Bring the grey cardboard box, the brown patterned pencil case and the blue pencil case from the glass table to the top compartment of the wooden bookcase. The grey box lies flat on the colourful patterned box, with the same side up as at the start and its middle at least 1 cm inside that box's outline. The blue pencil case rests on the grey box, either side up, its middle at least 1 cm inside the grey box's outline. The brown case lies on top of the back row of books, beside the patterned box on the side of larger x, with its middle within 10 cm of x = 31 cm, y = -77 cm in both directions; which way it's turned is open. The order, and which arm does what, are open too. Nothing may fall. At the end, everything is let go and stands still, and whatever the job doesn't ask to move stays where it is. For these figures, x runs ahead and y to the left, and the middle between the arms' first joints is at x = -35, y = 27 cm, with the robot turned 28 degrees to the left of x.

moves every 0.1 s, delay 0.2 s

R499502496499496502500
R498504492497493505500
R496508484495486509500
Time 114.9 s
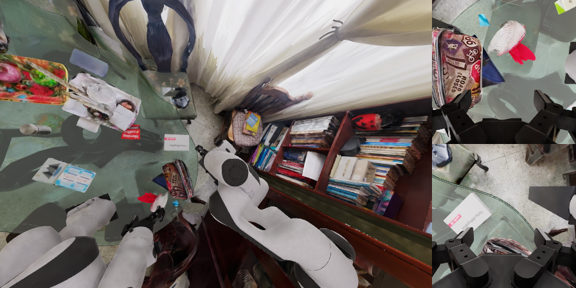C608 R531655225500600500571500430085e614570141 L464654164498600499405498469085e353568128

R494512477492481512500
R494516472491478515500
R494517470491477516500
R493517469491477517500
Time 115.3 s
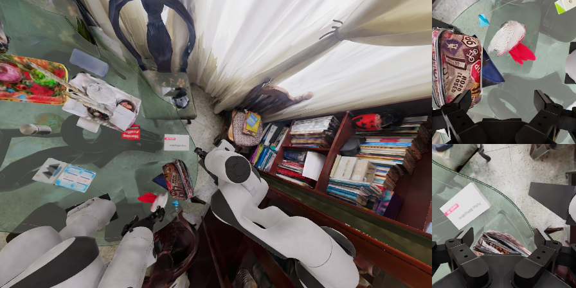C608 R529657221493599492581501441085e617570142 L464654164498600499405498469085e353568128

R493516469492477517500
R492516468492477517500
R492516468492477517500
R492516468491477517500
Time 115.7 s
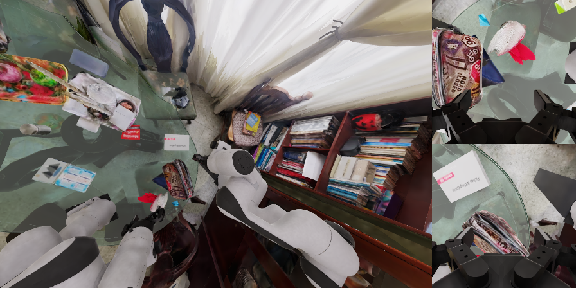C608 R528661213482596480591509461085e623572145 L464654164498600499405498469085e353568128

R492515469491477517500
R492515470491477517500
R491515470491477517500
R491515469491477517500
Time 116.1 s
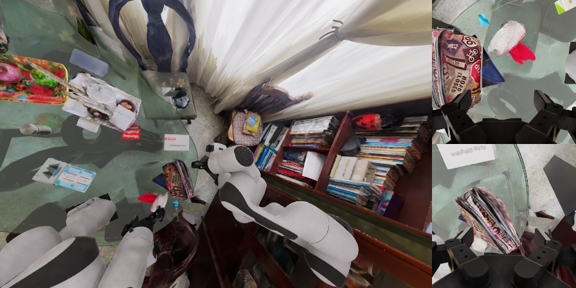C608 R526665205475591466596520481085e628574150 L464654164498600499405498469085e353568128

R490516469491477517500
R490519469491477516500
R489521470491477516500
R486526469491477515500
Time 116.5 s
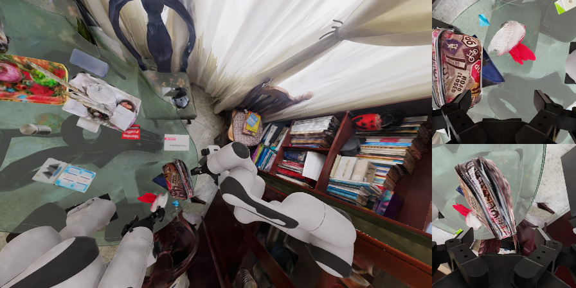C608 R525669197471583452594534501085e631574158 L464654164498600499405498469085e353568128

R485530469492478514500
R488525477494484510500
R488526482497490506500e469485525
R488525488498494504500e469486518
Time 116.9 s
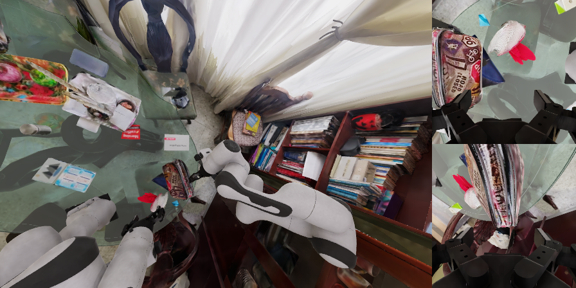C608 R521675188471574439586548517085e628571167 L464654164498600499405498469085e353568128

R488524490499496503500
R489523491500497501500
R491521492
R493518493
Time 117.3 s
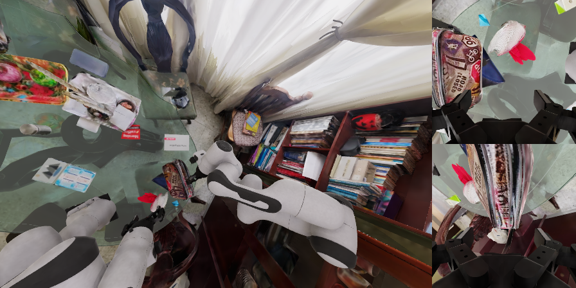C608 R518679185472572436584551520085e621569172 L464654164498600499405498469085e353568128

R494515494499499501500
R494514494
R494514494
R494514495
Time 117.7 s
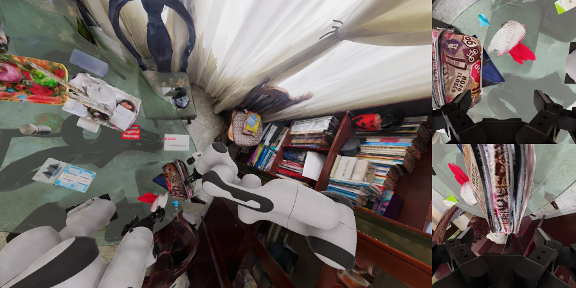C608 R516683183473572436584550521085e616567175 L464654164498600499405498469085e353568128

R496512496500499502500
R497509497
R498507498
R498505498
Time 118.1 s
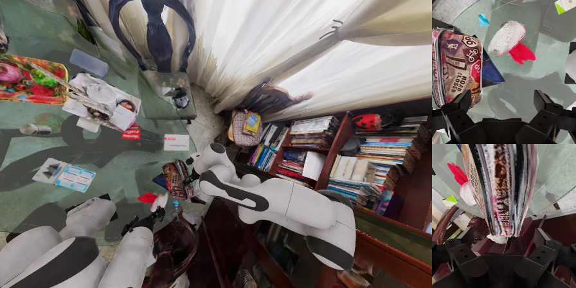C608 R515686182473571435583551521085e613566177 L464654164498600499405498469085e353568128

R498504498
R498504498
R499504498
R500504498
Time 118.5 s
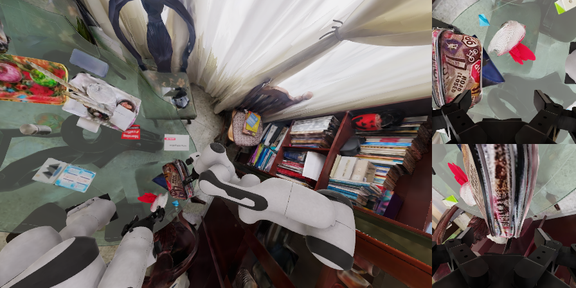C608 R515686182472571435583552521085e612566177 L464654164498600499405498469085e353568128

R501503499
hold
hold
hold
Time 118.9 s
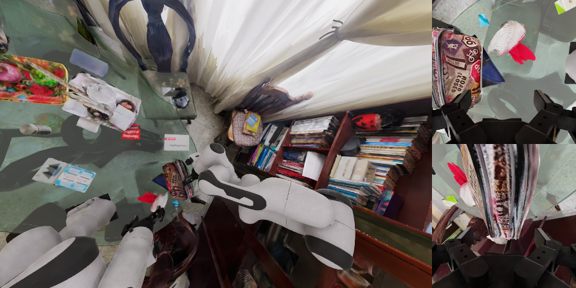C608 R515687182472571435583552522085e612566178 L464654164498600499405498469085e353568128

hold
R498502499
R496506499
R493513498
R491518497
R490523497
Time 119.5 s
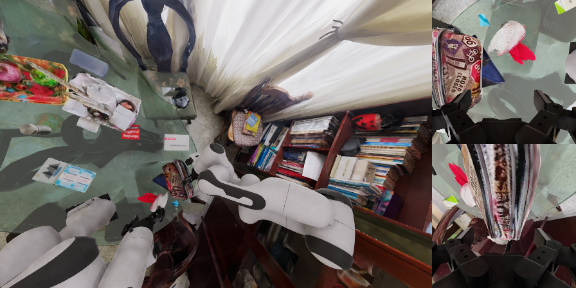C608 R514688181471570435582553521085e609565179 L464654164498600499405498469085e353568128

R489524498
R487525500
R486524502
R487521503
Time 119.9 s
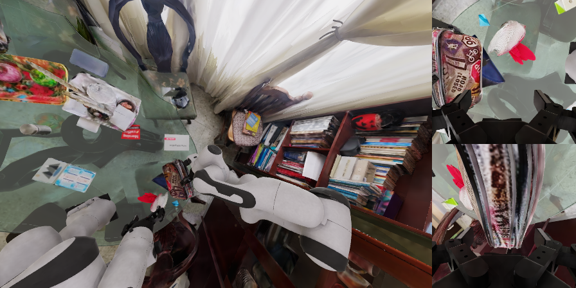C608 R511694179470570435582553520085e601564181 L464654164498600499405498469085e353568128

R489517504
R492511504501499498460
R494506505501500499460
R495501504501500499460
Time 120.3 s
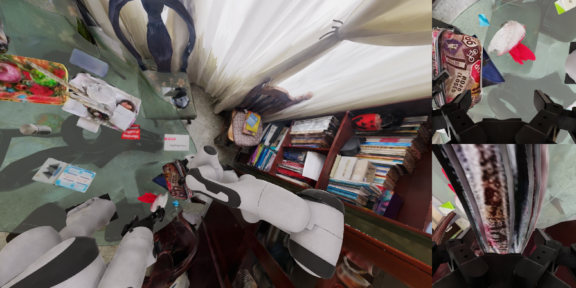C608 R509700179472571435583552521081e591563181 L464654164498600499405498469085e353568128

R496499503500500500460
R498500502500499499460
R499501501500499499460
R499501500500499499460
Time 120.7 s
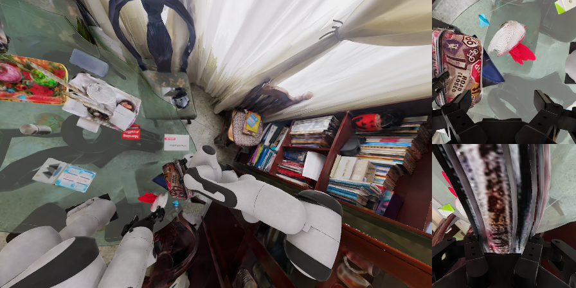C608 R508700180471571436583553521047e589563181 L464654164498600499405498469085e353568128

R499501500500499499460
R499501500500499499460
R499501500500499499460
hold
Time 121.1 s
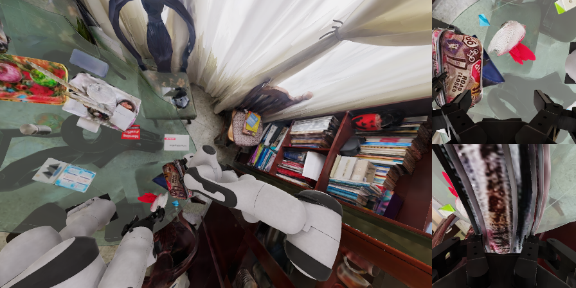C608 R508700180471571436583553521045e589563181 L464654164498600499405498469085e353568128

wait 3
R500493500
R501485500
R502470502
R503455503
R503439511
R505426516498502501490e579511482
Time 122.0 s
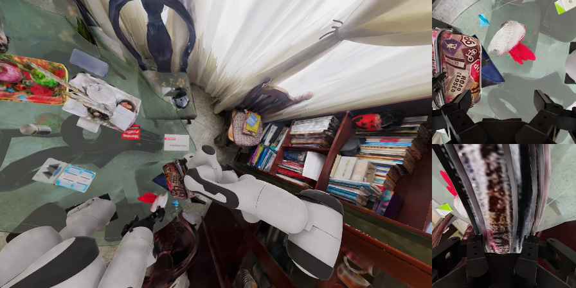C608 R509698181474573437583550523045e594563181 L464654164498600499405498469085e353568128

R511432525498506498490e569511477
R516444534500509494490
R520458536502510491490
R523472536503512487490
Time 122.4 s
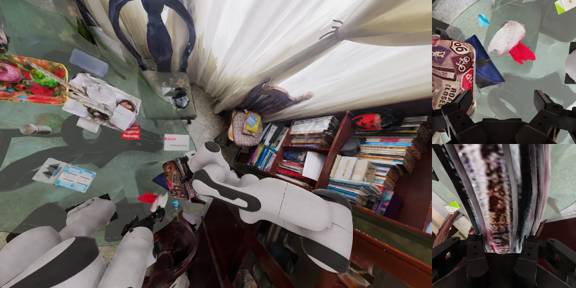C608 R510683188472573438584550520044e608565178 L464654164498600499405498469085e353568128

R523480533504512485490
R521485529504511485490
R516487519502508488490
R514487516502507489490
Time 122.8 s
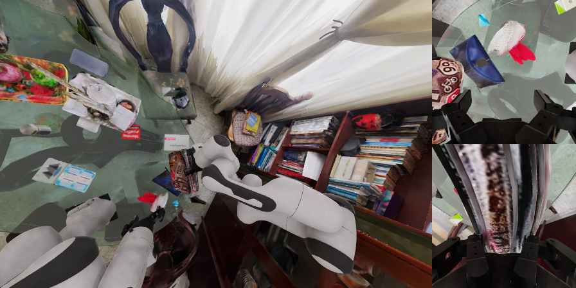C608 R515679198472578444590541512044e614566173 L464654164498600499405498469085e353568128

R513487515501506490490
R513487515502506490490
R513487514501505491490
R512488513501505491490
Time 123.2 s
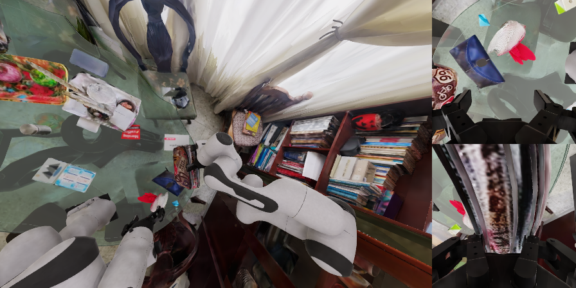C608 R518678203474581448594534506044e614566171 L464654164498600499405498469085e353568128

R512488512501504491490
R511489512501504492490
R511489512501504492490
R511490510501503492490
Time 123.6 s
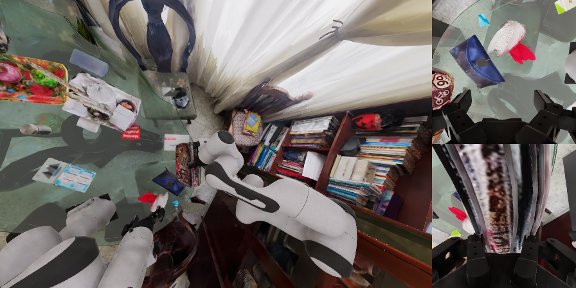C608 R520678206475583450595530502044e614566170 L464654164498600499405498469085e353568128

R510490508501502493490
R508490506500501494490
R507490504500501494490
R507490504500501494490
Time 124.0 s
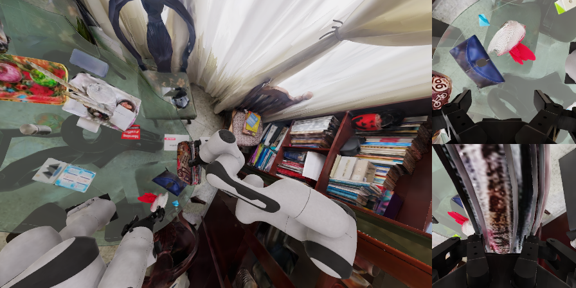C608 R521678208476584452596528500044e614566170 L464654164498600499405498469085e353568128

R507490504500501494490
R507490504500501495490
R505491503500500496490
R503493502
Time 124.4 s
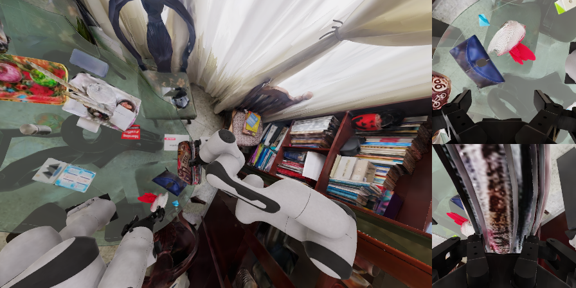C608 R522677208478585452597525500044e614565169 L464654164498600499405498469085e353568128

R502496500
hold
hold
hold
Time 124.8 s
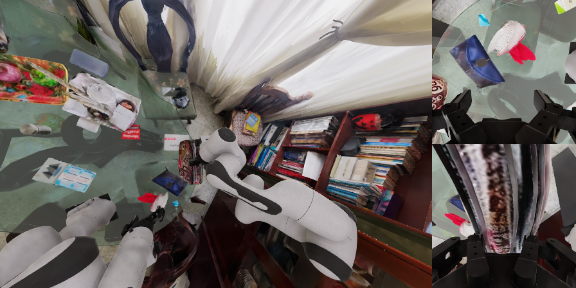C608 R522675209480585452597523500044e614565168 L464654164498600499405498469085e353568128

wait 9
R508501512502506495490
R517500525504511490490
R517499526505511490490
R520497532506513489490
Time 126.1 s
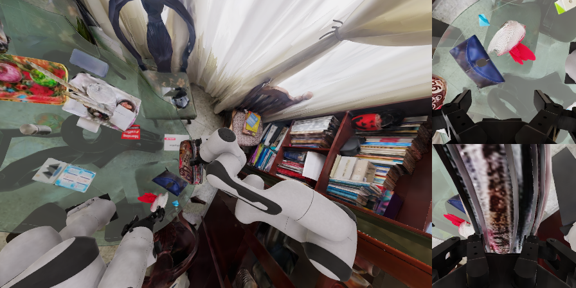C608 R524676211482586453598519497044e614565168 L464654164498600499405498469085e353568128

R522495535506515487490
R518495529505513488490
R521494531505514487490 L500506509500496500500
R524494533505515486490 L501512518500492500500
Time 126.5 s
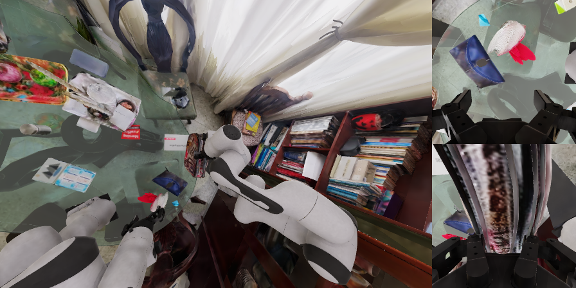C608 R531676220485591461598509484044e613565165 L464654164498600499405498469085e353568128

R520495529505512488490 L501513519500491500500
R520495529505512488490 L502521528500487500500
R521495528504513488490 L502526534501484500500
R522495528504513487490 L502530539501482500500
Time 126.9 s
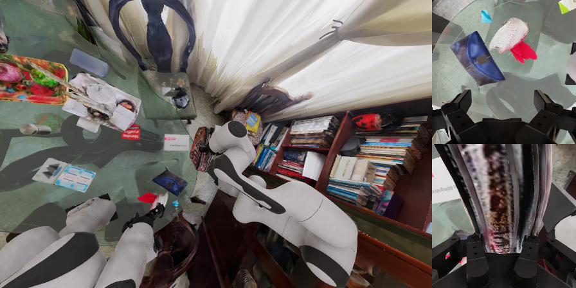C608 R538674227490594468596500471045e612565163 L464656168498600498407498463085e356567128

R524495530505514486490 L501533543501481500500
R525494530505514486490 L502534544501481501500
R525494530505514487490 L502533543501481501500
R526494529505514487490 L502533543502481501500
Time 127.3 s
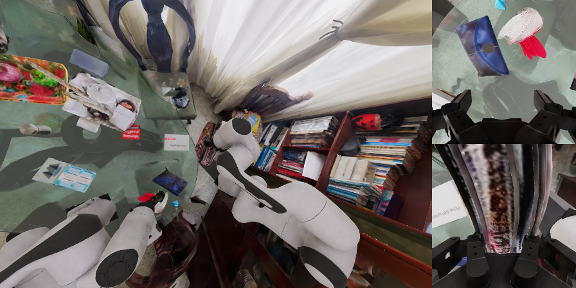C608 R546673235497596474590491458045e611565161 L465664179499600498415498447085e363565129

R527494529506514487490 L503532543502481501500
R526493528506514487490 L503531543502481501500
R527492527506514487490 L504530544501480501494
R527492526505515487490 L505530546501480501494
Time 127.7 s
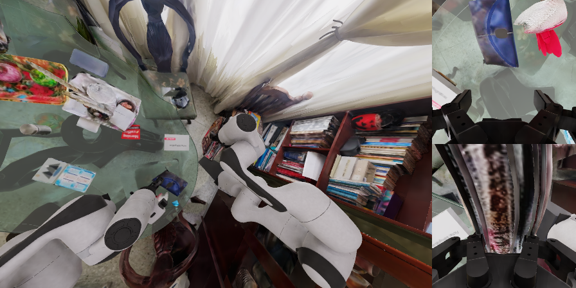C608 R554671242504598480582485444045e609564160 L465673191500600498426499432085e373562134

R527492526505514487490 L505529546501481501500
R528491526506514487490 L505530546501481502500
R529491526506514487490 L505531546501480502500
R529490525506514487490 L506531546501481501500
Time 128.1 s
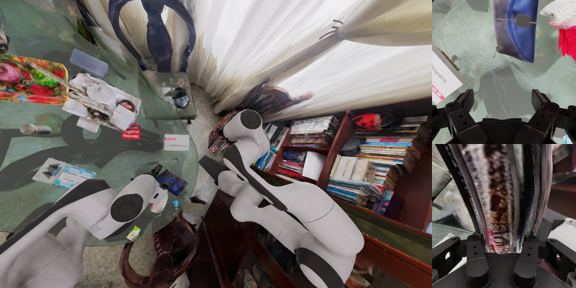C608 R563669249512598485571481432045e608564159 L465681203500600498440499420079e383561140

R529490524506515487490 L506532546501481501500
R530489524506515487490 L506532546501480501500
R529489523506514488490 L506532545501480501500
R530489523506514488490 L507532545500480500500
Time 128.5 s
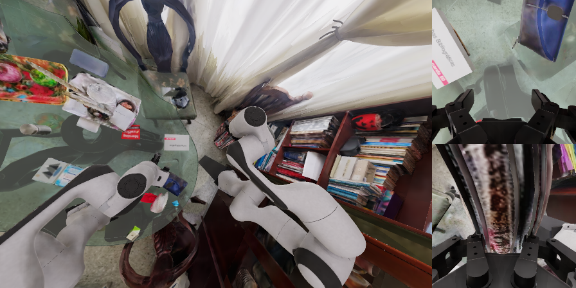C608 R572666255521597489557479421045e606564159 L466689215500600499456499410079e393561148

R530488522507514488490 L507533545500480500500
R530488521507514487490 L507532545500480500500
R531487521507514487490 L507533546500479500495
R531487520507514488490 L508533546500479500495
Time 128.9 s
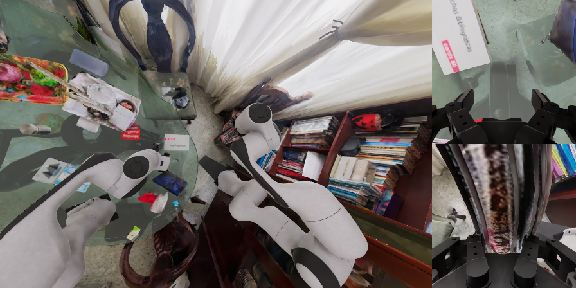C608 R582663260529596493543481412045e604563158 L466697227500600500474500404079e403564157

R531487520506514488490 L508533545500480500500
R534485520507515487490 L507525533500485500500
R537483521508516486490 L506517522500491500500
R530486518507513488490 L505510512501495499500
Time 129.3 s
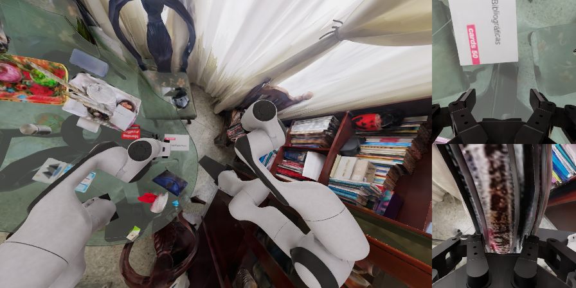C608 R592659264537593496527485405045e603563158 L467704238499600499491499400074e411568164

R532485518508513488490 L505504506501496499500
R534483518508514487490 L503502504501497499500
R529485515507512488490 L503502503
R531483515507513488490 L502502502
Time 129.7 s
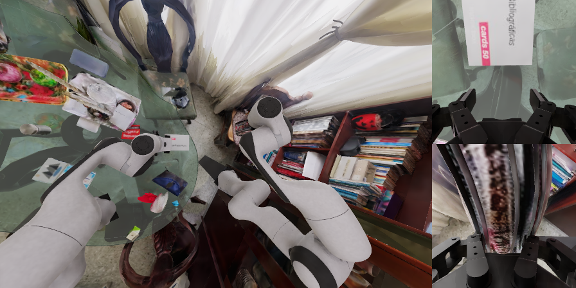C608 R601655268545589498513491401045e602563158 L468706241499600500494500400074e414570167

R534482516508514487490 L501502502
R529484514507512488490 L501502501
R532482514508513488490
R534480514509514487490
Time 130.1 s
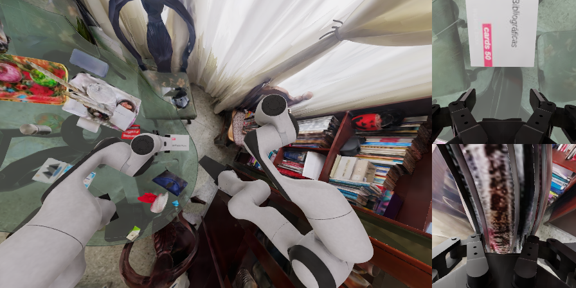C608 R613649271554584499497501400045e601563158 L468707241500600500496500400074e414571168

R529483513507512488490
R531481513508512488490
R533479513509513487490
R529482511508511488490
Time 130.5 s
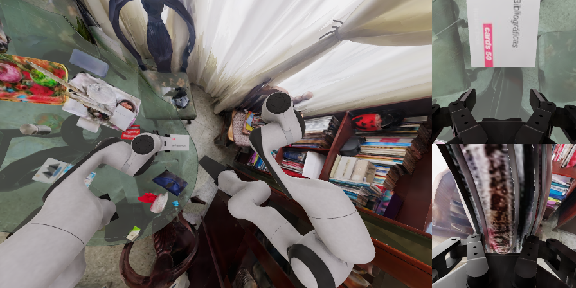C608 R623643273562578499484511402045e600563159 L468707242500600500496500400074e414571168

R531480510508512487490
R533478510509513486490
R528481510508511488490
R530479510508511487490
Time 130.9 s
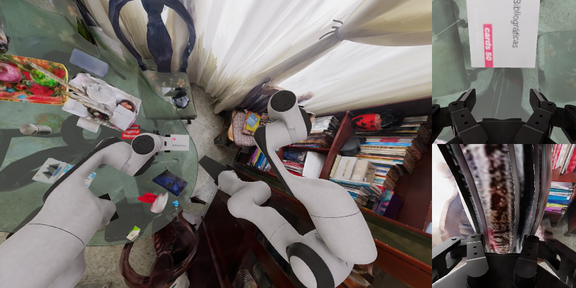C608 R632638274569573499474523406045e599562159 L468707241500600500496500400074e414571168

R533476509509512487490
R528479508508510488490
R530477508509511487490
R532476507510511486490
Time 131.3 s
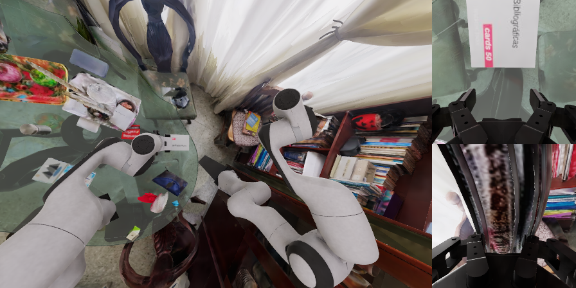C608 R643631274577564497465538414045e598562160 L468707241500600500496500400074e414571168

R528479507508510488490
R530477507508510487490
R532475506509511486490
R528478506508509488490
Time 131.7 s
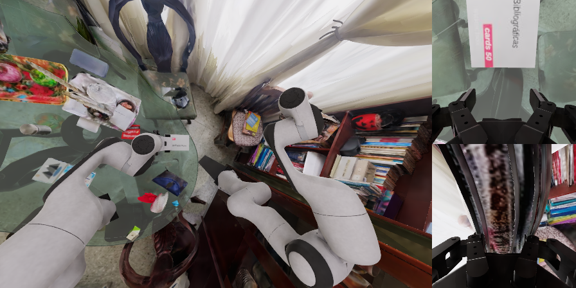C608 R652624274582556495461551423044e598562160 L468707241500600500496500400074e414571168

R529477506509510487490
R532475505510510486490
R528478505508509488490
R530476504509509487490
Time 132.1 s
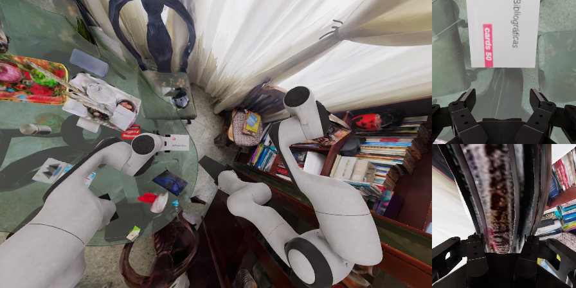C608 R660617273587549493460563433044e597562161 L468707241500600500496500400074e414571168

R531474503510510486490
R527477504508508487490
R528475503508508487490
R530473502509509485490
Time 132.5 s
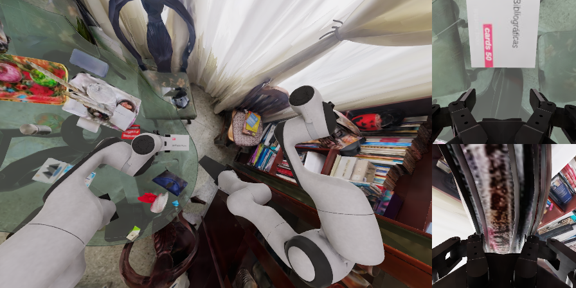C608 R669609272591539489461575446044e597562161 L468707241500600500496500400074e414571168

R526477503508508487490
R527475502509508486490
R529472502510508485490
R525475503508506487490
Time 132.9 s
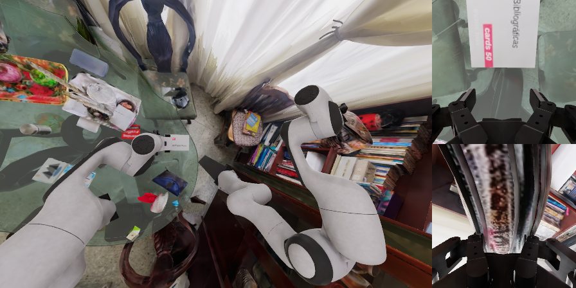C608 R678601269595529484468586461044e597562162 L468707241500600500496500400074e414571168

R526473501508507486490
R527471500509507485490
R523475501508506486490
R526475500508506486490
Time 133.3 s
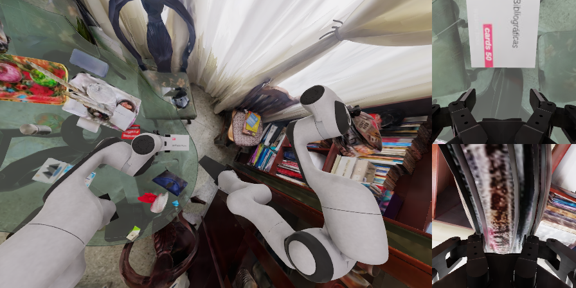C608 R686592266596518480477594474044e597562163 L468707241500600500496500400074e414571168

R528473499509507485490
R527475500507506486490
R530475499507506487490
R533475498506506487490
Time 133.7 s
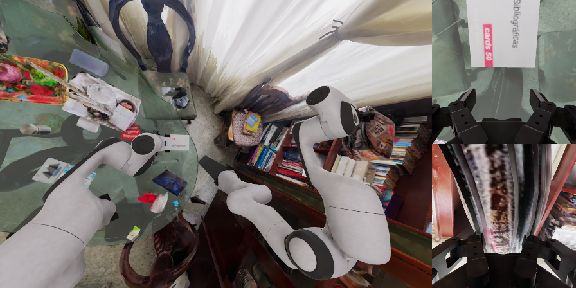C608 R693584263597510476487598486044e597562164 L468707241500600500496500400074e414571168

R535475497506506487490
R539479496504504490490
R541483496502503492490
R541487498500501494490
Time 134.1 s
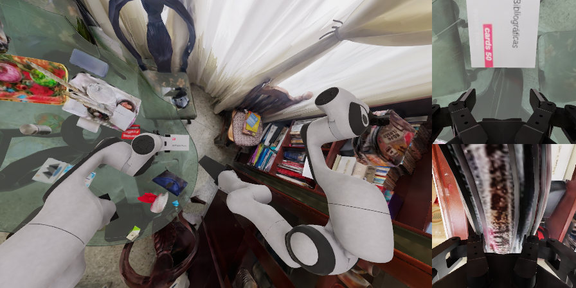C608 R704576257595501469499600498044e598562166 L468707241500600500496500400074e414571168

R543490498498499496490
R545492498497498498490
R542494499496498498490
R542494498495498499490
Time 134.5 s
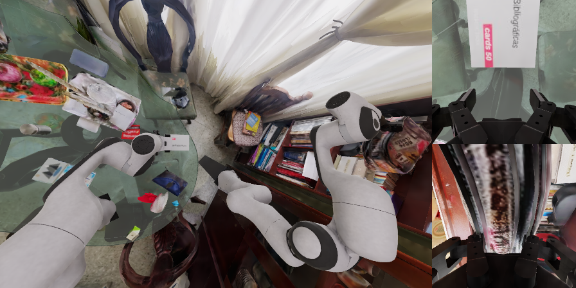C608 R715572251594498466502600501044e599562166 L468707241500600500496500400074e414571168

R543494498494497498490
R539494500494497499490
R540494498493497499490
R541494497493497499490
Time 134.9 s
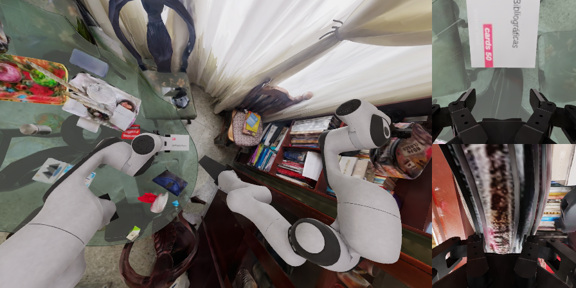C608 R727571245594498466503600501044e601562166 L468707241500600500496500400074e414571168

R538494499492497499490
R540491498491498498490
R541488497489498497490
R534488501489498496490
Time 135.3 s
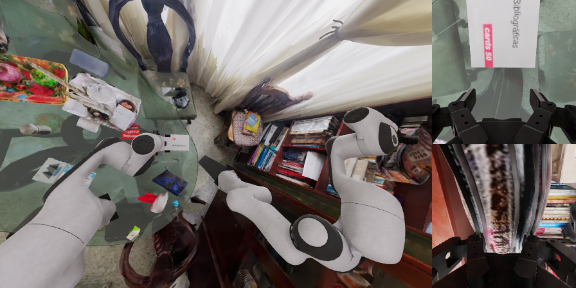C608 R738569238594497466503600501044e602563167 L468707241500600500496500400074e414571168

R536484501486498495490
R537480501484498493490
R531483505486497494490
R534483503486498494490
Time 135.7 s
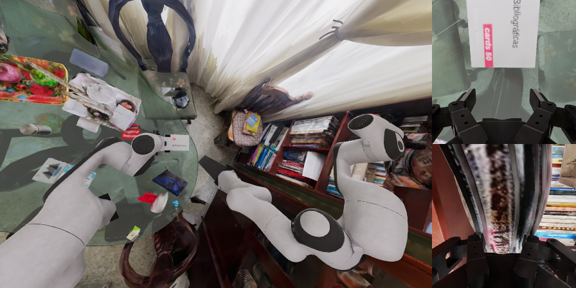C608 R747566233594491467508600495044e604563170 L468707241500600500496500400074e414571168

R537484502486498494490
R542487500488498495490
R546491498490498496490
R547494498492498497490
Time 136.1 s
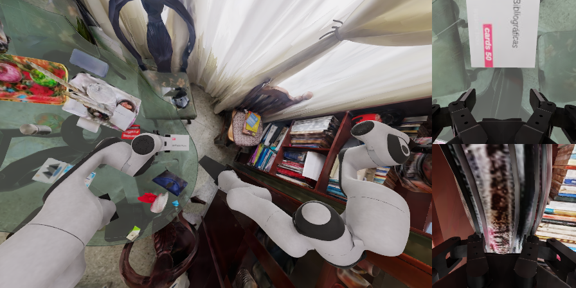C608 R756562228593484468512598487044e605564175 L468707241500600500496500400074e414571168

R548495500493498498490
R548496504495498498490e527518544
R549496508497498499490e532521544
R548497515500498500490
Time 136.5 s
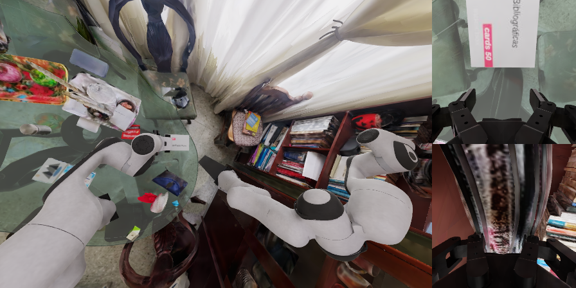C608 R768560221593482468513598484044e610566182 L468707241500600500496500400074e414571168

R546500520501498500490
R538500523
R533502526499496500490
R529503526500495501490
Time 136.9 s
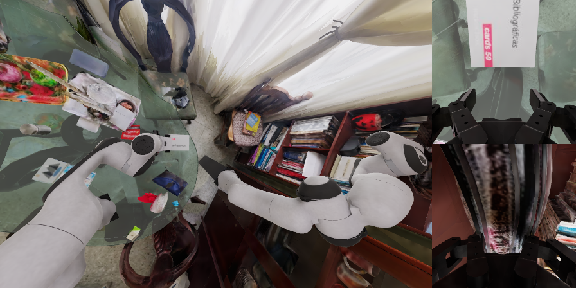C608 R778559219593484467513598488044e615569189 L468707241500600500496500400074e414571168

R526503524500495501490
R523502522500495501490
R521502521499496501490
R517505520499496501490
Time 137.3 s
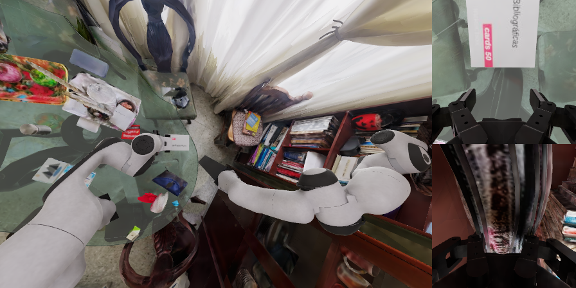C608 R785559221594485468513599493044e621574194 L468707241500600500496500400074e414571168

R515509519499496501490
R513512519499496501490
R511511518499497501490
R510509517498497500490
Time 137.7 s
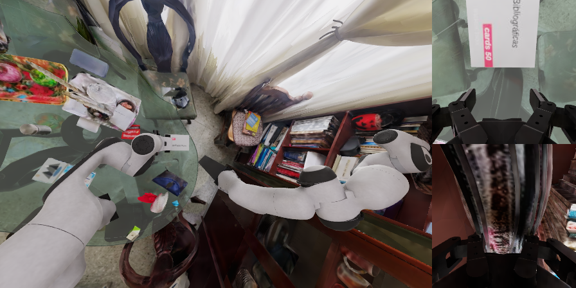C608 R787560222594486469513599496044e624575195 L468707241500600500496500400074e414571168

R509507517498497500490
R508506516498497500490
R508505515497497500490
R507505515497497500490
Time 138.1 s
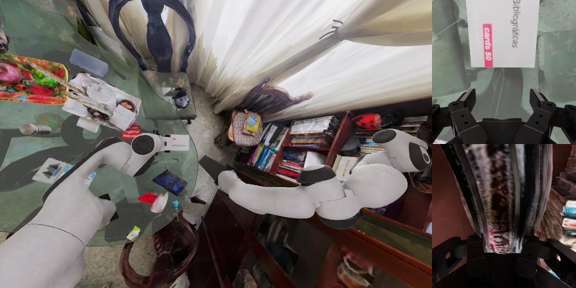C608 R788561223594486469513599497044e625576196 L468707241500600500496500400074e414571168

R507504513498497500490
R505503510
R503501505
hold
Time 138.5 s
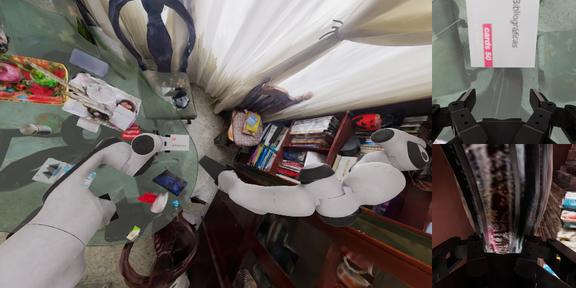C608 R789562226595486471513599495044e626577197 L468707241500600500496500400074e414571168

R500498499
R499498498
R499499498
R498501499
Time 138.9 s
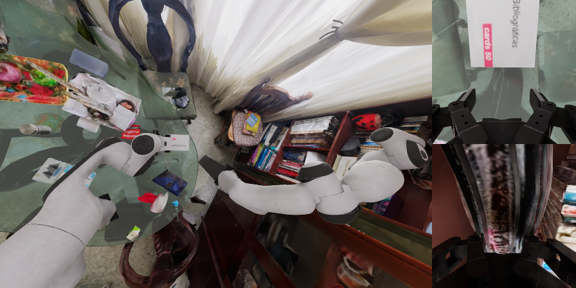C608 R790562227595485472514599495044e627578198 L468707241500600500496500400074e414571168

R498501499
R498501499
R498501499
R498501499
R498501499
R498501499
R498501499
R498501499
R498501499
R498501499500500501540
R498501500500500501540
R498501500499500501540
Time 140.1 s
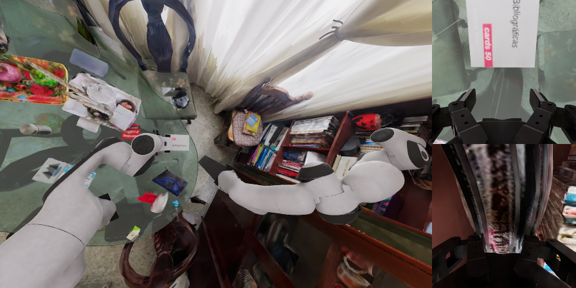C608 R790562226595486472514599495044e627578197 L468707241500600500496500400074e414571168

R499502500499500501533
R500504500499501501524
R501505501499501501515
R501505501499501501506
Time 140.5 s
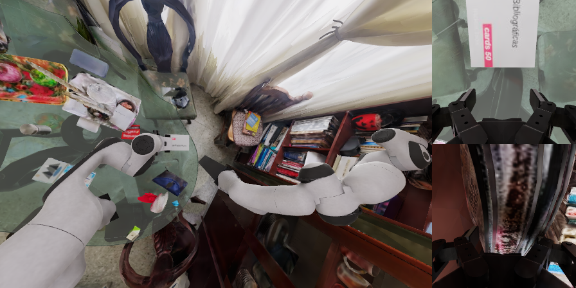C608 R790561226595486472514599496079e627578197 L468707241500600500496500400074e414571168

R501503500
hold
hold
hold
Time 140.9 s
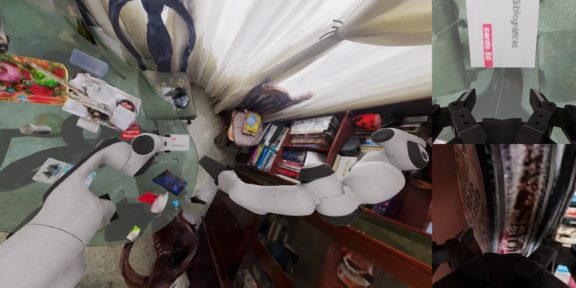C608 R790562226595486472513599495085e626578197 L468707241500600500496500400074e414571168

hold
hold
hold
R498500502 L502511500
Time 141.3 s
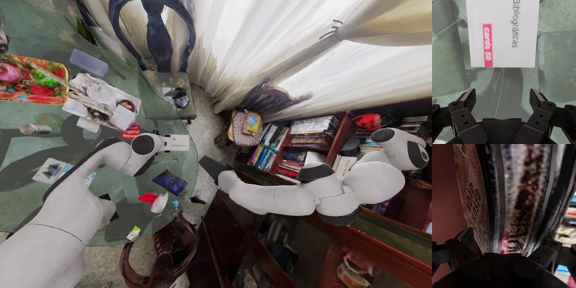C608 R790562226595487472512599495085e626578197 L468707241500600500496500400074e414571168

R494500503498501500500 L504522500
R489501507 L505535501
R483502510497501500500 L506547502
R480506512496500501500 L512545504501499499500
R479510510494500501500 L517539505
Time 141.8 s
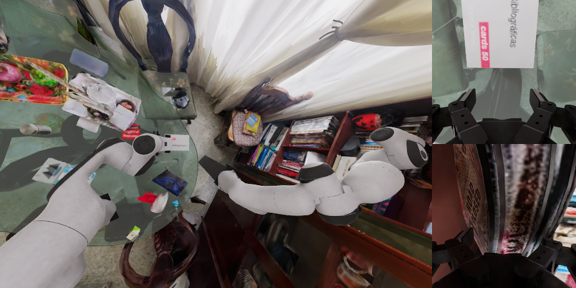C608 R789563227595487471512599494085e626577197 L468710240499600499496499400074e416572169

R481516506494500501500 L525526504501496499500
R484521502493500502500 L532516503502492499500
R479520504494500502500 L538510500502486499500
R473516507495500501500 L542508496502482499500
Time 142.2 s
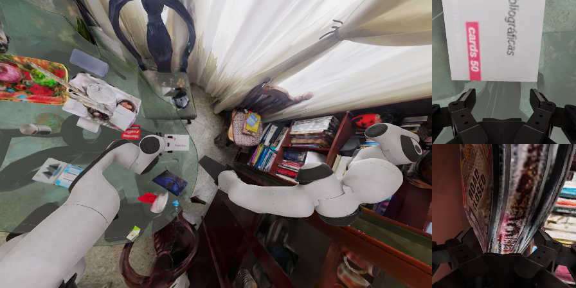C608 R784566232595486471511599488085e622576198 L472720239499600498499498400074e422576172

R464510511496500501500 L543508495501480499500
R457506513496499501500 L542508496501479500500
R451503512496499502500 L534509500501482500500
R448502509495499503500 L527509504501485501500
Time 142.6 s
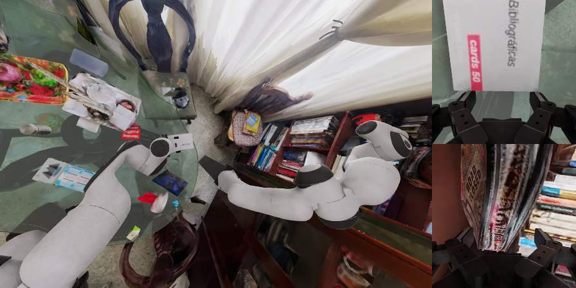C608 R777570235594485471510598483085e617573196 L483719235501600499517499401074e426578171

R446502507494499503500 L522509506501488501500
R457502503495499503500 L515509507501491501500
R457503503495498503500 L512508508501493501500
R455503504494499502500 L510508507500495501500
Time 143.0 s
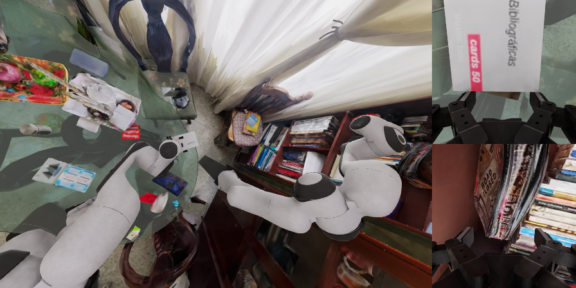C608 R764569239594485470508597477085e610568190 L490719234501600499528499404074e429580170

R449502505492499502500 L509508507500496501500
R457501505494498502500 L508507506500496501500
R455502505492498503500 L503504504501497501500
R454502504490499503500 L499501503
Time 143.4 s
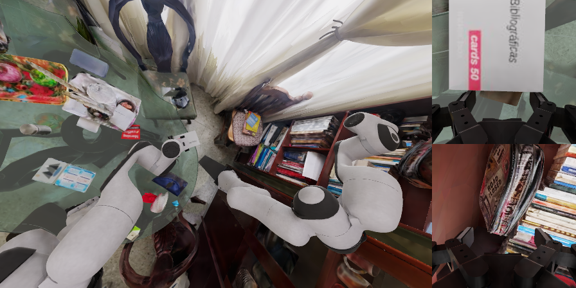C608 R752570241594486470505596471085e605565182 L492719235501600499532499405074e430581170

R449502504488499503500 L495498501
R458502504490499502500 L494498501
R461510504490499505500 L490484498
R463519503489501507500 L486471495
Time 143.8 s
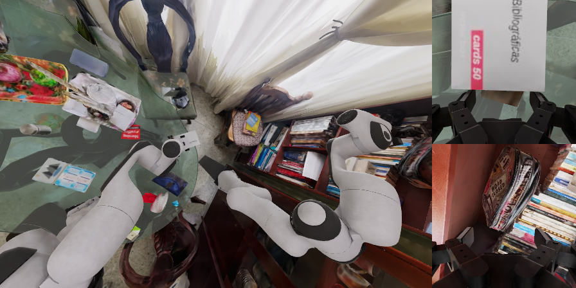C608 R742571243594487469501593463085e603563175 L491719235501600499532499405074e430580170

R463526503488502509500 L483460492
R466535504490503511500 L481460480501497501500
R470540505491504513500 L480465469501495501500
R474542505492505513500 L480472460501493501500
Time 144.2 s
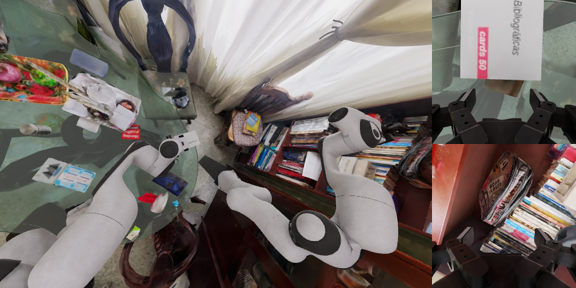C608 R730578245594492468491587451085e601562170 L489711234501600499533499406074e425576166

R482530503495504509500 L483483466501495501500
R485530504495504509500 L485492463501494501500
R487534505495505510500 L486498461501493501500
R486540506495506512500 L487502456502491501500
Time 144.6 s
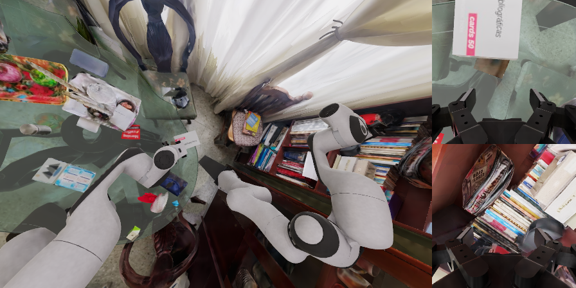C608 R724590246593502464477581446085e600562171 L485703224501600498539498408074e418570160

R489531507496505509500 L490502465502493501500
R488532508496505508500 L492502465503492500505
R487534507495506509500 L492501464504492499505
R485538507495506511500 L492502460504491499500
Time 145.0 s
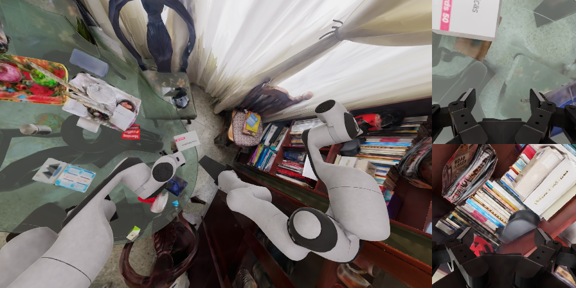C608 R720601246591511460466575444085e600563174 L483704213499600497545498411075e414567156

R488529507496505508500 L494501467503493498500
R487529507496505508500 L494501464503492498500
R486530506495506509500 L495501462503492498500
R484535505495506511500 L494501457503491498500
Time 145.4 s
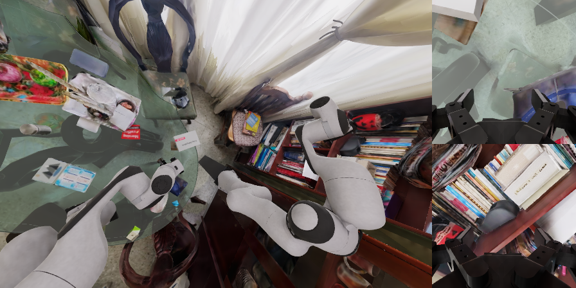C608 R715614247586521454453567443085e600563180 L481705201498600497552499415079e409565152

R488526506496505508500 L496500465503493498500
R487526506495505508500 L496500464503493497500
R485528506495506509500 L496500462503492497500
R482533506495506511500 L495501457503491497500
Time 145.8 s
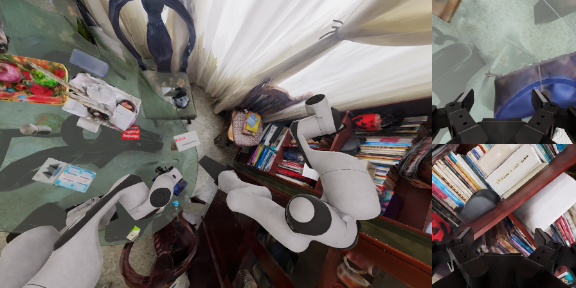C608 R710625247580529448442557442085e599564185 L479705189498600497559499419079e405563149

R486525507496505508500 L496501465503493498500
R486526506495505508500 L497501463503492498505
R484528505495505509500 L497500462503492497505
R481533504495506510500 L497501457502491497500
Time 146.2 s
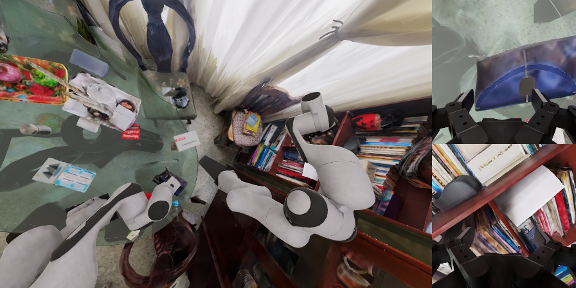C608 R704636247573537443432547443085e599566189 L477706177497600498565500424081e402562147

R486525505496505507500 L497500465502493497500
R484525505495505508500 L497500464502492497500
R482527504495505509500 L497500462502491497500
R479531504495506511500 L497501456502491497500
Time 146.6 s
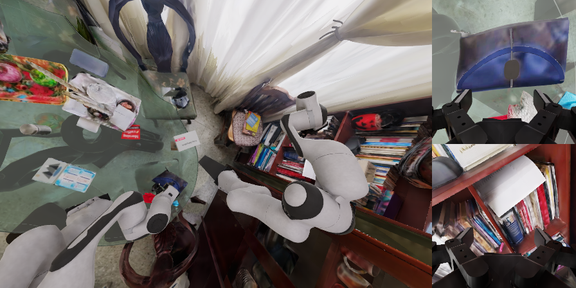C608 R698645246566542438425537445085e599567194 L475707167497600498570501429084e399562144

R484524505496504508500 L498501463502493497500
R484524504496505508500 L500500476501495497500
R481526503495505509500 L502500490501497497500
R478530502495506511500 L503499498501498496500
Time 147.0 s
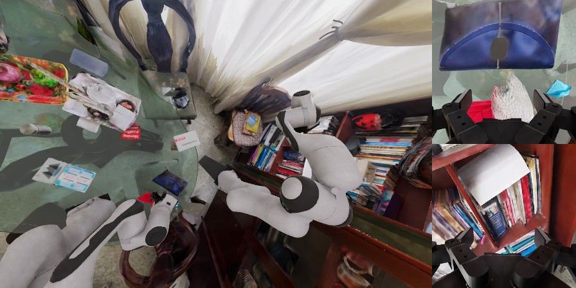C608 R690656246557547433418523447085e599569199 L474707155497600499575502434084e397561142

R484524503496505508500 L503499499501498496500
R483525503496505508500 L503500499501498497500
R481526502495505509500 L503500499501499497500
R476530501495506511500 L503500499
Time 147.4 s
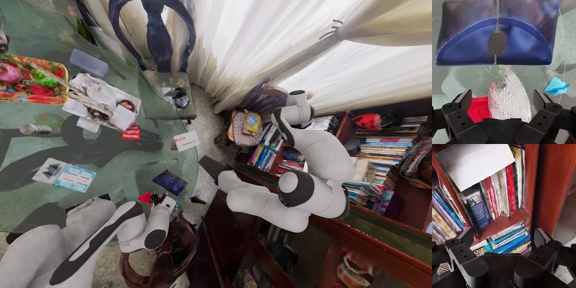C608 R682665245548551428414511451085e598571203 L474707154498600499576501435084e396561141

R483523502496505508500 L502500499
R483524502496505509500
R480525502496506510500
R476529501496506512500
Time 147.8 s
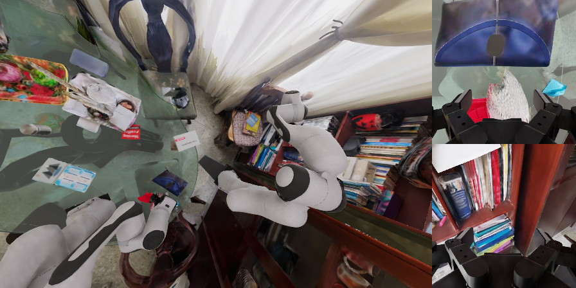C608 R674672244539553424411499454085e598573207 L474707154500600500577500436084e396561141

R483522502496505509500
R481523502496505509500
R478524501496506510500
R474528501496507512500
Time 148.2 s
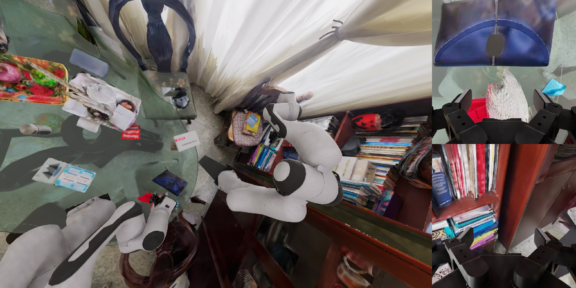C608 R664681242527554420410485459085e598575211 L474707154500600500577500436084e396561141

R482521502497505509500
R481522502497505509500
R477522502497506511500
R472525501496507513500
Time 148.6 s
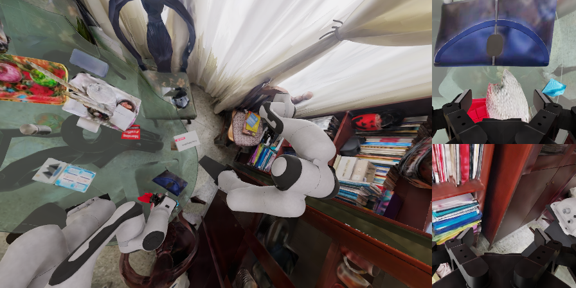C608 R655688241516554417411472465085e598578215 L474707154500600500577500436084e396561141

R481519502497506509500
R480520502496506509500
R476521502496506510500
R470524502496507512500
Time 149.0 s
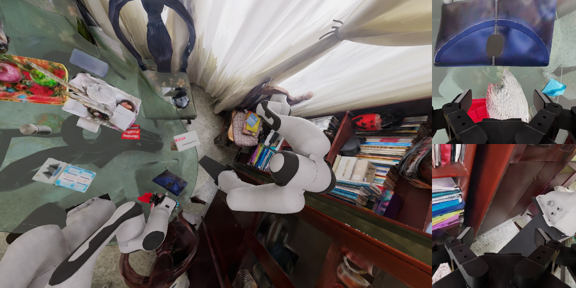C608 R645695240504553415413459471085e599581218 L474707154500600500577500436084e396561141

R480519502497505509500
R479519502497506509500
R476519502497507511500
R471521503497508513500
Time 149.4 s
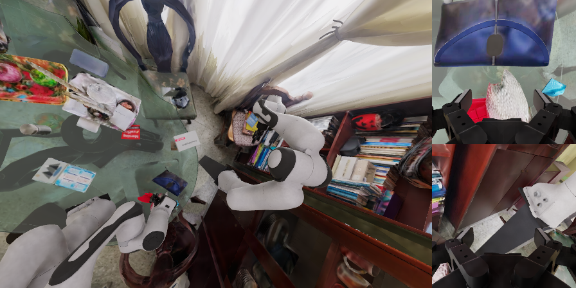C608 R635701239492550414418448477085e600584221 L474707154500600500577500436084e396561141

R467522503497508514500
R465523503497509514500
R466522504497509514500
R466521504497509514500e506522518
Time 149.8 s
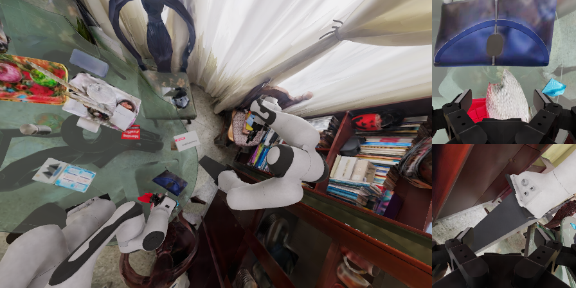C608 R623706239477546414426435484085e601587224 L474707154500600500577500436084e396561141

R465520505497509515500e506523518
R468519505497509514500
R466519506497509514500
R464518507497510514500
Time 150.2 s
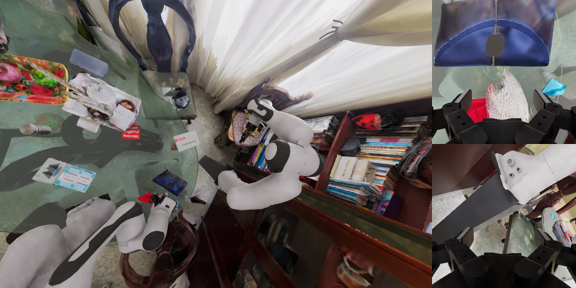C608 R610711239462540417436423492085e602591228 L474707154500600500577500436084e396561141

R467516507498509513500
R467516507498510514500
R465516508498511515500
R470514508498510514500
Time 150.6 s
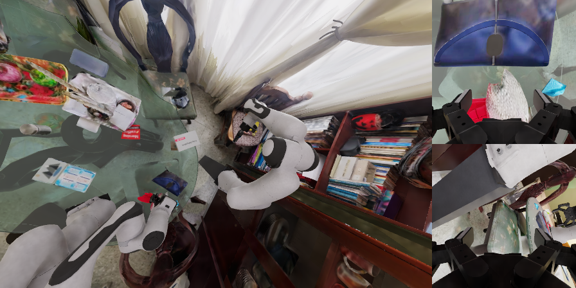C608 R598715240450533420447415498085e603595231 L474707154500600500577500436084e396561141

R468514509498511514500
R466514511498512515500
R471513510498511513500
R470513512498512513495
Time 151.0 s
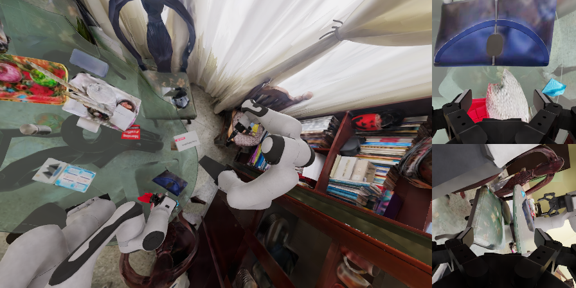C608 R584718242435522427464407504085e605601234 L474707154500600500577500436084e396561141

R468513513499513515495
R474511512499511512500
R472511513499512513500
R469511516499514514500
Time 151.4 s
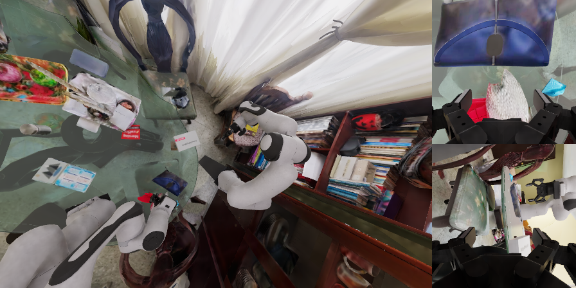C608 R573720245424512436479403507080e608606236 L474707154500600500577500436084e396561141

R476509514499511512500
R474510515499512513493
R471510517499514514493
R477508515499512511495
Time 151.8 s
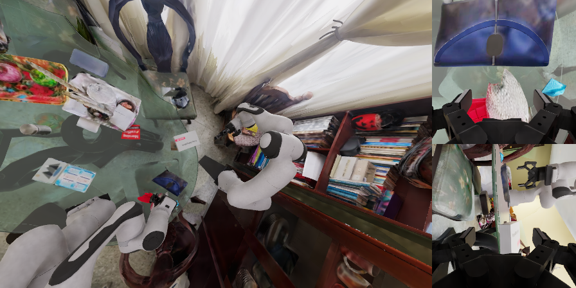C608 R564721248416503445491401508078e610610238 L474707154500600500577500436084e396561141

R474509513498512512500
R470509512499512512500
R469509511499512512500
R470510505499508508495
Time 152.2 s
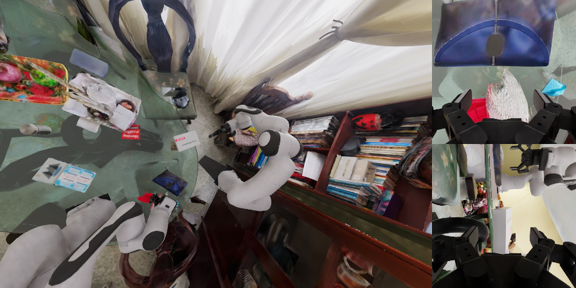C608 R554722252410492457505400508072e612616239 L474707154500600500577500436084e396561141

R474510500499505505495
R478509497499503502500
R482509496
R485510495
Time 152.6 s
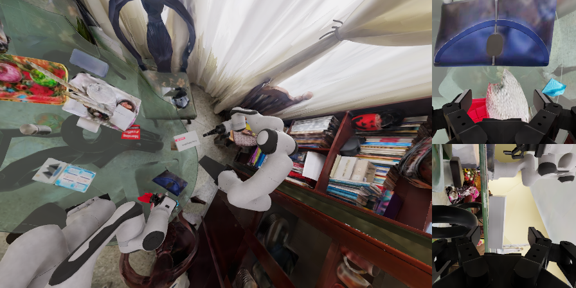C608 R544722253408481465517402507067e612621241 L474707154500600500577500436084e396561141

R488511495499501497500
R489511495499501497500
R489512495499501497500
R489512495499500497500
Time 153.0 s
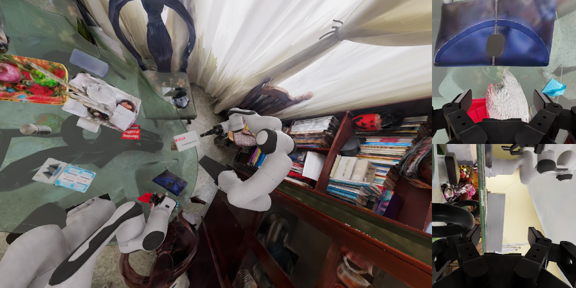C608 R540722253408480466519402507067e612622241 L474707154500600500577500436084e396561141

R489512494500500497500e492503503
R491512495500500496500
R494512495500500496500
R497513496499499496500
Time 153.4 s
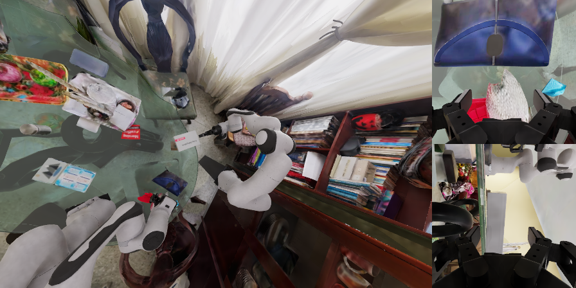C608 R537722252408479467520402507067e611622242 L474707154500600500577500436084e396561141

R500512496499499496500
R501512497499499496500
R501512497499499496500
R501511497499499496500
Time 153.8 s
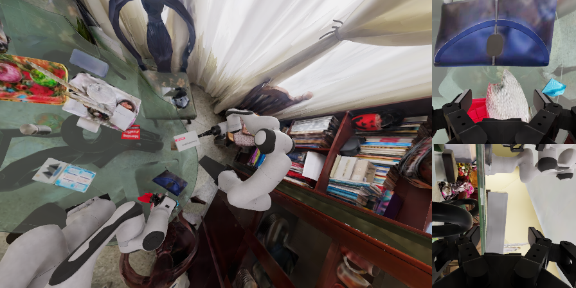C608 R536722252408479467520402507067e610622242 L474707154500600500577500436084e396561141

R501508497499499497500
R500504498
hold
hold
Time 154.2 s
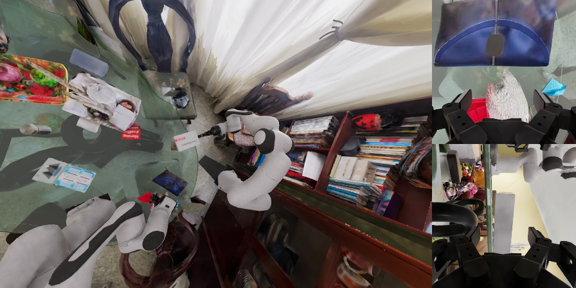C608 R536725251407482467517402507067e610622242 L474707154500600500577500436084e396561141

hold
hold
hold
R497498499
R493498498
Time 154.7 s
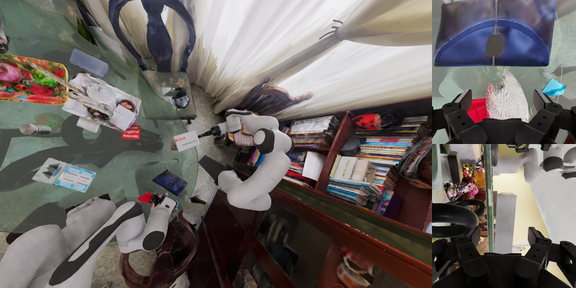C608 R536725251407482467517402508067e609623242 L474707154500600500577500436084e396561141

R486497495500501500500
R479495493
R474493492
R471492492500503501500
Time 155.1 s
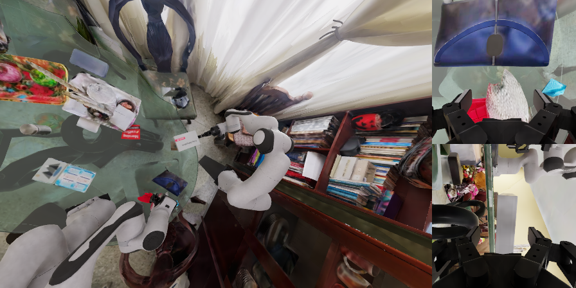C608 R534725250408482466516402509067e608622243 L474707154500600500577500436084e396561141

R475492494501503501500
R480492495502503501500
R488493498502503500460
R493493500503503500460
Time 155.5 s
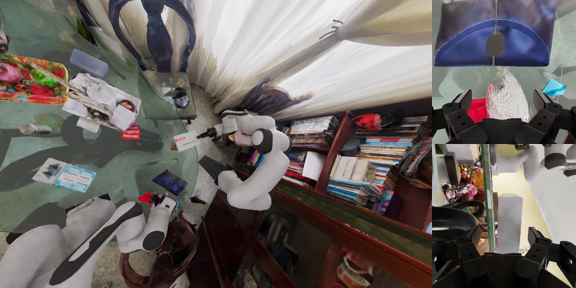C608 R526725248408481467517402511067e606622243 L474707154500600500577500436084e396561141

R496493501503503501460
R497493501503503501460
R497492501503503502460
R496497500503502501464
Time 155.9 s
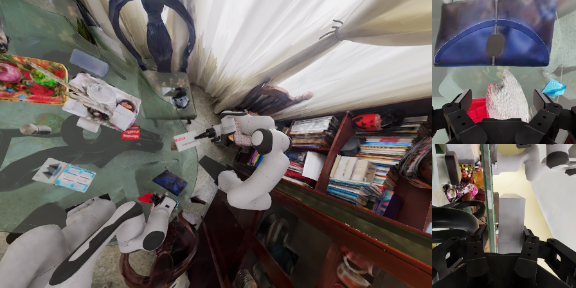C608 R526724248407481468516402511035e605621243 L474707154500600500577500436084e396561141

R495499499502502501469
R495499500502502501469
R496499500502502500469
R496500500
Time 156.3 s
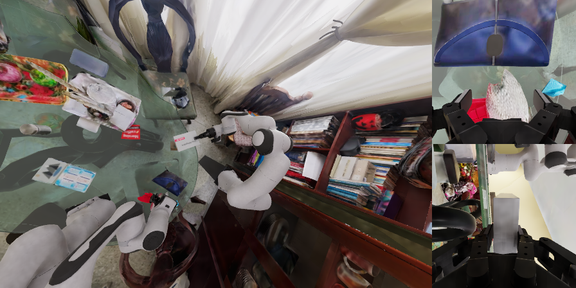C608 R526723247407481468517402510031e605620243 L474707154500600500577500436084e396561141

R496500500
R496500500
R496500500
R497493501
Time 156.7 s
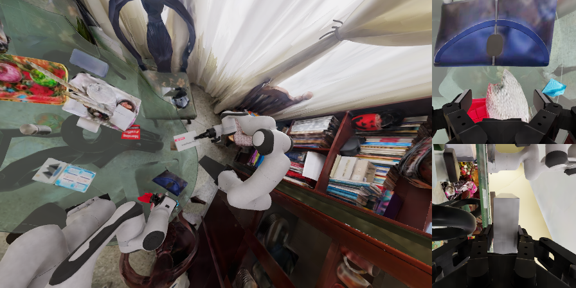C608 R526723247407481469517402509031e606619242 L474707154500600500577500436084e396561141

R499486501
R508471504
R517456507
R517458507
R515465506
R511473502498499503490
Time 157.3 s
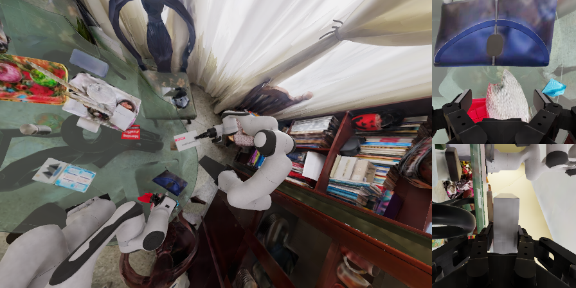C608 R527719249406484469515401506031e606615241 L474707154500600500577500436084e396561141

R507480500496499503490
R505484499496499504490
R505485499496499504490
R505487501497499503490
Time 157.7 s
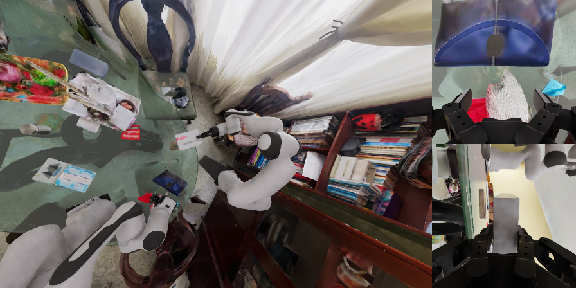C608 R529715249406485469514401505031e606611239 L474707154500600500577500436084e396561141

R505491501498499502490
R504494501
R502497500
hold
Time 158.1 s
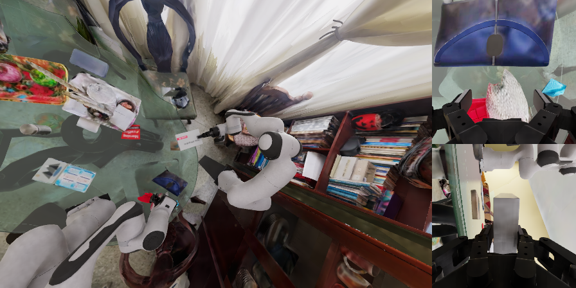C608 R530712249406481470517402508031e607610239 L474707154500600500577500436084e396561141

hold
hold
hold
hold
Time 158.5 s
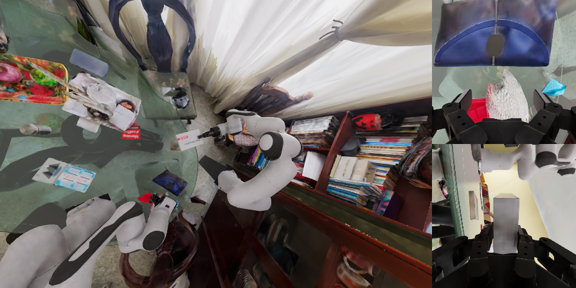C608 R530712249407481469517402508031e608610238 L474707154500600500577500436084e396561141

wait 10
R505498499503497500490
R511493497507494501490
R521486495513489501490
R528477495517486502490
R534471494521484503490
R538467494522484504490
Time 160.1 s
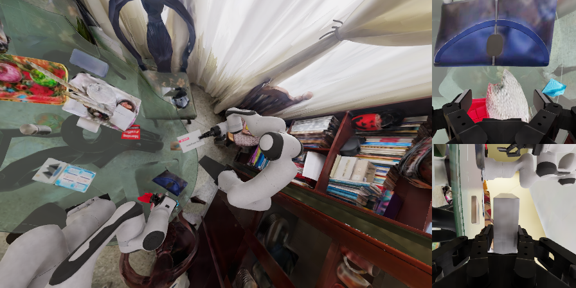C608 R534710248410484458517401502031e607608237 L474707154500600500577500436084e396561141

R540467493522483504490
R541468492522483504490
R543469491521482503490 L500512501
R544469490521482503490 L500524502
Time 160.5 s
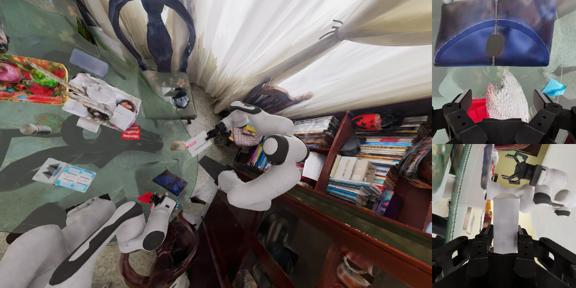C608 R545703246420493440520403484031e607601234 L474707154500600500577500436084e397561141

R532476492515487503490 L501524503
R532476493513487503490 L502533503499501500500
R536477491513486503490 L503539504
R531481492511488503490 L505534504
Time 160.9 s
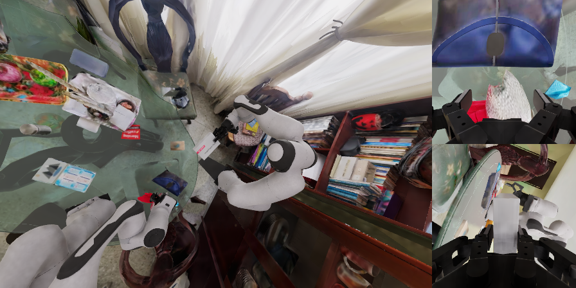C608 R555696244432505427523407472031e606594229 L474712154499600500577501436084e402562142

R535479493512487502490 L507532505
R539476492512486502490 L509530507
R536477492511487502490 L510524507
R539475493510486502490 L511517512500503498500
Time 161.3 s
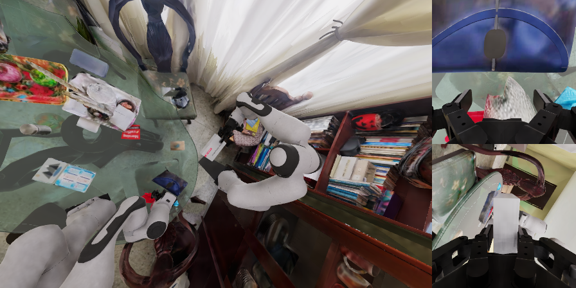C608 R565693242444514419527410465031e605589225 L474721155498600500576501435084e412565144

R541474492510486501490 L512511516500505498500
R539475492510486501490 L512507518500506498500
R540473493509486501490 L513504522500510497500
R542472493509485500490 L513503524499513498500
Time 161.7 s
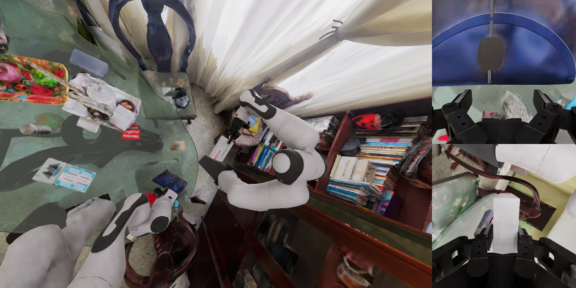C608 R577687241457524413531413461031e603584220 L476724157498600500574501433084e418567145

R543471492508485500490 L513503526499515498500
R543470493508485500490 L514503525499515498500
R543469492507485500490 L515503521499515499500
R544469492507485499490 L516503518499515499500
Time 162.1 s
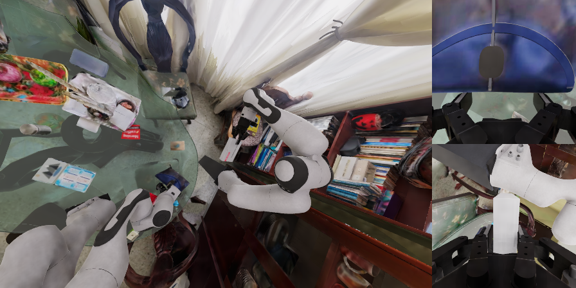C608 R590681240472533410534416459031e602579215 L479724165500600500565500424084e420568148

R533475493505489500490 L513503512499511500500
R532474493504489500490 L514503512499509500500
R534473492503488500490 L515503512499508500500
R539471491503486499490 L517503514499508500500
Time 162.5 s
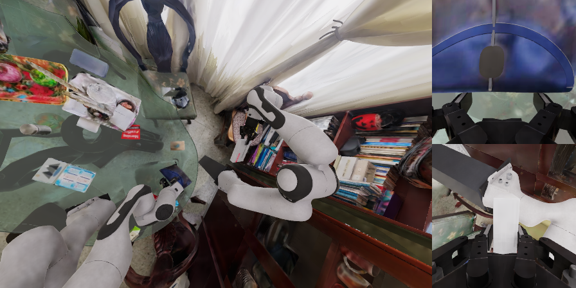C608 R602674240486540410536417458031e600575210 L483725169500600500556500417084e422569150

R530475491502489500490 L515503511499507500500
R530472491502489499490 L516504511499504500500
R532470490502489499490 L518504510
R537467489502487498490 L520503510
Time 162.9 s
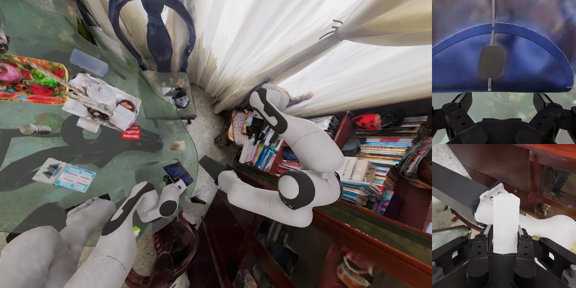C608 R612668240499544410537416459031e599572205 L487725173500600500552500415084e424571151

R529472489501490499490 L517503509
R529471488501490499490 L518503508499499501500
R530470487500489499490 L519503508499496501500
R534467486500488498490 L522503508499493500500
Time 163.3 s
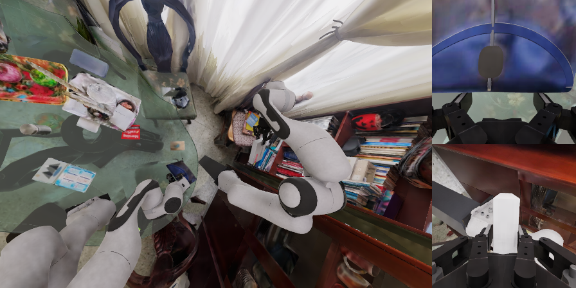C608 R622660240512546412536416460031e597569200 L492725175500600500552500415084e426572152

R527472486499490499490 L519504507499493500500
R527470485499490498490 L519504507499489500500
R528468485499489498490 L520504506499486500500
R532465485498488497490 L522504506499483500500
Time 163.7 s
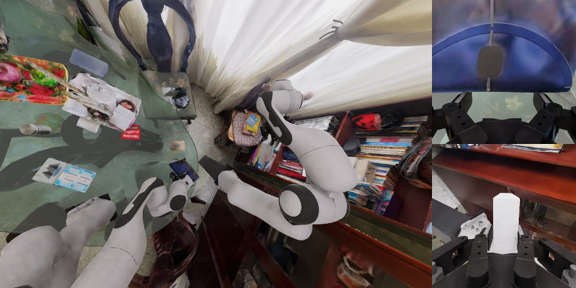C608 R631652239523546415535414463031e596567195 L497725177500600500556500417084e429574153

R525471485498490498490 L519503504499486500500
R525470485498490498490 L518504503499486500500
R526468484497490497490 L518504503499484500500
R529464484497489496490 L519503503499482500500
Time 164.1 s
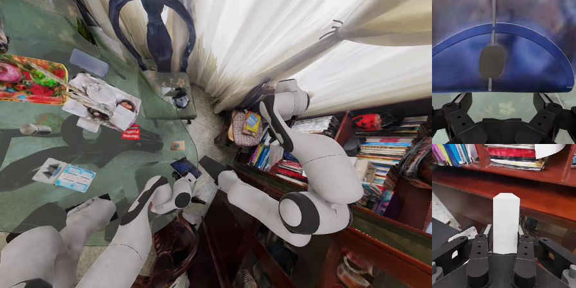C608 R640644239535545418533412466031e594565190 L502725179500600500567500426084e432576153

R523471485497491498490 L516503503499485500500
R522469484496491498490 L516503503499485500500
R524467484496490497490 L516504504499484500500
R527463484495488496490 L517504505499482500500
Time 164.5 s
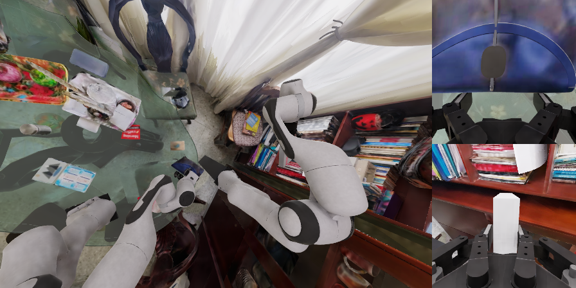C608 R647635237544542421530410469031e592564185 L506725180500600500576500435084e434577153

R521470485496490497490 L515504504499485500500
R521469485496490497490 L515504505499485500500
R522467485495490496490 L515504506499484500500
R525463486495488495490 L516503507499482500500
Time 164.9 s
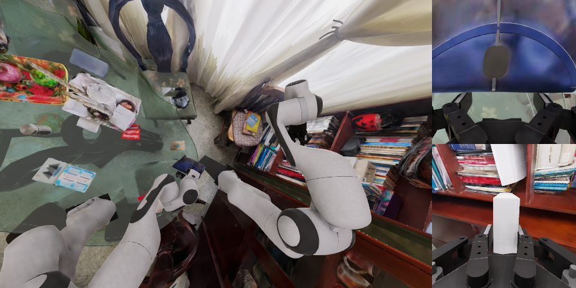C608 R655624236555536424525407474031e590562179 L511725182500600501585500447084e436579152

R521472487495490497490 L514503506499485500500
R520471486495490497490e496498470 L514503506499485500500
R521469487494489497490e496498468 L514504507499484500500
R523464487493487495490 L515504509499482500500
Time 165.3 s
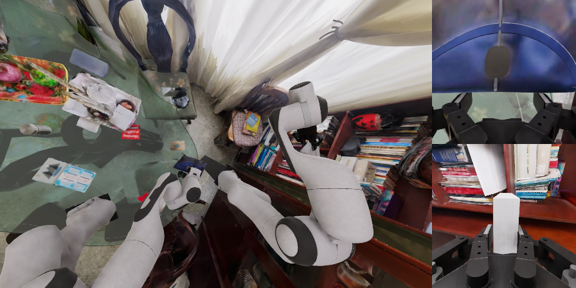C608 R660614234562529427520404479031e588562174 L514725184500600501591500459084e438580152

R517473489494489497490 L513504507499485500500
R515471489493488497490 L513504508499485500500
R515469488492488496490 L513504509498483500500
R518464488491487495490 L514504510498482500500
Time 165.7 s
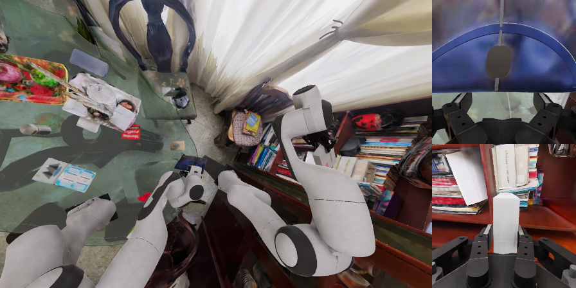C608 R667601231570520432513402485031e587561167 L517725186500600501596500473084e440582152

R514472489493489497490 L512504509499485500500
R516473484493490498490 L511505509499485500500
R518473480492490497490 L511505509499485500500
R522470476492489497490 L511504510499484500500
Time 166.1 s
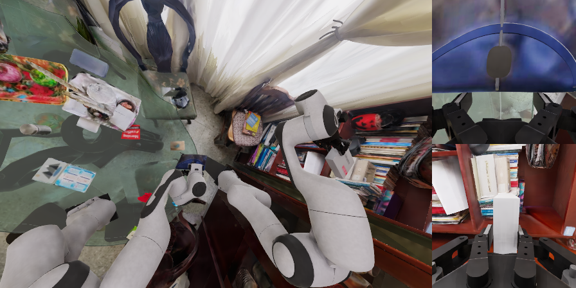C608 R671590229577510437506401491031e585562160 L520724189500600501599500487084e442584152

R518478479493491498490 L510504508499487500500
R520482473494493500490 L509504508499488500500
R522485468494494501490 L508504507499488500500
R526485464494494501490 L508504507499487500500
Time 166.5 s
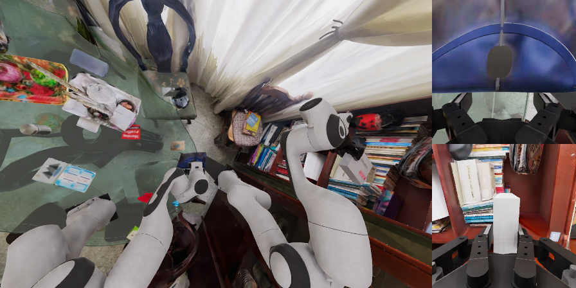C608 R676582225581503441500400494031e583563153 L522725192500600501600500498084e444585152

R522490469495495502490 L506504505499490500500
R523493467495496503490 L505502501499493500500
R524495466496496503490 L504500496498495500500
R527495464496496503490 L503498493498496500500
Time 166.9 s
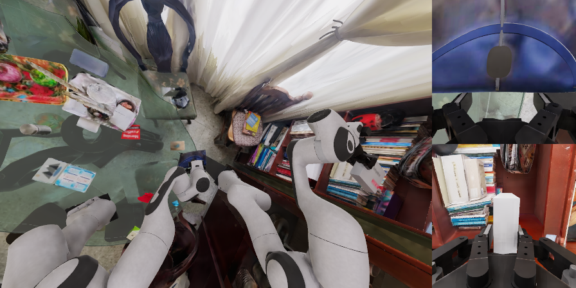C608 R683575215582501443498400496031e581565144 L524725194500600501600500508084e445587152

R531497462496497503490 L503485488498497500500
R533498462496497503490 L503473484
R532500466496497504490 L502466482
R532502470496496504490 L493458481
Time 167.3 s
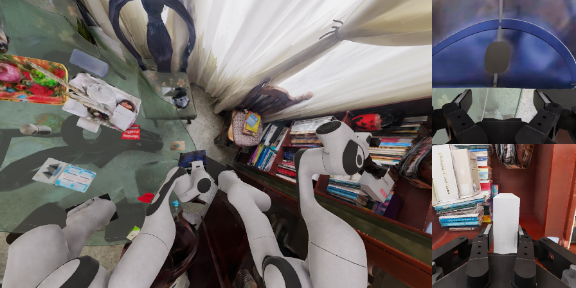C608 R691572204582500443498400496031e579567138 L525723192499600501600501509084e444586151

R532503473496496504490 L484454483
R532503474496496503490 L474453484
R523505481496497503490 L474465488
R523505482496497503490 L464472490
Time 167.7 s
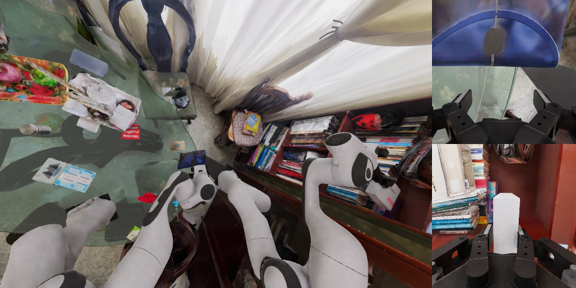C608 R701571195583500443498400497031e579568135 L526711187500600500600500509084e439580148

R525505482496497503490 L455478491
R530504480497496503490 L447480491
R525504483497497504490 L455483492
R527502482497497504490 L454481491
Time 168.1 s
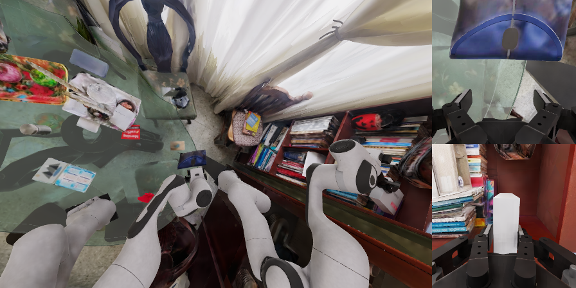C608 R708571190583500444498400498031e579569134 L518704186499600500600501510084e430574147

R528501482497497503490 L453480490
R532500480497497503490 L448479490
R527501484497498503490 L457482490
R528501484497498503490 L456482490
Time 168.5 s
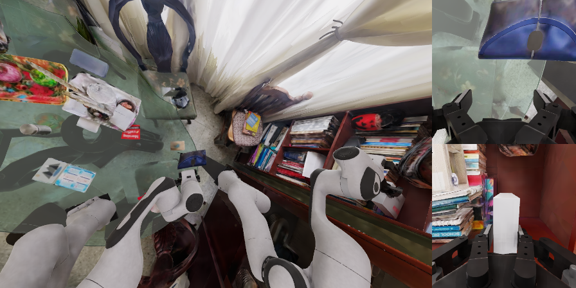C608 R715572183583500444498400497031e579569133 L506700185498600499599502510084e420568147

R530501486497498503490e509498501 L454481490
R533501485496497503490 L450480490
R528502489497498503490 L458483490
R528502490497498503490 L456481490
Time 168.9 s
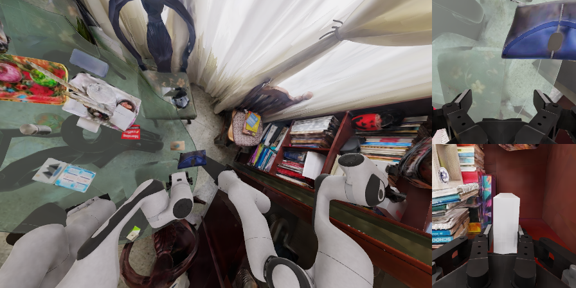C608 R721571178583500444498400497031e580569133 L497696185498600500599502510084e410564147

R529502491497498503490 L453480490
R532502490497497503490 L448479491
R527503493497497503490 L457482492
R528503492497498503490 L456481492
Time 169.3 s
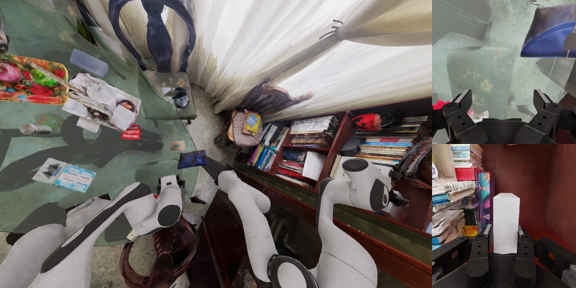C608 R728572173583500444498400497031e583569133 L486692183498600500599502510084e397562147

R528503492498498503490 L454481492
R532503490498498502490 L449480492
R527502493498498502490 L458483492
R528503492498498502490 L458482491501499497500
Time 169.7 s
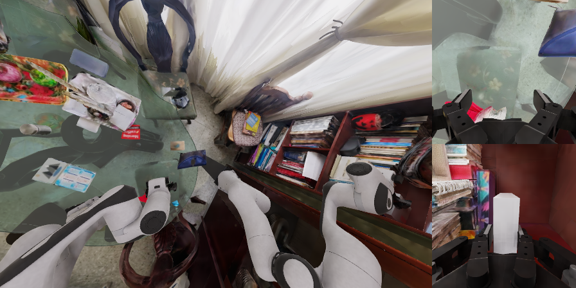C608 R735572168583501444500400498031e585568135 L473686182498600499599503510084e380561147

R527503494498497501490 L459482491501499497500
R526503495498497501490 L460483491
R524503495 L464485492502499498500
R521503497 L469487493502500498500
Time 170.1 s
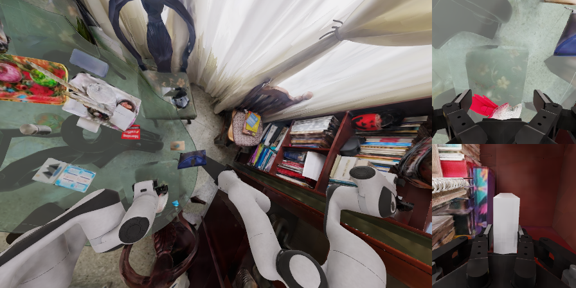C608 R741572164583501444500400499031e588567137 L462682181498600498599502511084e366563144

R516502501 L478491495502500498500
R515505502 L485495496502500498500
R515507502 L490498497
R515509501 L493500498
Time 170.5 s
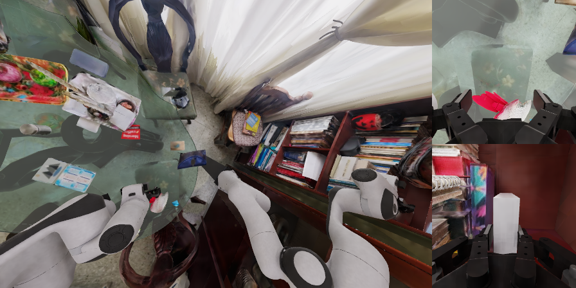C608 R745573162583500444500400500031e590566139 L456679180499600497599501511084e356566141

R514508500 L494500499
R512509501 L494500500
R511510502 L495500500
R510511503 L496499500
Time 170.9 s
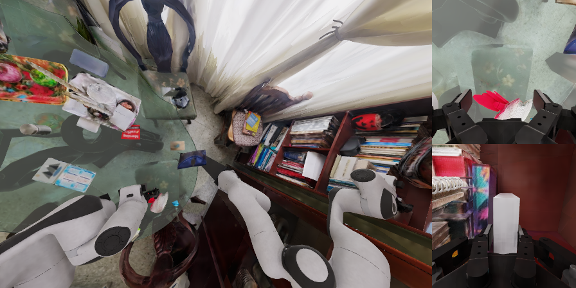C608 R747575161583500444500400500031e591566140 L455679179499600498599501511084e354567140

R508510504
R507508504
R506506504
R506505504
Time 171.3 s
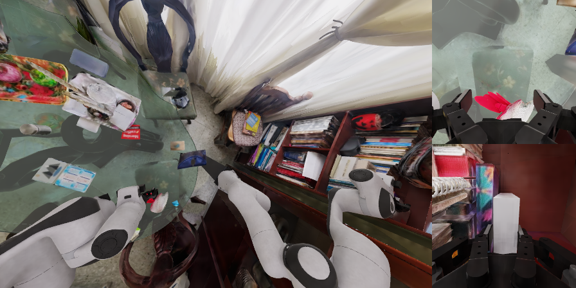C608 R748576160583500444500400500031e591565141 L454679179500600499599500511084e353567139

R505505504
R505505504
R505504503
R503502502
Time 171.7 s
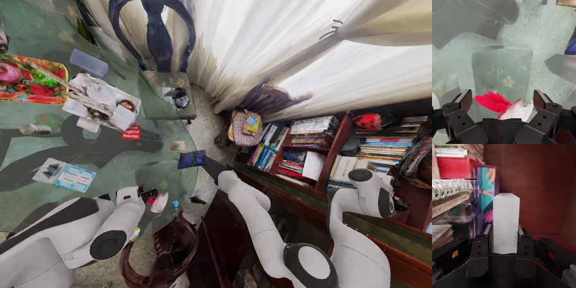C608 R749577161583500445501400500031e592565141 L454678179500600499599500511084e352568138

R502502501
R501502501
R501502501
R501502501
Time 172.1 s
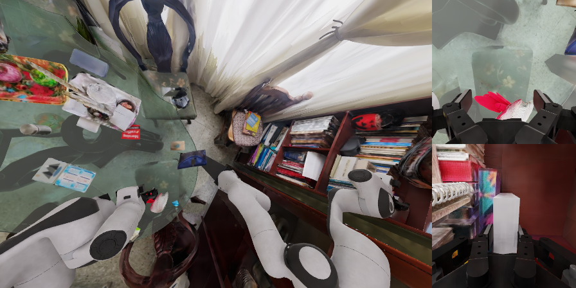C608 R749577161584500446500400500031e592565141 L454678179500600499599500511084e352568138

R500502501
R500502500
R500502500
R500502500
R500502500
R500502500 L502500500
R500502500 L502500500
R500502500 L502499500
R500502500 L502499500
R500502500
R500502500
R500502500
R500502500
R500502500
R500502500501500501537
R500502500501500501537
R500502500501500501537
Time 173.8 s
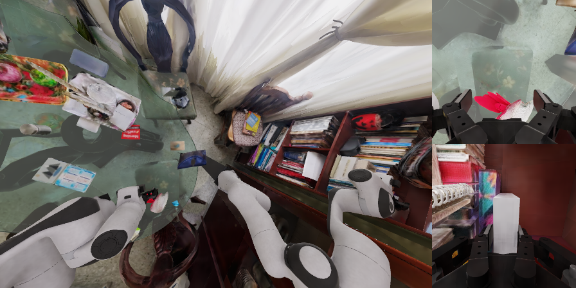C608 R750577161584500446500400500031e592565141 L454679179500600499599500511084e353567139

R499499499500501500528
R498496499500501499519
R497495498500501499510
R497495498
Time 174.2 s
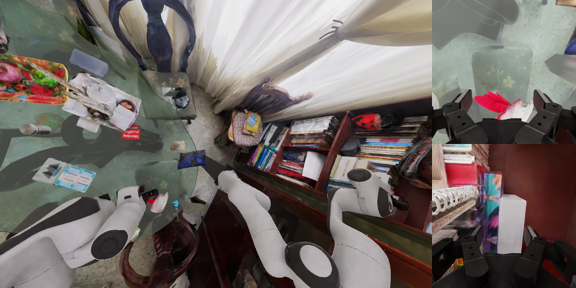C608 R750579162584501446502400500067e593565142 L454679179500600499599500511084e353567139

R497495498
R497496498
R497497499
R497498499
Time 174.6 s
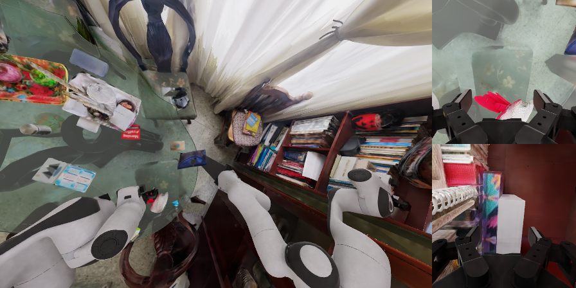C608 R750578162584501446502400500068e593565142 L454679179500600499599500511084e353567139

R497498500
R498499500
hold
R493501504
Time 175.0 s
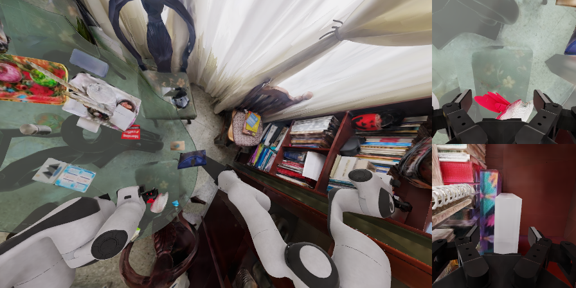C608 R750577161584501446501400500068e592565142 L454679179500600499599500511084e353567139

R486502508
R475502516
R466503521
R460502525
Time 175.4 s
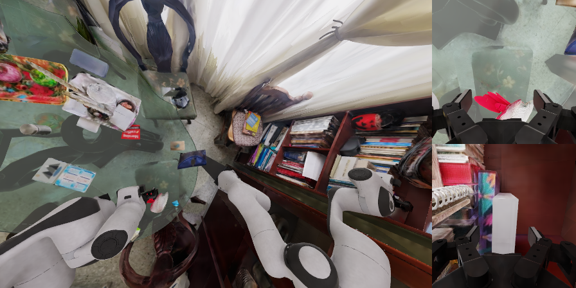C608 R748576163584500445500400500068e592565141 L454679179500600499599500511084e353567139

R457502525
R456501524
R467502515
R468502515
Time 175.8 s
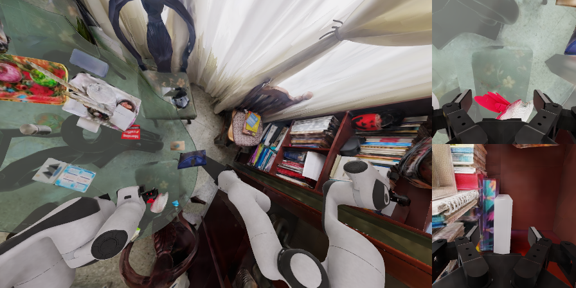C608 R736575173584500445499400500068e588567138 L454679179500600499599500511084e353567139

R467502517
R463501522
R469501519
R469501521
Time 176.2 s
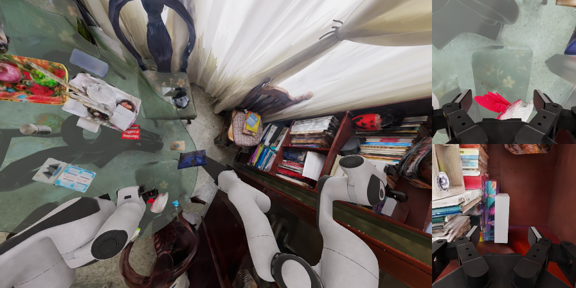C608 R728575178584500445500400499068e584568135 L454679179500600499599500511084e353567139

R468501522
R465500526
R471501523
R471502525
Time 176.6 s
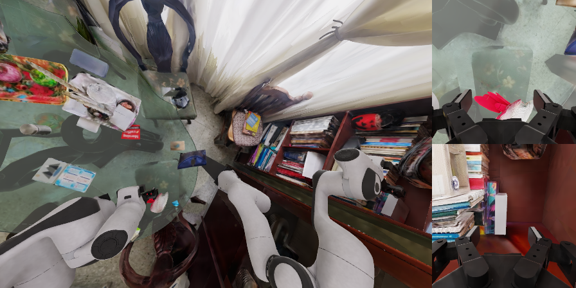C608 R717573186584500445500400499068e582568134 L454679179500600499599500511084e353567139

R471504526500500503500
R468505529500501503500
R475504524
R479516521501503505500
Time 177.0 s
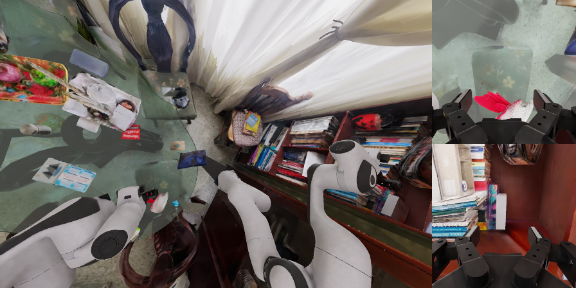C608 R707573194583501445501400499068e581568134 L454679179500600499599500511084e353567139

R483529518503506508500
R484540519504508510500
R490532518504507507500
R494534517505508506500
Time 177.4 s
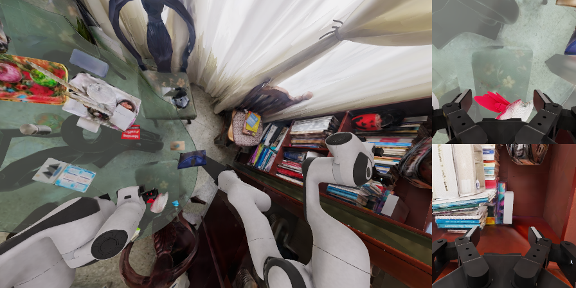C608 R699579199581509442508400496068e582567137 L454679179500600499599500511084e353567139

R496538514506509507500
R496544512507511509500
R498535511506509507500
R497536511506510506500
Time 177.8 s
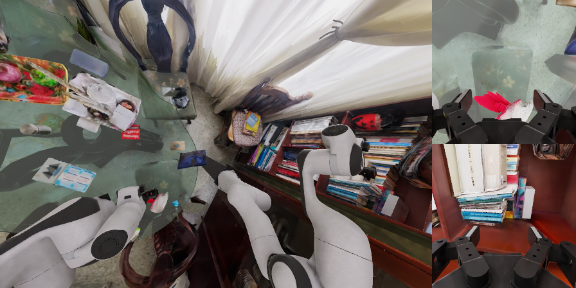C608 R695591201575519437517402491068e584565142 L454679179500600499599500511084e353567139

R496538511506511507500
R493544510507512508500
R496535510505510506500
R495536510505511506500
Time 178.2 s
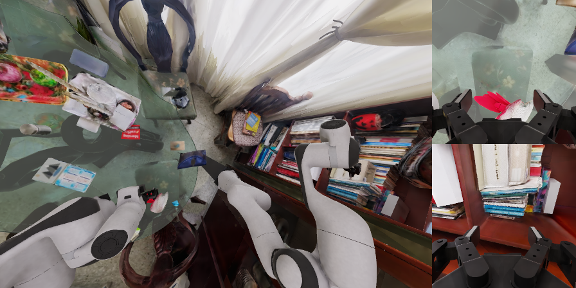C608 R692603203567529432525405484068e587564148 L454679179500600499599500511084e353567139

R492538509505512506500
R489543509505513507500
R493535509504511505500
R491535509503511505500
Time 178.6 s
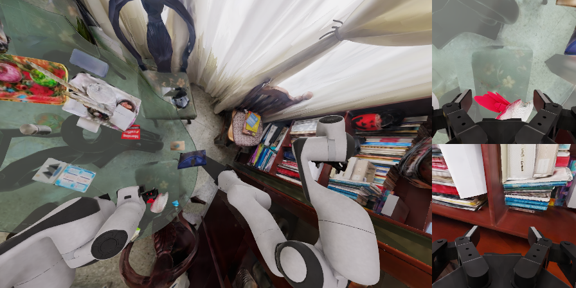C608 R687614204557538427532408477068e589562154 L454679179500600499599500511084e353567139

R488536509503512506500
R484540509503513507500
R489533509502511505500
R488533509502512504500
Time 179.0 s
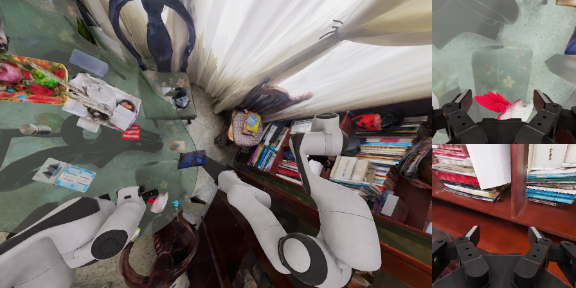C608 R681625205547544423537412472068e591562159 L454679179500600499599500511084e353567139

R485535508502513505500
R481538508502514506500
R486531508501512504500
R485531508500513504500
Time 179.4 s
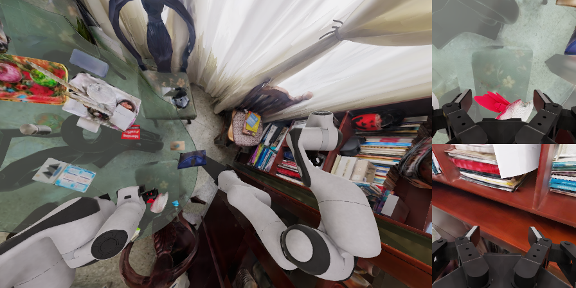C608 R675635206535549420541415467068e593562165 L454679179500600499599500511084e353567139

R482533508500514504500
R478536508500515505500
R484530508499512503500
R483530507499513503500
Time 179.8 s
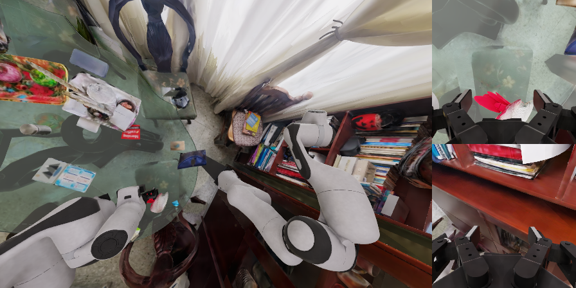C608 R667645207522551417544419462068e595562171 L454679179500600499599500511084e353567139

R480531507498514503500
R475534507498515504500
R482528507498513503500
R480528507498513503500
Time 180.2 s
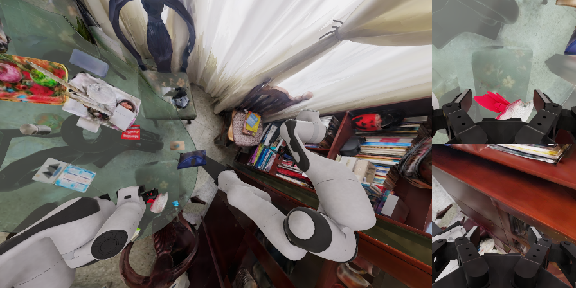C608 R658654208510551415545421458068e597563177 L454679179500600499599500511084e353567139

R477529507497514503500
R473531507497516503500
R480526507497513502500
R479527507496514502500
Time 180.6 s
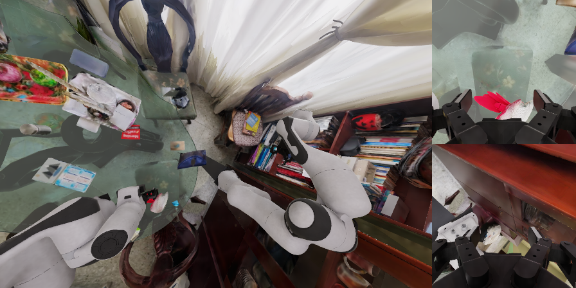C608 R650661209498550414546423455068e599564182 L454679179500600499599500511084e353567139

R476528507495515502500
R471531507495517503500
R479526506495514501500
R477527506494514501500
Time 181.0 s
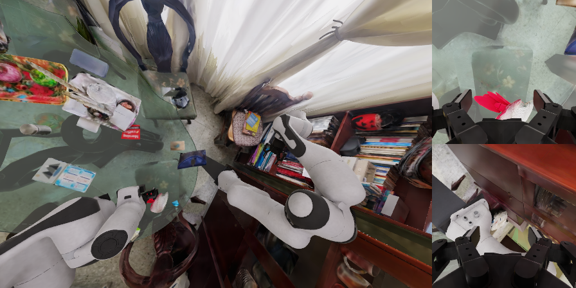C608 R639669210483547413544425451068e601565188 L454679179500600499599500511084e353567139

R474527506494515501500
R469530506493516502500
R477525504494513501500
R475526503493514501500
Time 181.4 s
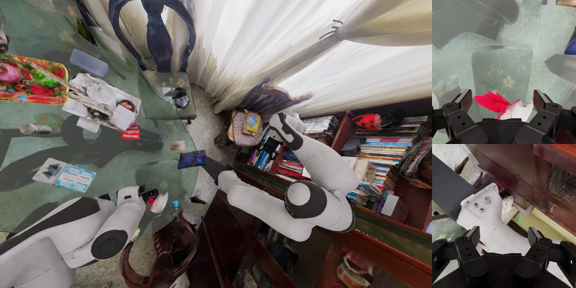C608 R629675211469542415542425448068e602568195 L454679179500600499599500511084e353567139

R472527504492515501500
R467530504492517501500
R465532504490518501500
R464533504489519500500
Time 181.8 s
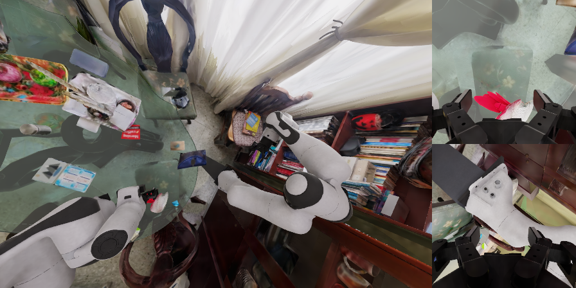C608 R619681212456535417539424447068e604571201 L454679179500600499599500511084e353567139

R467533504490518499500
R467534505489518499500
R466535505489518498500e506521531
R470533505490516497500e505520528
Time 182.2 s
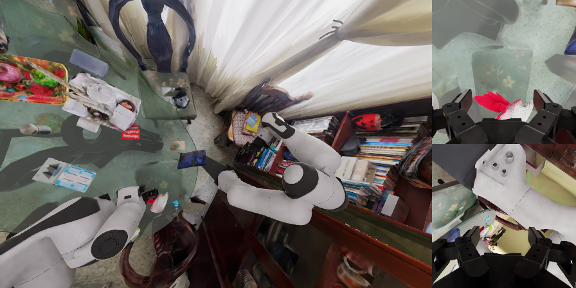C608 R606686213440524423534421449068e606575207 L454679179500600499599500511084e353567139

R470535504488517497500
R469537504487519496500
R476534503489516496500
R476536501487517495500
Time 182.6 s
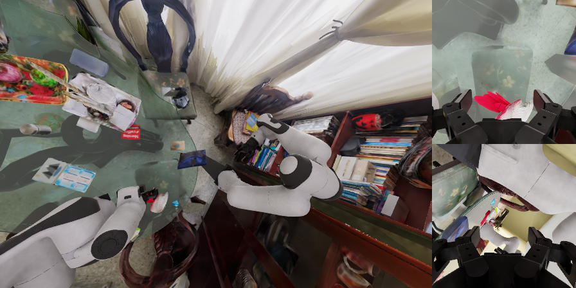C608 R594692214428514432528417453068e607579214 L454679179500600499599500511084e353567139

R473537502485519494500
R480533501488515494500
R479535500486516494500
R476537500484518493500
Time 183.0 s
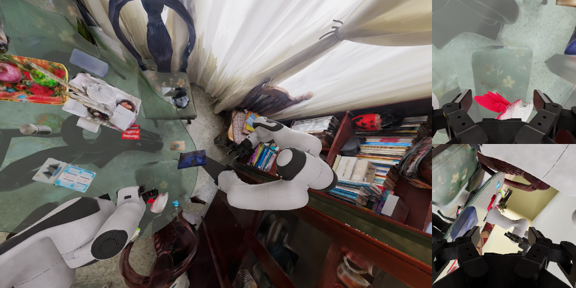C608 R584698215417506444522412459068e609584219 L454679179500600499599500511084e353567139

R473540500481520493500
R472543497479521493500
R473544495478520492500
R473545494477520492500
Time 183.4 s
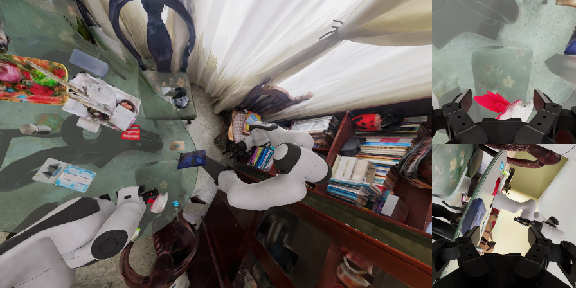C608 R575704216409500459514406469068e610590224 L454679179500600499599500511084e353567139

R471544494477519492500
R469543494478518493500
R475537494482514493500
R477532493487509494500
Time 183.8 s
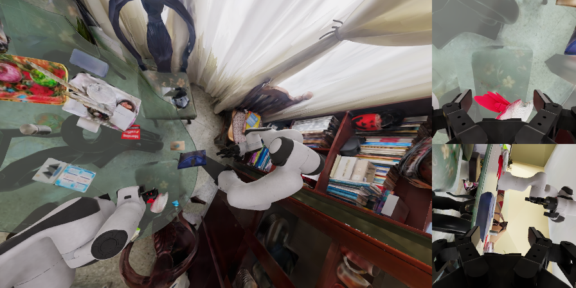C608 R564713216402497479506401486068e611597229 L454679179500600499599500511084e353567139

R480526494490505494500
R482523495493502495500
R484521495494501495500
R487520494495500495500
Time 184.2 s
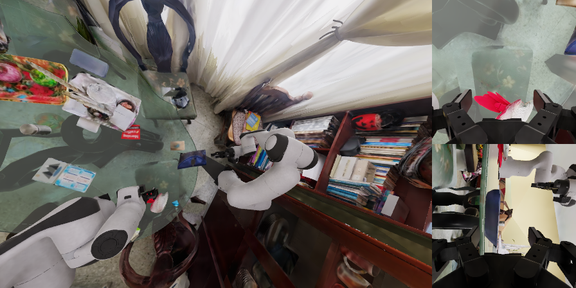C608 R556717215401496487505400494068e611601233 L454679179500600499599500511084e353567139

R490520494495500494500
R492520493495500494500
R493519493495500494500
R494519493496500495500
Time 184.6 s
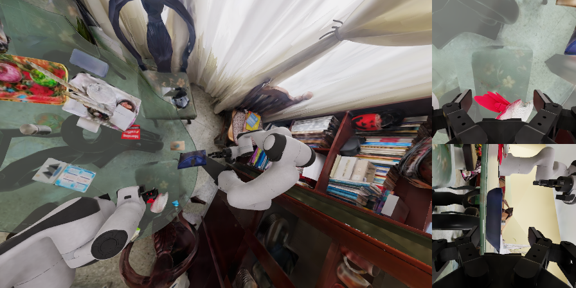C608 R552718215401496488505400496068e610603234 L454679179500600499599500511084e353567139

R494519494496500495500
R496519494496500495500
R498518494496500495500
R500517494497499495500
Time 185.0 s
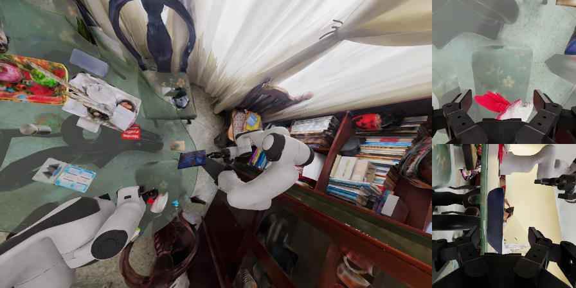C608 R549719215401496489505400497068e609603234 L454679179500600499599500511084e353567139

R502517494497499495500
R502517494497499495500
R502516494497499495500
R502513495497500496500
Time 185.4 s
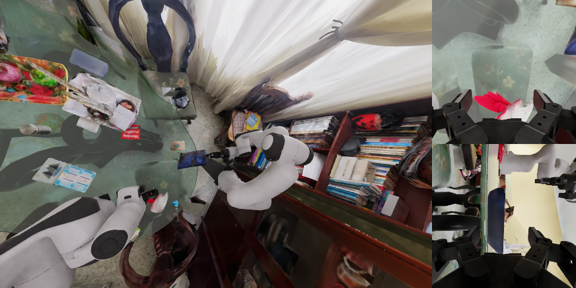C608 R549720214401497489504400497068e609604235 L454679179500600499599500511084e353567139

R501509497498500497500
R500505499
hold
hold
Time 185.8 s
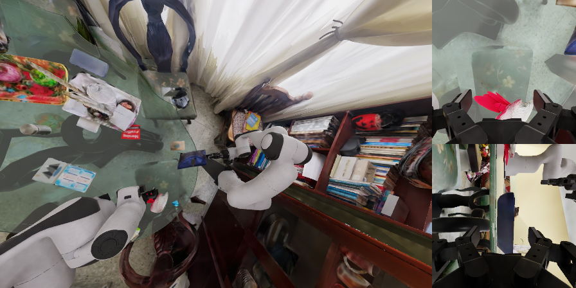C608 R549724213401500489500400499068e609605235 L454679179500600499599500511084e353567139

R500499502
R501499501
R501499501
R501499501
R501499501
R501499501
R501499501
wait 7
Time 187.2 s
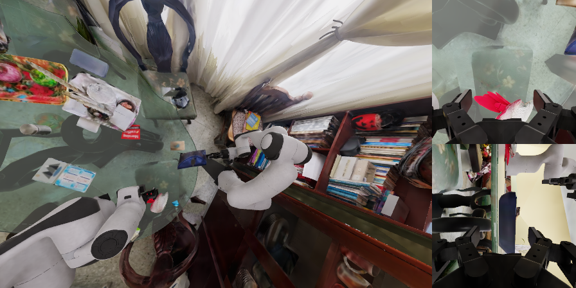C608 R549724213401500489500400499068e608605235 L454679179500600499599500511084e353567139

hold
R495499502499496501500
R489499504499493501500
R481499503500492501500
R474499501500492500500
R470500498500494500500
R469501497
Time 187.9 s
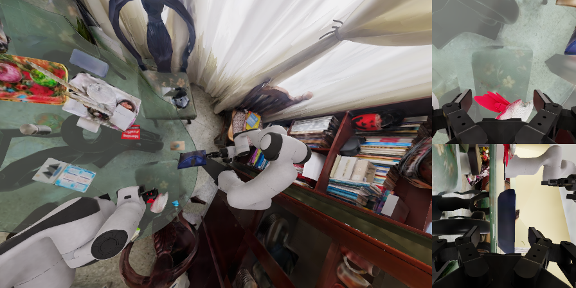C608 R546723214401500483500400500068e606605236 L454679179500600499599500511084e353567139

R474502496
R480502495
R488502496500501499460
R494502498500502499460
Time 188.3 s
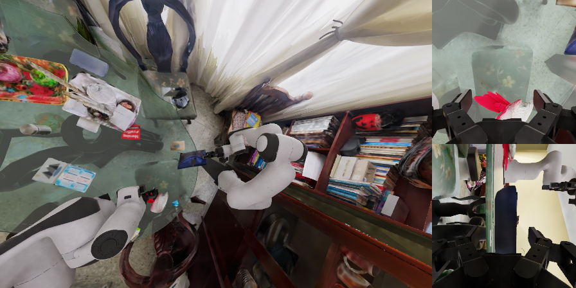C608 R537723213402499480501400500068e602604237 L454679179500600499599500511084e353567139

R497502499500502500460
R498501500501502500460
R498501500501501500460
R498501500501501500464
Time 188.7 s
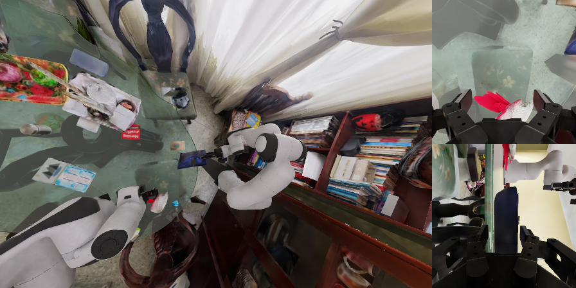C608 R536723213402500480500400501036e601604237 L454679179500600499599500511084e353567139

R498501500501501500473
R498500499501501501480
R498499499501501501481
R499500499501500501481
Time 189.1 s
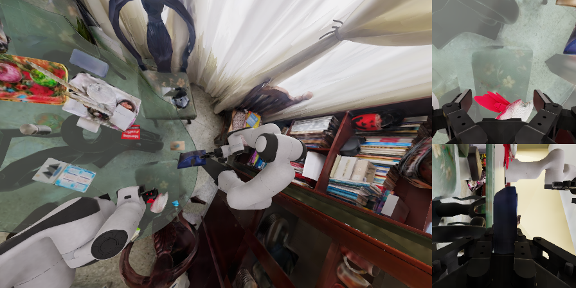C608 R536724213402500481499400501019e601604237 L454679179500600499599500511084e353567139

hold
hold
hold
hold
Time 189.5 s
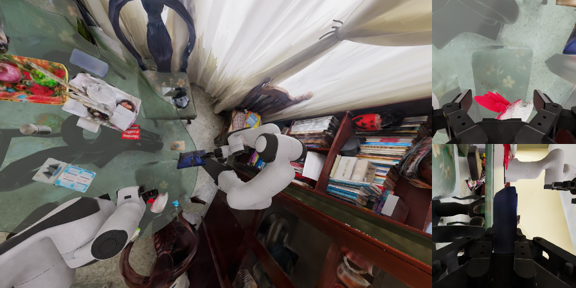C608 R536723213402500481500400500019e600604237 L454679179500600499599500511084e353567139

R502493500
R503486500
R513469502
R522453504
R522456505
R517464505
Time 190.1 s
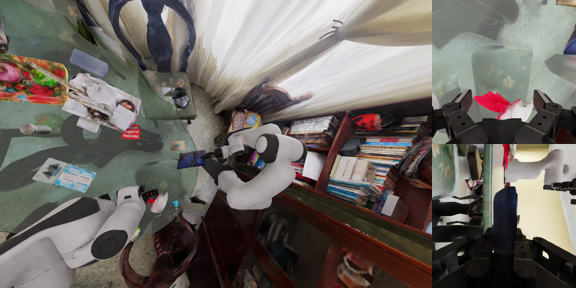C608 R537720213402500480500400499019e601601235 L454679179500600499599500511084e353567139

R510474503
R505482499497500501490
R504486498496499501490
R504489498496499501490
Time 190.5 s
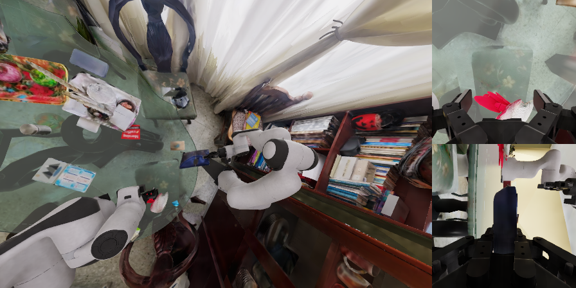C608 R540714214402502482499400497019e602594230 L454679179500600499599500511084e353567139

R504491500497499501490
R503493501
R502496501
R500498500
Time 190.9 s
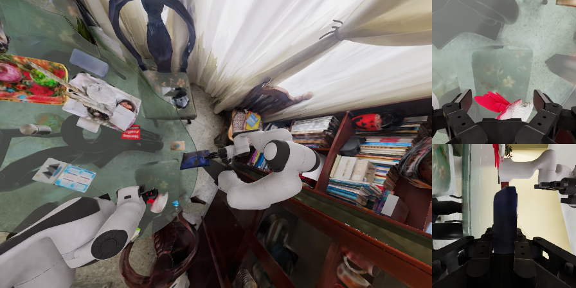C608 R541712214402500481500400500019e602592229 L454679179500600499599500511084e353567139

hold
hold
hold
hold
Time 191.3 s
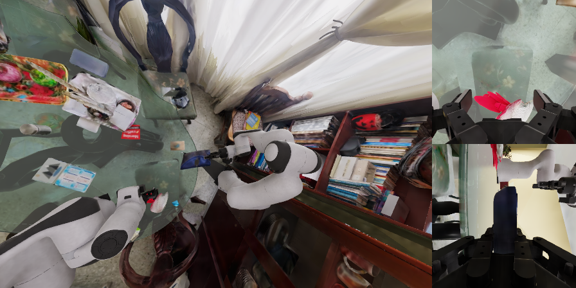C608 R541711214402500481500400500019e602592228 L454679179500600499599500511084e353567139

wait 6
R504498505504498501490
R508494509507495502490
R514487516514490503490
R519481522519486504490
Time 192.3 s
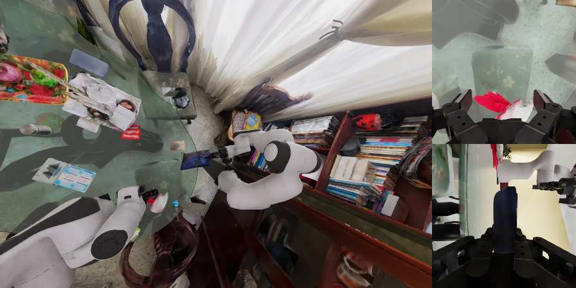C608 R542711214402500479500400499019e602591227 L454679179500600499599500511084e353567139

R522477526522484505490
R523475527523483505490
R523475526524482505490
R524476525524482505490
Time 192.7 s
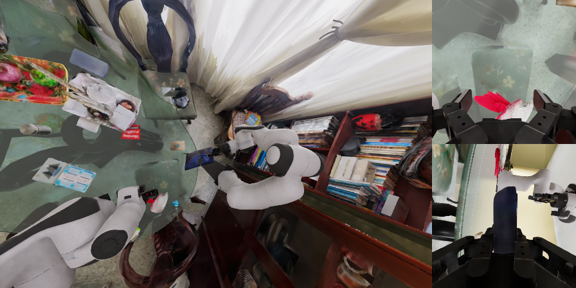C608 R548705220406501465506402482019e601587224 L454679179500600499599500511084e353567139

R525476523523481505490
R526477523522481505490
R528476522522480504490
R530476521522479504490
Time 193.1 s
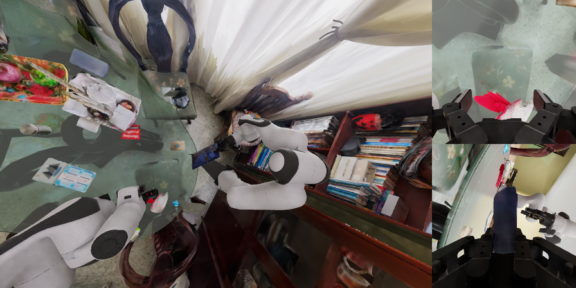C608 R555698227414507449515408463019e600583220 L454679179500600499599500511084e353567139

R533475520521479503490
R534474520521478502490
R537473518520478501490
R539473517519477501490
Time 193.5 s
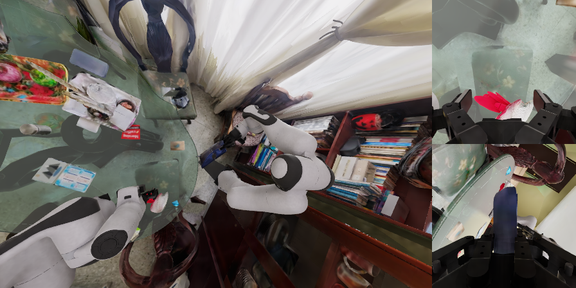C608 R565691233426517435525417450019e599579215 L454679179500600499599500511084e353567139

R542471516518477500490
R544470515518476499490
R546468515517476498490
R548466514516476497490
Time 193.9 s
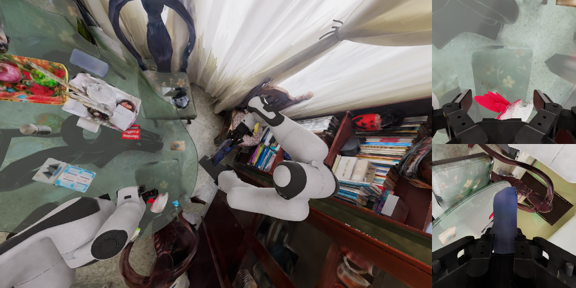C608 R576683237441529425534425444019e598575211 L454679179500600499599500511084e353567139

R550463514515475495490
R552462513514475494490
R554459512513475493490
R555457510511475492490
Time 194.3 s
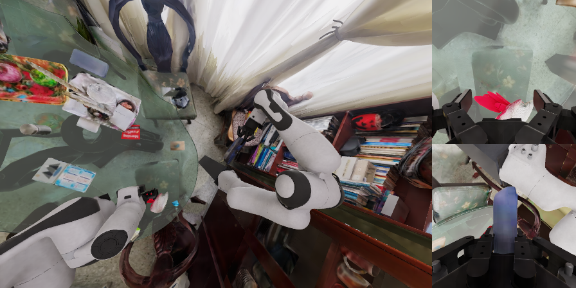C608 R594672241465546418544431443019e596571203 L454679179500600499599500511084e353567139

R557453508510475491490
R558450507508476490490
R557447505507476488490
R556446504506477488490
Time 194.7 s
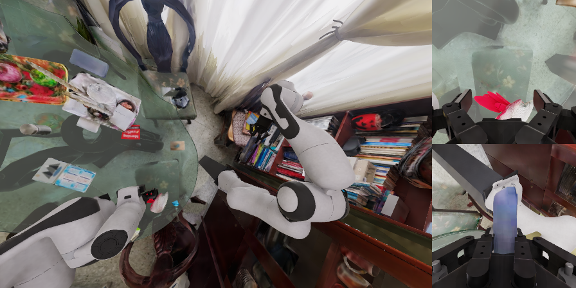C608 R612658243492557418550431447019e594567196 L454679179500600499599500511084e353567139

R554444502504478487490
R552443500502478486490
R550440498500479486490
R548439496499479485490
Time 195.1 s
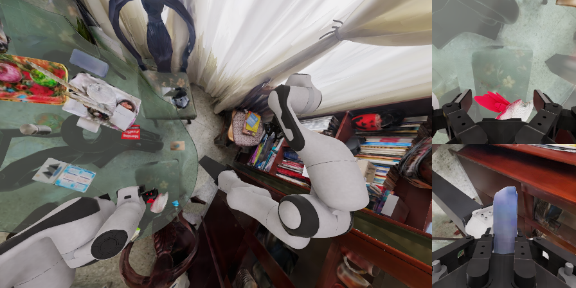C608 R630641243518560422548425454019e593564187 L454679179500600499599500511084e353567139

R546437494497480485490
R544436493496481484490
R540435490494481483490
R538435488493481482490
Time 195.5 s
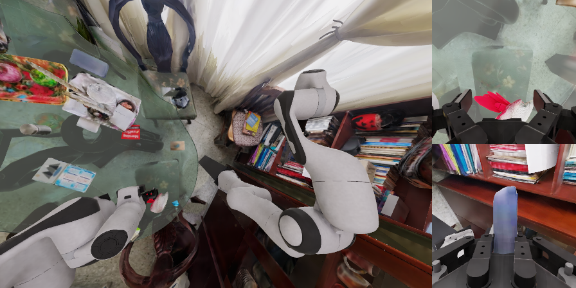C608 R646622241543553427541417463019e591563179 L454679179500600499599500511084e353567139

R533436487491482482490
R529437486489482482490
R523439486487483482490
R519440486485483481490
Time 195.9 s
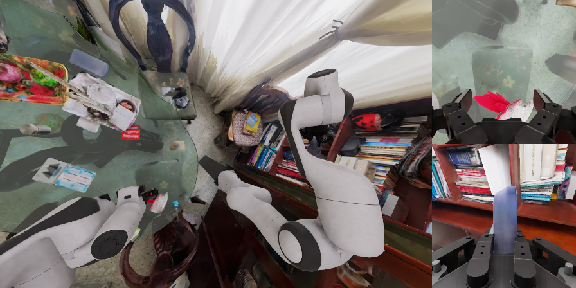C608 R658601238564538433528407474019e590562170 L454679179500600499599500511084e353567139

R519441481484484481490
R520441476483485482490
R526449464486487486490e497508441
R532456454488489490490e497512434
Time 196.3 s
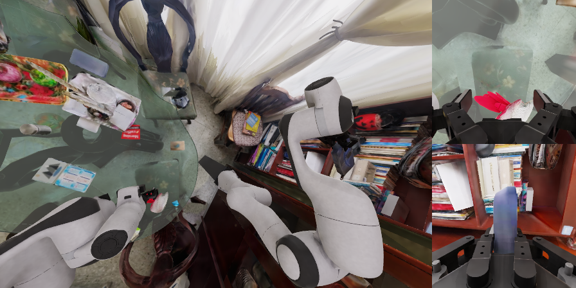C608 R665581233578514439509401489019e588562159 L454679179500600499599500511084e353567139

R534471453492491496490
R533483456495492499490
R530489462496493501490
R520494477496494501490
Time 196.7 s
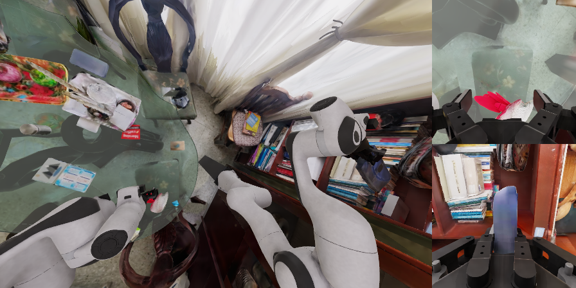C608 R675569218581502441500400496019e588564145 L454679179500600499599500511084e353567139

R522496480496494501490
R526496480495495501490
R529495479495495501490
R534496475496496501490
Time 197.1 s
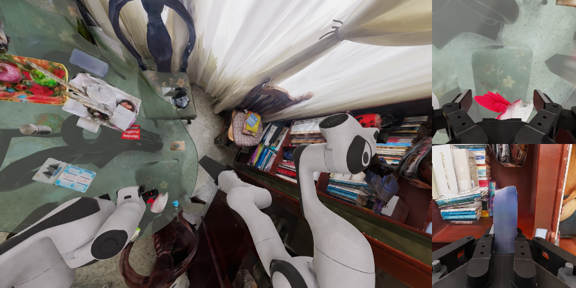C608 R682567209582502443500400496019e588567136 L454679179500600499599500511084e353567139

R536497475496496501490
R533497478496496501490
R534498479496496501490
R535498479496495501490
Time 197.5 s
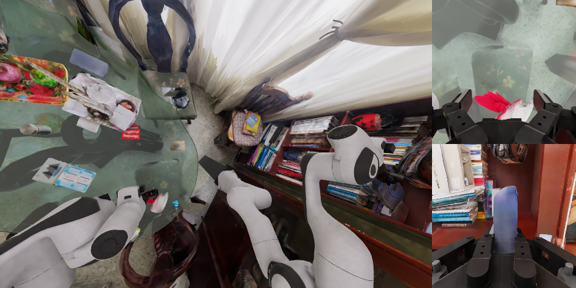C608 R692566200582502443500400496019e587570131 L454679179500600499599500511084e353567139

R533498482496495501490
R535498480496496501490
R536497479496496500490
R534497482496496500490
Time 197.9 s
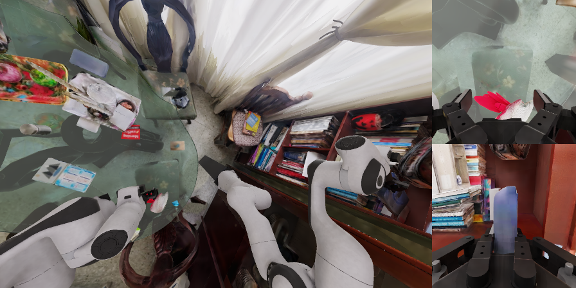C608 R702566192582503443501400496019e587571127 L454679179500600499599500511084e353567139

R535496481496496501490
R536495480496496501490
R535493482496496501490
R537492481497497501490
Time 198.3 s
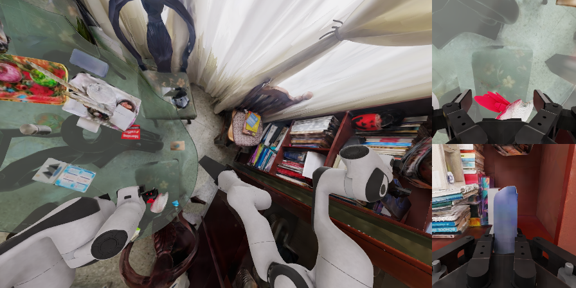C608 R713567184582502444500400497019e588572125 L454679179500600499599500511084e353567139

R538491480497497501490
R533490485496497501490
R535491485496497500490
R537491485496497500490
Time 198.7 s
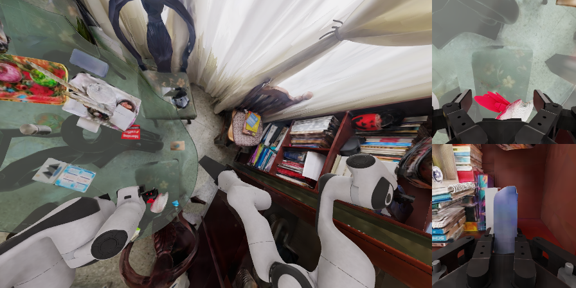C608 R723568176583503444501400496019e589573124 L454679179500600499599500511084e353567139

R531491490495498500490
R531491490496498500490
R529491493496498500490
R528491494496498500490
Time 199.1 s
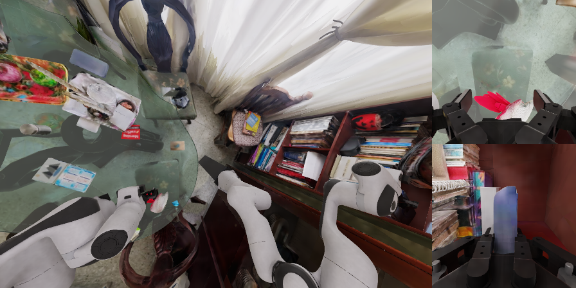C608 R731568170583503444501400496019e591573124 L454679179500600499599500511084e353567139

R524491496496498500490
R521493498496497499490
R517495501496497499490
R515496503497497499490
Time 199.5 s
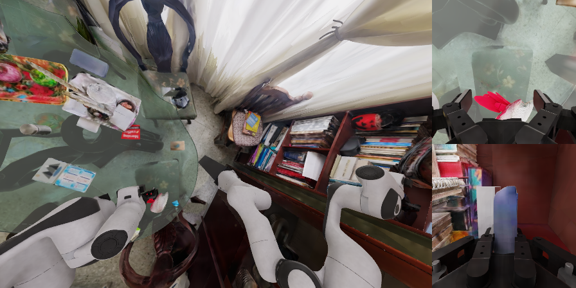C608 R737568166583503444502400497019e592572126 L454679179500600499599500511084e353567139

R512496504497497499490
R511497506498497499490
R509499507498497499490
R508500507499497499490
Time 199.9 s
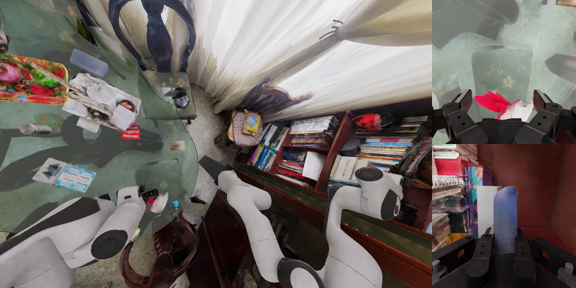C608 R740570164583503444502400498019e593572127 L454679179500600499599500511084e353567139

R508501507499497499490
R507501507499497499490
R507501507499497499490
R506500508499497500490
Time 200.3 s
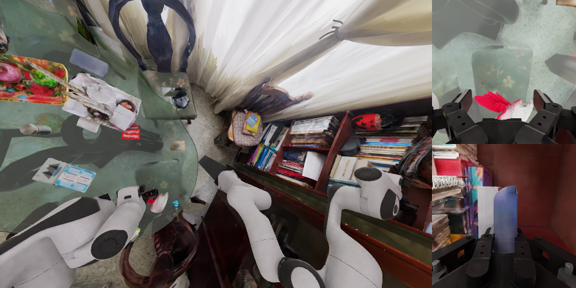C608 R740570164583502444501400499019e593572127 L454679179500600499599500511084e353567139

R506500508499497500490
R506500508499497500490
R506500508499497500490
R505500507
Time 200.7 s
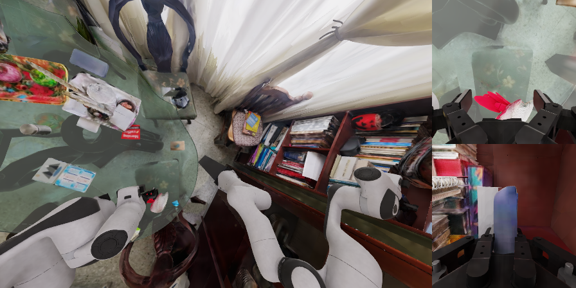C608 R740570164583502444501400499019e593571127 L454679179500600499599500511084e353567139

R504500505
R502501503
hold
hold
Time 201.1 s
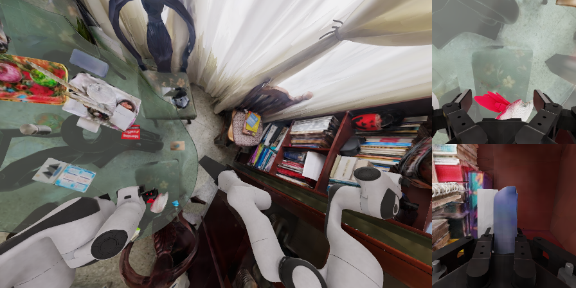C608 R742570166584501446501400499019e594571128 L454679179500600499599500511084e353567139

hold
hold
hold
R499500499500500500540
R499500499500500500540
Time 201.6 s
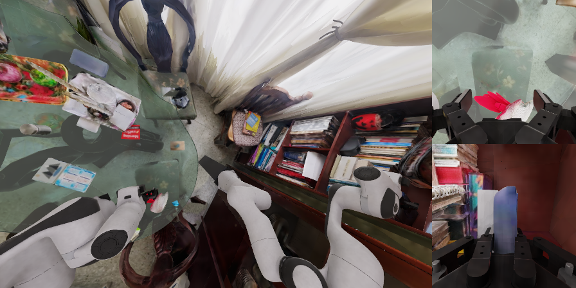C608 R742570166584501446501400499019e594571128 L454679179500600499599500511084e353567139

R499500499499500500540
R499500498500501500535
R498499499500501500526
R498499499500501500517
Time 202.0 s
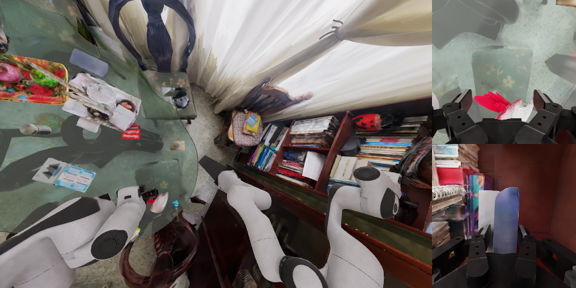C608 R742570166584501446501400500047e594571129 L454679179500600499599500511084e353567139

R498499499500501500508
R498499499
R498499499
R498499499
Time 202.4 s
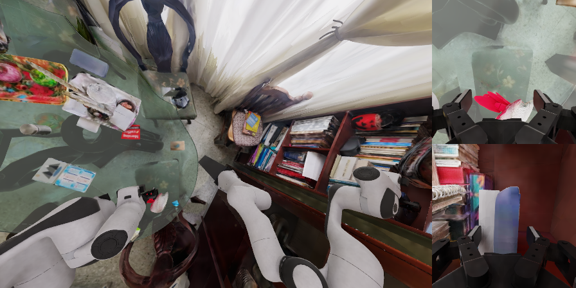C608 R742570166584501446501400500064e594571129 L454679179500600499599500511084e353567139

R498499499
R498499499
R498499499
R498499499
R492499504
R487499508
R477500515
R469502520
R463502524
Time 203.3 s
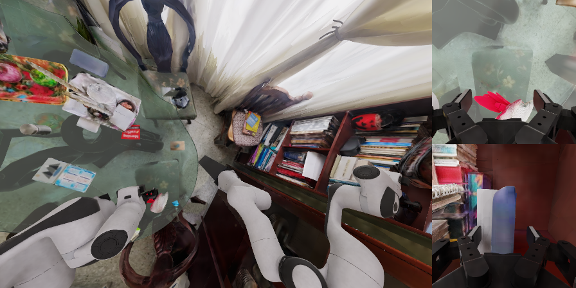C608 R740569167584500445500400500064e593571129 L454679179500600499599500511084e353567139

R460502526
R461502525
R461503525
R461503525
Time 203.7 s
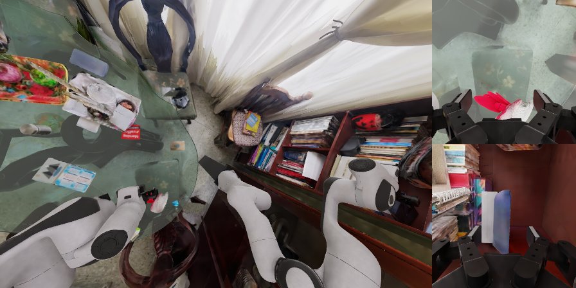C608 R729569177584500445500400500064e590571129 L454679179500600499599500511084e353567139

R461503526
R472503518
R473504520
R472506523
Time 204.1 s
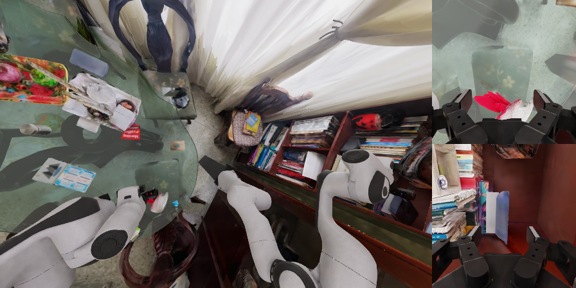C608 R718568185584500445500400500064e588571129 L454679179500600499599500511084e353567139

R469507526
R474506523
R478506521
R482507518
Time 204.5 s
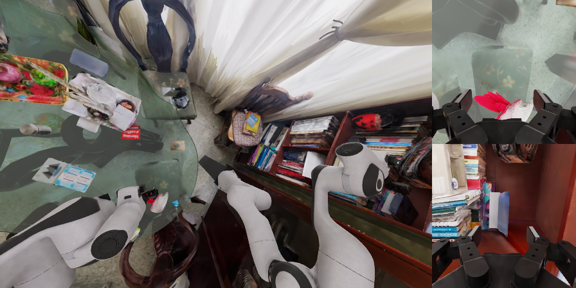C608 R711569191583500445501400501064e587570129 L454679179500600499599500511084e353567139

R484507517
R486507516
R489506515
R491505513
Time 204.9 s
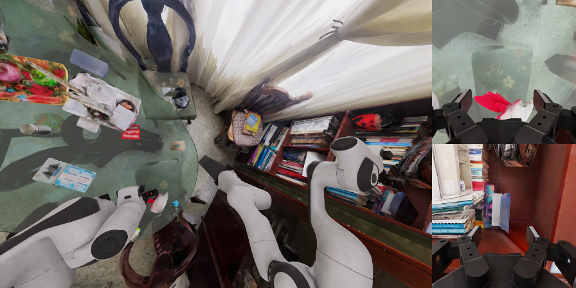C608 R705570196584500445501400501064e587570130 L454679179500600499599500511084e353567139

R492505511
R493505511
R493505511
R493505511
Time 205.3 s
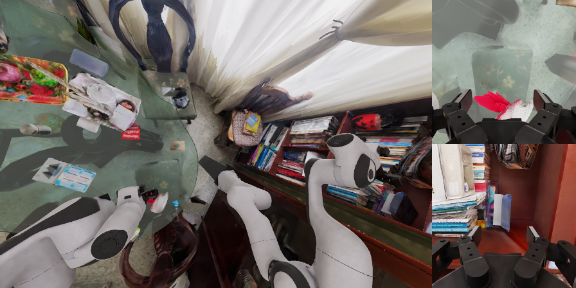C608 R702571199584500445501400501064e587569131 L454679179500600499599500511084e353567139

R494504509
R496503507
R498503505
R499503504
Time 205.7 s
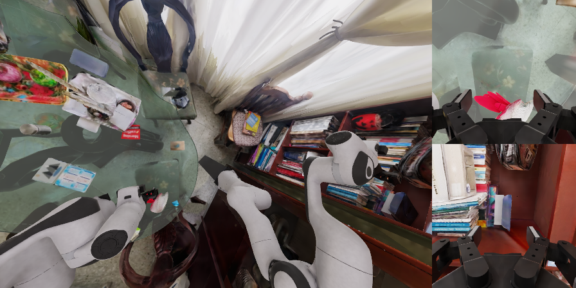C608 R700571200584500445501400501064e587569132 L454679179500600499599500511084e353567139

R499503504
R500503504
R501502503
R502501501
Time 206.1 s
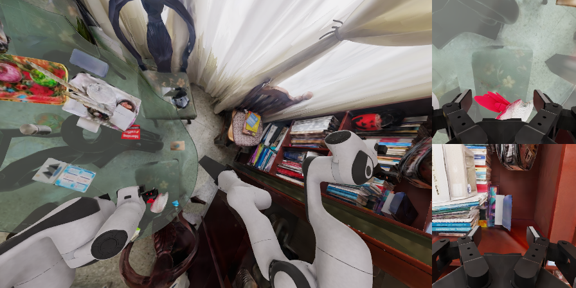C608 R700571201584501445501400500064e588569132 L454679179500600499599500511084e353567139

R502501500
R502500499
R502500499
hold
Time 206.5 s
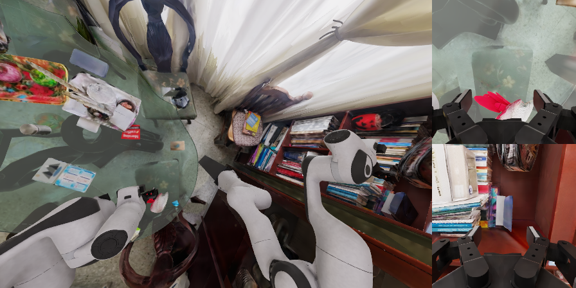C608 R700572202584501446501400500064e588569132 L454679179500600499599500511084e353567139

hold
R500498500
R500498500
hold
hold
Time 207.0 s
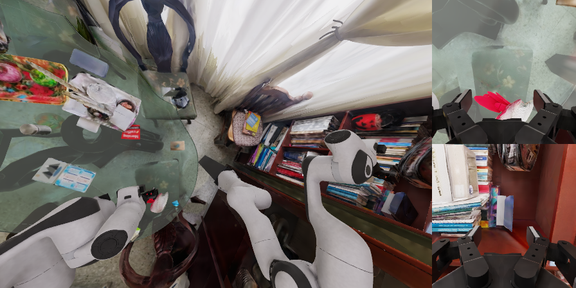C608 R700572201584501445501400500064e588569132 L454679179500600499599500511084e353567139

hold
hold
hold
hold
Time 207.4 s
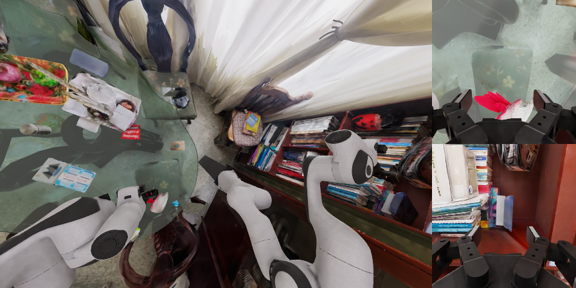C608 R700572201584501445501400499064e588569132 L454679179500600499599500511084e353567139

hold
hold
hold
hold
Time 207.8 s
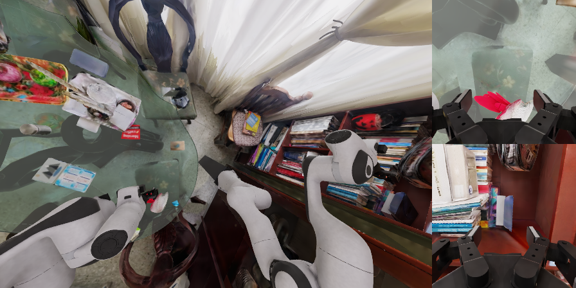C608 R700572201584501445501400499064e588569132 L454679179500600499599500511084e353567139

hold
hold
hold
hold
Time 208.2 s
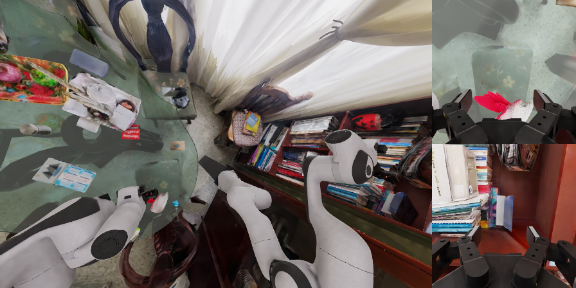C608 R700572201584501445501400499064e588569132 L454679179500600499599500511084e353567139

done
